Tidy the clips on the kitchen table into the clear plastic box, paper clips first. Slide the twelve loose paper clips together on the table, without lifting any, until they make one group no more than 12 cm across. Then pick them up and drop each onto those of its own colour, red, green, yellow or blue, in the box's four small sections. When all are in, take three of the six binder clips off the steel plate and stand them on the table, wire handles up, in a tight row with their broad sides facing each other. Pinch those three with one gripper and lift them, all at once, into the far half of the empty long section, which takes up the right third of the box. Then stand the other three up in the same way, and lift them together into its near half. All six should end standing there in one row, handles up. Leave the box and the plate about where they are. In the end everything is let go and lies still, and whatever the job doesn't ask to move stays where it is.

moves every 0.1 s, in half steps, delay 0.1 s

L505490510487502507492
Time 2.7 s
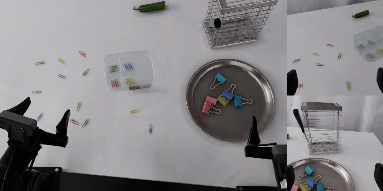C570 R572668295503519598600495498099 L437676307525539589595506471098

L508480517471506515492
L516474539458510522485
L522476558450514525485
L528496578444516528485
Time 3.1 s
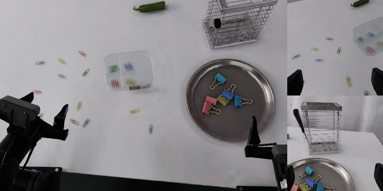C570 R572668295503519598600495498099 L438673312523559577593509466078

L531514589442520528485
L532544599442518526485
L532566605442522526485
L532594601444522524485
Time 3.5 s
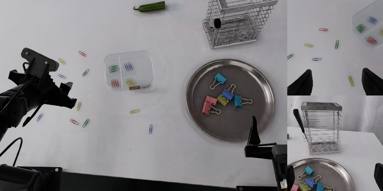C570 R572668295503519598600495498099 L443678329519584551588508454055

L531612593444522522485
L525612572454520519485
L519606554461518514485
L513576531473514509485
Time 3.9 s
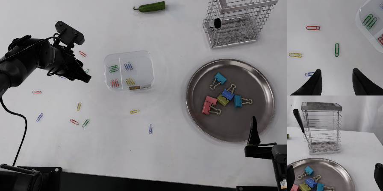C570 R572668295503519598600495498099 L447697343513597523582503443031

L510550515482510506491
L507524505490506503500
L506512501494502503500
L506506499
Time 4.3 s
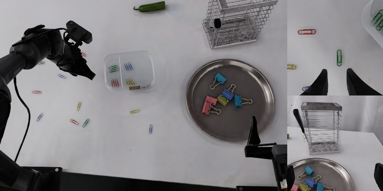C570 R572668295503519598600495498099 L448703345511598516581500441022

L504504498
L504504498
L504504498
L504504498
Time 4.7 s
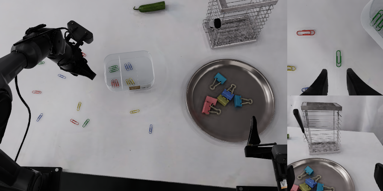C570 R572668295503519598600495498099 L449703345511598515580500440022

hold
hold
hold
hold
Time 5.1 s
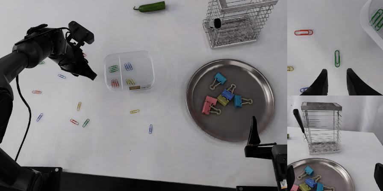C570 R572668295503519598600495498099 L449703345511598514580500440022

L505516508
L511532513
L516544519502498498500
L516546525
L512540521506498497500
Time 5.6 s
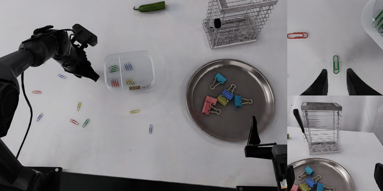C570 R572668295503519598600495498099 L450710346510599512580499440022

L510536515506498497500
L507522509
L505512506
L502506500
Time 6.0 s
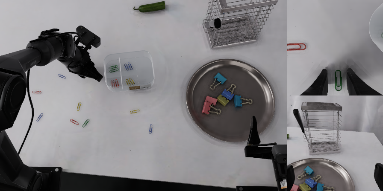C570 R572668295503519598600495498099 L451714348510598514580500440022

L500506498
L500506498
L502506498
L500506498500498500492
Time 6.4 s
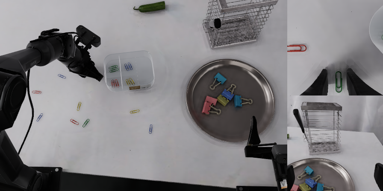C570 R572668295503519598600495498099 L451714349511598515580500441022

L500504496498500500492
L499502494498500500488
L499502494498500500490
L499500494498500500493
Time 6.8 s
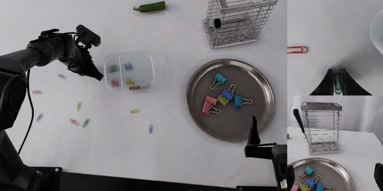C570 R572668295503519598600495498099 L451714349511598516581501441006

L499498492498500500494
L499500492496500500495
L499500492496500500495
L499500492
L499500492
L499498494
L500498496
L500500496
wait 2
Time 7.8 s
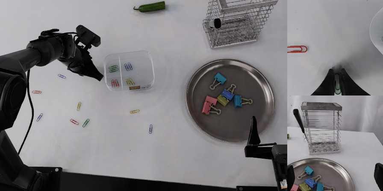C570 R572668295503519598600495498099 L451714349511598515581500441006

hold
hold
L501498492504486498495
L502498482508472495495
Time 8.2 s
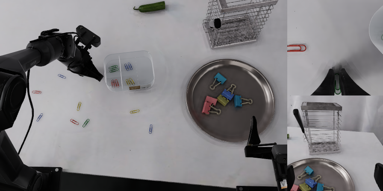C570 R572668295503519598600495498099 L451714348511598515581500442006

L502498478511452493495
L500498480513440493495
L502498476514440495495
L503500472512444495495
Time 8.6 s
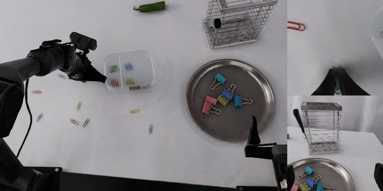C570 R572668295503519598600495498099 L452714343508597521595499468006

L505500465510464497495
L506500461508482497495
L505500473506496497495
L503500488
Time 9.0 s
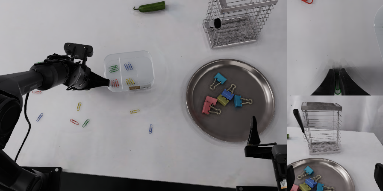C570 R572668295503519598600495498099 L452713337505597525599499483006

hold
hold
hold
hold
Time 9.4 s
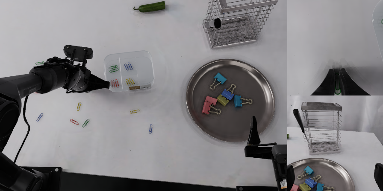C570 R572668295503519598600495498099 L452713336506596526599499483006

hold
hold
hold
hold
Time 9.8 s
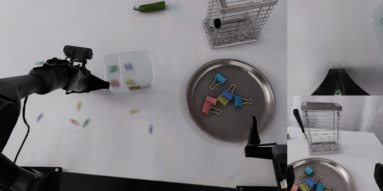C570 R572668295503519598600495498099 L452713336506596527599498483006

hold
L502500502500500500514
L502500502500500500509
L496476504502490500512
L493454509504480498506
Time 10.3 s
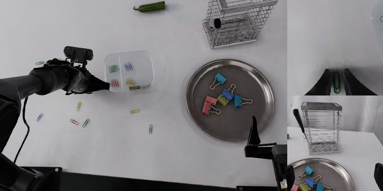C570 R572668295503519598600495498099 L452713336506596526599499484018

L477456516497450494500
L467464527493426491500
L457476532491406491500
L451482533489400491500
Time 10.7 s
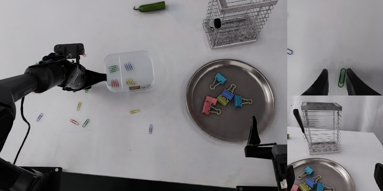C570 R572668295503519598600495498099 L448709338500597524598495517021

L448488527489398493500
L446488523490398497500
L448488521492398499500
L448488519494402501500
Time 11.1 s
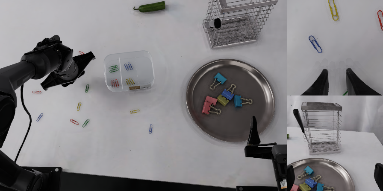C570 R572668295503519598600495498099 L440708341492598515573496568021

L457488514496422502500
L467488511498444502500
L481490510500468502500
L489492509500486500500
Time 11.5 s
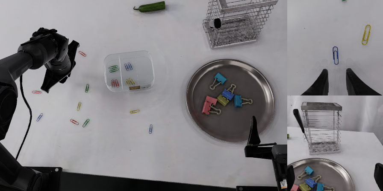C570 R572668295503519598600495498099 L434707341487599509545498589021

L493492509500494500500
L495492509
L495492509
L497492508
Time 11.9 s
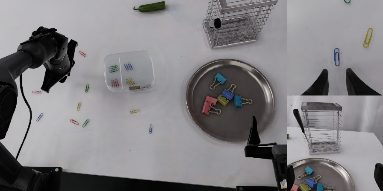C570 R572668295503519598600495498099 L434707342486599509544498590021

L497494506
L498498504
hold
hold
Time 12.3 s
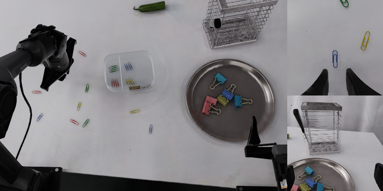C570 R572668295503519598600495498099 L433706343486599509543498590021

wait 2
L482520506500498500500
L463540514502496500500
L469546513
L485544510
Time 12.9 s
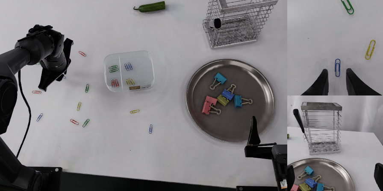C570 R572668295503519598600495498099 L429711344486599508539498592021

L496530502
L498516500
L498508498
L498504498
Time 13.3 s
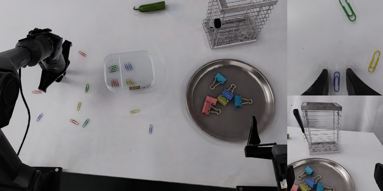C570 R572668295503519598600495498099 L428714344486599508540498592021

L500504498
L500504498
L498504498500502502492
L498504496500502502492
L500502498500502500489
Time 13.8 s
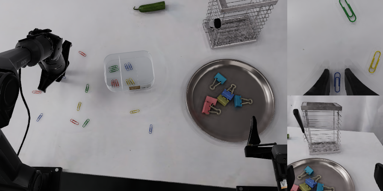C570 R572668295503519598600495498099 L428714344485599509541498591014

L502500500500500500490
L502498500500500500493
L502498500500500500495
L509498493502516504495
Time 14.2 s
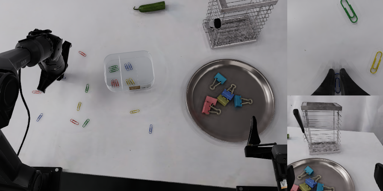C570 R572668295503519598600495498099 L428714344485599508541498591006

L517498486505532508495
L522498482505554508495
L522498480503568508495
L520498480501576508495
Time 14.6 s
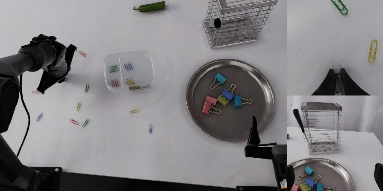C570 R572668295503519598600495498099 L431714343485598516561496579006

L518498482501578508495
L518500482501578506495
L518500482501578506495
L518500480500578504495
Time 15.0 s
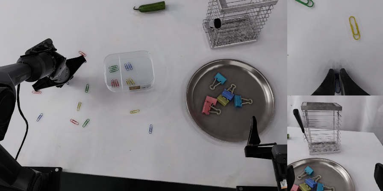C570 R572668295503519598600495498099 L434713342491597524589497545006

L518500478498578504495
L518500476498578504495
L518500474498576504495
L528502461498558502495
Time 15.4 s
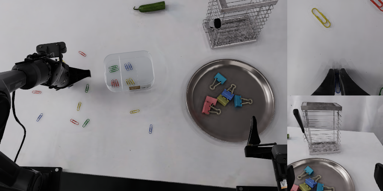C570 R572668295503519598600495498099 L437713339501596527600499501006

L539502448500542500495
L542502442500520498495
L541502444498510498495
L526502459
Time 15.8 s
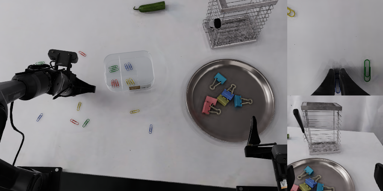C570 R572668295503519598600495498099 L444713332506596528599499483006

L512502475
L503502486
L499502488
L499502488
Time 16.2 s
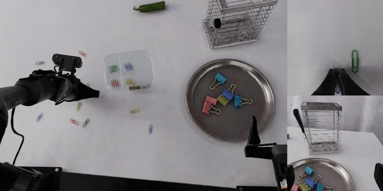C570 R572668295503519598600495498099 L445713330507596528598498483006

L499502490
L499502492
L499500494
L500500496
hold
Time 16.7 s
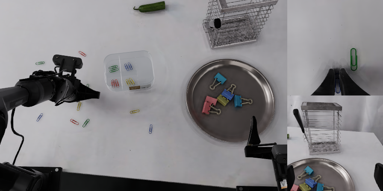C570 R572668295503519598600495498099 L446713330507596527598498482006

hold
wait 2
L498500500500498500514
L498498500500498500509
L497474510502492500512
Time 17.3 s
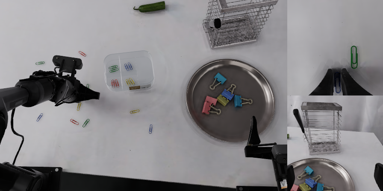C570 R572668295503519598600495498099 L445714328505597525599499483015

L499448526506484497507
L488448559501452494500
L479458593497426492500
L468470608495406492500
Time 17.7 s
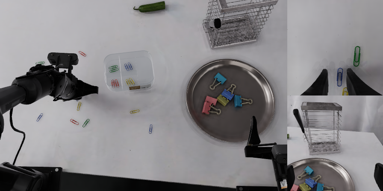C570 R572668295503519598600495498099 L443708333502597523600497505022

L458482605493400495500
L451488595494400497500
L445490592494400499500
L453490573498422498500
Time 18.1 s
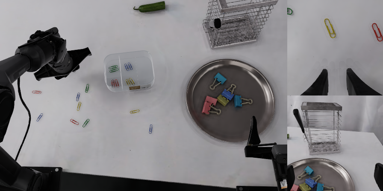C570 R572668295503519598600495498099 L436707349492598516581497558022

L463492554500442500500
L479494532502470502500
L490494523504486502500
L494492519504496502500
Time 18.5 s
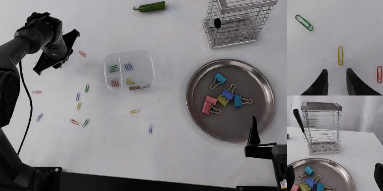C570 R572668295503519598600495498099 L431707353488599511564499577022

L496492519
L496492519
L496492519
L497494514
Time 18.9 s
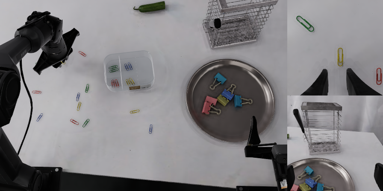C570 R572668295503519598600495498099 L431706354488599511564499577022

L499496510
L499500506
hold
hold
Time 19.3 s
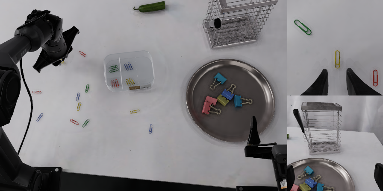C570 R572668295503519598600495498099 L431706355488599512564499577022

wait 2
L487520515
L475542529502498498500
L478548524
L489542515
L501524508
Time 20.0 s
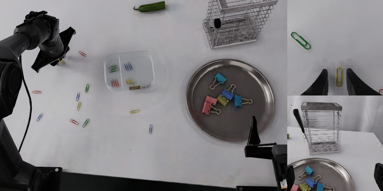C570 R572668295503519598600495498099 L427713358488599512562498579022

L504512502
L502504498
L502504498
L502504498
L502504498
L502504498500502500492
L502502498500502500492
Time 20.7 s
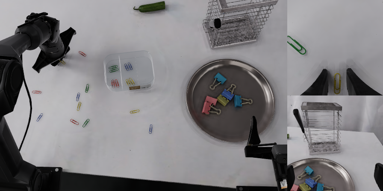C570 R572668295503519598600495498099 L427714359488599513562497578018

L502500498500502500488
L504500496498502500490
L502498496498500500493
L502498496498500500494
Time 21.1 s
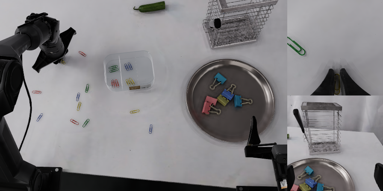C570 R572668295503519598600495498099 L427714359488598513563497578006

L509498485502516504495
L516496474505530508495
L521498470507552509494
L521498470505564510494
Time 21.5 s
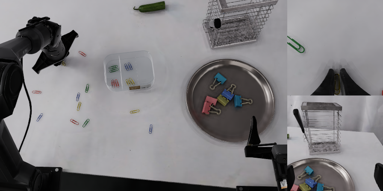C570 R572668295503519598600495498099 L429714356488598518573497568006

L519498472503572508494
L517500472501576506494
L517500472500576504494
L517500472500574502494
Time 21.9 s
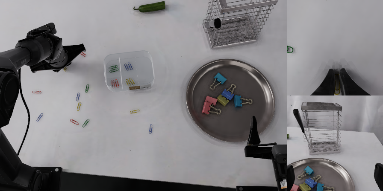C570 R572669295503519598600495498099 L433713353494597525595498530006

L519500468500572502494
L519500464498572502494
L525502449498554502494
L532502437500538500494
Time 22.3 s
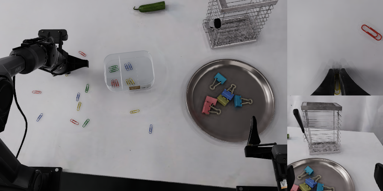C570 R572669295503519598600495498099 L436713349503596527599500490006

L532502435500516498494
L532502439500506498494
L520502458
L510502475
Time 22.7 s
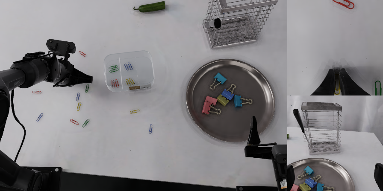C570 R572669295503519598600495498099 L441713340506596528598499482006

L503502486
L501502488
L501502488
L501502488
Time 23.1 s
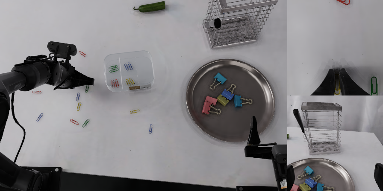C570 R572669295503519598600495498099 L441713340506596529598499482006

L501502490
L501502492
L499502494
L499502494
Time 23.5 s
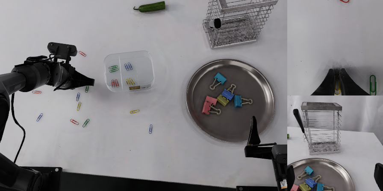C570 R572669295503519598600495498099 L441713339506596528599499483006

L500500496
L500500496498500500514
L500500498498500500509
L496478500502494498512
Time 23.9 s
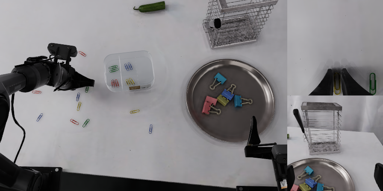C570 R572669295503519598600495498099 L441714337505597526599499483016

L495454509506488495506
L480456506501460492500
L464470506495432490500
L455480508493414489500
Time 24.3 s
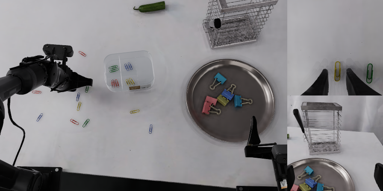C570 R572669295503519598600495498099 L439710335504597523600496501021

L451484511493410491500
L451484511495410492500
L451486509495408492500
L448488507495408494500
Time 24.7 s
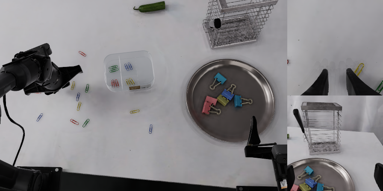C570 R572669295503519598600495498099 L430709334497599517586494550021

L448488503498408498500
L446490501498408500500
L446490499498408502500
L448490499498412504500
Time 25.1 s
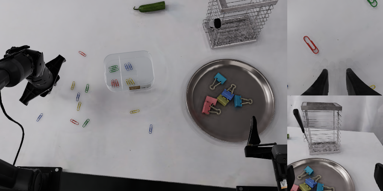C570 R572669295503519598600495498099 L422708331490599510549496587021

L450490499501416506500
L460490502501436506500
L471492507502454504500
L483494510502476502500
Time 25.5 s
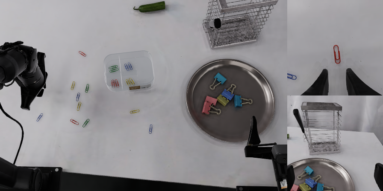C570 R572669295503519598600495498099 L416707329485599503511499599021

L489494513504490502500
L491496515
L493496515
L493496515
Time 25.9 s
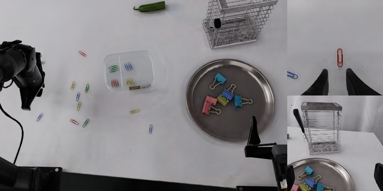C570 R572669295503519598600495498099 L415707329484599502508499600021

L493496515
L495496515
L497498510
L499498506
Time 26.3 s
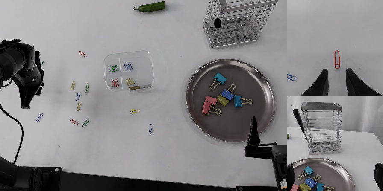C570 R572669295503519598600495498099 L414706330484599503507498600021

hold
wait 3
L482522502500498500500
L466544501500494500500
L472550501
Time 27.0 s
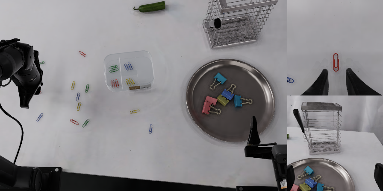C570 R572669295503519598600495498099 L412709331484599503505497600021

L485548495
L497530492
L501516492
L501508490
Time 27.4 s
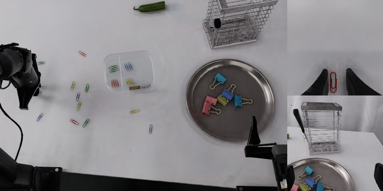C570 R572669295503519598600495498099 L410714332484599504504497600021

L501506490
L501506490
L501506490
L501506490496500500492
L501506490498500500492
L501504492498500500489
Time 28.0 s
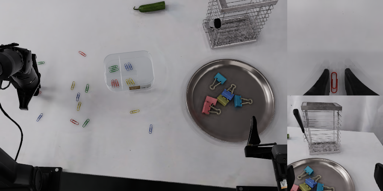C570 R572669295503519598600495498099 L409714331483599503504497600014

L501502494498500500490
L502500498500500498493
L502500498500500498494
L516500496500518504495
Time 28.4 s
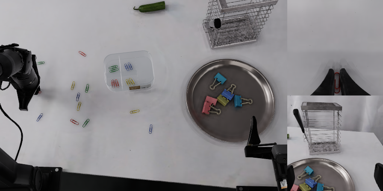C570 R572669295503519598600495498099 L409714331483599503504498600006

L532498497501538510495
L538498498501560512494
L538500498501574510494
L534500499501582506494
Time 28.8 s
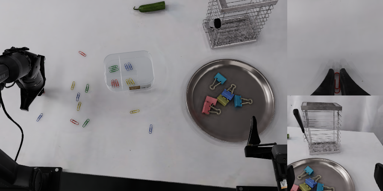C570 R572669295503519598600495498099 L414714332479597510530497595006

L532500499500584504494
L530502497498586504494
L530500497498586504494
L530500495498586504494
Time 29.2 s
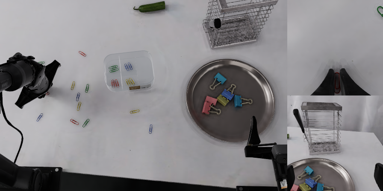C570 R572669295503519598600495498099 L418713333484597519570498571006

L532500495498586502494
L533500493500584502495
L531500493500584502495
L533500491500584502495
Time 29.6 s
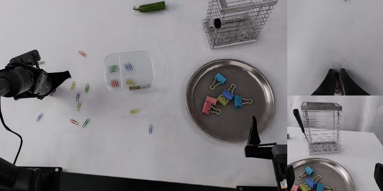C570 R572669295503519598600495498099 L423713333493597525596499529006

L535500490500584502495
L553500487500568500495
L569500483502552500495
L574500481502528498495
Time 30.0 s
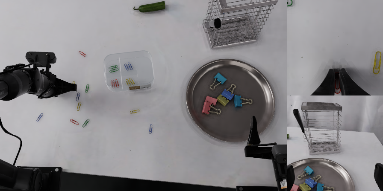C570 R572669295503519598600495498099 L431713333503596527599500488006

L570500481502512498495
L545502484
L521502488
L507502489
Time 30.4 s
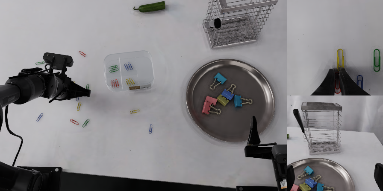C570 R572669295503519598600495498099 L439713331505596528598500483006

L505502489
L505502489
L505502489
L503502492
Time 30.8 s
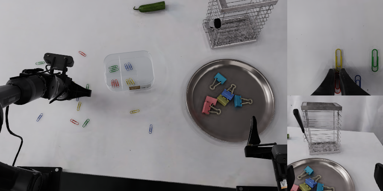C570 R572669295503519598600495498099 L439713331506596528599499483006

L501502492
L499500494
L500500496
L498502496
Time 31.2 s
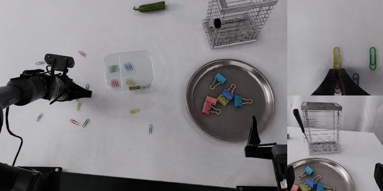C570 R572669295503519598600495498099 L440713331506596528598499482006

hold
L500500498498500500514
L500500498498500500509
L494478497500500500500
L488454501506502499500
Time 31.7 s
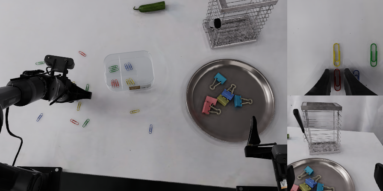C570 R572669295503519598600495498099 L440713329505596526599499483015

L452456485501510506507
L420468468495518511507
L409480451491524511500
L414486442491528509500
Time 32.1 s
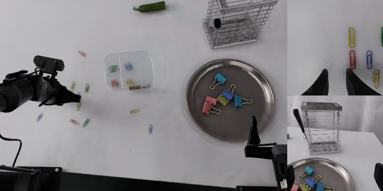C570 R572669295503519598600495498099 L429708323503598522597502476021

L428490439492532503500
L438490440494532501500
L457490448498530498500
L470490457500526498500
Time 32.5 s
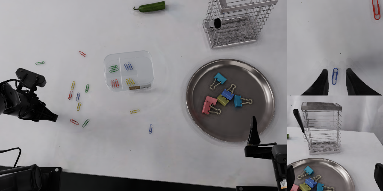C570 R572669295503519598600495498099 L418708311506599515592501460021

L482490478502518498500
L491492495504510500500
L495492507
L495492509
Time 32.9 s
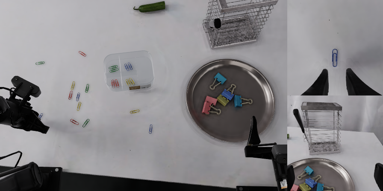C570 R572669295503519598600495498099 L417707307508599514588499453021

L493492511
L493494511
L495494509
L497494508
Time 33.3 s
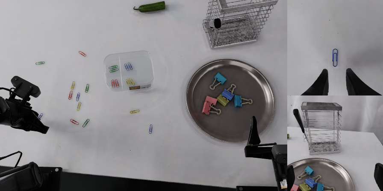C570 R572669295503519598600495498099 L416707307508599515589500454021

L497496508
L497496506
L499498506
L498498504
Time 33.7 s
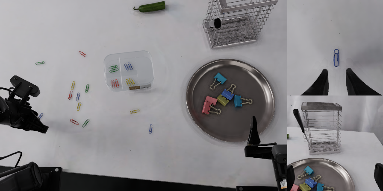C570 R572669295503519598600495498099 L416707308508598516589500454021

hold
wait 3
L512520519500502500500
L524542536500504500500
L519548532
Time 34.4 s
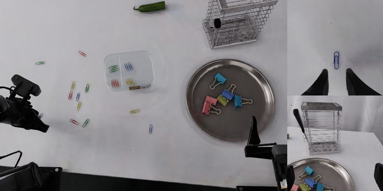C570 R572669295503519598600495498099 L418709310508599515587500451021

L508546521
L501528508
L502518498
L503512492
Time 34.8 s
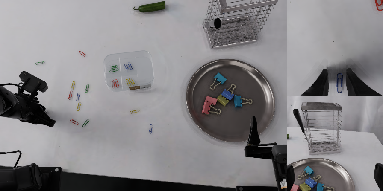C570 R572669295503519598600495498099 L418713314508598518588502452021

L503512488
L503510488
L503510488
L503508490496502498492
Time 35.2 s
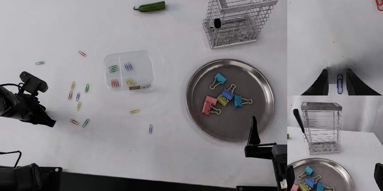C570 R572669295503519598600495498099 L419714314508598517588501452021

L501504494496502500492
L500502496498502500489
L501500494498500500490
L501500494498500498493
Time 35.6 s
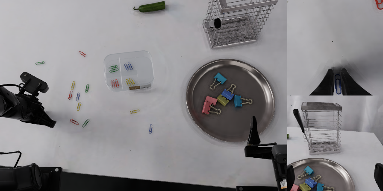C570 R572669295503519598600495498099 L419714314508598517588501452006

L501498494498500498495
L517498504504490496495
L529496513509478493495
L545496524511456493495
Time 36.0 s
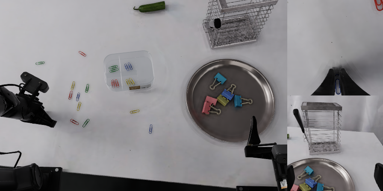C570 R572669295503519598600495498099 L420714315509598519589501454006

L551496531509440493495
L558498535507448493495
L560498536506466495495
L556498537504484496495
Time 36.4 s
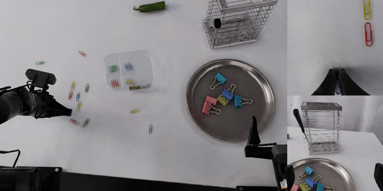C570 R572669295503519598600495498099 L430713320506597525598500479006

L550498533504490498495
L530498523504496498495
L514498515
L505498510
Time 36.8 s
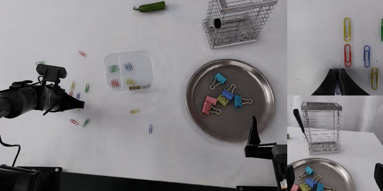C570 R572669295503519598600495498099 L435713323505596526598499483006

L505498510
L503498510
L503498510
L503498508
L503498506
L500500504
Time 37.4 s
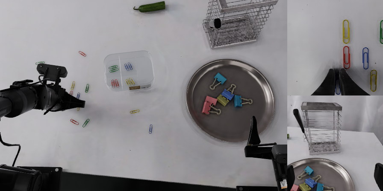C570 R572669295503519598600495498099 L435713323506596527598499483006

L500500504
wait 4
L500498502500500500514
L500498502500500500509
L506476495500492498512
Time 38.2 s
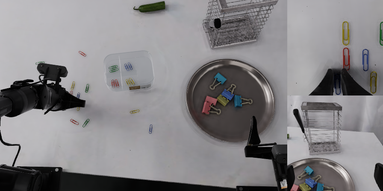C570 R572669295503519598600495498099 L436714324506596527598499483015

L509454491500484496507
L522458478493464491500
L529474465485446487500
L530488457481434488500
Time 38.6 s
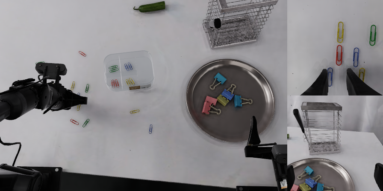C570 R572669295503519598600495498099 L439709321506597524600494499022

L528492455479428492500
L522490456483426496500
L516490458486426499500
L510488461488424503500
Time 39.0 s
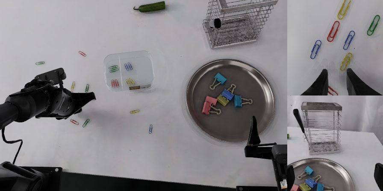C570 R572669295503519598600495498099 L444709314502599515592492539022

L508486461490424505500
L502484464495422509500
L499484466499422512500
L495484474503436512500
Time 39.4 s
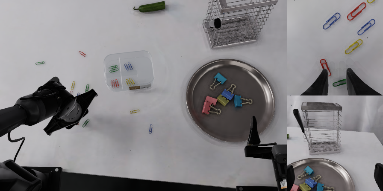C570 R572669295503519598600495498099 L446708308494599510567497574022

L494484480505450510500
L491486491503472508500
L492488497503486506500
L492490499
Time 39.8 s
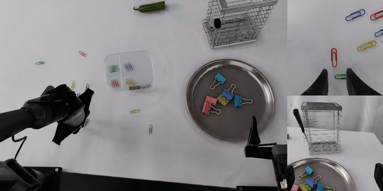C570 R572669295503519598600495498099 L446708305489599509551498586022

L492490499
L490490499
L490490499
L492492499
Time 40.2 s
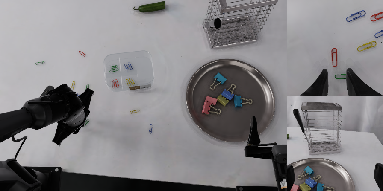C570 R572669295503519598600495498099 L446707305488599509550498586022

L496496500
hold
hold
hold
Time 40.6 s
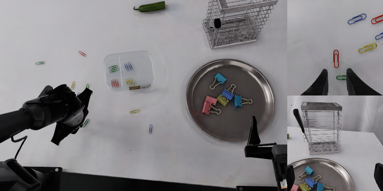C570 R572669295503519598600495498099 L445707305487599510550498587022

L483520510500496500500
L466542519500492500500
L470552517
L482552506
L494536499
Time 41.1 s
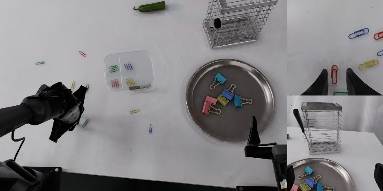C570 R572669295503519598600495498099 L442712308487599510547497588022

L495522494
L495514492
L495512492
L495510490
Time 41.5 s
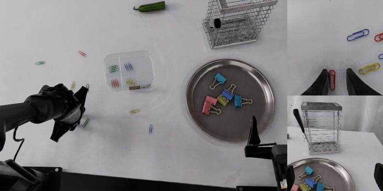C570 R572669295503519598600495498099 L442713309487599511547496588022

L495510490
L495508492498500500492
L498504496498500500492
L498502496498500500488
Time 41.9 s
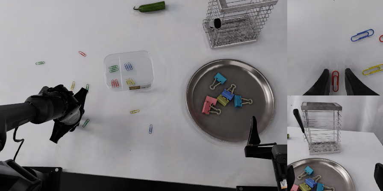C570 R572669295503519598600495498099 L441714308486599510547498588015

L500500500500500498490
L502500500500500498493
L502498502500500498495
L499498508502518500495
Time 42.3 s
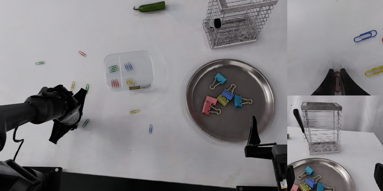C570 R572669295503519598600495498099 L441714307486599509547499588006

L493498515504536504495
L492498519507556505495
L492498521507572505495
L492498519507580505495
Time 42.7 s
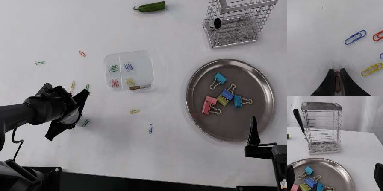C570 R572669295503519598600495498099 L440714310487598515567497574006

L491498515507582505495
L493498511505582506495
L493498511505584506495
L493498511505584506495
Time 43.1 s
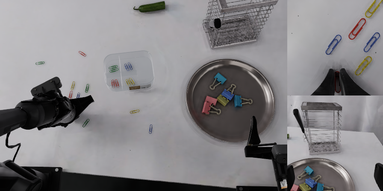C570 R572669295503519598600495498099 L440714313494597523593497537006

L495498513505584506495
L502496520502576504495
L507496527502570504495
L510496541504546502495
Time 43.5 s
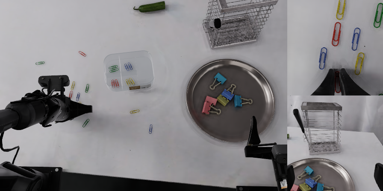C570 R572669295503519598600495498099 L439714316503597525600499493006

L515496555506524499495
L512496545506508497495
L509496529
L506496516
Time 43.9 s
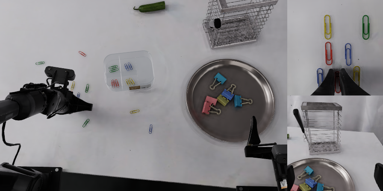C570 R572669295503519598600495498099 L441714321505597525598499483006

L505496512
L505496512
L505496512
L505496510
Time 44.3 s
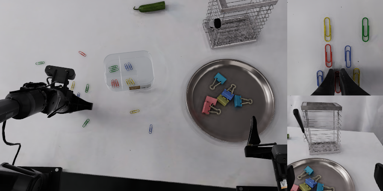C570 R572669295503519598600495498099 L441714322506596526598499482006

L503496506
L502496504
L502498504
L500498504
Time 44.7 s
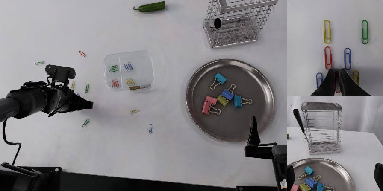C570 R572669295503519598600495498099 L441714322506596526598499483006

hold
hold
hold
L500498500500500500514
L500498500500500500509
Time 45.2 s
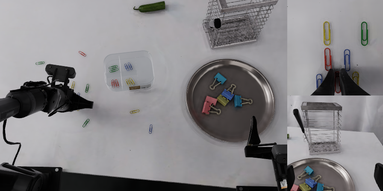C570 R572669295503519598600495498099 L441713323506596526598499482009

L502480498
L504462496504502500500
L521460464498522502507
L539466430491542507507
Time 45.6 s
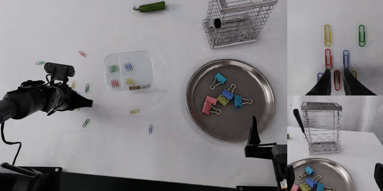C570 R572669295503519598600495498099 L442709322507596528598499480018

L545480407485556510500
L538492396481558510500
L523500411483546508500
L513502430486534505500
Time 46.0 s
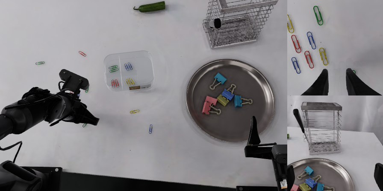C570 R572669295503519598600495498099 L450706310511598519587500451021

L504504455490520503500
L499504472494510503500
L496504480496504502500
L494504484
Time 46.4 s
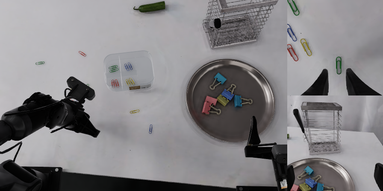C570 R572669295503519598600495498099 L452706306512598516583499444021

L492504485
L493504487
L495502488
L497502492
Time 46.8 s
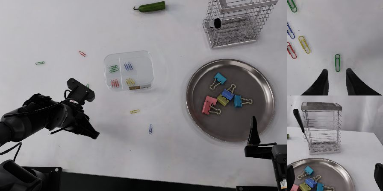C570 R572669295503519598600495498099 L451706305511598515583499444021

L498500496
hold
hold
hold
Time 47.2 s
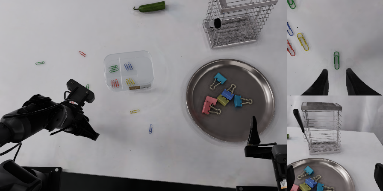C570 R572669295503519598600495498099 L451706304511598514583499444021

L510522515500496500500
L521544528500494500500
L521550528
L516542525
L512524517
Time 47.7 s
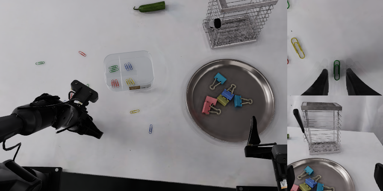C570 R572669295503519598600495498099 L453713306510599513585499447021

L507512509
L502506504
L502506502
L502506502
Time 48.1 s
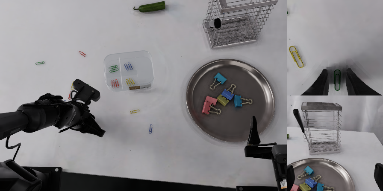C570 R572669295503519598600495498099 L453714307510598515585499447021

L502506504
L502504504500500500492
L502504504500500500492
L502502502500500500489
L502500502500500500490
L502500500500500500493
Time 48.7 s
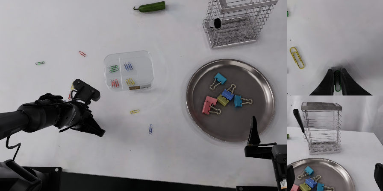C570 R572669295503519598600495498099 L453714308510598515584499446006

L502500500498500500495
L508498517504486498495
L516496537511472493495
L517496555511450493494
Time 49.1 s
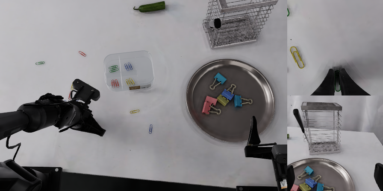C570 R572669295503519598600495498099 L454714308510598516588499452006

L517496569511436493494
L504496580510446495494
L490498583508464495494
L479498574506484497494
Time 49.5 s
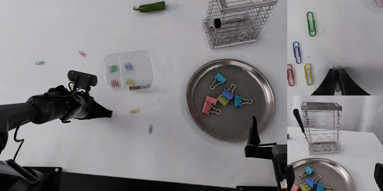C570 R572669295503519598600495498099 L454713320506597524598499480006

L474498565506494499494
L484500540
L492500523
L497500512
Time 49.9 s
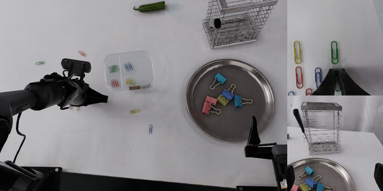C570 R572669295503519598600495498099 L451713327505596526598499482006

L499500508
L501500508
L501500508
L501500508
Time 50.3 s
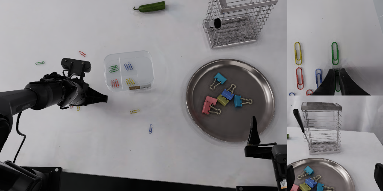C570 R572669295503519598600495498099 L451713327506596526598499482006

L501500506
hold
hold
hold
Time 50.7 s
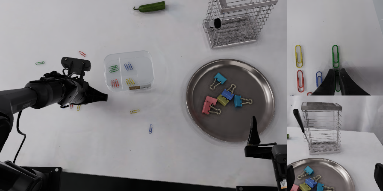C570 R572669295503519598600495498099 L451713328506596527598499482006

hold
L500498500500500500514
L500498500500500500509
L500478504502496498500
L501454510504492498500
L502450544500464496507
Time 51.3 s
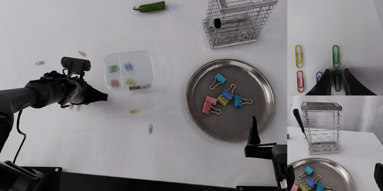C570 R572669295503519598600495498099 L451712328506596527599498484015

L501454574493438495507
L497468593489416493500
L491482591485410493500
L486490584485408495500
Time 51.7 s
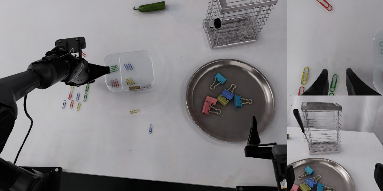C570 R572669295503519598600495498099 L452706344499597525597495522021

L484492578485408495500
L481494572488410497500
L478494566490412499500
L480494544492430501500
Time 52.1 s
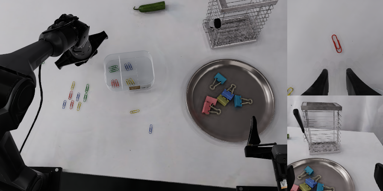C570 R572669295503519598600495498099 L449707359492598517575495566021

L485494528494448501500
L489494509494472501500
L494494501496486500500
L495492494496494500500
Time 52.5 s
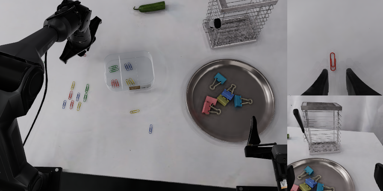C570 R572669295503519598600495498099 L448707363489599513559496581021

L497492494
L497490494
L497490494
L498492496
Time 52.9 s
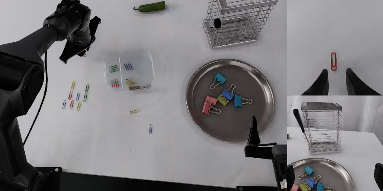C570 R572669295503519598600495498099 L447707362488599511558498581021

L498494498
L500494500
L500494500
L500494500
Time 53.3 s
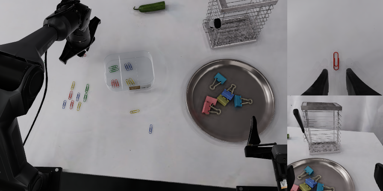C570 R572669295503519598600495498099 L447707362488599510558498582021

L500496500
hold
hold
hold
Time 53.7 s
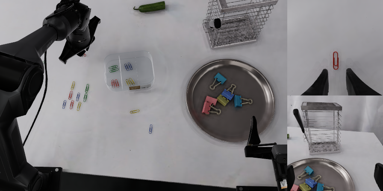C570 R572669295503519598600495498099 L447706362488599511558498582021

hold
L487522509502498502500
L472544519
L475552516
L483556510
L492540501
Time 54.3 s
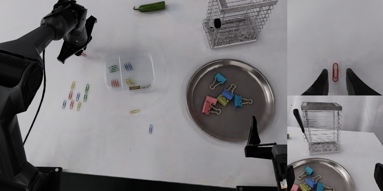C570 R572669295503519598600495498099 L444711364488599512555497583021

L498526498
L498518498
L498516498
L498516498
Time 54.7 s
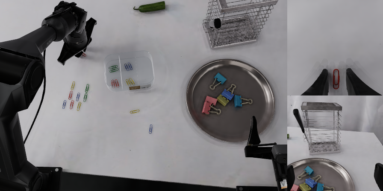C570 R572669295503519598600495498099 L444712364488599512555496583021

L498516498
L498512496498502502492
L500506498498502500492
L502500500500502500489
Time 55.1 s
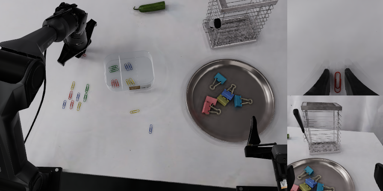C570 R572669295503519598600495498099 L443714364487599511556498583014

L502498500500502500490
L502498500500500500493
L502498498498500500495
L502498484503518506495
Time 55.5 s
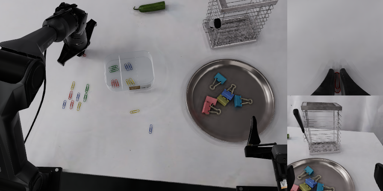C570 R572669295503519598600495498099 L443714364487599512556497583006

L505498465507534511495
L508498459507556509495
L508500459505570508495
L509500465503578506495
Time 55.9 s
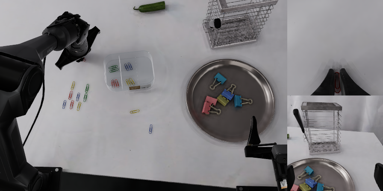C570 R572669295503519598600495498099 L444713359487597519575497566006

L509500467503580506495
L509500467500580504495
L511500465500580504495
L508502461500580504495
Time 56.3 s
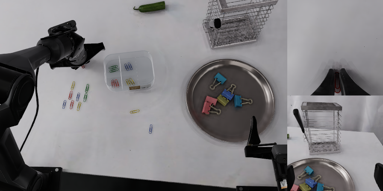C570 R572669295503519598600495498099 L446713355495597525597498526006

L508502457500578502495
L504502441500562502495
L502502423500548500495
L496502422500524500495
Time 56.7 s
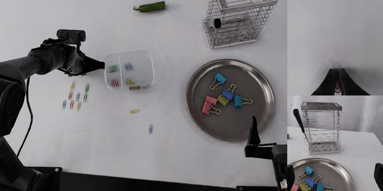C570 R572669295503519598600495498099 L447713346504596527599499487006

L495502430500510500495
L498502456
L500502476
L501502488
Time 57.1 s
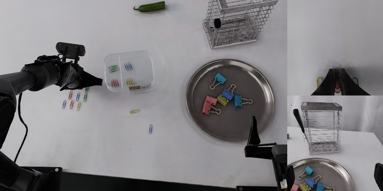C570 R572669295503519598600495498099 L447713339506596527599499483006

L501502490
L499502490
L499502490
L499502492
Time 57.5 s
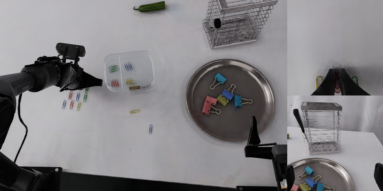C570 R572669295503519598600495498099 L447713338506596527599499483006

L499502494
L499500494
L500500496
hold
hold
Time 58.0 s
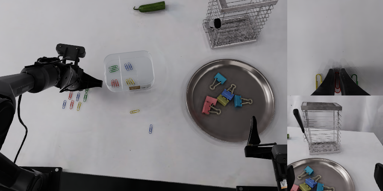C570 R572669295503519598600495498099 L447713338506596527599499483006

hold
L500500500500500500514
L500500500500500500509
L494478505502504502512
L491454515506510501506
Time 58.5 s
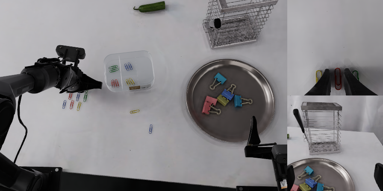C570 R572669295503519598600495498099 L446713336505597525599500483018

L471454531503528510500
L455464551499542514500
L444474560496554517500
L439486558489560515500
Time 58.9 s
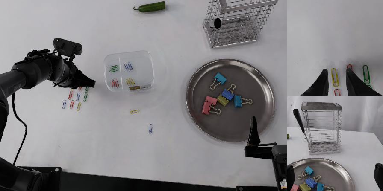C570 R572669295503519598600495498099 L440708341503597522593506463021

L437492550487562513500
L436494546489564509500
L436492542490566505500
L436492542490566501500
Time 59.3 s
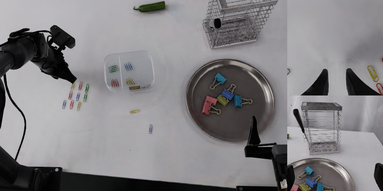C570 R572669295503519598600495498099 L430708347503599513574506433021

L433490539494566499500
L433490537495568494500
L431490533499568492500
L431488531501570490500
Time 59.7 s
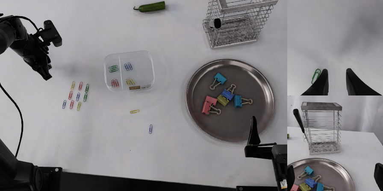C570 R572669295503519598600495498099 L419707351509599505543501410021

L442488526503558490500
L456490522505546491500
L474492517505526493500
L487494513504512496500
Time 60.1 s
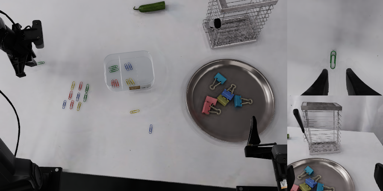C570 R572669295503519598600495498099 L411707353515599502516500401021

L495494511
L495494511
L495496513
L495496513
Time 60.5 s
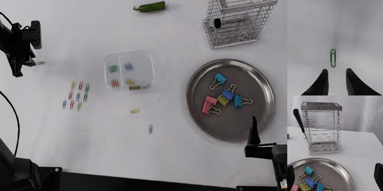C570 R572669295503519598600495498099 L411707354516599502515500401021

L497496510
L496498504
L498498502
hold
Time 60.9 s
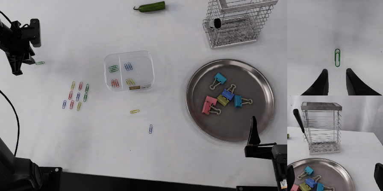C570 R572669295503519598600495498099 L410706355516599503515501401021

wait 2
L510512501
L522522502
L528532503
L536538502
L524540502
L514540499
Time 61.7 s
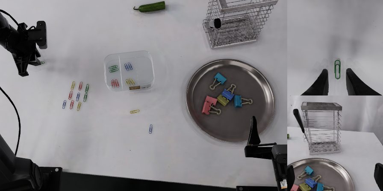C570 R572669295503519598600495498099 L415711355517599503514500401021

L506528499
L504516498
L504508498
L504506498
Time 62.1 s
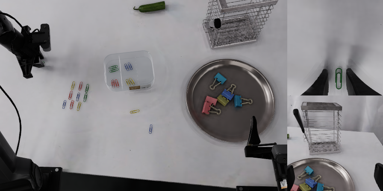C570 R572669295503519598600495498099 L415714355517599503515501401021

L504506498
L504506498
L504504498500502502492
L504502498500502502492
L502500498500502500489
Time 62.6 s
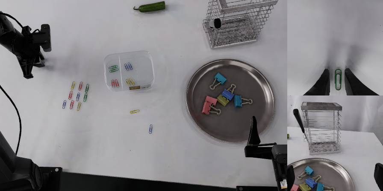C570 R572669295503519598600495498099 L415714355516599503515501401014

L500500496500500500490
L500498496500500500493
L500498496498500500495
L510498483499488494495
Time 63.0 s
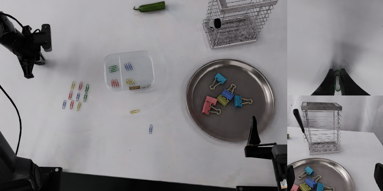C570 R572669295503519598600495498099 L415714356516599504515502401006

L523498468501474486495
L528498461501452486495
L527498463501436488495
L521500468501424492495
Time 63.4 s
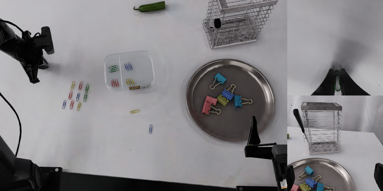C570 R572669295503519598600495498099 L419714351520597510535502406006

L519500472499422494495
L520500474500422496495
L520500474500422496495
L520500474499422494495
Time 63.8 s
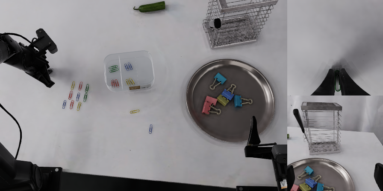C570 R572669295503519598600495498099 L422713347515597519572502431006

L519500472499422494495
L521500466500424496495
L524500459500424496495
L531500449500444496495
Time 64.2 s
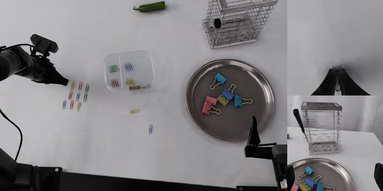C570 R572669295503519598600495498099 L426713342508596525595500468006

L538502440500464498495
L538502442500484498495
L535500448500494500495
L521500466
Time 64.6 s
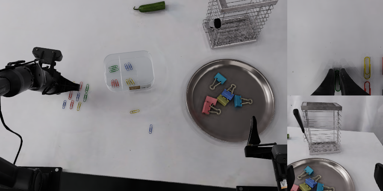C570 R572669295503519598600495498099 L433713334506596527599499483006

L508500481
L499500492
L497500494
L497500494
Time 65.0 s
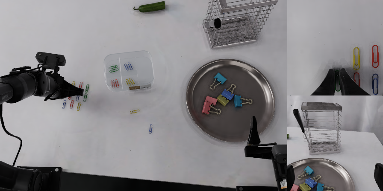C570 R572669295503519598600495498099 L434713332505596527599499483006

L497500494
L500500496
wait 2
L500500498500500500514
L500500498500500500509
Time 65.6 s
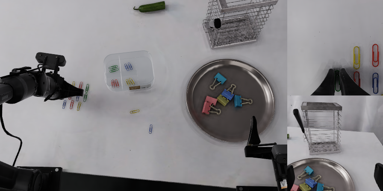C570 R572669295503519598600495498099 L434713331505596527599500483009

L506478499502500498512
L511454505506500497506
L557456504501500494500
L601468506495502492500
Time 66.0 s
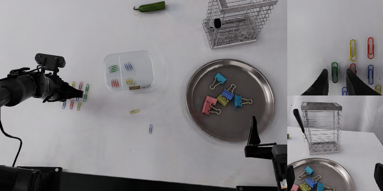C570 R572669295503519598600495498099 L436710329506597525598498482021

L633480499491500493500
L642486490491500493500
L642492474490498497500
L641494464490496499500
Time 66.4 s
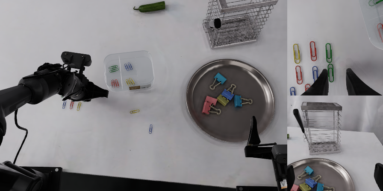C570 R572669295503519598600495498099 L459708325509598518598494480021

L636494450492494501500
L633494441494494501500
L626492429498494502500
L623492422500494502500
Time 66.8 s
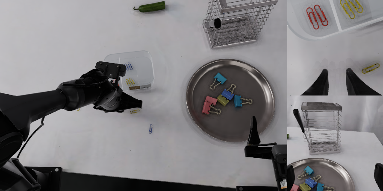C570 R572669295503519598600495498099 L481708314507599514598495482021

L609490419502494502500
L596490418504492502500
L570492439504494502500
L550494459504494500500
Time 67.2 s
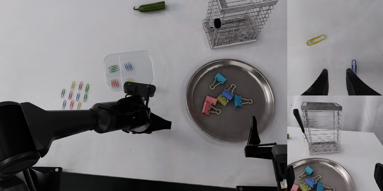C570 R572669295503519598600495498099 L496707300504599515599498484021

L530496483
L520496496
L515496505
L513496507
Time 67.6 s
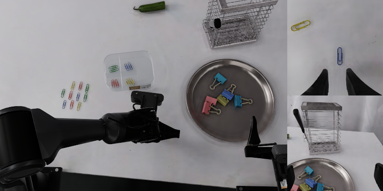C570 R572669295503519598600495498099 L498707297503599515599499486021

L515496505
L515496505
L511496505
L506498503
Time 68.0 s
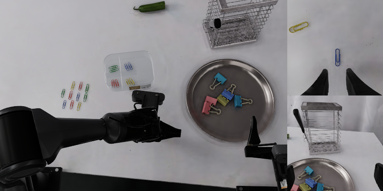C570 R572669295503519598600495498099 L499706298504599516599498486021

hold
hold
hold
L504522522
L506542542502498500500
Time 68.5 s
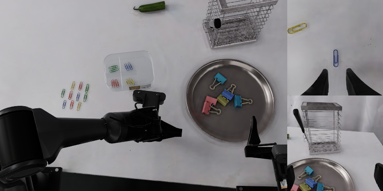C570 R572669295503519598600495498099 L499707298504599516599499486021

L506548538
L506542523
L507522509
L504510504
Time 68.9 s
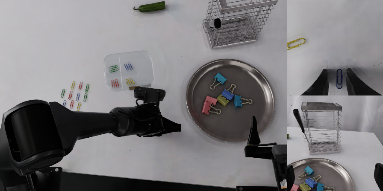C570 R572669295503519598600495498099 L500714303503599517599499486021

L500504502
L500504500
L500504500
L500504500
L500504500500500498492
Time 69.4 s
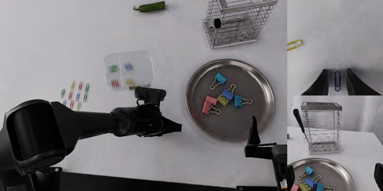C570 R572669295503519598600495498099 L500714303504598517599499486021

L498504500500500498492
L498502498498500500489
L500500498498500500490
L500500498498500500493
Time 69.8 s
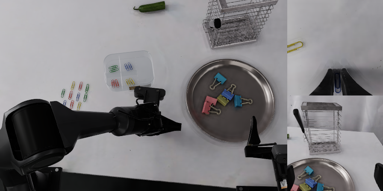C570 R572669295503519598600495498099 L500714303504598517599498487006

L498498498498500500495
L477498506506500499495
L453498513512500499495
L416498526512500501495
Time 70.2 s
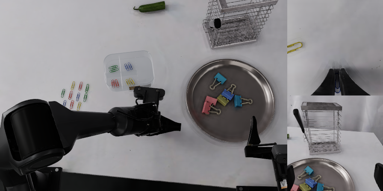C570 R572669295503519598600495498099 L499714304508598520599495486006

L387500537509502505495
L370502543507502507495
L368502543505506508495
L367502541503506508495
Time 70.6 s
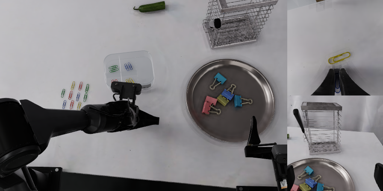C570 R572669295503519598600495498099 L482713311509596525599494486006

L367502541503508508495
L379502536503506508495
L390502529501504508495
L409502519499502508495
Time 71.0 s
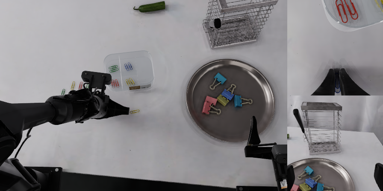C570 R572669295503519598600495498099 L463713319509596527599496484006

L421502514499502506495
L448502503499502506495
L471502495496502504495
L485502491496500504495
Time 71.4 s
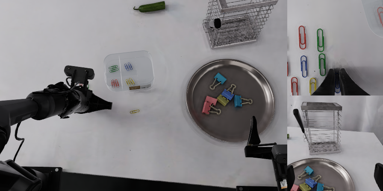C570 R572669295503519598600495498099 L454713322508596528598497483006

L487502491496500504495
L487502491496500504495
L487502489496500504495
L489502491496500504495
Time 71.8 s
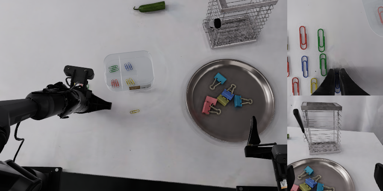C570 R572669295503519598600495498099 L454713322508596528598497482006

L493502493
L493502495
L495500494
L498500496
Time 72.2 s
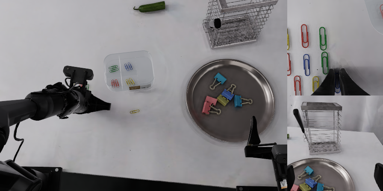C570 R572669295503519598600495498099 L453713321507596528598498482006

hold
hold
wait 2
L500500500500498500514
L500498500500498500509
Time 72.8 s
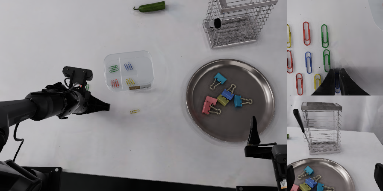C570 R572669295503519598600495498099 L453713321506596527598499482009

L506476503502506500512
L515452509506512499507
L543454510502542504500
L572462515501568508500
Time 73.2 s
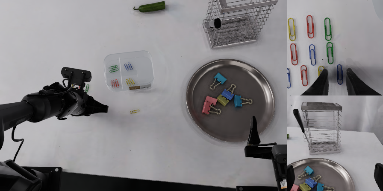C570 R572669295503519598600495498099 L452710319504597524597502477022

L594472513499588508500
L599482506497594506500
L602488496494594505500
L603488490494596503500
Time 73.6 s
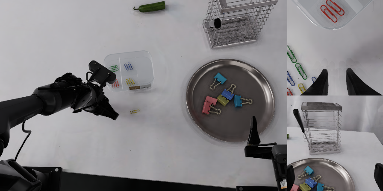C570 R572669295503519598600495498099 L467708318510598516573504432022

L601488486496592498500
L599488482498590496500
L581488486499570494500
L562490492501550494500
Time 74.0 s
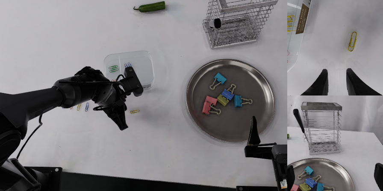C570 R572669295503519598600495498099 L481707314515599505532500405022

L538492500502526496500
L525492506504512496500
L519492508504506496500
L517492510504504496500
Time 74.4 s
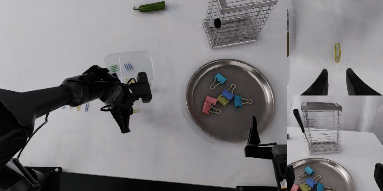C570 R572669295503519598600495498099 L484707313516599503522499403022

L517492510504502496500
L517492510504502496500
L515494509
L509496505
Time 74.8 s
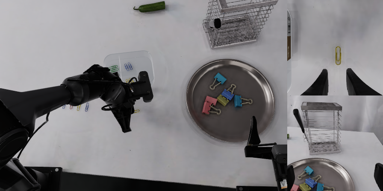C570 R572669295503519598600495498099 L485706313517598503521500402022

L504498502
hold
hold
L522520502
L545542504
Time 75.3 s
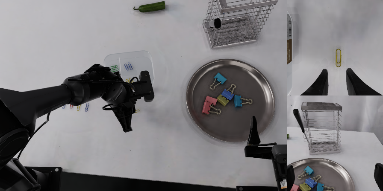C570 R572669295503519598600495498099 L486707313517599503520499402022

L539548504
L523542506504496498500
L509522507504496498500
L505510506
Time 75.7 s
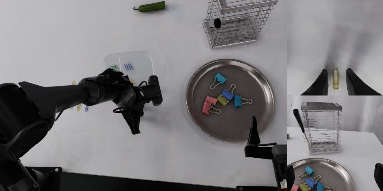C570 R572669295503519598600495498099 L491714314517599503520500402022

L500504502
L498504500
L498504500
L498504500
L498504500500498500492
L498504498500498500492
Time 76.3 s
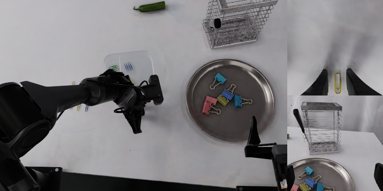C570 R572669295503519598600495498099 L492714314518598504521501402018

L496502498500498500488
L496500496498500502490
L493500495498500502494
L493498495498500502495
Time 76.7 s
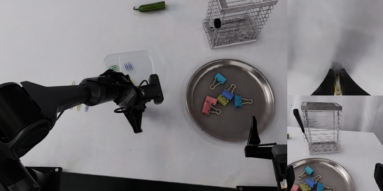C570 R572669295503519598600495498099 L492714315518598505522501402006

L478498502500488496495
L461498508501478490495
L449498513501456490494
L445498517501442492494
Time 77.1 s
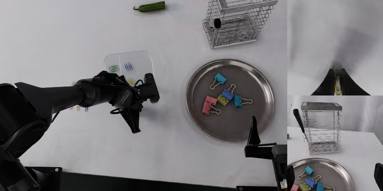C570 R572669295503519598600495498099 L488714315522597508532501405006

L449500517499430494494
L451500517498428496494
L451500517498426498494
L451500517498426500495
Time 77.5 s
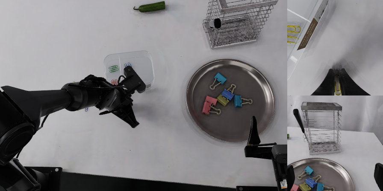C570 R572669295503519598600495498099 L481713319520596517567498426006

L449500515498426500495
L447500515498426500495
L437500518500426502495
L430500519500426502495
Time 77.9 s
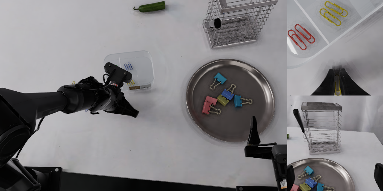C570 R572669295503519598600495498099 L474713322513596523592497460006

L420500520500448504495
L414500523500470504495
L420500520501490506495
L429500515
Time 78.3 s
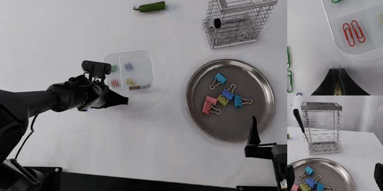C570 R572669295503519598600495498099 L462713326507596527599497484006

L457500508
L474500503
L486500497
L490500497
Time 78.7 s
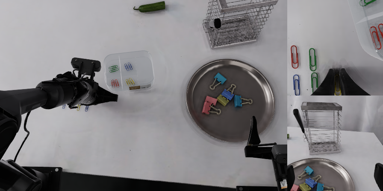C570 R572669295503519598600495498099 L458713327507596527599498483006

L490500497
L490500497
L492500497
L496500496
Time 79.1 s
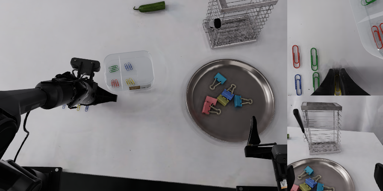C570 R572669295503519598600495498099 L457713327506596527598498482006

L496500498
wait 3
L500498500500500500514
L500498500500500500509
L500478498502500500500
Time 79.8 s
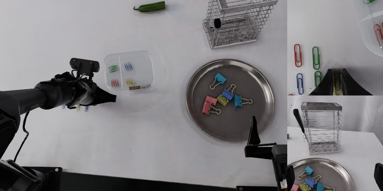C570 R572669295503519598600495498099 L457714327506596526598499482016

L500458498504498498500
L487456471496498500506
L477462446488500501506
L476478442484500502500
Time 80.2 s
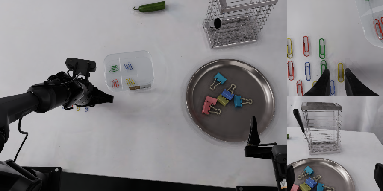C570 R572669295503519598600495498099 L454708322505597524599500483020

L483486451486502501500
L493492475492502499500
L503492494
L506494503
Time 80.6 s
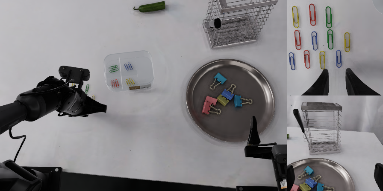C570 R572669295503519598600495498099 L451707315503599516599500483020

L507494507
L507494507
L507494507
L505494508
L505496508
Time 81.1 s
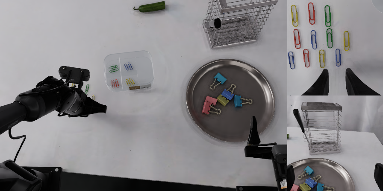C570 R572669295503519598600495498099 L451707315503599516599499483020

L505496506
L505496506
L505498506
L503498506
L502498504
L502498504
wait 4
L506522520502494500500
L510542539502490500500
L509550533500490500500
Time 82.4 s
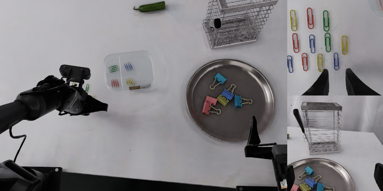C570 R572669295503519598600495498099 L453709318505598518599498485020

L502546518
L498530504
L496518498
L493512495
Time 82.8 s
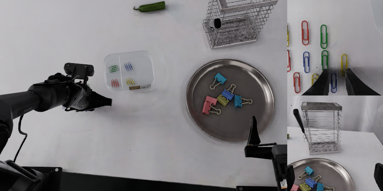C570 R572669295503519598600495498099 L454713321505598519599497488020

L493510493
L493510493
L493510493
L493508493498500502492
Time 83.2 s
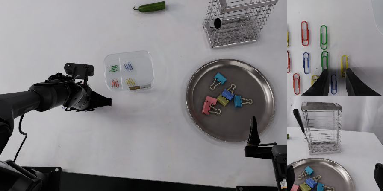C570 R572669295503519598600495498099 L454714321505598519599498488020

L493506493498500502492
L495504492496500502489
L495502492496500502491
L495502492496500502494
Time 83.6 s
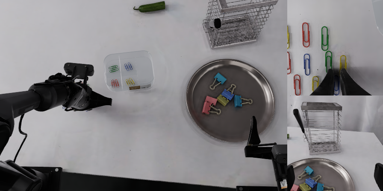C570 R572669295503519598600495498099 L453713322504598519599498488001

L497502492
L497478494
L498456496
L502420500
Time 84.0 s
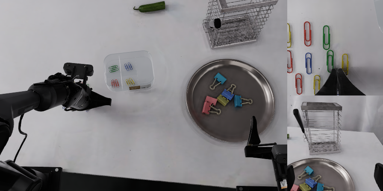C570 R572669295503519598600495498099 L452712321503598517599499488000

L511392509
L547408550
L580438583
L605468606
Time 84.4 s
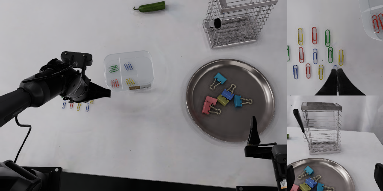C570 R572669295503519598600495498099 L458699327502599517599500487000

L613488611
L609502606502500496500
L605508602
L582508576
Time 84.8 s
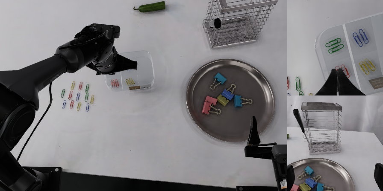C570 R572669295503519598600495498099 L475701346503598518599500486000

L561506552
L535498525
L519490510
L512486503
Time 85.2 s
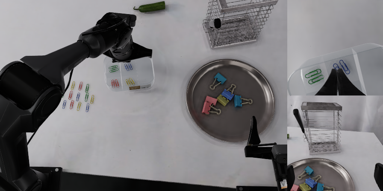C570 R572669295503519598600495498099 L482704353503598518599500486000

L512484501
L512484501
L510484501
L510488501
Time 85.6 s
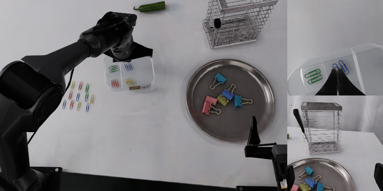C570 R572669295503519598600495498099 L482703353503598517599499487000

L506490501
L504492502
L502494500
L500496500
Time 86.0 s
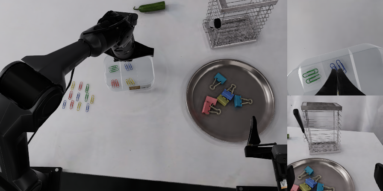C570 R572669295503519598600495498099 L483703353503598517599499487000

L500496500
hold
hold
hold
hold
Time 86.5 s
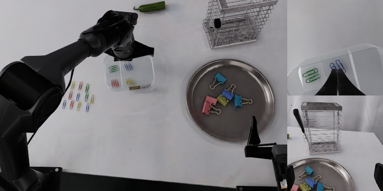C570 R572669295503519598600495498099 L483702353504598518599499487000

hold
L486496485500500500521
L473490471500500500521
L448486441502500500512
L430484422
L415488408
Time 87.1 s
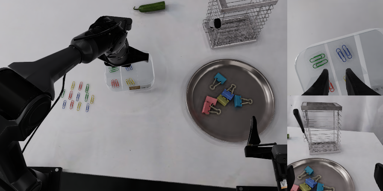C570 R572669295503519598600495498099 L476699343504598517599499486020

L410494402
L412518406500500502500
L419540414
L442552441
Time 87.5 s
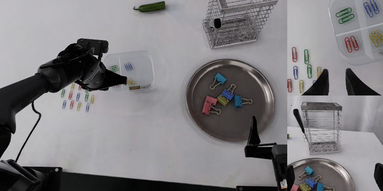C570 R572669295503519598600495498099 L461700326503599516599499489020

L460554464
L481534488
L492516501
L496506504
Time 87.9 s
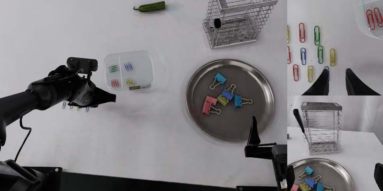C570 R572669295503519598600495498099 L457706321504598517599499488020

L494504505
L494504503
L494504503
L496504500
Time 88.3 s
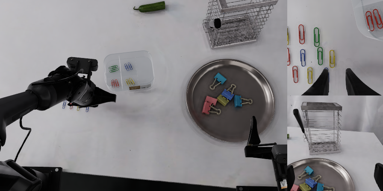C570 R572669295503519598600495498099 L457706321504598518599499487020

L496504500
hold
hold
hold
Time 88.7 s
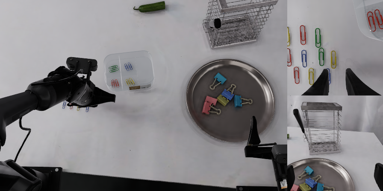C570 R572669295503519598600495498099 L457706322504598518599499487020

hold
L502524520
L504546538498498500500
L506548536
L509538527
L508520515
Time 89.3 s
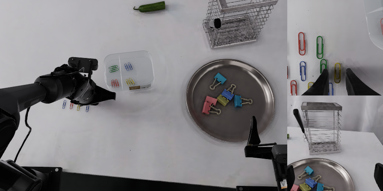C570 R572669295503519598600495498099 L456714325502599516599499489020

L505508512
L505506508
L505506508
L505504508
L505506508
L507504507502502498492
L505504506502502498492
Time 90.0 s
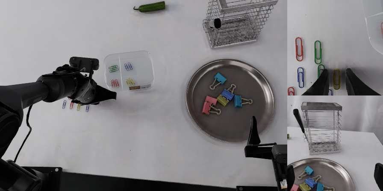C570 R572669295503519598600495498099 L456714326503598517599499489017

L504502504500500500489
L506502501500500500491
L506500499500500500494
L504500500500500500495
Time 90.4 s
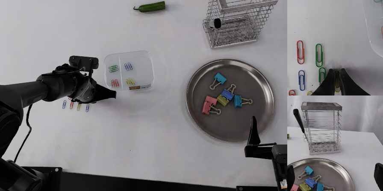C570 R572669295503519598600495498099 L456714327503598518599499488006

L504478502500500500495
L504456502500500500495
L508420501
L512392499
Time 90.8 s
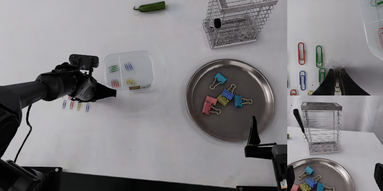C570 R572669295503519598600495498099 L457709328503598519599499488006

L556412519498504498495
L600444536498506498495
L626480550498506498495
L629506550498504498495
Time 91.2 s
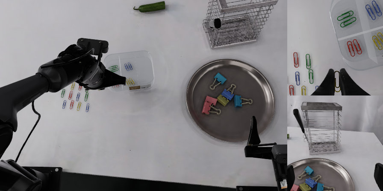C570 R572669295503519598600495498099 L470699334505598519599498484006

L598514535
L570512521
L535502507
L514496499
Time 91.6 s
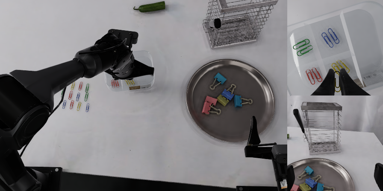C570 R572669295503519598600495498099 L485703340506598518599497483006

L502492496
L500490496
L500488496
L500488496
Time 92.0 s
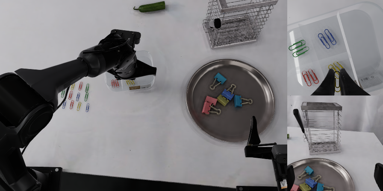C570 R572669295503519598600495498099 L485703340505598518599498484006

L500490496
L500492498
L502492500
L502492502
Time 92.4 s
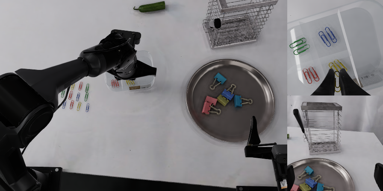C570 R572669295503519598600495498099 L484703339504599517599499484006

L502494502
hold
hold
hold
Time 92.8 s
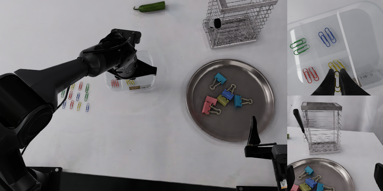C570 R572669295503519598600495498099 L485702339504598517599498484006

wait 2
L500500500500502500514
L500500500500502500508
L480494498500502500510
L462490498500500500505
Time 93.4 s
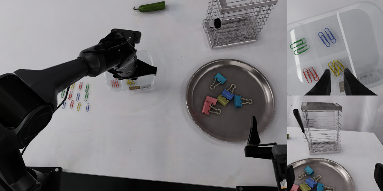C570 R572669295503519598600495498099 L485702339505598518599498483017

L423486490
L392486483500498502500
L371498479
L367508477500496500500
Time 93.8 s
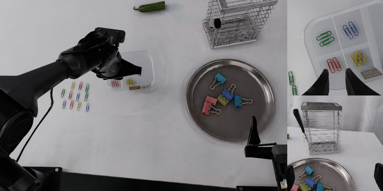C570 R572669295503519598600495498099 L469698337503598519599500484020

L377534480
L390552481498498498500
L418552486
L443540488
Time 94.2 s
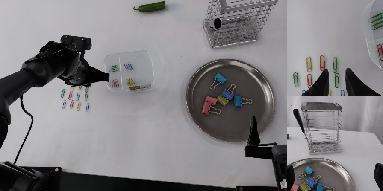C570 R572669295503519598600495498099 L449704334502599517599500486020

L471524493
L487514495
L496508498
L498506498
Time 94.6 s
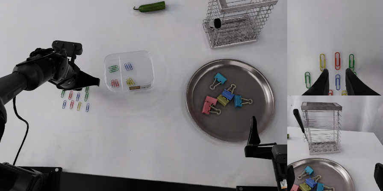C570 R572669295503519598600495498099 L446706334503598518599500485020

L498506496
L498506496
L498504498
hold
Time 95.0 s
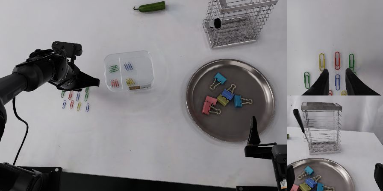C570 R572669295503519598600495498099 L446706333504598518599499485020

hold
hold
L506522516498498502500
L509542533498496502500
L507548531
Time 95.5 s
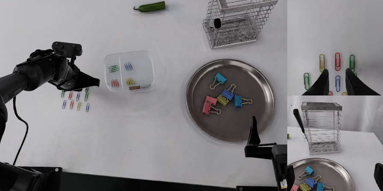C570 R572669295503519598600495498099 L446709334503599516599499487020

L506540523
L505524514
L503512510
L503506506
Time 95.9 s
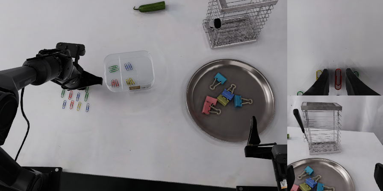C570 R572669295503519598600495498099 L446714337503598517599499488020

L502504504
L502504504
L502506504
L502504504500500500492
L502504504500500500492
L502502502500500500489
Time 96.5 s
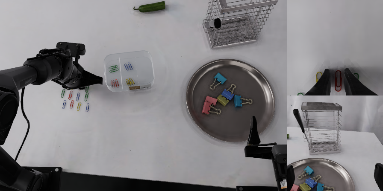C570 R572669295503519598600495498099 L446714338503598518599499488013

L502500498500500500491
L500500496500500500494
L500500496498500500495
L502480498498500500495
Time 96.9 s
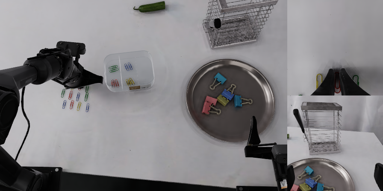C570 R572669295503519598600495498099 L447714338503598518599499488006

L502460498
L502428496
L502400496
L544412498
L588434499
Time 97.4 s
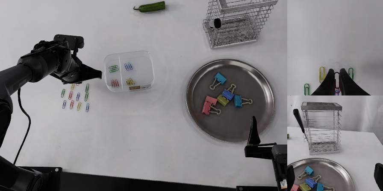C570 R572669295503519598600495498099 L448703339502598517599500487006

L618468498
L624490498
L596510495498498500495
L568518493
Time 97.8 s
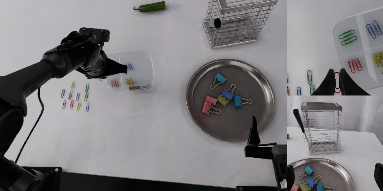C570 R572669295503519598600495498099 L470701339504598518599499486006

L532510495
L512500499
L502492504
L500488504
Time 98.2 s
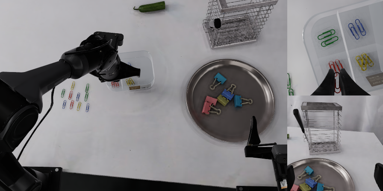C570 R572669295503519598600495498099 L473703338503599517599499487006

L498490502
L498494500
L498494498
L498494498
L498494498
L498496500
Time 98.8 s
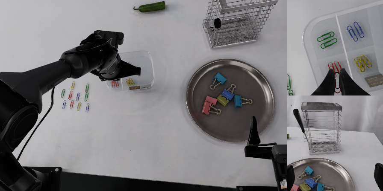C570 R572669295503519598600495498099 L474702339503598517599499487006

hold
hold
hold
L498500500500500500514
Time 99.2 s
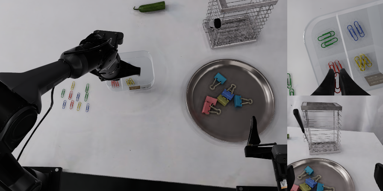C570 R572669295503519598600495498099 L473702339503598517599499487006

L500498500500500500508
L476486496502500500512
L451474493504500500507
L408486485
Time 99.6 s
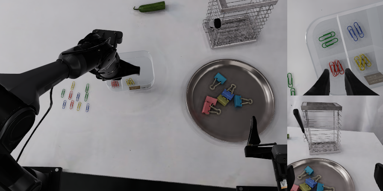C570 R572669295503519598600495498099 L471699339504598519599498488021

L375508478498504502500
L365534475496506502500
L371550477496506500500
L406546481
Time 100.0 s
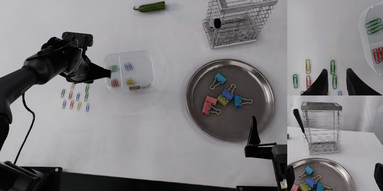C570 R572669295503519598600495498099 L448702335502599517599501487022

L434538484
L469522491
L489512495
L500506498
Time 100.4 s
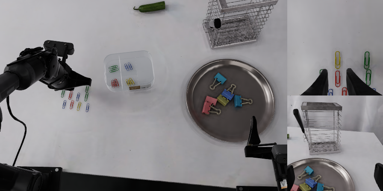C570 R572669295503519598600495498099 L440706334502599517599500485022

L502504498
L502504496
L502506496
L502504498
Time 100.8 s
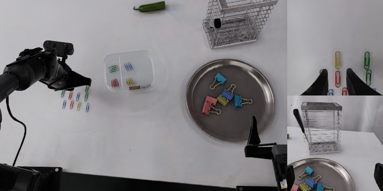C570 R572669295503519598600495498099 L440706333503598517599500485022

hold
hold
hold
L504524516
L508544535
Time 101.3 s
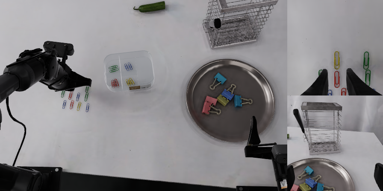C570 R572669295503519598600495498099 L440707334503598518599499485022

L507550531
L506542523
L504524516
L503512510
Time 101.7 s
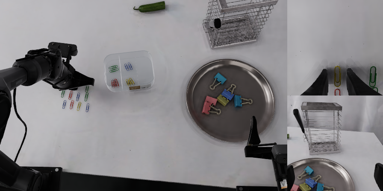C570 R572669295503519598600495498099 L441714337503598518599499485022

L503506506
L500506504
L500506504
L500506504
L502504504500500500492
L500504504500500500492
L500502502500500500488
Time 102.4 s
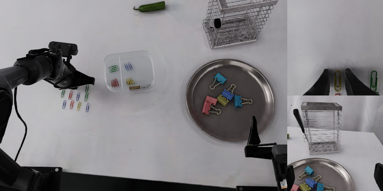C570 R572669295503519598600495498099 L441714338503598518599499485015

L502500498498500500490
L502500496498500500493
L501500494498500500495
L502476496498500500495
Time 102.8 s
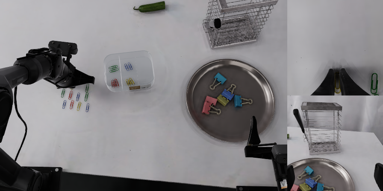C570 R572669295503519598600495498099 L441714339503598519599499486006

L502454498498500500495
L506418495
L509388493
L560410496
L610444499498502500494
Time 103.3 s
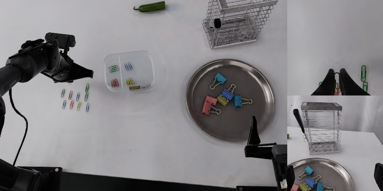C570 R572669295503519598600495498099 L444701339504598518599499485006

L645476500
L650492497498502500495
L644506496
L636514497
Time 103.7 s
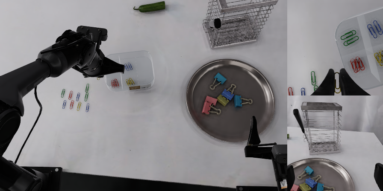C570 R572669295503519598600495498099 L470700340506598517598497483006

L602512496
L572508493
L534500495
L510494495
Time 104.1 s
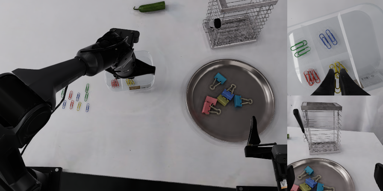C570 R572669295503519598600495498099 L486703340506598517599497483006

L496492496
L494490499
L496490498
L496490496
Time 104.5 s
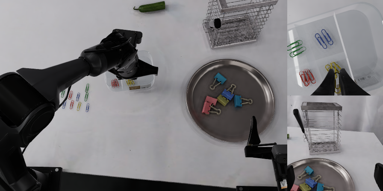C570 R572669295503519598600495498099 L486703340505598517599497484006

L496492498
L498492498
L500492500
L502492502
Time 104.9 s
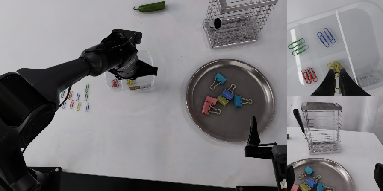C570 R572669295503519598600495498099 L485703339504599516599499484006

L502494502
L502496500
hold
hold
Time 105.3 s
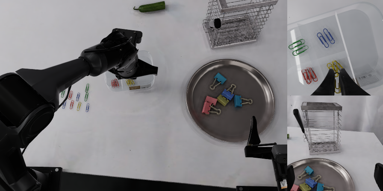C570 R572669295503519598600495498099 L485702339504598517599499484006

hold
hold
L498500500500502500514
L498500500500502500508
L480494496500502500512
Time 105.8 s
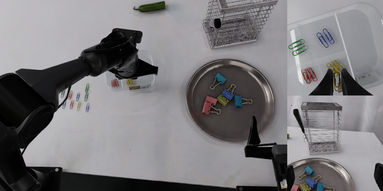C570 R572669295503519598600495498099 L485702339504598517599498484015

L459490492500500500507
L420486482
L391482477502498500500
L373492474
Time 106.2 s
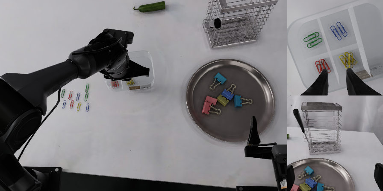C570 R572669295503519598600495498099 L474699337503598517599500483022

L367504475
L365522479500500498500
L367536481
L377540476500500500500
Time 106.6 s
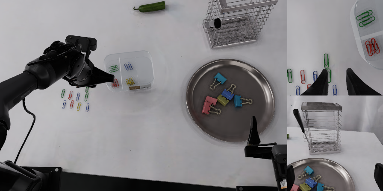C570 R572669295503519598600495498099 L450701332503599517599500485022

L387540471
L415530476
L442522482
L471512493
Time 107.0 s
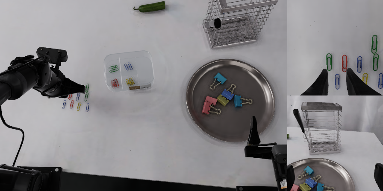C570 R572669295503519598600495498099 L434706327502599516599500484022

L488506497
L496504500
hold
hold
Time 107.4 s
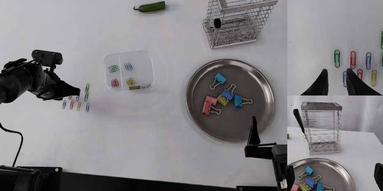C570 R572669295503519598600495498099 L433706327503599517599500484022

hold
hold
hold
hold
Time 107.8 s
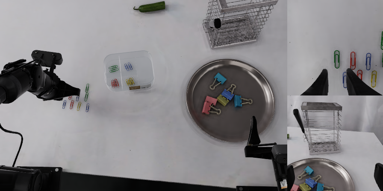C570 R572669295503519598600495498099 L433706327503598518599500484022

hold
L504522520500498500500
L508544537
L508548535
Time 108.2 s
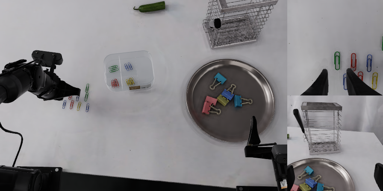C570 R572669295503519598600495498099 L433710328503599517599500485022

L507540527
L506522516
L507510509
L507506505
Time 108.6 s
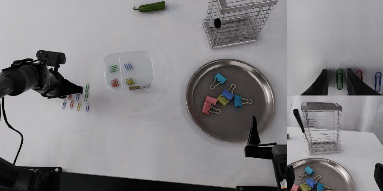C570 R572669295503519598600495498099 L433714331503598518599500485022

L504506504
L504506504
L504506504
L504504504498498500492
L504504502498498500492
L502502500498498500488
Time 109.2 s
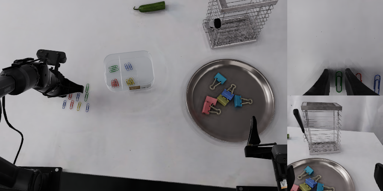C570 R572669295503519598600495498099 L433714332503598519599499486015

L502500496498500500490
L499500494498502500493
L499500494498502500494
L504474496498502500495
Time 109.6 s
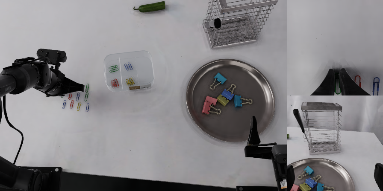C570 R572669295503519598600495498099 L434714333503598519599499486006

L508448499498500500495
L542418518
L574398537
L604416556
L619438565
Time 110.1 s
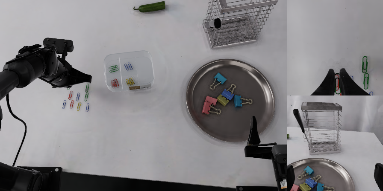C570 R572669295503519598600495498099 L446701338504598518599498486006

L627472562498498500494
L626496558
L599512543
L572518533
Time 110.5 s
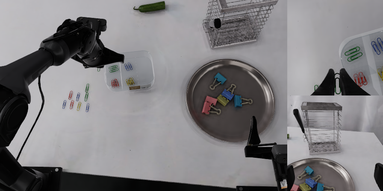C570 R572669295503519598600495498099 L468701349506598518599497486006

L532510517
L507500507
L494490503
L492488503
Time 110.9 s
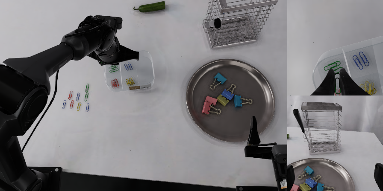C570 R572669295503519598600495498099 L473704351505598517599497486006

L492488503
L492488503
L494488503
L496490502
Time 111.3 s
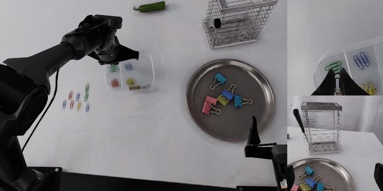C570 R572669295503519598600495498099 L472703351504599516599499486006

L498492500
L498494502
L498494502
L498496502
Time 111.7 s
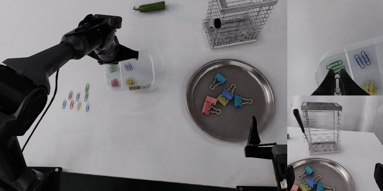C570 R572669295503519598600495498099 L472703351504599517599499486006

hold
hold
hold
L500498500502502500514
L500498500500502500508
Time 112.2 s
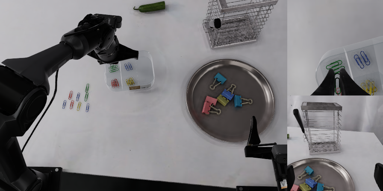C570 R572669295503519598600495498099 L472702351504598517599499486009

L483490486502500500510
L465482473504500500505
L435482448
L411488434502498500500
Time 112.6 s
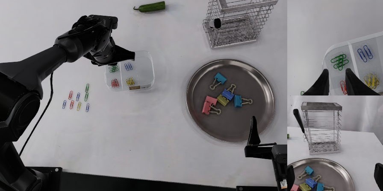C570 R572669295503519598600495498099 L467699347504598518599498487020

L396514426
L392534424498498500500
L400544425
L412544426498500500500
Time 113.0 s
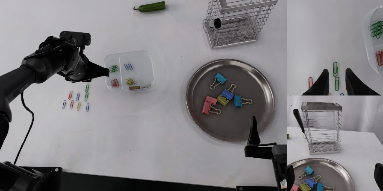C570 R572669295503519598600495498099 L448702334502598517599500489020

L438534444
L460526458
L482514480
L495508490
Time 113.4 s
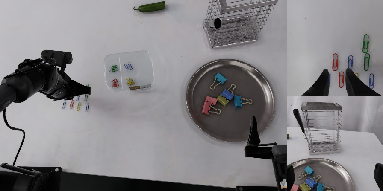C570 R572669295503519598600495498099 L439706326502599517599500488020

L500504498
L502504498
L502504498
L502504498
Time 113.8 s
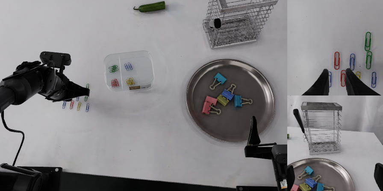C570 R572669295503519598600495498099 L439706326502598518599500488020

L502504498
hold
hold
hold
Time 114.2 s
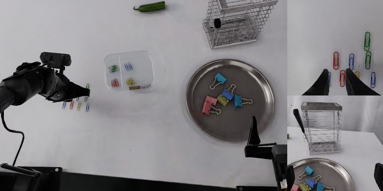C570 R572669295503519598600495498099 L439706326503598518599499488020

hold
L502522516
L503544534500502500500
L503550532
L504540524
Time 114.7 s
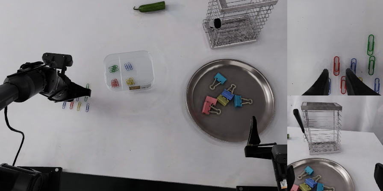C570 R572669295503519598600495498099 L439712328503599517599500488020

L504522516
L503510510
L500506504
L500506504
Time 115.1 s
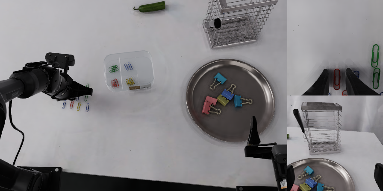C570 R572669295503519598600495498099 L440714329503598518599499487020

L500506504
L500506504
L500506504500500500492
L500504504500502500492
L502502502498502500489
L504502502498502500491
L504502500498500500494
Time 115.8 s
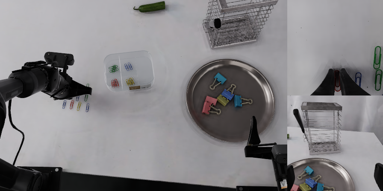C570 R572669295503519598600495498099 L439714330503598518599499487006

L504500498498500500495
L506478499498500500495
L506456499
L531422507
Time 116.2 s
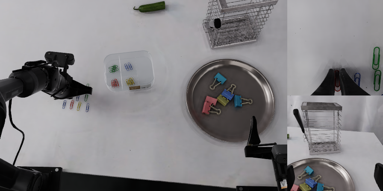C570 R572669295503519598600495498099 L439712330503598518599499487006

L554396513
L591412523
L613440529500500500495
L626476530
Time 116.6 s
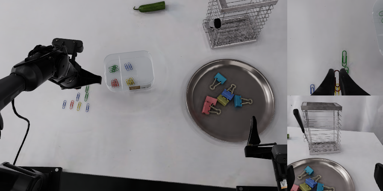C570 R572669295503519598600495498099 L453699334505598518599498486006

L625502526
L596516519
L570520513498496502495
L533512507
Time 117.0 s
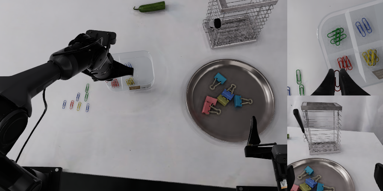C570 R572669295503519598600495498099 L472702338505598517599498486006

L512502503
L500494502
L500492502
L498492502
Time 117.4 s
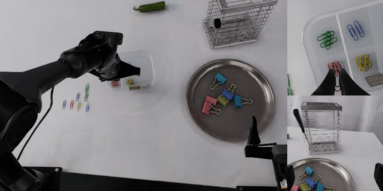C570 R572669295503519598600495498099 L474703339504599516599498488006

L498492502
L498492500
L500494500
L500496500
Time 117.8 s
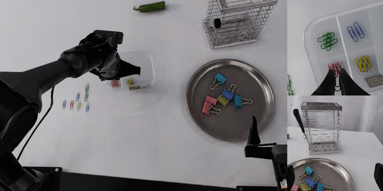C570 R572669295503519598600495498099 L473703339504599517599499487006

hold
hold
hold
hold
L500496500502500498514
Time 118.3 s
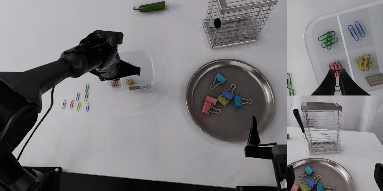C570 R572669295503519598600495498099 L473703339503599516599499487006

L500496500502500498509
L479486490504500500510
L458476480
L418488460
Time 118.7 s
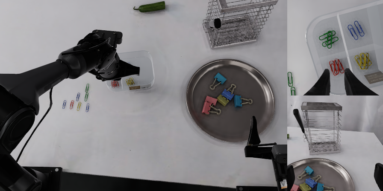C570 R572669295503519598600495498099 L472700337504598518599498488019

L388502449
L380530442
L388550443498502500500
L417548456
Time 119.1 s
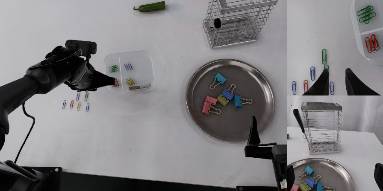C570 R572669295503519598600495498099 L452702328502598518599500488019

L444536465
L472518483
L489510493
L498506498
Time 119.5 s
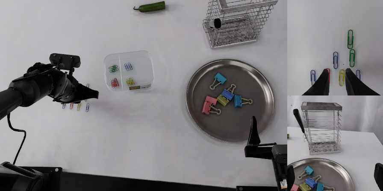C570 R572669295503519598600495498099 L445706324503598518599500487019

L498504498
L498504496
L498504496
L500504496
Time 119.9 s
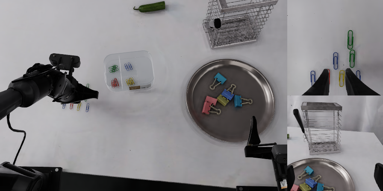C570 R572669295503519598600495498099 L445706324503598518599499487019

hold
hold
hold
hold
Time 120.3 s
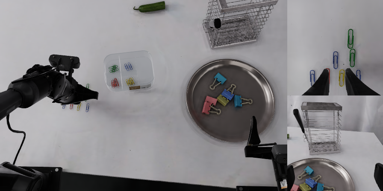C570 R572669295503519598600495498099 L445707324503598518599499487019

L502520518
L504542536
L503548534
L504542524
L503524514
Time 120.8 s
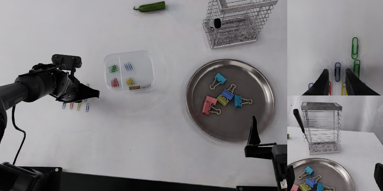C570 R572669295503519598600495498099 L445713327503598518599499487019

L503512510
L500508504
L500506502
L500506502
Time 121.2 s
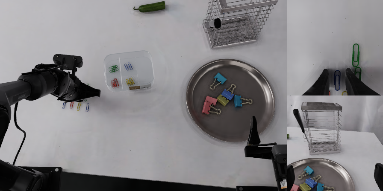C570 R572669295503519598600495498099 L445714328504598519599499487019

L500506502
L500506502498502502492
L500504502498502502492
L500502500498502500490
L500502496498500500491
L500500496498500500494
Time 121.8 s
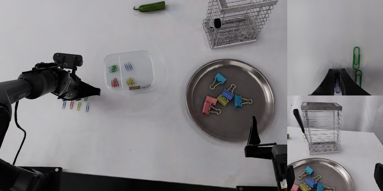C570 R572669295503519598600495498099 L445714329504598519599499487006

L501500494498500500495
L502476496498500500495
L500454498498500500495
L506418501
L513390505
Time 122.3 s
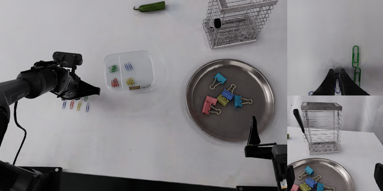C570 R572669295503519598600495498099 L445709329503598518599499487006

L553410533
L594440559
L624472574
L634490575
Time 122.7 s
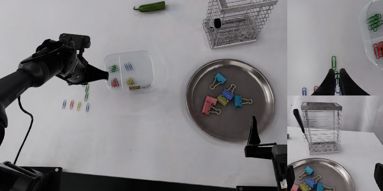C570 R572669295503519598600495498099 L459698339504598518599498486006

L628504572
L621510568
L591510551
L566506534
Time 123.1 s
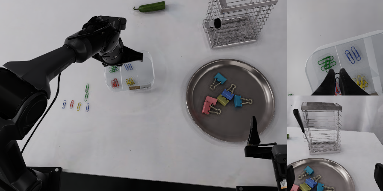C570 R572669295503519598600495498099 L480702351504598517599498486006

L532498515
L513490505
L502486498
L500486498
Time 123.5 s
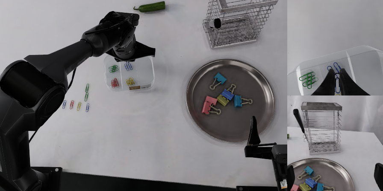C570 R572669295503519598600495498099 L484704353504598517599498487006

L500486498
L500486498
L500486498
L500488500
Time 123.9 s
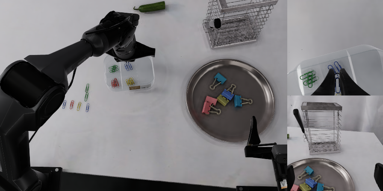C570 R572669295503519598600495498099 L484704353503599517599499487006

L500490500
L502492502
L502494502
hold
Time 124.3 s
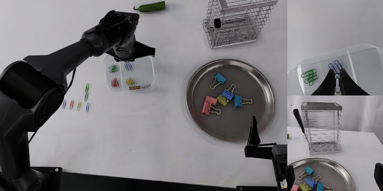C570 R572669295503519598600495498099 L484702353503599517599499487006

hold
hold
hold
L500500500500500498514
L500498500500500498509
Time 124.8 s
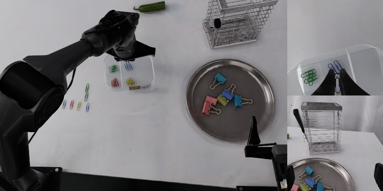C570 R572669295503519598600495498099 L484702353503598517599499487009

L483494490500500498512
L466492479500500500506
L434488460
L412488446
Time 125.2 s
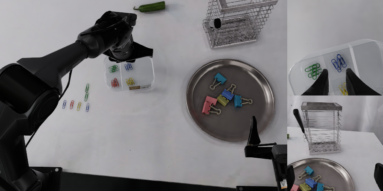C570 R572669295503519598600495498099 L479700349503598517599499487021

L395492434
L388496427502498498500
L397522430
L407546437500498498500
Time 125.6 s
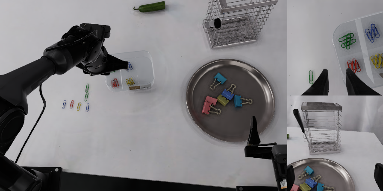C570 R572669295503519598600495498099 L461698338502598518599500488021

L433556456
L457554470
L481534486
L493518495
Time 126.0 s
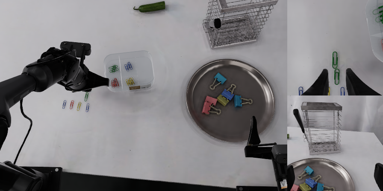C570 R572669295503519598600495498099 L451705331502598517599500488021

L498510498
L498508498
L498506498
L498504498
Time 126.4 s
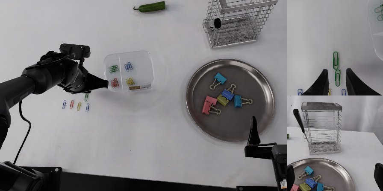C570 R572669295503519598600495498099 L452706331503598518599499488021

L500504498
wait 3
L502524516
L503544534498502502500
L505548532
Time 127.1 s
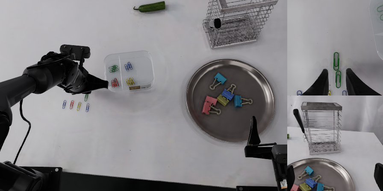C570 R572669295503519598600495498099 L451710332503599516599499488021

L507536525
L506518518
L503504514
L503504512
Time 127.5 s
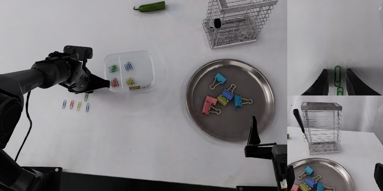C570 R572669295503519598600495498099 L452714334503599516599499488021

L503504512
L503504510
L503504510
L503504510502502500492
L503504510502502500492
L503502510502502500489
L503500506502502500490
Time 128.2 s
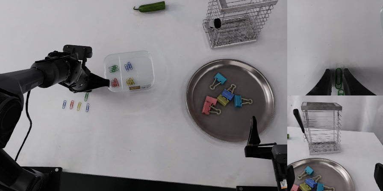C570 R572669295503519598600495498099 L451714335503598517599499489008

L502500504500502500494
L502500502500502500495
L502482502500502500495
L502462504500500500495
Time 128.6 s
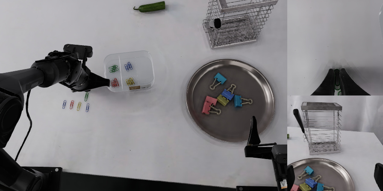C570 R572669295503519598600495498099 L452714336503598517599499487006

L502430502
L502402500
L532410523
L563430546
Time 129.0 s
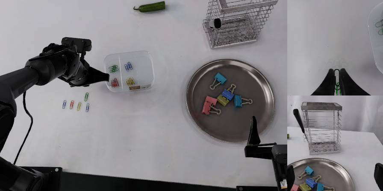C570 R572669295503519598600495498099 L453703337503598517599499487006

L589464564
L599494565
L577512549
L556516535
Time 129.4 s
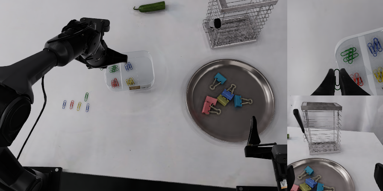C570 R572669295503519598600495498099 L469701349505598518599498487006

L528508515
L511498505
L502492498
L500490498
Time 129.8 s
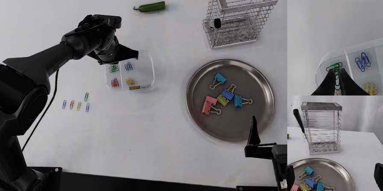C570 R572669295503519598600495498099 L472703351504598517599498487006

L500490498
L500490496
L500490498
L500492498
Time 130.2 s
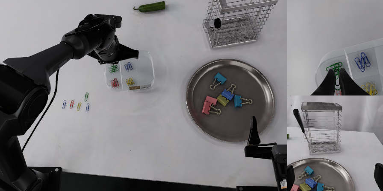C570 R572669295503519598600495498099 L472703351503599517599499488006

L500492500
L500494500
L500494502
L500496502
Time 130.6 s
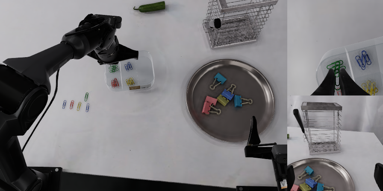C570 R572669295503519598600495498099 L472703351503599516599499488006

hold
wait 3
L500498500502502498514
L500498500502500498508
L480488484502502500510
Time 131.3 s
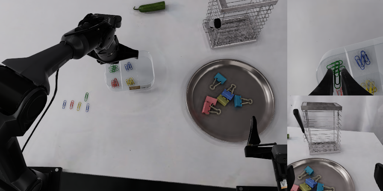C570 R572669295503519598600495498099 L472702351503598517599499488015

L458482464504500500505
L421486435
L393494418502502500500
L377516410498504502500
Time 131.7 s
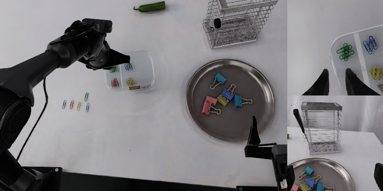C570 R572669295503519598600495498099 L462698342503598519599499487020

L374532408
L384542405
L396544402498502498500
L426536421
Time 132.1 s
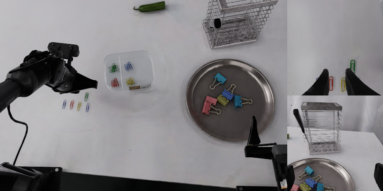C570 R572669295503519598600495498099 L440703326502598517599500487020

L452528440
L477516470
L491508487
L498504496
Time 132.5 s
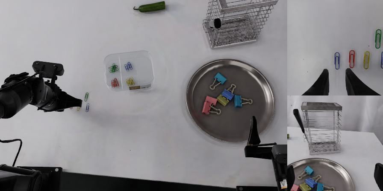C570 R572669295503519598600495498099 L434706319503598517599499485020

L500504496
L500506496
L500506496
L500504496
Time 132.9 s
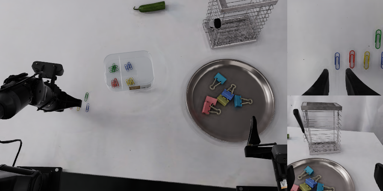C570 R572669295503519598600495498099 L434706319504598518599499485020

L500504496
hold
hold
hold
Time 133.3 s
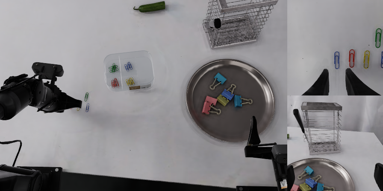C570 R572669295503519598600495498099 L434706318504598517599499485020

hold
L504522518
L507544533
L507548531
L505538526
L504520518
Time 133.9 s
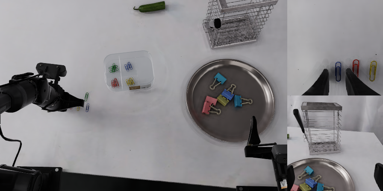C570 R572669295503519598600495498099 L435714321503599516599499486020

L503510510
L500500500
L500500500
hold
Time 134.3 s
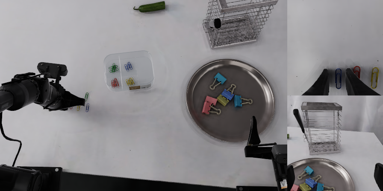C570 R572669295503519598600495498099 L435714322504598517599499486020

hold
L500502500500500500492
L500502498500500500492
L500500500500500500489
L500500498498500500491
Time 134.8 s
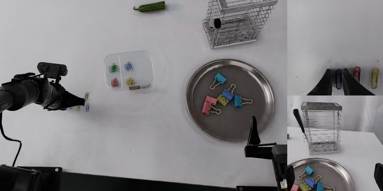C570 R572669295503519598600495498099 L435714322504598518599499486006

L500500498498500500494
L500500498498500500495
L500500498498500500495
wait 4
L507474505502500500495
L511448509506500499495
L548420535
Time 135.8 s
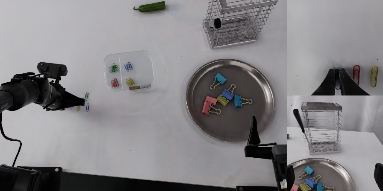C570 R572669295503519598600495498099 L435711322504599517599498486006

L582406560
L610420580
L623440586502498500495
L631474586
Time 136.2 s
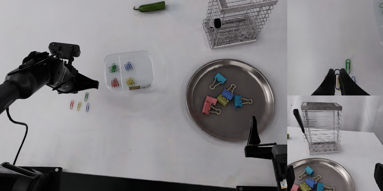C570 R572669295503519598600495498099 L452698333505598519599498485006

L637494583
L635510581
L628518580500500500495
L601518562
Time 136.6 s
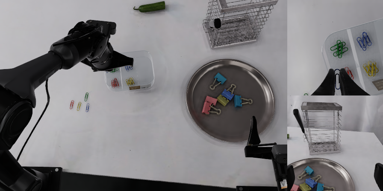C570 R572669295503519598600495498099 L475700347505598517599498486006

L573514545
L540506522
L519500512
L507496505
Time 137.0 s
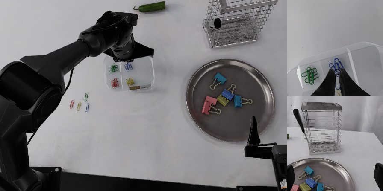C570 R572669295503519598600495498099 L483703352505599516599498486006

L505494506
L505494506
L505494506
L505494506
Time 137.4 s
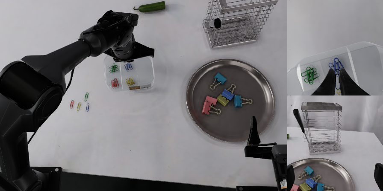C570 R572669295503519598600495498099 L483702352504599516599498486006

L502496504
hold
hold
hold
L502498500500500500514
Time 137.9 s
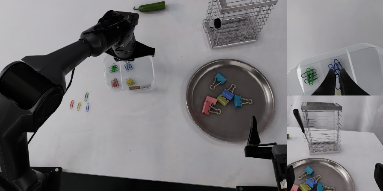C570 R572669295503519598600495498099 L484702353504598517599498486006

L502498500500500500509
L487494487500500500508
L469490475
L441484448
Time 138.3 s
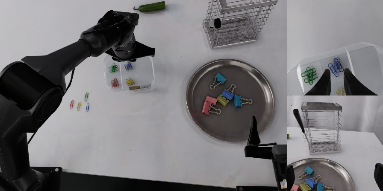C570 R572669295503519598600495498099 L482702351504599516599499486017

L421478429504500500500
L405482415
L400488407
L398510408502504500500
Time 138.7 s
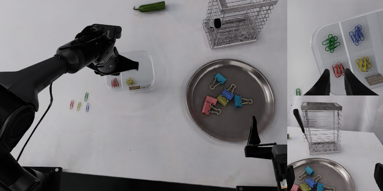C570 R572669295503519598600495498099 L468698337504598517599499486017

L397528412
L405540417500504500500
L416544420
L440534440
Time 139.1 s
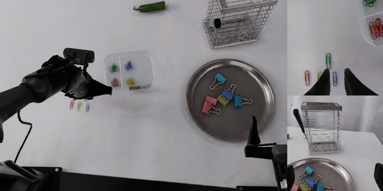C570 R572669295503519598600495498099 L451703322502599517599500485017

L459526456
L480512478
L491506489
L496502496
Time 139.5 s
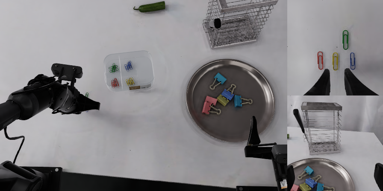C570 R572669295503519598600495498099 L446706317503598517599500484017

L498502496
L498502496
L497502494
L498502496
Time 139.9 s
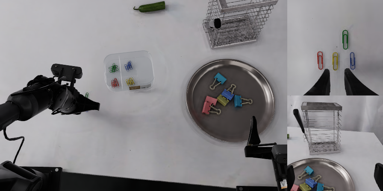C570 R572669295503519598600495498099 L446706317503598518599499484017

hold
hold
hold
hold
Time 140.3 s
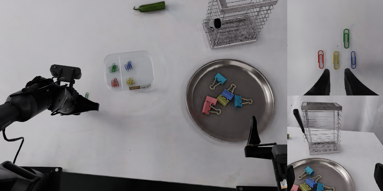C570 R572669295503519598600495498099 L446707317504598518599499484017

hold
L504520518498502500500
L506540536498504500500
L507546533
L507540525
L505524514
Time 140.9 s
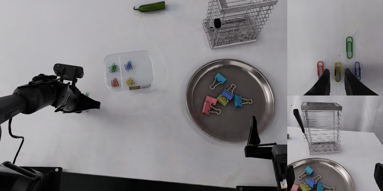C570 R572669295503519598600495498099 L446713320504599516598499483017

L503512508
L500506504
L500506502
L500506500
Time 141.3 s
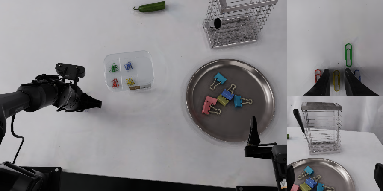C570 R572669295503519598600495498099 L447714321505598518598499483017

L500506500
L500504502498500502493
L500504502498500502493
L500502500498500502490
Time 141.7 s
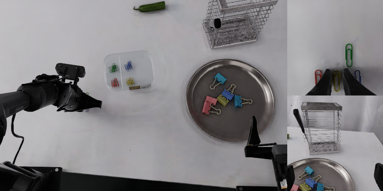C570 R572669295503519598600495498099 L447714321504598517599499483011

L500500498498500500492
L502500496498500500495
L500500496498502500495
L500476498498500502495
L500454500
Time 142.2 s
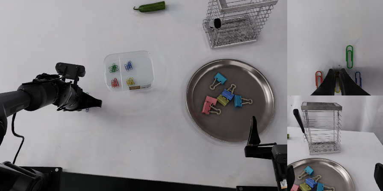C570 R572669295503519598600495498099 L447714321504598517599499483006

L504420502
L508396503
L553412525502502498494
L593440547
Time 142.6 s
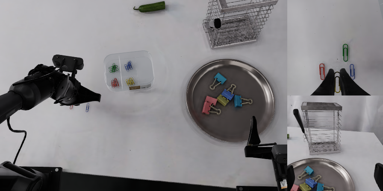C570 R572669295503519598600495498099 L449701323503599516598500482006

L626468560
L638488559
L632504553
L624514552500500500494
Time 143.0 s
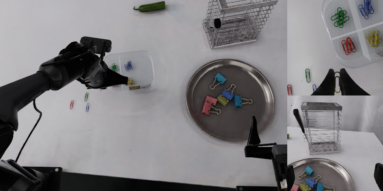C570 R572669295503519598600495498099 L472699334505598517598498482006

L594514539
L567512528
L533502513
L513496505
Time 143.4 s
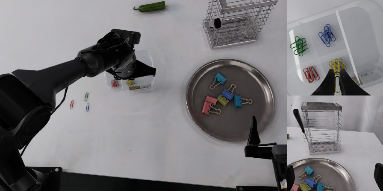C570 R572669295503519598600495498099 L486703339506598517598498482006

L502490502
L500488502
L500488502
L500490500
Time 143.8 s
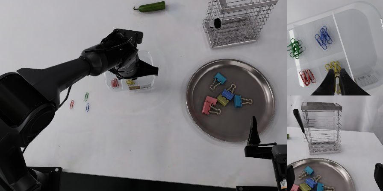C570 R572669295503519598600495498099 L486703340505599516598498482006

L500492500
L500492500
L500492500
L500494502
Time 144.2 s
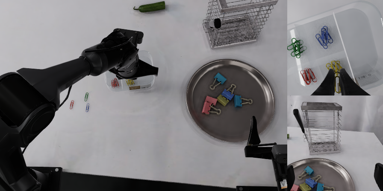C570 R572669295503519598600495498099 L486703339504599516598499482006

L502494502
L502496502
hold
hold
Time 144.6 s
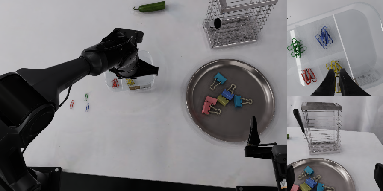C570 R572669295503519598600495498099 L486702340505599517598498482006

hold
hold
L500498500500500500514
L500498500500500500509
L477492490500498500512
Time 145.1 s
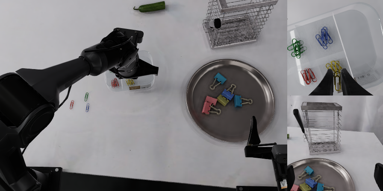C570 R572669295503519598600495498099 L486702340505598517598498482016

L454484480500498500506
L407484457
L374486442500498502500
L357506438
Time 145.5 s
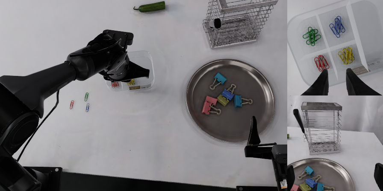C570 R572669295503519598600495498099 L474698333504598517599499483021

L353526440500498500500
L361544439
L369552439498498498500
L403544449
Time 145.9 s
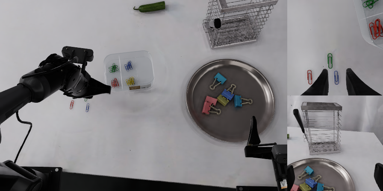C570 R572669295503519598600495498099 L449702323502599517599500485021

L434534458500498498500
L468520477
L487512489
L496506496
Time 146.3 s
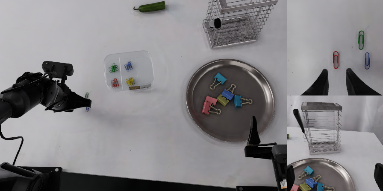C570 R572669295503519598600495498099 L440706318503599516599500485021

L498506498
L498506496
L500506496
L500506496
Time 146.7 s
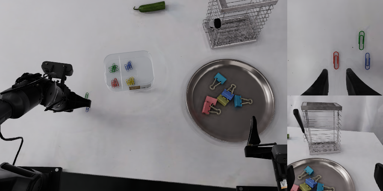C570 R572669295503519598600495498099 L440706318503599517599499485021

L500504498
hold
hold
hold
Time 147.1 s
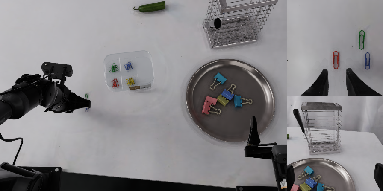C570 R572669295503519598600495498099 L441706318504598517599499486021

L502522516
L505544534
L505548532
L505540526
L504522518
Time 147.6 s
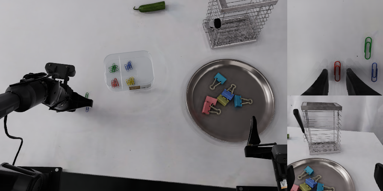C570 R572669295503519598600495498099 L441713321503599516599499486021

L503510512
L503504506
L503504506
L502504504
L502504504
L501504506502500502492
L501504506502500502492
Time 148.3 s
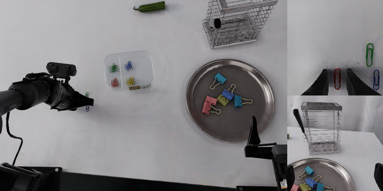C570 R572669295503519598600495498099 L441714322503599517599499486018

L502502504500500500489
L502500502500502500490
L504500500500502500493
L502500498498502500495
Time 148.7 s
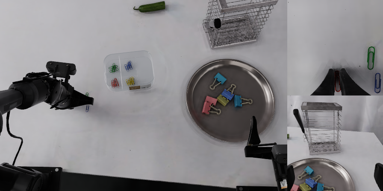C570 R572669295503519598600495498099 L441714323503598518599500486006

L504476500498500500495
L506452499498500500495
L531420511
L555394525
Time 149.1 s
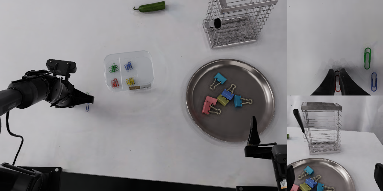C570 R572669295503519598600495498099 L442709324503598517599499485006

L587412544
L606436554
L616472553500498500494
L617498549
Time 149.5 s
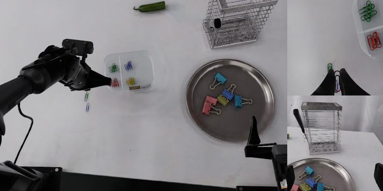C570 R572669295503519598600495498099 L460699333505598517599498485006

L590514535
L565518526
L529508511
L511498505
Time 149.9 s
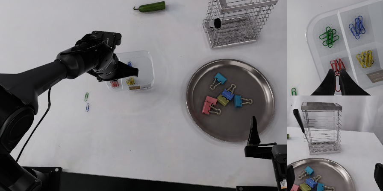C570 R572669295503519598600495498099 L474703338505599516599498485006

L500490502
L498486500
L498486500
L498486500
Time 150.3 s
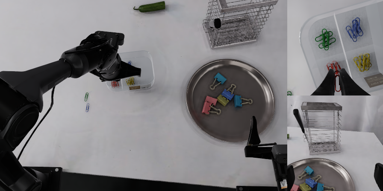C570 R572669295503519598600495498099 L474704339504599516599498486006

L498488500
L498490500
L498492500
L500492500
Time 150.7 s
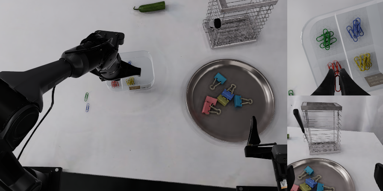C570 R572669295503519598600495498099 L474703339503599516599499486006

L500494500
hold
hold
hold
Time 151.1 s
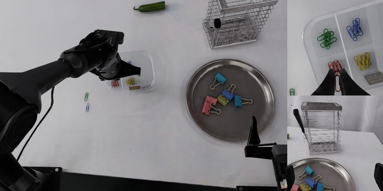C570 R572669295503519598600495498099 L474702339504599516599499486006

hold
L500500500500500500514
L500500500500500500508
L483490490502500500508
L466480479
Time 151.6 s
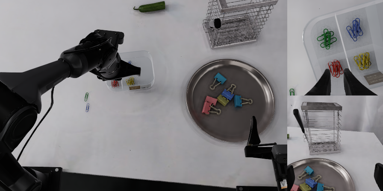C570 R572669295503519598600495498099 L474701338504598517599499486016

L434486458
L408496443
L402526439498498502500
L410550445
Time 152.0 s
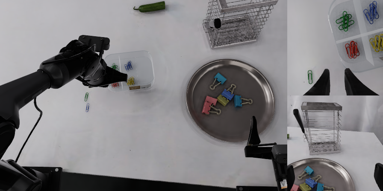C570 R572669295503519598600495498099 L460699330502598517599500486017

L436552460
L457542470
L479522486
L491510495
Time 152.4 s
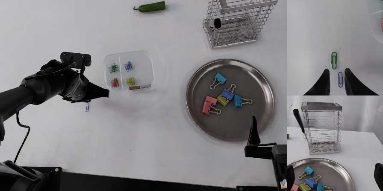C570 R572669295503519598600495498099 L451706324502599517599500487017

L498506500
L498506500
L498506498
L498506498
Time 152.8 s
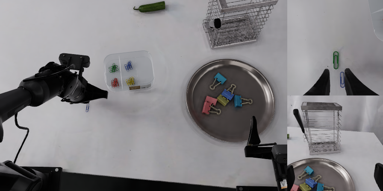C570 R572669295503519598600495498099 L451706324503598518599500486017

L500504498
hold
hold
hold
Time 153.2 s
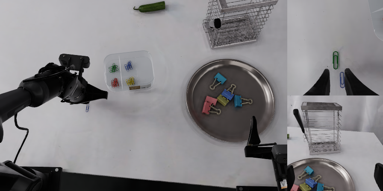C570 R572669295503519598600495498099 L451706324503598518599499487017

L502524516
L504546536498502500500
L503550532
L506542523
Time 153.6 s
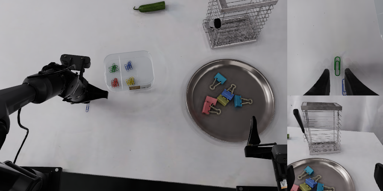C570 R572669295503519598600495498099 L451712327503599516599500486017

L506522516
L505510510
L503506506
L503506506
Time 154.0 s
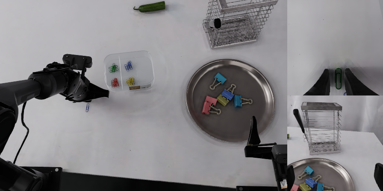C570 R572669295503519598600495498099 L451714328503599517599499486017

L503506506
L503506506
L503506506500500500492
L503504506500500500492
L502504504500500500490
L504502502500500500492
L504500502500500500495
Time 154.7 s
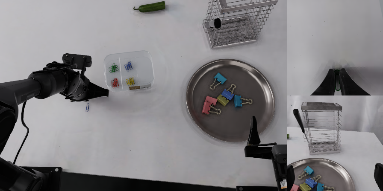C570 R572669295503519598600495498099 L451714328503598517599499486006

L502500500500500500495
L502478502500500500495
L504456504
L504422504
L507396505
L536414539
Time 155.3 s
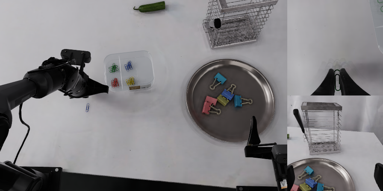C570 R572669295503519598600495498099 L452704330504598518599499487006

L568442574
L592478595
L598504597
L576520573
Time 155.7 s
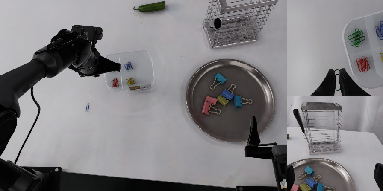C570 R572669295503519598600495498099 L465699345505598518599498486006

L555524551
L529514525
L511504509
L504496500
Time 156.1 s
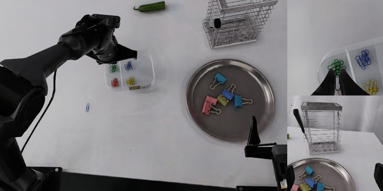C570 R572669295503519598600495498099 L472702351505598517599498487006

L502496498
L502496498
L502496498
hold
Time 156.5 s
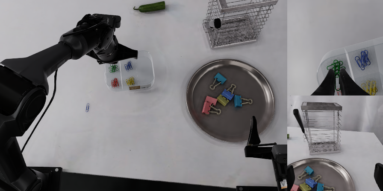C570 R572669295503519598600495498099 L472702351504598517599498487006

hold
hold
hold
hold
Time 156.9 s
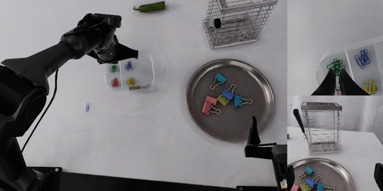C570 R572669295503519598600495498099 L472702351503599517599499487006

L500498500500502500514
L500498500500500500509
L484490481502500500512
L468480461502500500506
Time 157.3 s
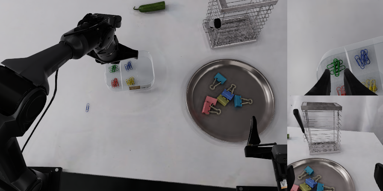C570 R572669295503519598600495498099 L472702350503599516599499487018

L440476425
L420476403
L413508394
L414538398502502498500
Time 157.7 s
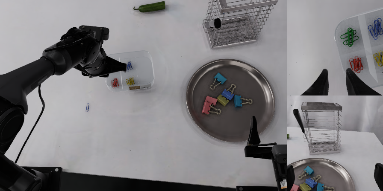C570 R572669295503519598600495498099 L460699335502599516599500487021

L436548424
L457544448
L480522478
L493508493
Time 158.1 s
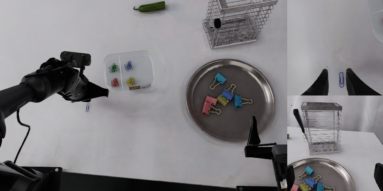C570 R572669295503519598600495498099 L451707324502599515599500486021

hold
hold
hold
hold
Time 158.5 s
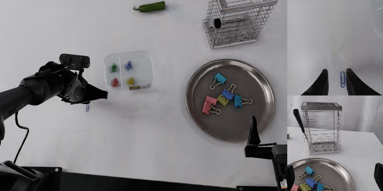C570 R572669295503519598600495498099 L451707324503599516599499486021

hold
hold
hold
hold
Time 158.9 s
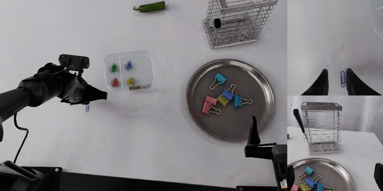C570 R572669295503519598600495498099 L451706324504598517599499486021

hold
L504500481498496500500
L508500461498494500500
L509500451500492500500
L507502449500490500500
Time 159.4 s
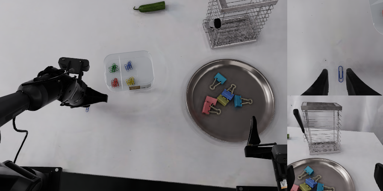C570 R572669295503519598600495498099 L452706319504599517599498488021

L505502467500494500500
L503500486
hold
hold
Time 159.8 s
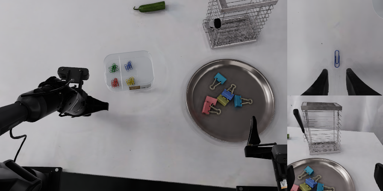C570 R572669295503519598600495498099 L452706315503599517600498491021

hold
hold
hold
hold
hold
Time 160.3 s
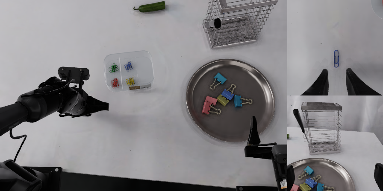C570 R572669295503519598600495498099 L452706315503598517600498491021

L502522520
L504544538
L504550536
L505544526
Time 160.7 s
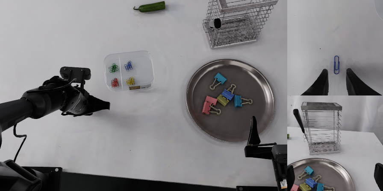C570 R572669295503519598600495498099 L452712318503599516600498492021

L504526516
L501514510
L498508504
L498508502
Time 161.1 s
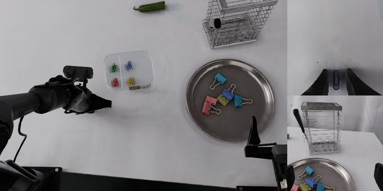C570 R572669295503519598600495498099 L453714319504598518600498490021

L498508502
L498508502
L498506502
L498506502
L500506502500500502492
L500506502500500502492
L500504502500500500489
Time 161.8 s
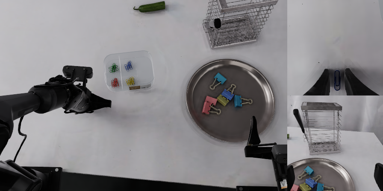C570 R572669295503519598600495498099 L453714320503598518600499491014

L502502500498500500490
L502500500498500500493
L502498498498500500495
L502500498498500500495
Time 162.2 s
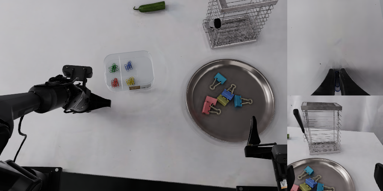C570 R572669295503519598600495498099 L453714320503598518600499490006

L502500498498500500495
hold
hold
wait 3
L500476500
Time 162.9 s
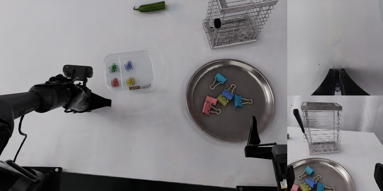C570 R572669295503519598600495498099 L453714320503598518600499491006

L500452502502500500495
L505418506
L509394509506500499495
L543414546
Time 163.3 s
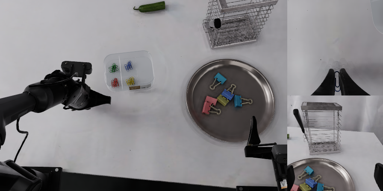C570 R572669295503519598600495498099 L454704321503598518600499491006

L572442581
L597472607
L604492614500498498495
L601506609
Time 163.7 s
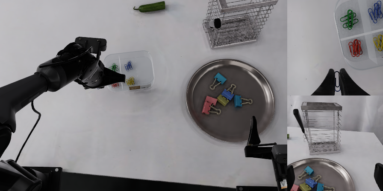C570 R572669295503519598600495498099 L468698337503598519599499489006

L595514603
L572514577
L552510555
L525502530
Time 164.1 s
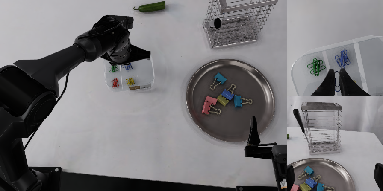C570 R572669295503519598600495498099 L482702352503598518599499489006

L509494513
L502492504
L500490504
L500490504
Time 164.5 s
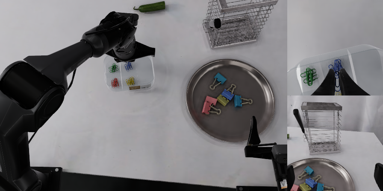C570 R572669295503519598600495498099 L483703353503598517599499490006

L500490504
L500490502
L500492502
L500492502
L500492502
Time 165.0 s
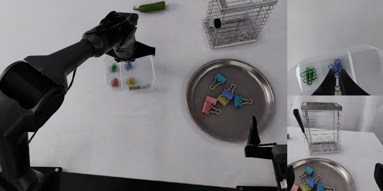C570 R572669295503519598600495498099 L483703353502598517600499491006

L500494502
L500494502
hold
hold
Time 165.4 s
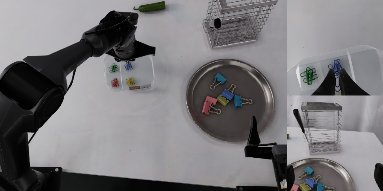C570 R572669295503519598600495498099 L484702353503598518600499491006

hold
hold
hold
L500500500500500500514
L500500500500500500509
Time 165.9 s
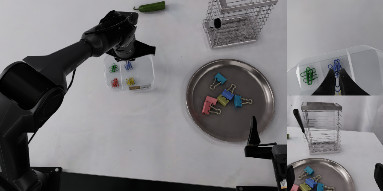C570 R572669295503519598600495498099 L484702353503598518600499491009

hold
hold
hold
hold
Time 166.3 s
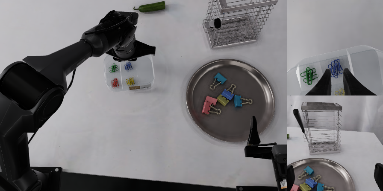C570 R572669295503519598600495498099 L484702353503598518600499491014

hold
hold
hold
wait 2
R502502504491504511460 L488478501504500498531
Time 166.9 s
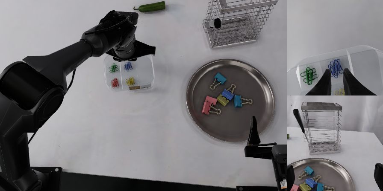C570 R572669295503519598600495498099 L484702353503598518600499491014

R503506506482506522460 L474456501506500495531
R505510514464516542460 L425454493504498498517
R506512522452522559474 L376464486498496504500
R507518529444530568487 L348478471495496507500
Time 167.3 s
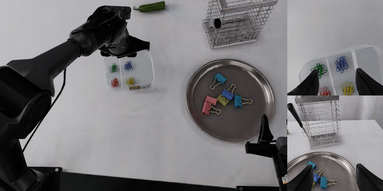C570 R573671297504536593599512491042 L474693353504598521600497492045

R505524534443534572500 L341486461493498507500
R504530538441540570500 L346490443492498505500
R502536542441544570500 L353492434492498505500
R502542544442548568500 L361498417492498503500
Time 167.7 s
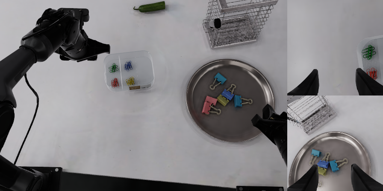C570 R573675303502566575582542461039 L447689345501598518600500496045

R501548546442548564500 L370502406492498503500
R501556546442552562500 L385510397492498501500
R501562546442554560500 L399516393494498501500
R501570546441558558500 L431518412
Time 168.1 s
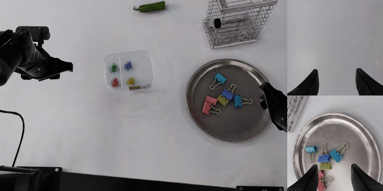C570 R574684311493587549550546426039 L426688329499599515600501499045

R498576544441558558500 L455516434496500498500
R496578541443558554500 L479512466
R495580535443556550500 L492510485
R494562523456544539500 L499508492
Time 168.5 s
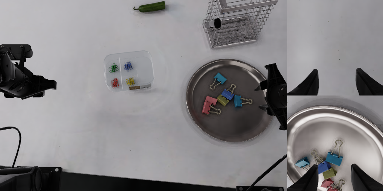C570 R574698318478595523510526404039 L421689322500599514600501499045

R495544515469532527500 L499508494
R494522505481516516500 L499508494
R496508500491508509500 L499510494
R496500498494504505500 L500508496
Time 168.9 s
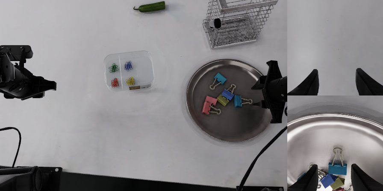C570 R574704320471594515495514401039 L421690321500599513600500499045

R496500498 L500504500
R496500498
R496500498
hold
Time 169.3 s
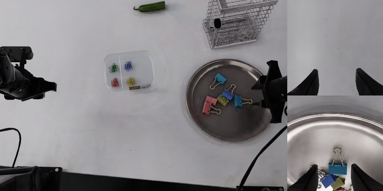C570 R574704320470594514494513401039 L421690321500599514600500498045

hold
hold
hold
hold
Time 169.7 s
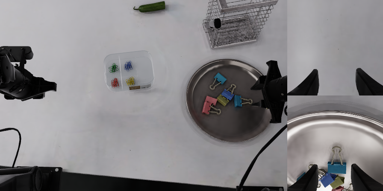C570 R573704320469594514494512401039 L421690321500599514600500499045

R490520501492492503495
R480542502484484506495
R480548500482484506500
R484542500484486504500
R492534499488492501500
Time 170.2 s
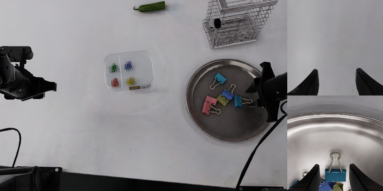C570 R571711320466594503498503400035 L421690321500599514600500499045

R496530496492494501500
R498518496496496500500
R500508498
R500510496
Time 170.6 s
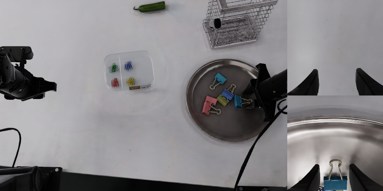C570 R571713320465593500499500400035 L421690321500599514600500499045

R500510496
R500508496
R500508496
R500508496498496498495
R500508498498496498495
R500508498498498498491
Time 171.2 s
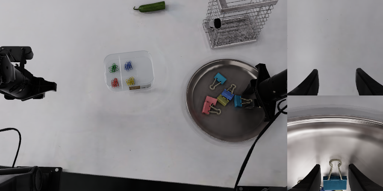C570 R571713321464593500500500400031 L421690321500599513600500499045

R500508496498498498491
R500508496498498498491
R501508494498498500491
R501506492498500500491
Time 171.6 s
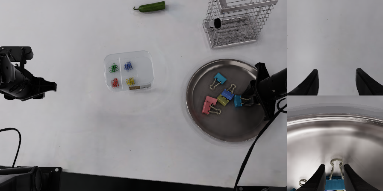C570 R570713321464593500501500400018 L421690321500599513600500499045

R501506492498500500492
R499506492498500500493
R499506492498500500494
R501506492496500500495
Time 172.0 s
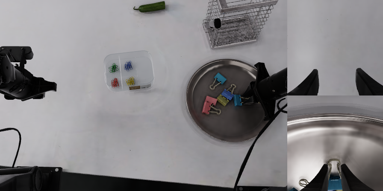C570 R570713321464593500501500400014 L421690321500599513600500499045

R501506492496502500505
R499506492
R501506492
R501506492
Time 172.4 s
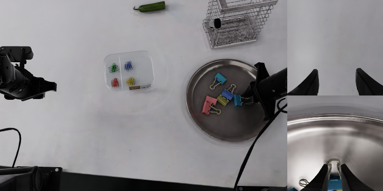C570 R570713321464593500501501400014 L421690321500599513600500499045

R501506492
R499506492
R499506492
R501506492
R501506492
R501506492
R501506492
R501506492
R499506492
R499506492
R506484495504502498500
R512462499512504497500
R502430504533494487500
R493400513552484479500
R470396517567466469500
R449406517573454465500
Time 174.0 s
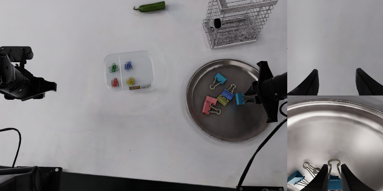C570 R569703321473595517511520403014 L421690321500599513600500499045

R435418516573446465500
R431424517575442464500
R422430526573440465500
R413436531573438465500
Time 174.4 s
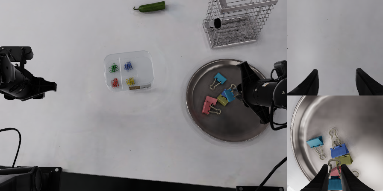C570 R556694322480588544548547426014 L421690321500599513600500499045

R395442536569434467500
R381446538569432469500
R365452533568430471500
R352464529564430472500
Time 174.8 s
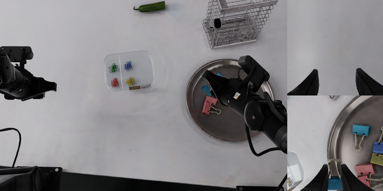C570 R537689326473573563579554471014 L421690321500599513600500499045

R347470517560436474500
R346472509556440478500
R348468503555448487500
R349464499554452493500
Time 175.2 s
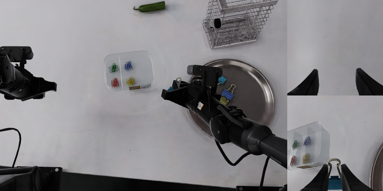C570 R512691326458561567589542518014 L421690321500599513600500499045

R353466492550456495500
R356468486548458497500
R361472478546462499500
R367476471543464504500
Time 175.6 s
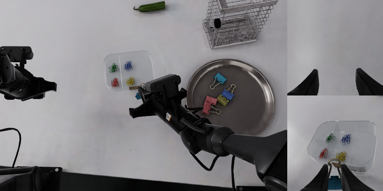C570 R489693322444549566582528549014 L421690321500599513600500499045

R372480466541466506500
R376482462539468506500
R381484457537472508500
R387486453535472509500
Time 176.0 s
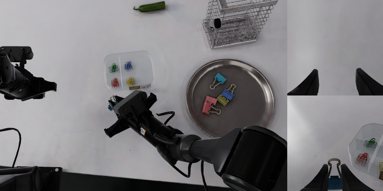C570 R469697315431539562571516569014 L421690321500599513600500499045

R392490446535474511500
R398494442533474511500
R417488450527480513500
R434482460523484514500
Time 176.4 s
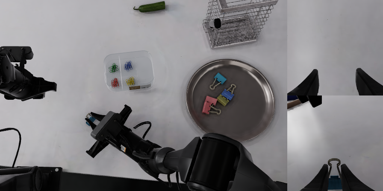C570 R454703304422530555558504581014 L421690321500599513600500499045

R458470480515490513500
R476462498511496511500
R484458506507500511500
R487458507505502512500
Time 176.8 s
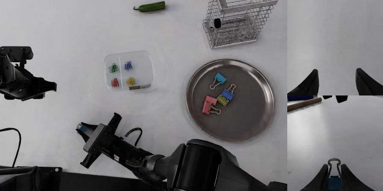C570 R450705301419527552554501584014 L421690321500599513600500499045

R487458507505502512500
R489460509505502512500
R491464509503502510500
R495472507501502508500
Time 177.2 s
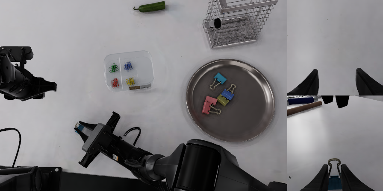C570 R449702301418524553554501584014 L421690321500599513600500499045

R496480502
R500490502
R500496502
hold
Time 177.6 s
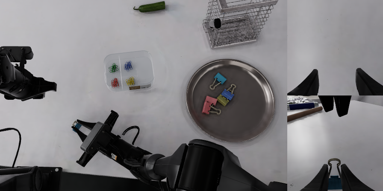C570 R448700301418522553554501584014 L421690321500599513600500499045

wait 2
R489512509500500498500
R475522516501502494500
R476538518501502492500
R487556515499502490500
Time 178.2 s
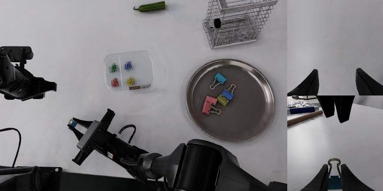C570 R444699303418520553555501584014 L421690321500599513600500499045

R499552508497500490500
R505538506497500490500
R505524506497500494500
R505522506497500494500
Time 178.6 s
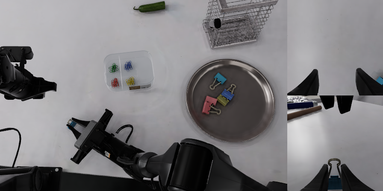C570 R444703304418522554555501584014 L421690321500599513600500499045

R505522506497500494500
R504522504499500494500
R502518502499500494525
R502512500500500496525
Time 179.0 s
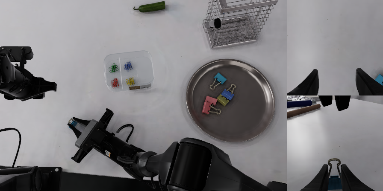C570 R444705304419523554555500583024 L421690321500599513600500499045

R500506500500500498514
hold
hold
hold
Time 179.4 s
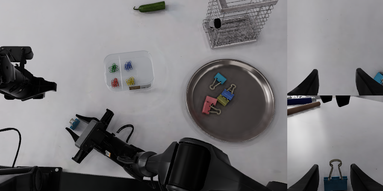C570 R444706304419524554555500583037 L421690321500599513600500499045

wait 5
R515486490500498498500
R530474479500498496500
R551460489509488473500
R562452502520478454500
R573462525532470435500
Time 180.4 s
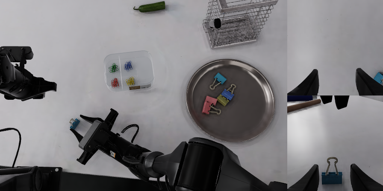C570 R450700304420531551551491586037 L421690321500599513600500499045

R580476540537466424500
R595494545540464418500
R609506546540464416500
R627510546538466414500
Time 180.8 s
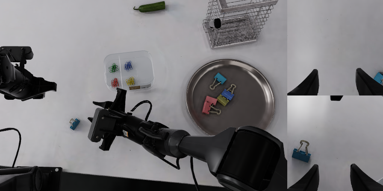C570 R464696312429554545523457587037 L421690321500599513600500499045

R639512549534468414500
R649516546528470415500
R653520543524472417500
R650520537518476420500
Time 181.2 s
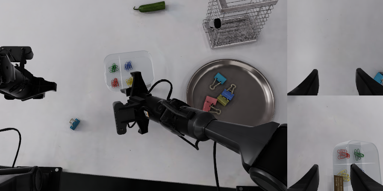C570 R488698321452575545482441579037 L421690321500599513600500499045

R648520536513478424500
R644516532507482429500
R639512528503482431500
R633508525500484436500
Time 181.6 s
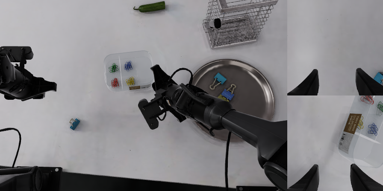C570 R512702327481588544450453573037 L421690321500599513600500499045

R631506523498486438500
R629502519494488438500
R628502516492488440500
R609500509491492449500
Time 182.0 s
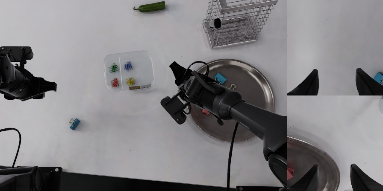C570 R532702331507591542433474569037 L421690321500599513600500499045

R591502505490494457500
R554502501491496473500
R528502499495498486500
R512502499497498494500
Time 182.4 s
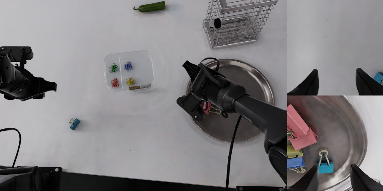C570 R542703331521590538427489568037 L421690321500599513600500499045

R508500499
R506502497
R506502497
R504502498
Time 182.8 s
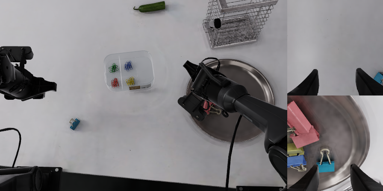C570 R543703331522590538427489567037 L421690321500599513600500499045

R504502498
hold
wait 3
R515514505498504498495
R527528511496506496495
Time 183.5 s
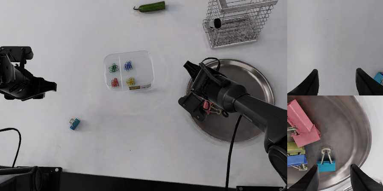C570 R544703331523590537427491568036 L421690321500599513600500499045

R534536515493508495500
R532538519494508497500
R516532517494504499500
R503526512496500500500
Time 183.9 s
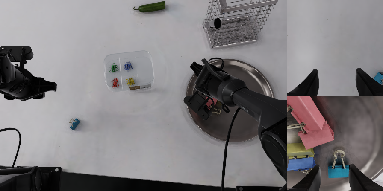C570 R550710332529591530430498572033 L421690321500599513600500499045

R493522509498498500500
R491520507498498500500
R490514505
R492514501
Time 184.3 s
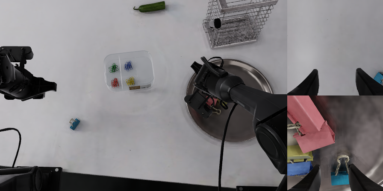C570 R550711334530591530430500571033 L421690321500599513600500499045

R492514499
R492514499
R492514499
R492514499
R494512497498498502495
R494512497498498502495
R496512496496498500491
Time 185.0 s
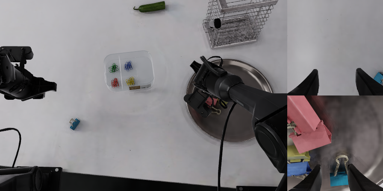C570 R550712334530591530430499571029 L421690321500599513600500499045

R497512494496500500491
R499512492496500500491
R501510490496500500491
R503510490496500498491
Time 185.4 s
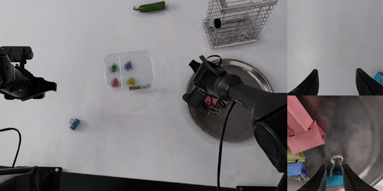C570 R549712335528591532429497571015 L421690321500599513600500499045

R503510490496500498493
R505510487496500498494
R505510487496502498495
R503510490496502498495
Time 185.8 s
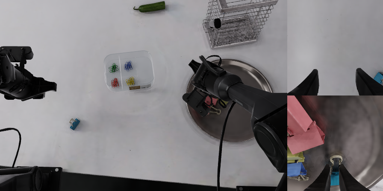C570 R549712335529591531430498571006 L421690321500599513600500499045

R503510490496500500495
R501512492
R499512492
R501510492
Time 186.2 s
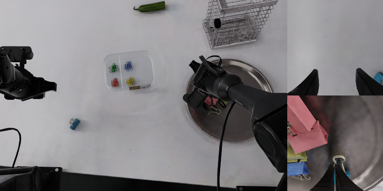C570 R550712335530590531430499571000 L421690321500599513600500499045

R501510492496500500506
R501510494
R501510494
R501510492
R501510492
R501510494
R501510494
R501510492
R501510494
R501510494
R501510492
R501510492
R501510492
R501510494
R501510494498500500532
R501510492498500500532
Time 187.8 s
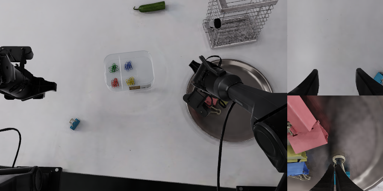C570 R550712335530590530430499571012 L421690321500599513600500499045

R499510492498500502520
R497512494
R497512494
R497510494
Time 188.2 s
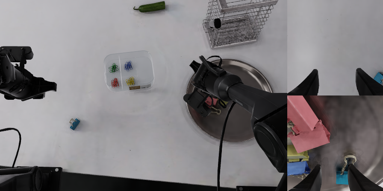C570 R550712334530590530430500571031 L421690321500599513600500499045

R495510494
R497510494
R497510494
R497510494
R497510494
R497510494
R497510494
R497510494
R497510494
R497510494
R497510494
R497510494
R497510494
R497510494
R491488491502498504500
R485464487507494505500
R483446486507494513507
R479430488506494522507
R482438500506496520500
R490456505505498514500
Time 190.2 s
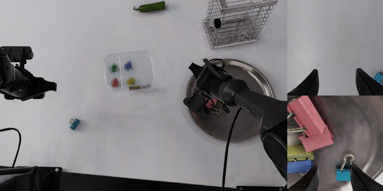C570 R547707331522593531428495569038 L421690321500599513600500499045

R499470508507500505500
R499472510508500503500
R499472510509500505500
R499472510509500505500
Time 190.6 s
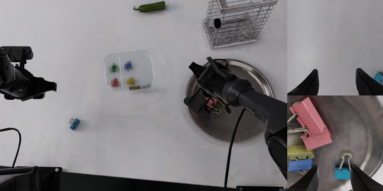C570 R547706331521593531428494569038 L421690321500599513600500499045

R501478508506500503500
R500488504
R500494502
hold
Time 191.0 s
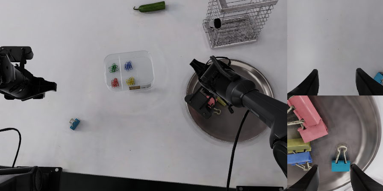C570 R547703332519592533428491568038 L421690321500599513600500499045

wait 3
R499512514496506498495
R501526526492510497495
R499538532489512495500
R503546526487512493500
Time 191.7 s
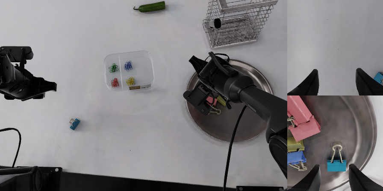C570 R546706336520593531430492571034 L421690321500599513600500499045

R503542514489510493500
R502536504491506495500
R502530498491504495500
R502528498491502495500
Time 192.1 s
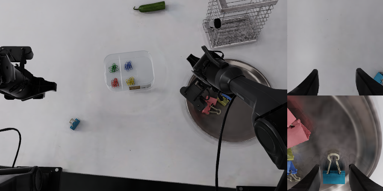C570 R546711337523594526431497572034 L421690321500599513600500499045

R500520498494502497500
R500512498
R502508498
R502508498
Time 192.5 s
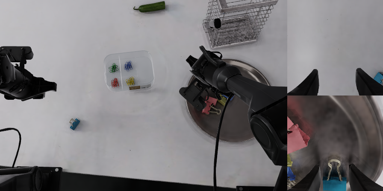C570 R546713337524594525431498573034 L421690321500599513600500499045

R502508498
R502508498
R502508498498502498495
R502508498498502498495
R502506496498500498491
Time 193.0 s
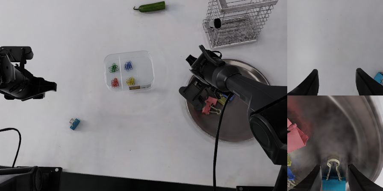C570 R546713338524594525432499573029 L421690321500599513600500499045

R502506496498500498491
R501506494498500498491
R503506494498500498491
R503504494498500498491
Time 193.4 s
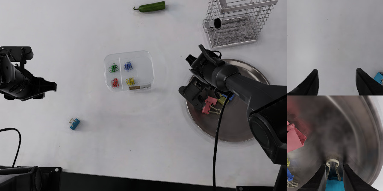C570 R546713337525594524432499573016 L421690321500599513600500499045

R500504496500500500493
R500504498500500500494
R500504498500500500495
R500504498500498500495
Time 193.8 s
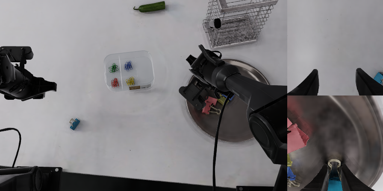C570 R546713337525594524432500574014 L421690321500599513600500499045

R500504498500498500505
hold
R502504498
R502502498
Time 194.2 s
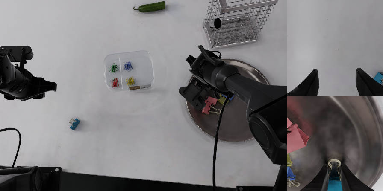C570 R546713337526594524432500573014 L421690321500599513600500499045

R500502496
R500502498
R502502498
R502502498
R500502498
R500502498
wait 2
R502502498
R495480494504498504500
R489458493509496505500
R457430492522498520500
R423404498536502535500
R378394504544508560500
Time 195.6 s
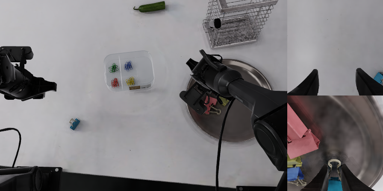C570 R543708333521593529431493572014 L421690321500599513600500499045

R346396507546512578500
R331402499539516589500
R326404489532516595500
R327412477520518599500
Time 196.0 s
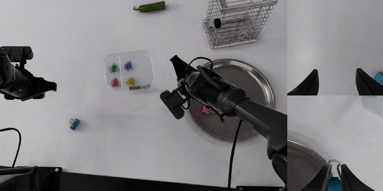C570 R519698331486587547448453572014 L421690321500599513600500499045

R326416467510518602500
R331426456498520603500
R334430450490520603500
R345442441478520603500
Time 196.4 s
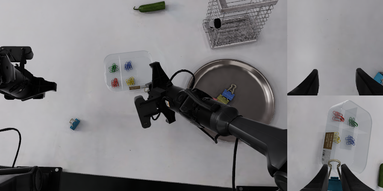C570 R493693323450571550486437576014 L421690321500599513600500499045

R355456436470520599500
R370474428461520594500
R382484427455520593500
R402500427450522587500
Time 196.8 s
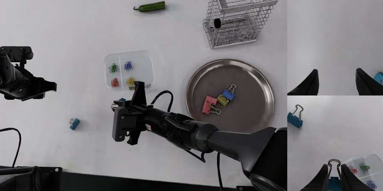C570 R472696309426552544523458588014 L421690321500599513600500499045

R419512428448520582500
R442512441456518567500
R459506454465514554500
R472486481484510538500
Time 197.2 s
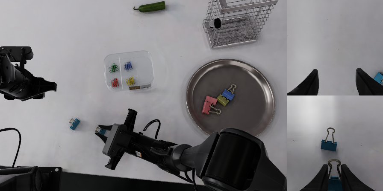C570 R463705296416538540541494591014 L421690321500599513600500499045

R480470500494506525500
R485466508501504514500
R487466507503502512500
R487466507505502510500
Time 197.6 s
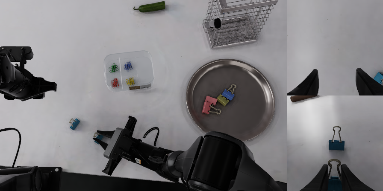C570 R462706295415534541543500590014 L421690321500599513600500499045

R487466509505502510500
R489468509505502510500
R488470505503500510500
R488474505503500508500
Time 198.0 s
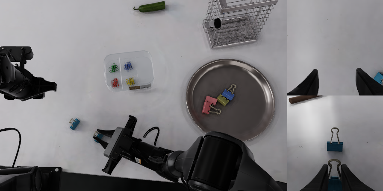C570 R461704295415532542544501590014 L421690321500599513600500499045

R490482503
R494490501
hold
hold
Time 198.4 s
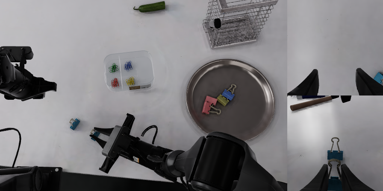C570 R460702296414529542544501590014 L421690321500599513600500499045

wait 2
R483506510502500502500
R466508517505502506500
R448518527507502507500
R445526532509504507500
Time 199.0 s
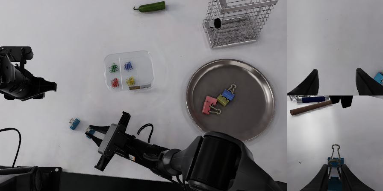C570 R455701298413525543545501589014 L421690321500599513600500499045

R452526527509504505500
R462526522506502503500
R479520512
R492516505
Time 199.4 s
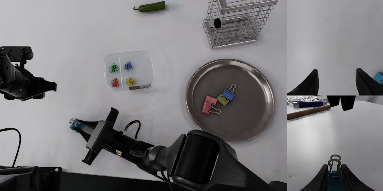C570 R447704302413520545546500589014 L421690321500599513600500499045

R500514500
R502514500
R502512500
R502512500
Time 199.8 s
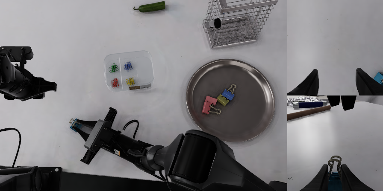C570 R447705302413520545546499589014 L421690321500599513600500499045

R502510500500500498525
R502506500500500498525
R500502500500500500514
hold
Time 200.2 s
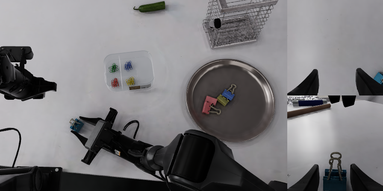C570 R447706302413521545546499589038 L421690321500599513600500499045

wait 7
R519486492498500498500
R538472482
R572462517480514498500
R594456555464530500500
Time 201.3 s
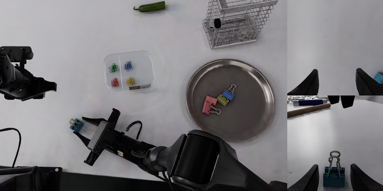C570 R452702301414523545546500589038 L421690321500599513600500499045

R614464597444548504500
R628478618434558506500
R642488615427566513500
R651492604423568518500
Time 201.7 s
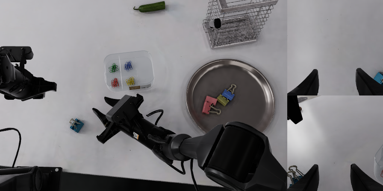C570 R470695319428535560569528567038 L421690321500599513600500499045

R657500581424570522500
R661506565424570526500
R659516543424572528500
R657524527427572529500
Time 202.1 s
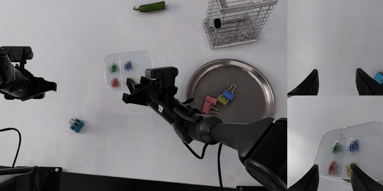C570 R495693333448552568580557517038 L421690321500599513600500499045

R649530507429572529500
R646534494429574531500
R636534475429574533500
R629536463431576535500
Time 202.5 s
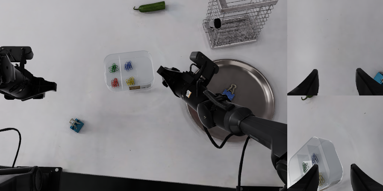C570 R519696335466569564564567462038 L421690321500599513600500499045

R617536448431576537500
R609534439433576537500
R593532428433576539500
R585530421433576539500
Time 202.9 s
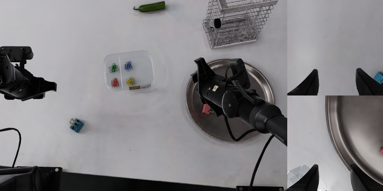C570 R537699329476583550524556420038 L421690321500599513600500499045

R572526415433574539500
R563520409433576539500
R544514415443564534500
R531510423453554529500
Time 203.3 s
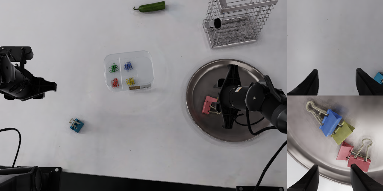C570 R548701318475591532477527406038 L421690321500599513600500499045

R515508444470532517500
R504506461481516510500
R499504474488506505500
R500504478490502503500
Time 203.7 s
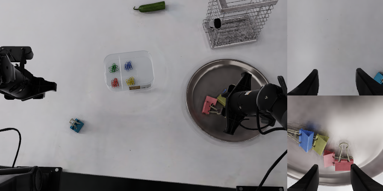C570 R550702315474593527464517408038 L421690321500599513600500499045

R500504480492502503500
R498504480492502503500
R498504482494500503500
R499504488
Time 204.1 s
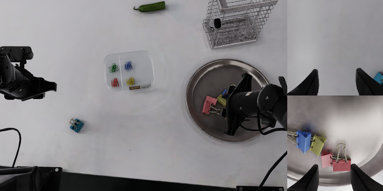C570 R550702313473593525463514408038 L421690321500599513600500499045

R499502494
hold
hold
hold
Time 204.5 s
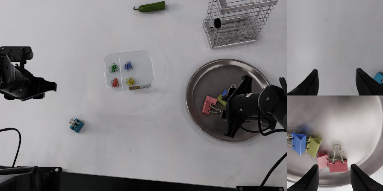C570 R550702312472593524462513408038 L421690321500599513600500499045

R492516503494492503495
R482532506490484505495
R479544508486480505500
R479544514489480507500
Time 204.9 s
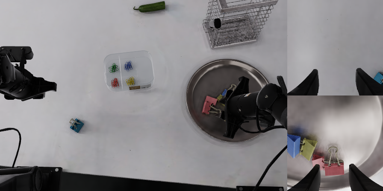C570 R548706311469593518468508405034 L421690321500599513600500499045

R487536513490488505500
R495530511492494503500
R499524508492498501500
R501522508492500499500
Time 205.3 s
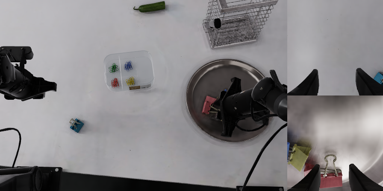C570 R547712312466594511473502404034 L421690321500599513600500499045

R501516508
R501512506
R502512502
R502510502
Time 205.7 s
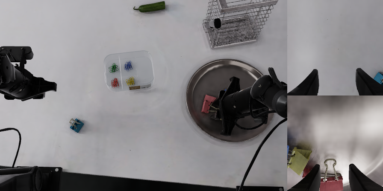C570 R546713312466594509473500404034 L421690321500599513600500499045

R502506504
R502506504
R501504506500500500495
R500504504500500500495
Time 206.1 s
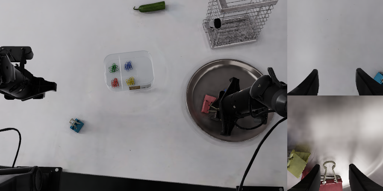C570 R546713313466594509473500404031 L421690321500599513600500499045

R502504502500500500491
R502504500500500500491
R500504498498500500491
R500504496498500500491
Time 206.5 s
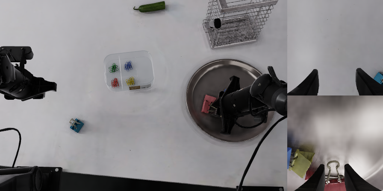C570 R547713314466594510473500404019 L421690321500599513600500499045

R499504494498500500491
R499504494498500500493
R499504494498500500494
R499504494498500500495
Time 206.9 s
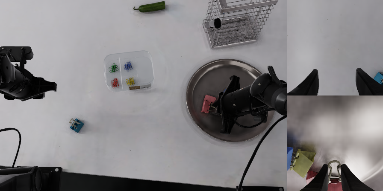C570 R547713314466594510473501404014 L421690321500599513600500499045

R499502494498500500495
R499502494498500500505
R499502494
R499502494
R499502494
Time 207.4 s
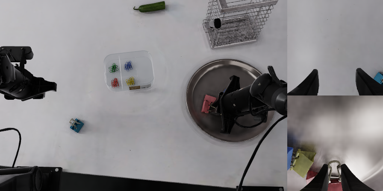C570 R547713314466594510473501404014 L421690321500599513600500499045

R500502496
hold
R506478499508502501500
R512454499518504500500
R510426515541490492500
R502402544567474485500
R487402568580456474500
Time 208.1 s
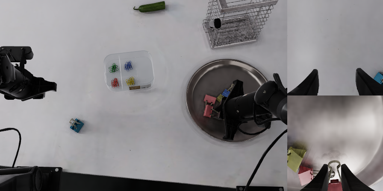C570 R547707311467592519476512404014 L421690321500599513600500499045

R473408575585444467500
R457412577585440464500
R449410573585438462500
R434414569583436462500
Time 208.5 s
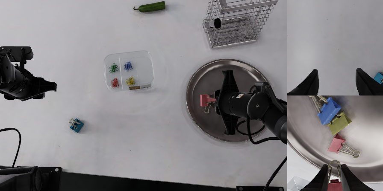C570 R541698319472585545513550414014 L421690321500599513600500499045

R424416566581434462500
R407424557578432460500
R396432550578432460500
R381444538576432460500
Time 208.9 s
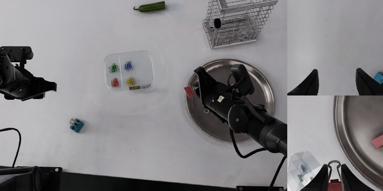C570 R528692326469572562555567450014 L421690321500599513600500499045

R370448529576432460500
R358454512577430462500
R349454501577430466500
R344458483578430472500
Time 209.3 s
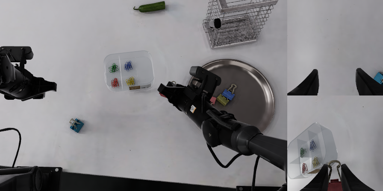C570 R509694325458560568582558500014 L421690321500599513600500499045

R344460469576432476500
R351466454570436481500
R358470446567440485500
R369476437563446490500
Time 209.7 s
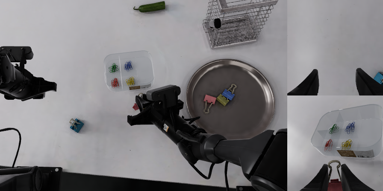C570 R488698316441548565581535547014 L421690321500599513600500499045

R377480430560448494500
R388484425556450498500
R394484420552452501500
R411480428545460506500
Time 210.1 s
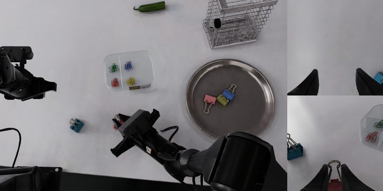C570 R473705302428540557565511575014 L421690321500599513600500499045

R426474441539466508500
R448470463525478510500
R462468482515488511500
R471468493507494509500
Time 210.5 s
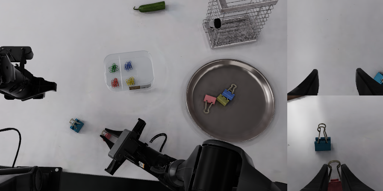C570 R467705296421533552555500584014 L421690321500599513600500499045

R474468497505494510500
R476468498505496510500
R476468498505496510500
R480470500505496510500
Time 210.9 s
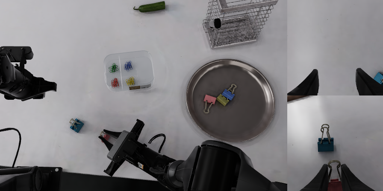C570 R465705295420532551554500584014 L421690321500599513600500499045

R486474501505498508500
R490480501503500506500
R494482503503500506500
R498486502
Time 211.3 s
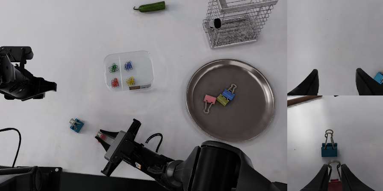C570 R463703295419530550552500585014 L421690321500599513600500499045

R500490502
R500494500
hold
hold
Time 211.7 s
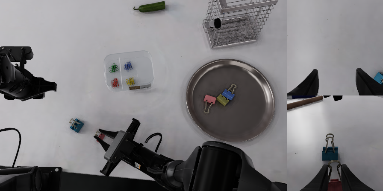C570 R463702295418529550552500585014 L421690321500599513600500499045

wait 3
R489502507500500502500
R473504513502500504500
R458508518503500506500
R450514523503500506500
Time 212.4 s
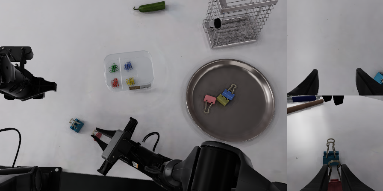C570 R459701296418525551552500585014 L421690321500599513600500499045

R450520525503500506500
R454522527502500504500
R464524524
R472524521
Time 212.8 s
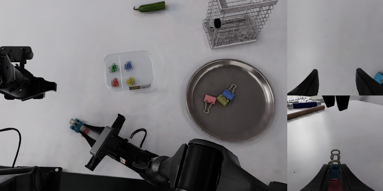C570 R451702299416520551552502585014 L421690321500599513600500499045

R485522514
R495522509
R501520506
R501520506
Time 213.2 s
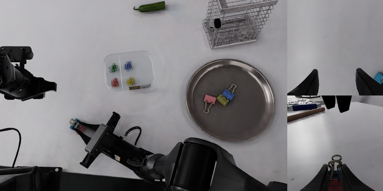C570 R449703301416520551552502585014 L421690321500599513600500499045

R501520506
R502516504
R502510502500500498525
R500504500500500500525
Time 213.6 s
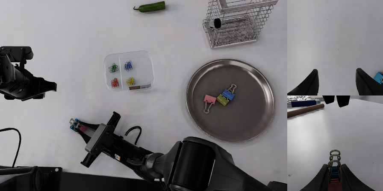C570 R449705301417522551552501585024 L421690321500599513600500499045

R500500500500500502514
hold
hold
hold
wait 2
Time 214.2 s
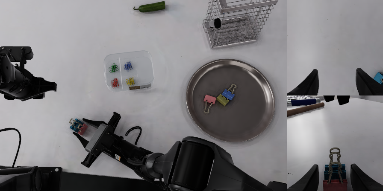C570 R449705301417522551552501585038 L421690321500599513600500499045

hold
hold
hold
hold
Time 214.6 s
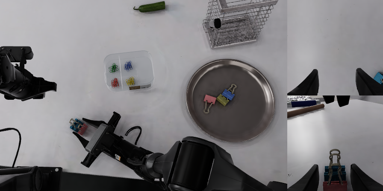C570 R449705301417521551552501585038 L421690321500599513600500499045

R517486490500500498500
R534472479500498496500
R554460475513484473500
R564452474527472451500
R570466481541460432500 L515502492500506500500
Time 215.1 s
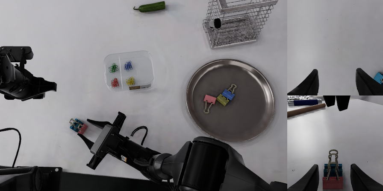C570 R456698299416527547546491588038 L421690321500599513600500499045

R577486488549456423500 L531504487502512500500
R590504495552456418500 L556506472502522500500
R602512500554456416500 L573506463504530500500
R619516506554458416500 L580506452506534499500
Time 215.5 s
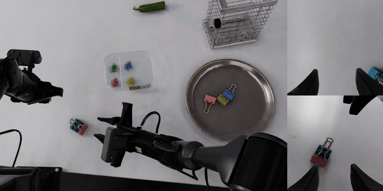C570 R468695299421549537512453587038 L429691317502599513599499487045

R630518513554458414500 L579508446506538499500
R643526520552460413500 L573508441508538499500
R651530523547462411500 L566510437508540497500
R659536526541464410500 L549508447506532497500
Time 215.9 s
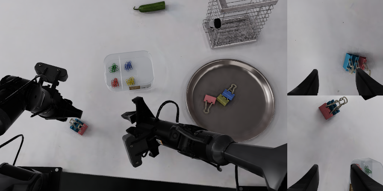C570 R489696302440570538465434567038 L442693307506599514594499465045

R664538528537468408500 L534506460506524497500
R664536530529470411500 L518502480504512500500
R662532530524474413500 L507500493504506500500
R655526525516476416500
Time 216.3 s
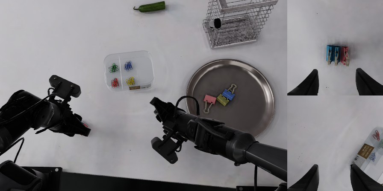C570 R513700308470584545426450545038 L446694302508599514590499456045

R653520521512478416500
R632512517507482427500
R614508511504486439500
R575504503500492462500
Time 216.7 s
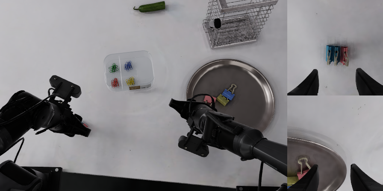C570 R533702313498588548408480533038 L446694302508599514590499456045

R546502497500498478500
R527502493499500488500
R521502492499502492500
R521504490497502492500
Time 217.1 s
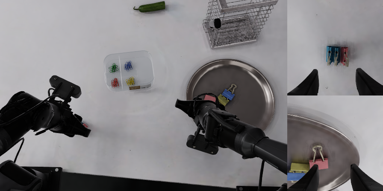C570 R536702313501588548406485530038 L446694302508598515589499455045

R519504490497502492500
R515502492499502494500
R510500495
R504500498
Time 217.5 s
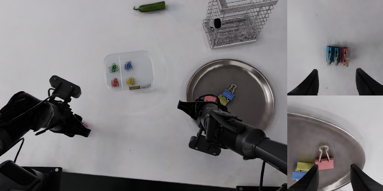C570 R538703312504588548405488530038 L446694302508598515590499455045

hold
hold
hold
L502516502
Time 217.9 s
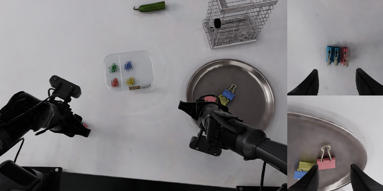C570 R538702312505588548406488531038 L446694302508598515590499455045

L507532505500504500500
L507544507
L507548509500506500500
L505544506
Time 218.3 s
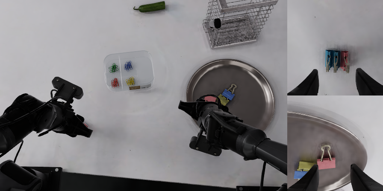C570 R538702312505588548406488531038 L447700303509598516589499455045

L505540506
L502526504
L502514502
L500508498
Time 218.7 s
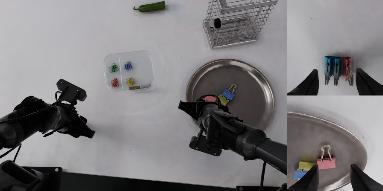C570 R538702312505588548406488531038 L448704304509598517589499453045

L500506496
L500506496496500500495
L500506496496500500495
L500504498498500500495
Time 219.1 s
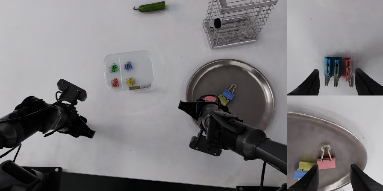C570 R538702312505588548406488531038 L448704304509598516588499453041

L500502500498500500495
L500502500500498500495
L500500500500498500495
L500500500500498500495
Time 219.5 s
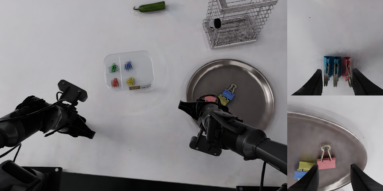C570 R538702312505588548406488531038 L448705303509598516588499453034

L500500500500500500495
L500500500500500500495
L500500500500500500495
L500500500500500500495
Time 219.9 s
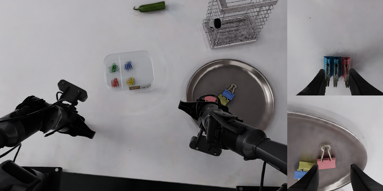C570 R538702312505588548406488531038 L448705303509598516588499453026

L500500500500500500495
L500500500500500500495
L500500500500500500495
L500500500500500500495
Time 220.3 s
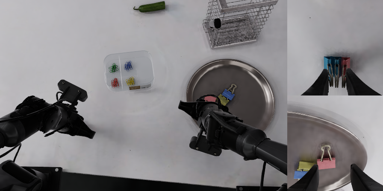C570 R538702312505588548406488531038 L448705303509598516588499453019

L500500500500500500495
L500500500500500500495
L500500500500500500495
L500500500500500500495
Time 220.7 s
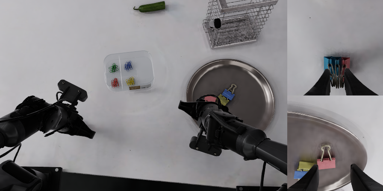C570 R538702312505588548406488531038 L448705303509598516588499453016

L500500500500500500495
L500500500500500500507
hold
hold
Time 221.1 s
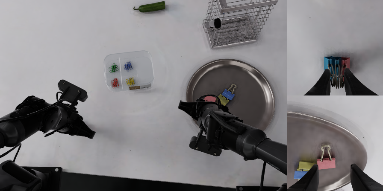C570 R538702312505588548406488531038 L448705303509598516588499453016

hold
L500478502
L500458502
L512432515500506500500
L520416524498512502500
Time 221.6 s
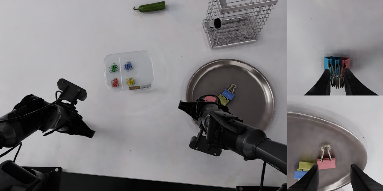C570 R538702312505588548406488531038 L448700304509599515588499453016

L541424548498526502500
L559440567498536502500
L572460577496544502500
L578472579494546503500
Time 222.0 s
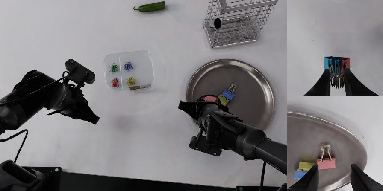C570 R538702312505588548406488531038 L456690314510599512579500439016

L582480578496548502500
L584484578496548502500
L586486578498548500500
L586488576500550500500
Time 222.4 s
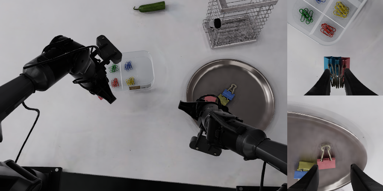C570 R538702312505588548406488531038 L470689329511599508561500421016

L587492572500552498500
L589494570502554498500
L591496567504554496500
L593498563503554494500
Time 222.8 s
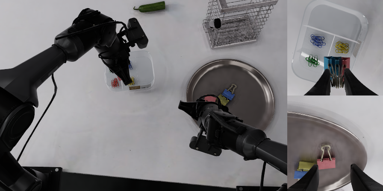C570 R538702312505588548406488531038 L485690342514599505537500407016

L577498549504548496500
L562498534504540496500
L536494515502524498500
L519490504500512498500
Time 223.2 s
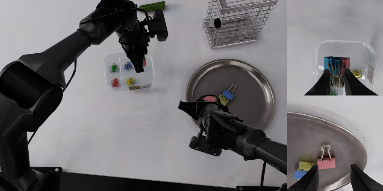C570 R538702312505588548406488531038 L495692349517598504515501401016

L508488499
L506488497
L504488498
L504488498
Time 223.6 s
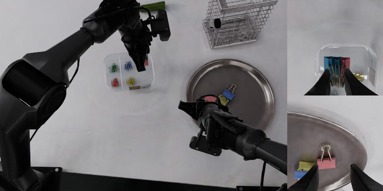C570 R538702312505588548406488531038 L496691349517598503514501401016

L504490498
L502492500
L502494500
L502496500
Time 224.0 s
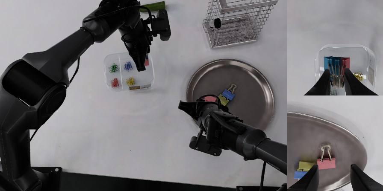C570 R538702312505588548406488531038 L496691349517598503513501401016

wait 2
L500514500
L500530502
L498542504
L497552508
L497554510
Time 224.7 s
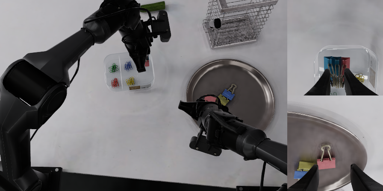C570 R538702312505588548406488531038 L497694349518598503512501401016

L495552513
L493546511
L493542509
L492532505
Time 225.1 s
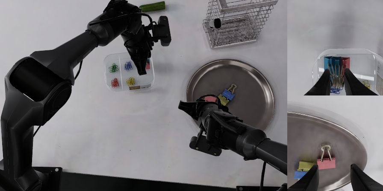C570 R538702312505588548406488531038 L497700350518598503512501401016

L492522505
L492516503
L492514503
L492514503
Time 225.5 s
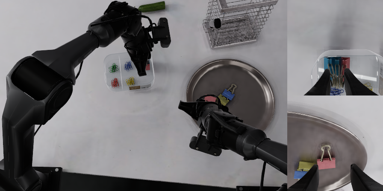C570 R538702312505588548406488531038 L497701350518598503512501401016

L492514503
L494512503500498500519
L496508502500498500519
L498504500500498500509
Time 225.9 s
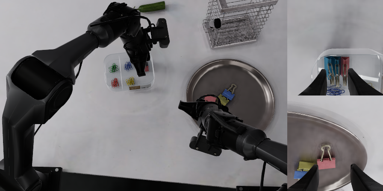C570 R538702312505588548406488531038 L496703351518598503513501401034

hold
hold
hold
hold
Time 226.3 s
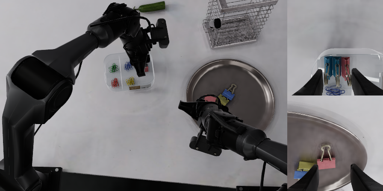C570 R538702312505588548406488531038 L496703350518598503513501401034

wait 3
R505514510496504496495 L502478502504500498500
R510528519491508495495 L502456502508500495500
R515538527489510493500 L482428504511492493511
R513538533491510493500 L462408506513482491511
R506526523494506497500 L414424504508462495505
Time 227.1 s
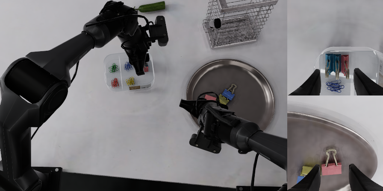C570 R541708315511590543407495536034 L494695350520598507516504401045

R500512516 L376450504502444498500
R499510508498502498500 L353472496496434502500
R498516504496500498500 L346480489494430503500
R500520502494500497500 L349482475496428502500
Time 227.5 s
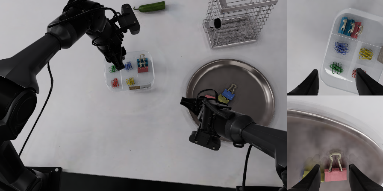C570 R542711315514591540407498537034 L472689350517598512549502413045

R500522500494500497500 L352484464496428502500
R498514502 L357488452496426502500
R496506504 L362492441496424502500
R495504507 L368498429498424502500
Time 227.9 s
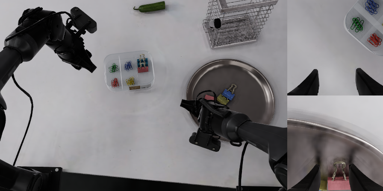C570 R543713314515591538407501536034 L447688342510599513581500442045

R495504507 L374502420498422502500
R495504507 L389508414498426502500
R496504504 L401510413498430502500
R498504502 L429508433500446502500
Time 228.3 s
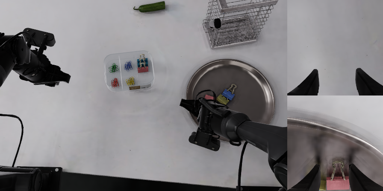C570 R542713315515591538407500536034 L427689327503599513598499482045

L453506452500462502500
R500502500500502502495 L476500476502480504500
R500502500500502500495 L487496493502492504500
R502502498500502500491 L492494501
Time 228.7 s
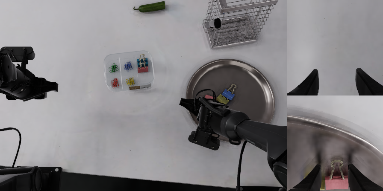C570 R542713315515591538407500537030 L422691321501599512600499499045

R502502498500500500491 L494494503
R500502498500500500491 L494494503
R500502498498500500491 L494494503
R500502498498500500491 L496496502
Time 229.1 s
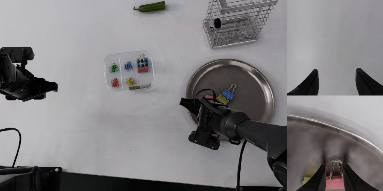C570 R542713316516591538407501537016 L421690321500599513600500499045

R500502498500500500493 L498498502
R500502498500500502494
R500502498500500502495
R498502496500500500495
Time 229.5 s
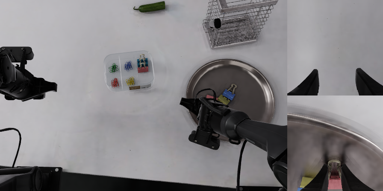C570 R543713316516591538407501537014 L421690321500599513600500499045

R498502496500500500505
hold
hold
hold
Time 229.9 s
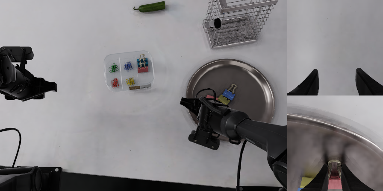C570 R543713316516591538407500538014 L421690321500599513600500499045

R497478494507496505500
R493454489513494511500
R456432482517502532500
R418416486521508554500
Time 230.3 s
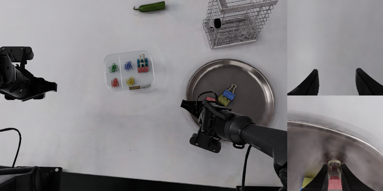C570 R541709313510590542407494536014 L421690321500599513600500499045

R374420484514520577500
R348428483505526590500
R333432480491530593500
R327428481485532596500
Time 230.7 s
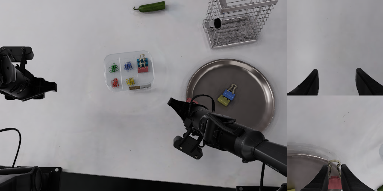C570 R519701309477586545424455546014 L421690321500599513600500499045

R324428483477536595500
R325434483471538593500
R332446484463538590500
R336452488458540588500
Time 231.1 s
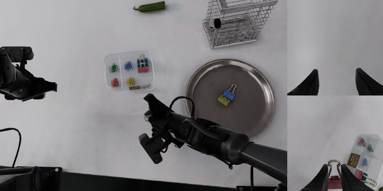C570 R492695304445573540464436568014 L421690321500599513600500499045

R344460489454542585500
R351464493452544583500
R363472499450548581500
R374476502450548579500
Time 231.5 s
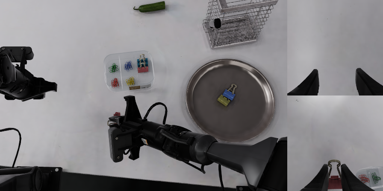C570 R468696301427557538508452587014 L421690321500599513600500499045

R390488507452552579500
R402496510454554579500
R427500511461548570500
R445498513470540559500
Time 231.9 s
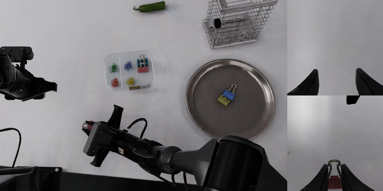C570 R453701300422539548547487587014 L421690321500599513600500499045

R465484511484526540500
R479472512494514523500
R485466510501506514500
R485466510503502510500
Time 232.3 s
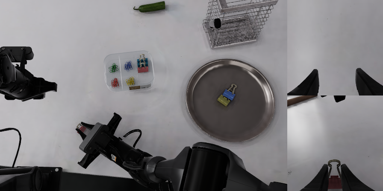C570 R450703301423533554557500582014 L421690321500599513600500499045

R485468508503500508500
R486468505503500508500
R488474505503500506500
R494480505
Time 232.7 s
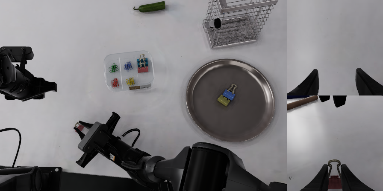C570 R449702301422531554557501582014 L421690321500599513600500499045

R496484504
R498490502
R500496502
hold
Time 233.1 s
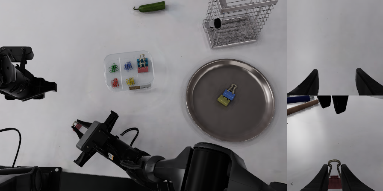C570 R448700301422529555557501582014 L421690321500599513600500499045

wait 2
R489510509498498500500
R475520516496494502500
R475534514496494500500
R483548508496494498500
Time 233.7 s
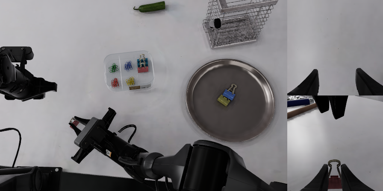C570 R445700304420527554557503582014 L421690321500599513600500499045

R492542499498494496500
R496528496
R498516496
R498510496
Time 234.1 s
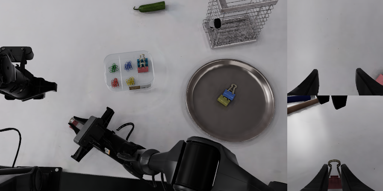C570 R445704305420529552556504583014 L421690321500599513600500499045

R498510496
R498512496
R500510496500498498525
R500506498500500498525
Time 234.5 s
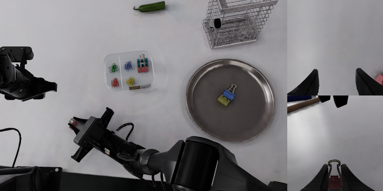C570 R445705304420530552555503583024 L421690321500599513600500499045

R500502498500500500514
hold
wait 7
R515486490
R532474481500498498500
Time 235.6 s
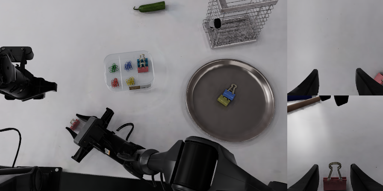C570 R445705304420530552555503583037 L421690321500599513600500499045

R561464512485508495500
R581458548473518493500
R599468591459530492500
R612482616449538489500
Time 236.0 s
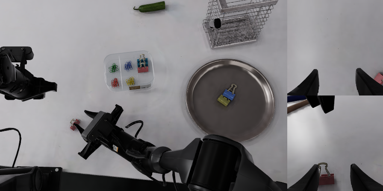C570 R455698310425536555562511578037 L421690321500599513600500499045

R626492614445540489500
R633494603445542489500
R637494587447542491500
R640496575449544491500
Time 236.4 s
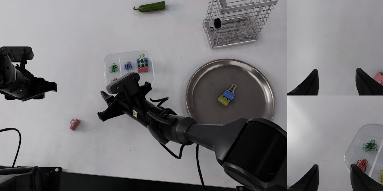C570 R476696328441557558580529553037 L421690321500599513600500499045

R643502560451544491500
R643504548451544491500
R644508532451544493500
R643510522451546493500
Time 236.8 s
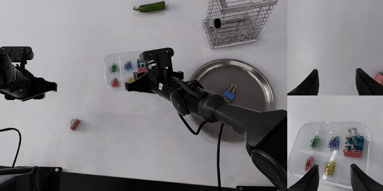C570 R500697338459574553591535522037 L421690321500599513600500499045

R641510508453546493500
R641510500453546491500
R636510489455544490500
R633508479455544490500
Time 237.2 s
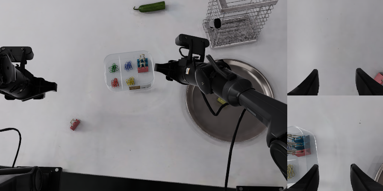C570 R522699340475588541593533487037 L421690321500599513600500499045

R630506469455544490500
R629504463455546492500
R626500453455548492500
R623496446455548492500
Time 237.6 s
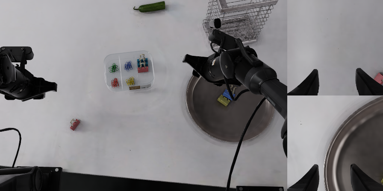C570 R542700335487596523587523456037 L421690321500599513600500499045

R601492446461540494500
R582490452467532495500
R549490465480518496500
R526490477490508497500
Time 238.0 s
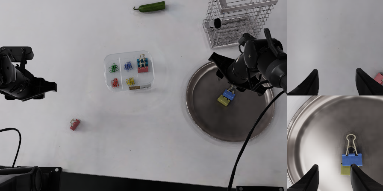C570 R556700329492599508577511437037 L421690321500599513600500499045

R511492487494502497500
R509492489
R507494491
R507494489
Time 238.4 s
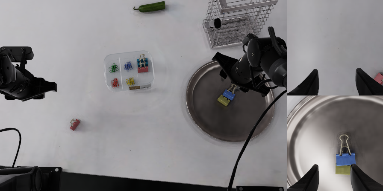C570 R556699329493599507576510436037 L421690321500599513600500499045

R505496491
R504496496
R504498500
R502498500
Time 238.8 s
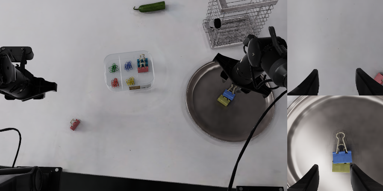C570 R557699328494600506576509436037 L421690321500599513600500499045

hold
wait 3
R506506503507500493500
R513514507513498487500
R513522511524490480500
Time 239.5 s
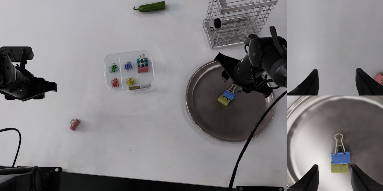C570 R559698328497600508576508436037 L421690321500599513600500499045

R512530517534484475500
R504524518530484479500
R498516516525486486500
R493508509514490495500
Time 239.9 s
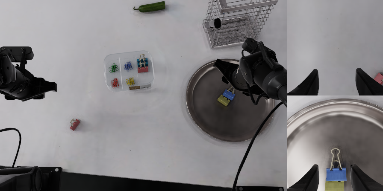C570 R561702330509597523581507442037 L421690321500599513600500499045

R492506503508494499500
R492506499
R494506497
R494506497
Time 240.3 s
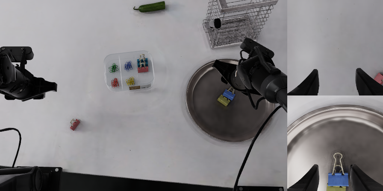C570 R561702331509596526582507444037 L421690321500599513600500499045

R494506497
R496504498
hold
hold
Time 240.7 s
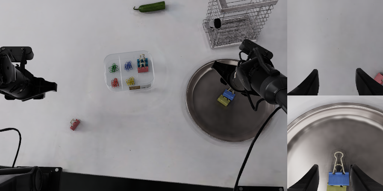C570 R560703331508596527583508445037 L421690321500599513600500499045

hold
R509516507496500498495
R517532514492502497495
R520542518490502497500
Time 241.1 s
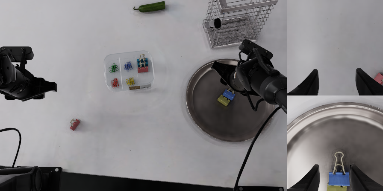C570 R561705331509596525583507445034 L421690321500599513600500499045

R522544520490502497500
R516536517490502497500
R509532511492500499500
R505526506492500499500
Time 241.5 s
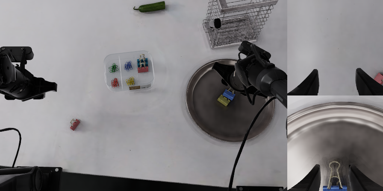C570 R563711332510598520583502444033 L421690321500599513600500499045

R504524504494500499500
R503516506
R503510506
R503506508
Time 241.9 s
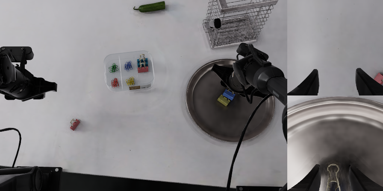C570 R563714332511598517583501444033 L421690321500599513600500499045

R503504508
R503504506
R503504506
R503502506498500500495
R502502504498500500495
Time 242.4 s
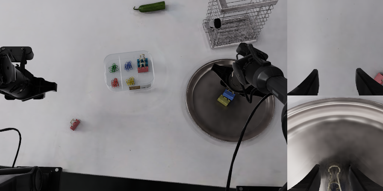C570 R563714333511598517583501444031 L421690321500599513600500499045

R502502500498500500491
R502502496498502500491
R500502496498502500491
R500502496498502500491
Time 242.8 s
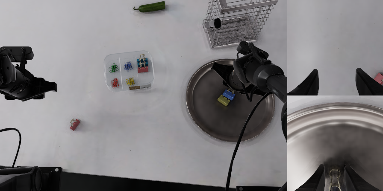C570 R563714333511598517583501444019 L421690321500599513600500499045

R500502496498500500491
R498502496498500500493
R498502498500500500494
R498502498500500500495
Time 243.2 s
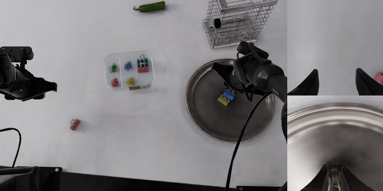C570 R564714333511598517583500444014 L421690321500599513600500499045

R498502498500500500495
R498502498498500500505
hold
hold
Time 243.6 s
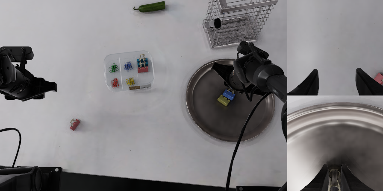C570 R564714333511598517583500444014 L421690321500599513600500499045

hold
R500480500506500501500
R502458500512500503500
R509448473514500503500
R517442448516500502500
R523466427512500501500
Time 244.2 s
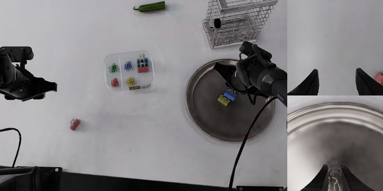C570 R564708329510597521583504444014 L421690321500599513600500499045

R529486423508500499500
R523510447500498498500
R515522472496498498500
R508526495496498498500
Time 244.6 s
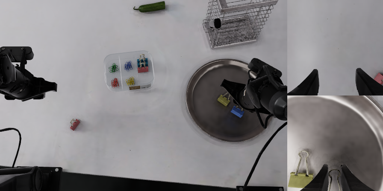C570 R567709318510598519582503443014 L421690321500599513600500499045

R506530499494498497500
R506520501
R505506506
R503496510
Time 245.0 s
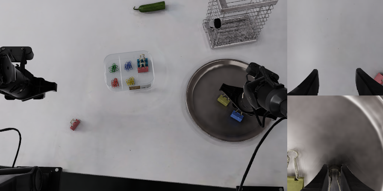C570 R568714316511598514583499444014 L421690321500599513600500499045

R503494512
R503494512504498500514
R503494510504498500513
R503494510504498500507
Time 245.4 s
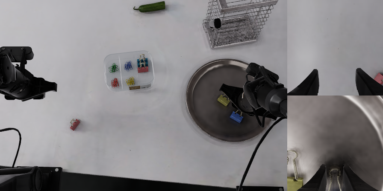C570 R568714317511598515583499444025 L421690321500599513600500499045

R503494508
R501494506
R500496504
hold
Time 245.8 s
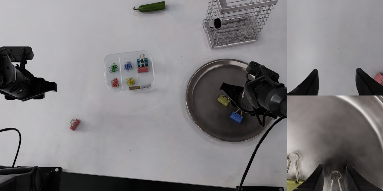C570 R568713317511598516583499444025 L421690321500599513600500499045

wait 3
R500478498506500501500
R498458496512500503500
R509456491489504509513
R520466482461508516513
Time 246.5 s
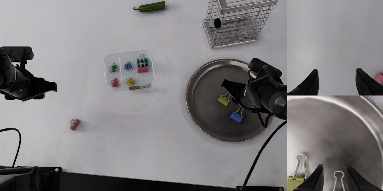C570 R568707320510597522583504445032 L421690321500599513600500499045

R510476481443506532506
R490486485438500544500
R477494486450494545500
R473494489464494538500
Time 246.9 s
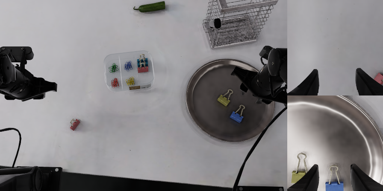C570 R570703321492600495581504442038 L421690321500599513600500499045

R479498486478496524500
R485502487487498513500
R487504487491500507500
R489506489492502505500
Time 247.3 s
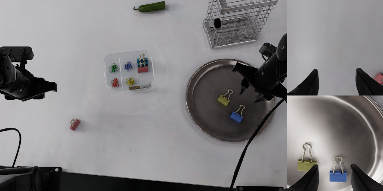C570 R569702320484598488582507444038 L421690321500599513600501499045

R491506489492502505500
R491506489492502505500
R493504491494502505500
R495502494
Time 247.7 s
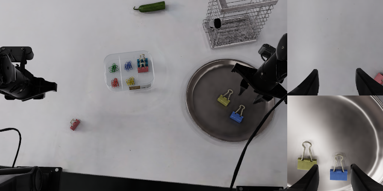C570 R568702319482597486582507443038 L421690321500599513600501499045

R498502496
hold
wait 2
R497516486492498501495
R494532477486498501495
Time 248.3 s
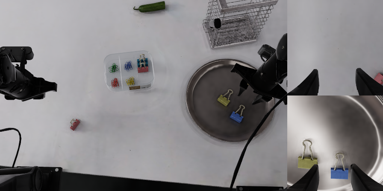C570 R568703319481597485582507443036 L421690321500599513600501499045

R493542471484498502500
R491544467482498502500
R492538477486498501500
R493532489490498499500
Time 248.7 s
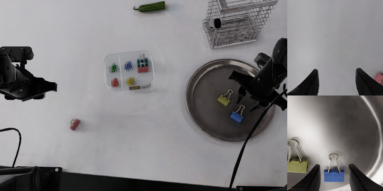C570 R567709314480595475582502442034 L421690321500599513600501499045

R493526495494498499500
R494524499494498499500
R496516500
R498510504
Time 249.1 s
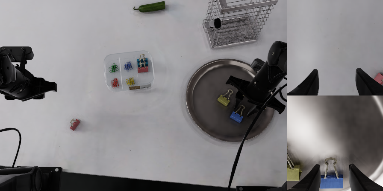C570 R566713312480593470582499443034 L421690321500599513600501499045

R499504508
R499504508
R499504508
R499504508
R499504506504498500495
R499504506504498500495
R500502504502500500491
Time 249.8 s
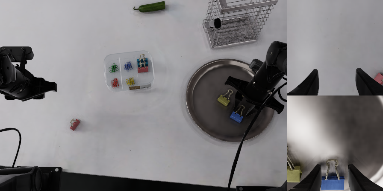C570 R566713313480593470583499444029 L421690321500599513600501499045

R502502502500500500491
R502502500500500500491
R504502498500500500491
R504502498500500500491
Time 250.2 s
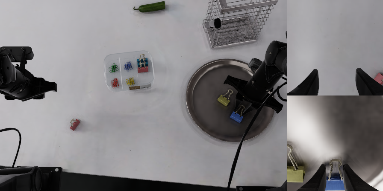C570 R565713314480593471582500443016 L421690321500599513600501499045

R504502496498500498493
R504502496498500498494
R504502496500500498495
R504502496500500500495
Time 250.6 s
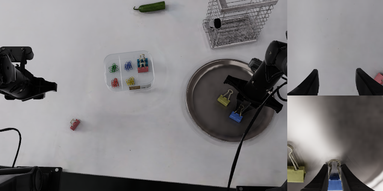C570 R565713314480594471582500443014 L421690321500599513600501499045

R504502496500500500505
R504502496
R504500498
R502502498
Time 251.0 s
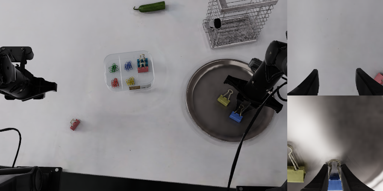C570 R565713314480593471582500443014 L421690321500599513600501499045

R502502498
R502500498
R502500498
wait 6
R505478506508500499500
R507456513518502498500
R485428530542492496500
R456404547564482496500
R419402550580468498500
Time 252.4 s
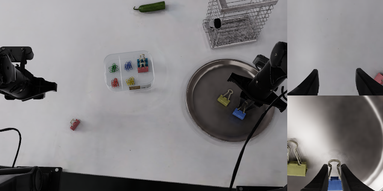C570 R565706316483598487584507446014 L421690321500599513600501499045

R394408551588458499500
R370418545589452503500
R356420544589448507500
R339428536586446512500
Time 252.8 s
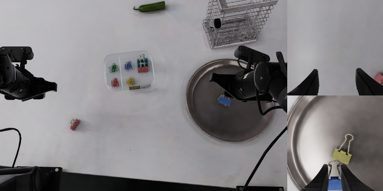C570 R548695323483594529595524478014 L421690321500599513600501499045

R328434531582446514500
R321448516574448515500
R318454504570448515500
R324468485562452514500
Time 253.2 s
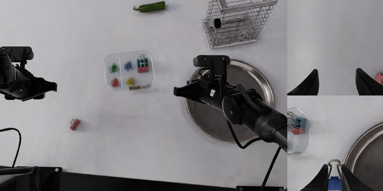C570 R520690326464574557593530521014 L421690321500599513600501499045

R328478473556454513500
R341486459549458511500
R349490453545462512500
R360498443541466512500
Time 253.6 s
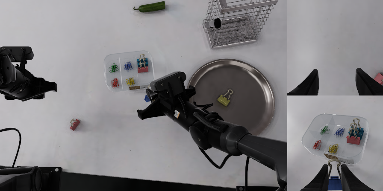C570 R494691320445556562582522553014 L421690321500599513600501499045

R367502439539468512500
R377504434537470512500
R383504431538472514500
R394506426536474515500
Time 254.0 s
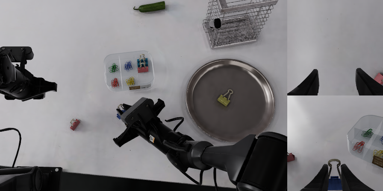C570 R475698308431543559569511572014 L421690321500599513600501499045

R402510423532474515500
R419506434527480513500
R434502444521484514500
R457490468513492513500
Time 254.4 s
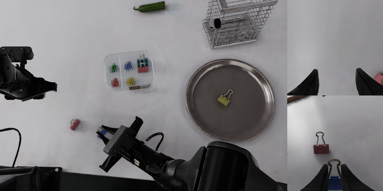C570 R463704295422532553556502583014 L421690321500599513600501499045

R473480489507498511500
R482474500505502508500
R484474502503502508500
R484476502503502508500
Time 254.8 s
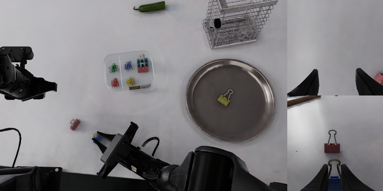C570 R462705294420530552555500583014 L421690321500599513600501499045

R484476502503502508500
R488478501503502506500
R492484499
R496488500
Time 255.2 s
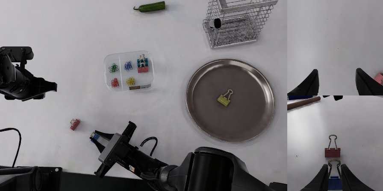C570 R460703294420528554556501583014 L421690321500599513600501499045

R498492500
R498496500
hold
hold
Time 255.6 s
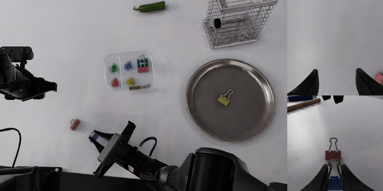C570 R460702294420527554556501583014 L421690321500599513600501499045

hold
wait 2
R483504510498500500500
R466508521
R451514531496500500500
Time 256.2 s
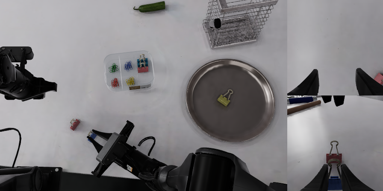C570 R456700295419525554556502583014 L421690321500599513600501499045

R448528539
R455534533495500494500
R464536526497498494500
R481530514497498494500
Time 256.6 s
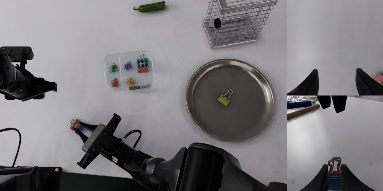C570 R448702301420524555557505582014 L421690321500599513600501499045

R495526507499498494500
R500522502499498494500
R502520502
R502518502
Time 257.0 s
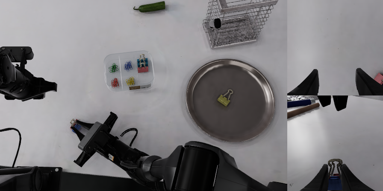C570 R447703302420525554557504582014 L421690321500599513600501499045

R502518502
R502516500500498496525
R502510500500500498525
R500504500500500498514
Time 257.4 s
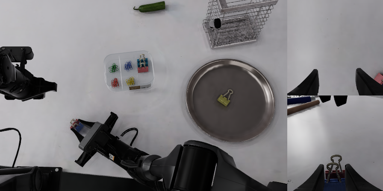C570 R447705302420526554556503582037 L421690321500599513600501499045

hold
hold
hold
hold
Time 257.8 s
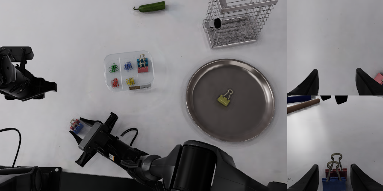C570 R447705302420527554556503583037 L421690321500599513600501499045

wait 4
R517484490
R534470479498498498500
R562464514485508493500
R580466554475518490500
R598478601463532490500
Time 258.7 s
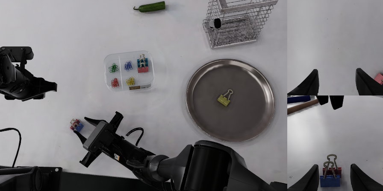C570 R454699304423532555559505580037 L421690321500599513600501499045

R609488626455540490500
R621498623449544491500
R630502616447544491500
R637502601445546493500
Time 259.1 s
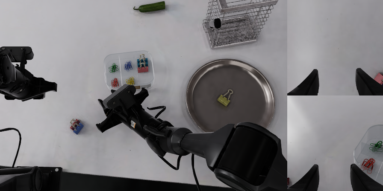C570 R474698325440552561578520559037 L421690321500599513600501499045

R644502590445546495500
R654502569443548498500
R662502556442550500500
R662504534442550500500
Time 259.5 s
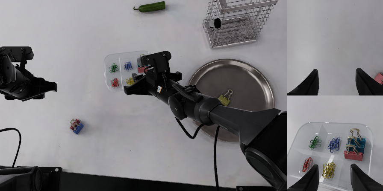C570 R500698339459572556591531526037 L421690321500599513600501499045

R663506518440550502500
R659510498438552502500
R653512485438548502500
R644512468438548504500
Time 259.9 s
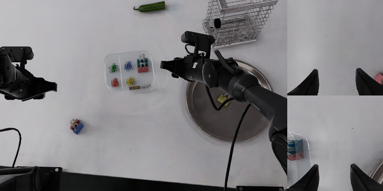C570 R527700342473588538593535486037 L421690321500599513600501499045

R639514458438548504500
R629512445436548504500
R622510438436548506500
R600512438442540506500
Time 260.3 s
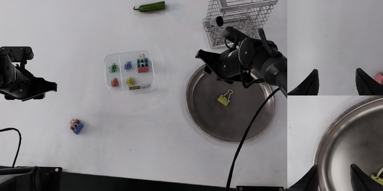C570 R549700335477596514583527451037 L421690321500599513600501499045

R578512440448532507500
R544508459468518503500
R520506476482510502500
R505504487492504501500
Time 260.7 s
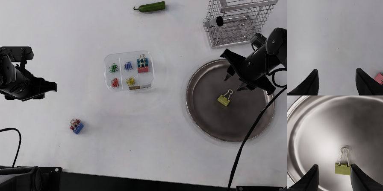C570 R559701329475597499574518436037 L421690321500599513600501499045

R501506492494502501500
R501506492
R501506492
R501504494
R500502496
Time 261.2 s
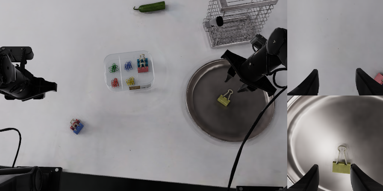C570 R559701329475597497574517435037 L421690321500599513600501499045

hold
hold
hold
hold
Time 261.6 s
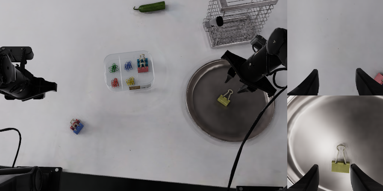C570 R559701328475597496574517435037 L421690321500599513600501499045

R502526498492496499495
R505550493486492497495
R503556492484492500500
R501548492486492499500
R498536496490494501500
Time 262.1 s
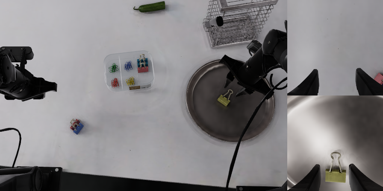C570 R559710327475596487575511435033 L421690321500599513600501499045

R498530496492496501500
R498518496
R496506498
R498502500
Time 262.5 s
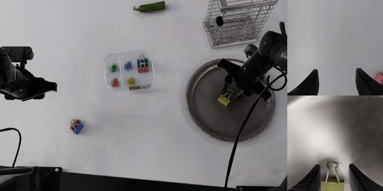C570 R559713326475595483576508435033 L421690321500599513600501499045

hold
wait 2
R498502500502496500495
R498502500500498500495
R498502500500498500491
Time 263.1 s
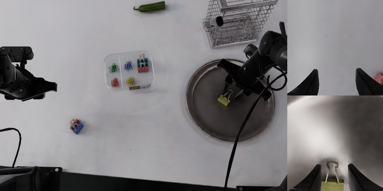C570 R559713326475595483576509436029 L421690321500599513600501499045

R498502502500500500491
R500502502502500500491
R500500502502500500491
R498500502502500500491
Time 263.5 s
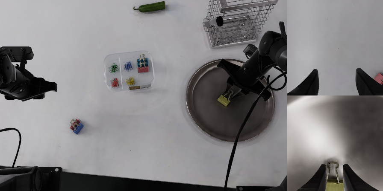C570 R560713326475595483577508436016 L421690321500599513600501499045

R498500500500500500493
R500500500500500500493
R500500500500500500495
R500500500500500500495
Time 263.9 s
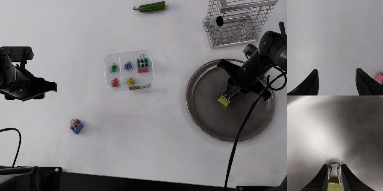C570 R559713326475595483577508436014 L421690321500599513600501499045

R500500500500500500505
hold
hold
hold
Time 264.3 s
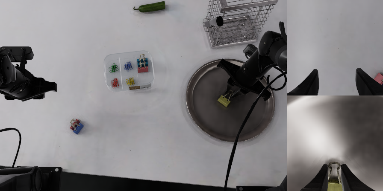C570 R559713326475595483577509436014 L421690321500599513600501499045

R503478506508502499500
R507454513516502498500
R491422511538494496500
R472398505556484493500
R444400487571470491500
R427410477581460488500
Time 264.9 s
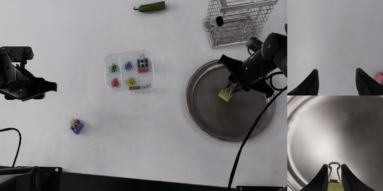C570 R555699327478597507582522446014 L421690321500599513600501499045

R415430474583452490500
R409442477584448492500
R394454484582444494500
R382462489580440496500
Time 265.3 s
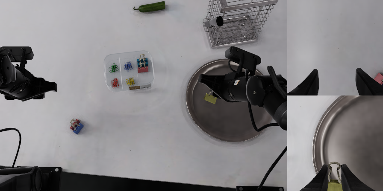C570 R539691322475587543593533486014 L421690321500599513600501499045

R366470487576438499500
R354474482574436499500
R351478475567440503500
R352486468559444504500
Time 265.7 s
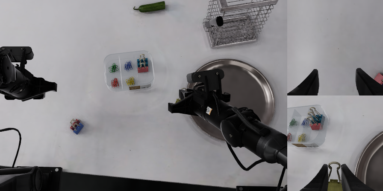C570 R515688318456566561589528535014 L421690321500599513600501499045

R358494462551450507500
R363498457545452508500
R371506450541456508500
R376510446537458508500
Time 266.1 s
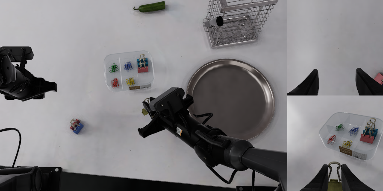C570 R493691311437550559574517565014 L421690321500599513600501499045

R380510445535462511500
R384512443531464511500
R394520440529468511500
R401526435527468511500
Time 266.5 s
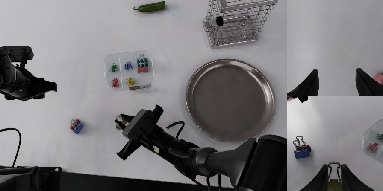C570 R474697301424539551558507581014 L421690321500599513600501499045

R422522443523474512500
R439516452517480512500
R463502471511488511500
R479490490507494507500
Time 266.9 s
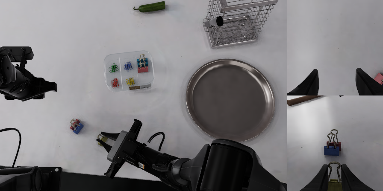C570 R464703291416532544547501589014 L421690321500599513600501499045

R490486501505498506500
R492484503505500506500
R492486503503500506500
R492486503
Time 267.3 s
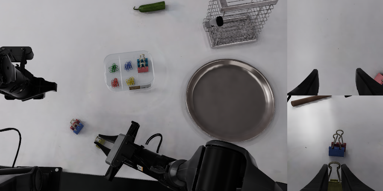C570 R463702291416531544546500589014 L421690321500599513600501499045

R494490503
R496494502
R498496502
hold
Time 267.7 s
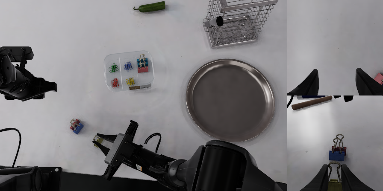C570 R462701292415529544546500589014 L421690321500599513600501499045

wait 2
R483500512502502504500
R466502521505506506500
R451506531505510510500
R445508538507512509500
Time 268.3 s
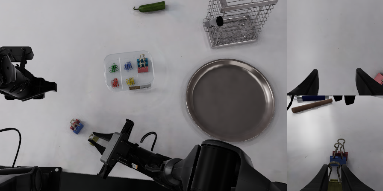C570 R457702294415525546547500588014 L421690321500599513600501499045

R455512535505510508500
R465514530502508504500
R482512518
R493508511
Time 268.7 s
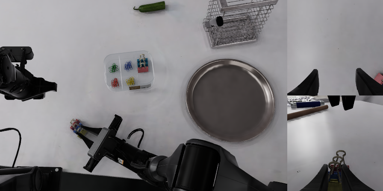C570 R450703298415520549550500587014 L421690321500599513600501499045

R503508506
R504508504
R504508504
R504508504
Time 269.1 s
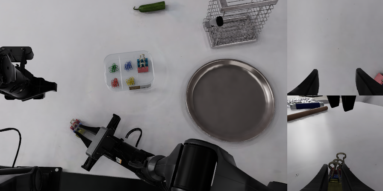C570 R450703299415520549551500586014 L421690321500599513600501499045

R502508504500502496525
R502506502500500498525
R502504500500500498514
hold
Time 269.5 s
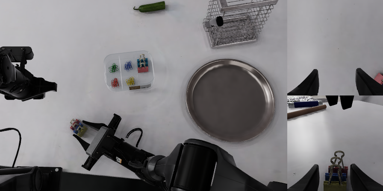C570 R450704299416521550551500586038 L421690321500599513600501499045

hold
hold
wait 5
R517486490
R534472481500498498500
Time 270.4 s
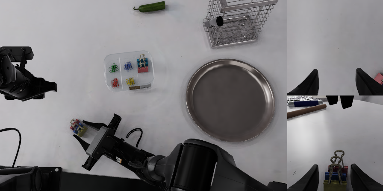C570 R451704299416522550551499586038 L421690321500599513600501499045

R571452491500502496500 L515500492502508500500
R597436508500504496500 L531502487502514500500
R623436528498510496500 L557506470502528498500
R641442542498514496500 L574510457502538498500
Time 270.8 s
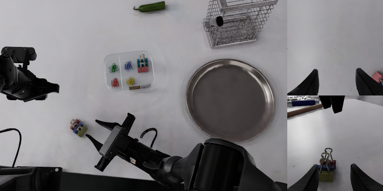C570 R465695300419525553554498584038 L425690320501599515600501492045

R652454533498514496500 L581514444502546498500
R655460523496514496500 L580514438502548498500
R651468503496514498500 L574516432502550498500
R646472492496514498500 L569518429502550498500
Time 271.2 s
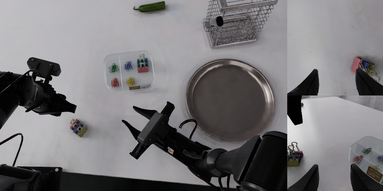C570 R492688305425529560562498578038 L439691310505599515594500466045

R611482485496510500500 L550516439502540498500
R577486484496508502500 L535514450502532498500
R537490486 L519508472500518498500
R515492490 L509506485500508500500
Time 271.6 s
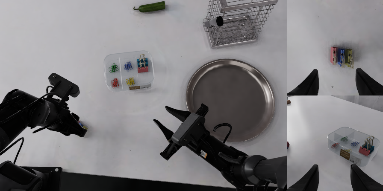C570 R507686303430530564567499574038 L445693302509598515585500448045

R506496495 L503504494
R504498496 L501504494
R502498496 L502504496
R502498496 L502504496
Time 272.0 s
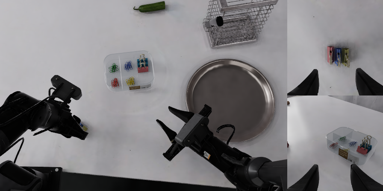C570 R508686303430530564567499574038 L446693301510598515585500447045

R502498496 L500504496
R500498498 L500504496
hold
hold
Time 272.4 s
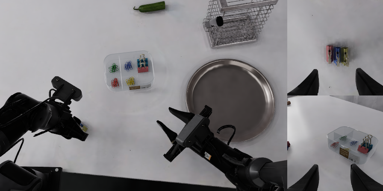C570 R508686302429530564567500574038 L446694301510598515585499447045

hold
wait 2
L502516504
L507532505
L507544507
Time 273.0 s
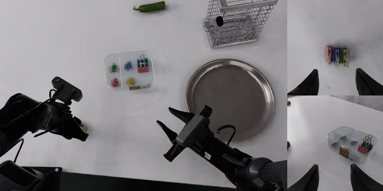C570 R508686302429530564567500574038 L447695301511598516585500447045

L507550507
L505546508
L503542506
L502528504
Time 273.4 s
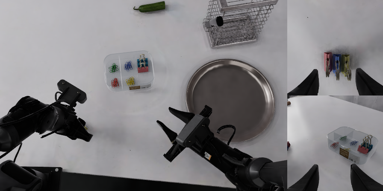C570 R508686302429530564567500574038 L448703302510598516585500447045

L500516502
L500508500
L498506498
L498506496496500500495
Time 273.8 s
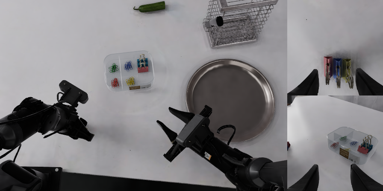C570 R508686302429530564567500574038 L448704303510598516585500447045

L498506496496502500495
L498504498498502500495
L500502498498500500495
L500502498500498500495
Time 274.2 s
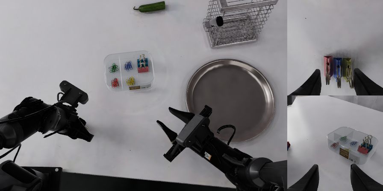C570 R508686302429530564567500574038 L448704303510598515584500446037

L500500500500498500495
L500500500500500500495
L500500500500500500495
L500500500500500500495
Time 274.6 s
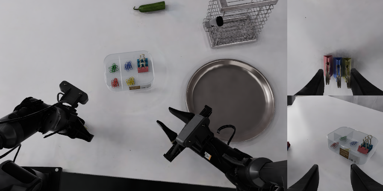C570 R508686302429530564567500574038 L447705303510598515584500446030

L500500500500500500495
L500500500500500500495
L500500500500500500495
L500500500500500500495
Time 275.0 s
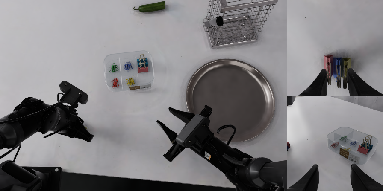C570 R508686302429530564567500574038 L447705303510598515584500446022

L500500500500500500495
L500500500500500500495
L500500500500500500495
L500500500500500500495
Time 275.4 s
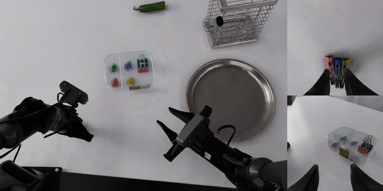C570 R508686302429530564567500574038 L447705303510598515584500446017

L500500500500500500495
L500500500500500500495
L500500500500500500507
hold
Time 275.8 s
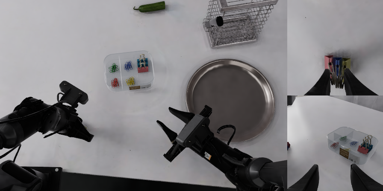C570 R508686302429530564567500574038 L447705303510598515584500446016

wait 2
L500480502
L502460502
L511434511500506500500
L518420520500510500500
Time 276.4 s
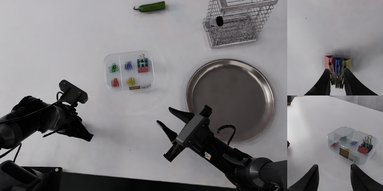C570 R508686302429530564567500574038 L448701303510598514584499446016

L538426540498522502500
L556438557498534502500
L573456567496540502500
L579470571496544502500
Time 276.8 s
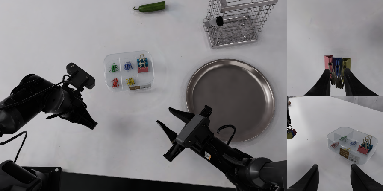C570 R508686302429530564567500574038 L456690312511599512575500434016

L583478568496544502500
L585482568498546502500
L589486564498546500500
L591488563500546500500
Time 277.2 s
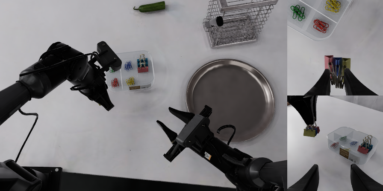C570 R508686302429530564567500574038 L470689324512599508557499418016

L592488559500548498500
L594490557502548498500
L595492551504548496500
L595492547504548496500
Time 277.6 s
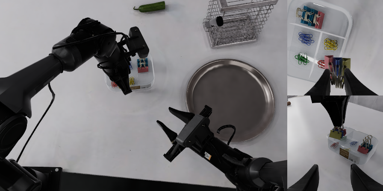C570 R508686302429530564567500574038 L486689335515599505534500406016

L580494534504542496500
L563494524502534496500
L537492510500520498500
L518490502500510498500
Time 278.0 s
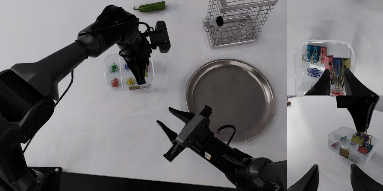C570 R508686302429530564567500574038 L497690340517598504515501401016

L508490497
L504488496
L504488496
L504490496
L504490498
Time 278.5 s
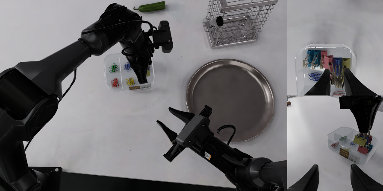C570 R508686302429530564567500574038 L497690340517598503514500401016

L504490500
L502492500
L502494500
L500494500
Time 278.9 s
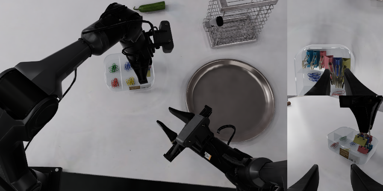C570 R508686302429530564567500574038 L497689340518598503513500401016

L500494500
L500496500
hold
hold
hold
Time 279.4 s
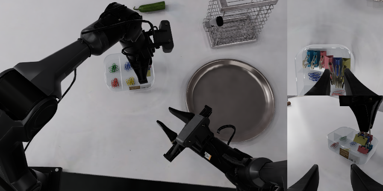C570 R508686302429530564567500574038 L498689340518598503513501401016

L500516500
L500532498
L498546496
L498554496
L498556498
L498554498
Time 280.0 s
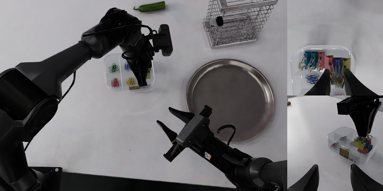C570 R508686302429530564567500574038 L497694339518598503513501401016

L498550500
L498546498
L498544498
L498542498
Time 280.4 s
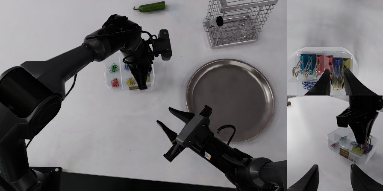C570 R508686302429530564567500574038 L497699339519598504513501401016

L498534498
L496526498
L496520498
L496518498
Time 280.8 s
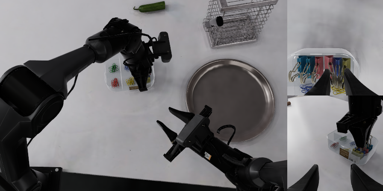C570 R508686302429530564567500574038 L497701339519598504513501401016

L496518498
L496518498
L496516498498500502519
L498510498498500502519
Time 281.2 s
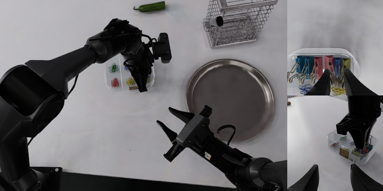C570 R508686302429530564567500574038 L497702339518598503513501401025

L498506500500500502509
hold
hold
hold
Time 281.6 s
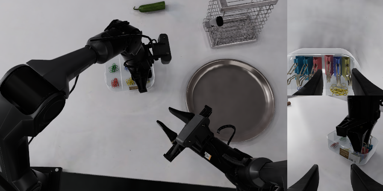C570 R508686302429530564567500574038 L497703339518598503513501401034

hold
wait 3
L500482500504500498500
L502464502505500493500
L498438500511498491500
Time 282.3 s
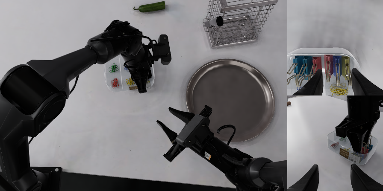C570 R508686302429530564567500574038 L497703339518598503512501401034

L496418500515498488500
L467418489513494489500
L440424478509490491500
L418438468506486495500
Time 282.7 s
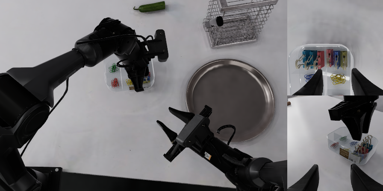C570 R508686302429530564567500574038 L493691336522597510514507401034

L410448463504486498500
L426464467504488498500
L445474473502490498500
L470484485
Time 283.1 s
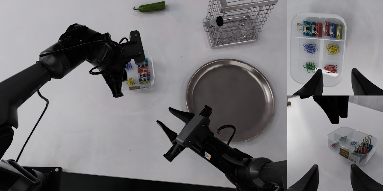C570 R508686302429530564567500574038 L480685331522597513522508403034

L485488495
L494490499
L496490500
L496490500
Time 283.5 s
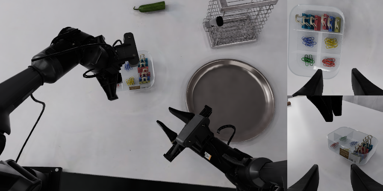C570 R508686302429530564567500574038 L479684330522597513522508403034

L496490500
L498492500
L500496500
L500498498
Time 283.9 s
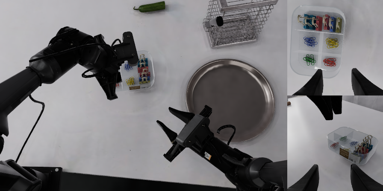C570 R508686302429530564567500574038 L478683330523596514523509403034

hold
hold
hold
hold
hold
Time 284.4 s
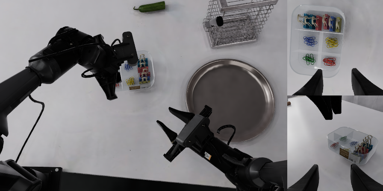C570 R508686302429530564567500574038 L478683330523596514523509403034

hold
hold
hold
hold
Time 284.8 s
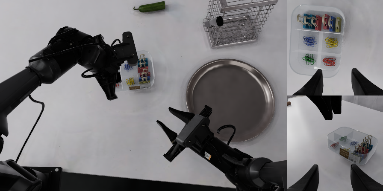C570 R508686302429530564567500574038 L478683330523596514523508403034

hold
hold
hold
hold
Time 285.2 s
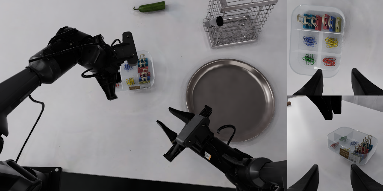C570 R508686302429530564567500574038 L478683330523596514523508403034

hold
hold
hold
hold
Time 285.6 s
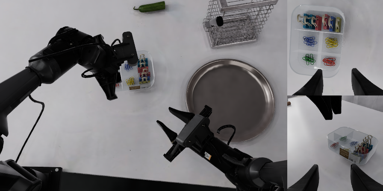C570 R508686302429530564567500574038 L478683330523596514523508403034

done
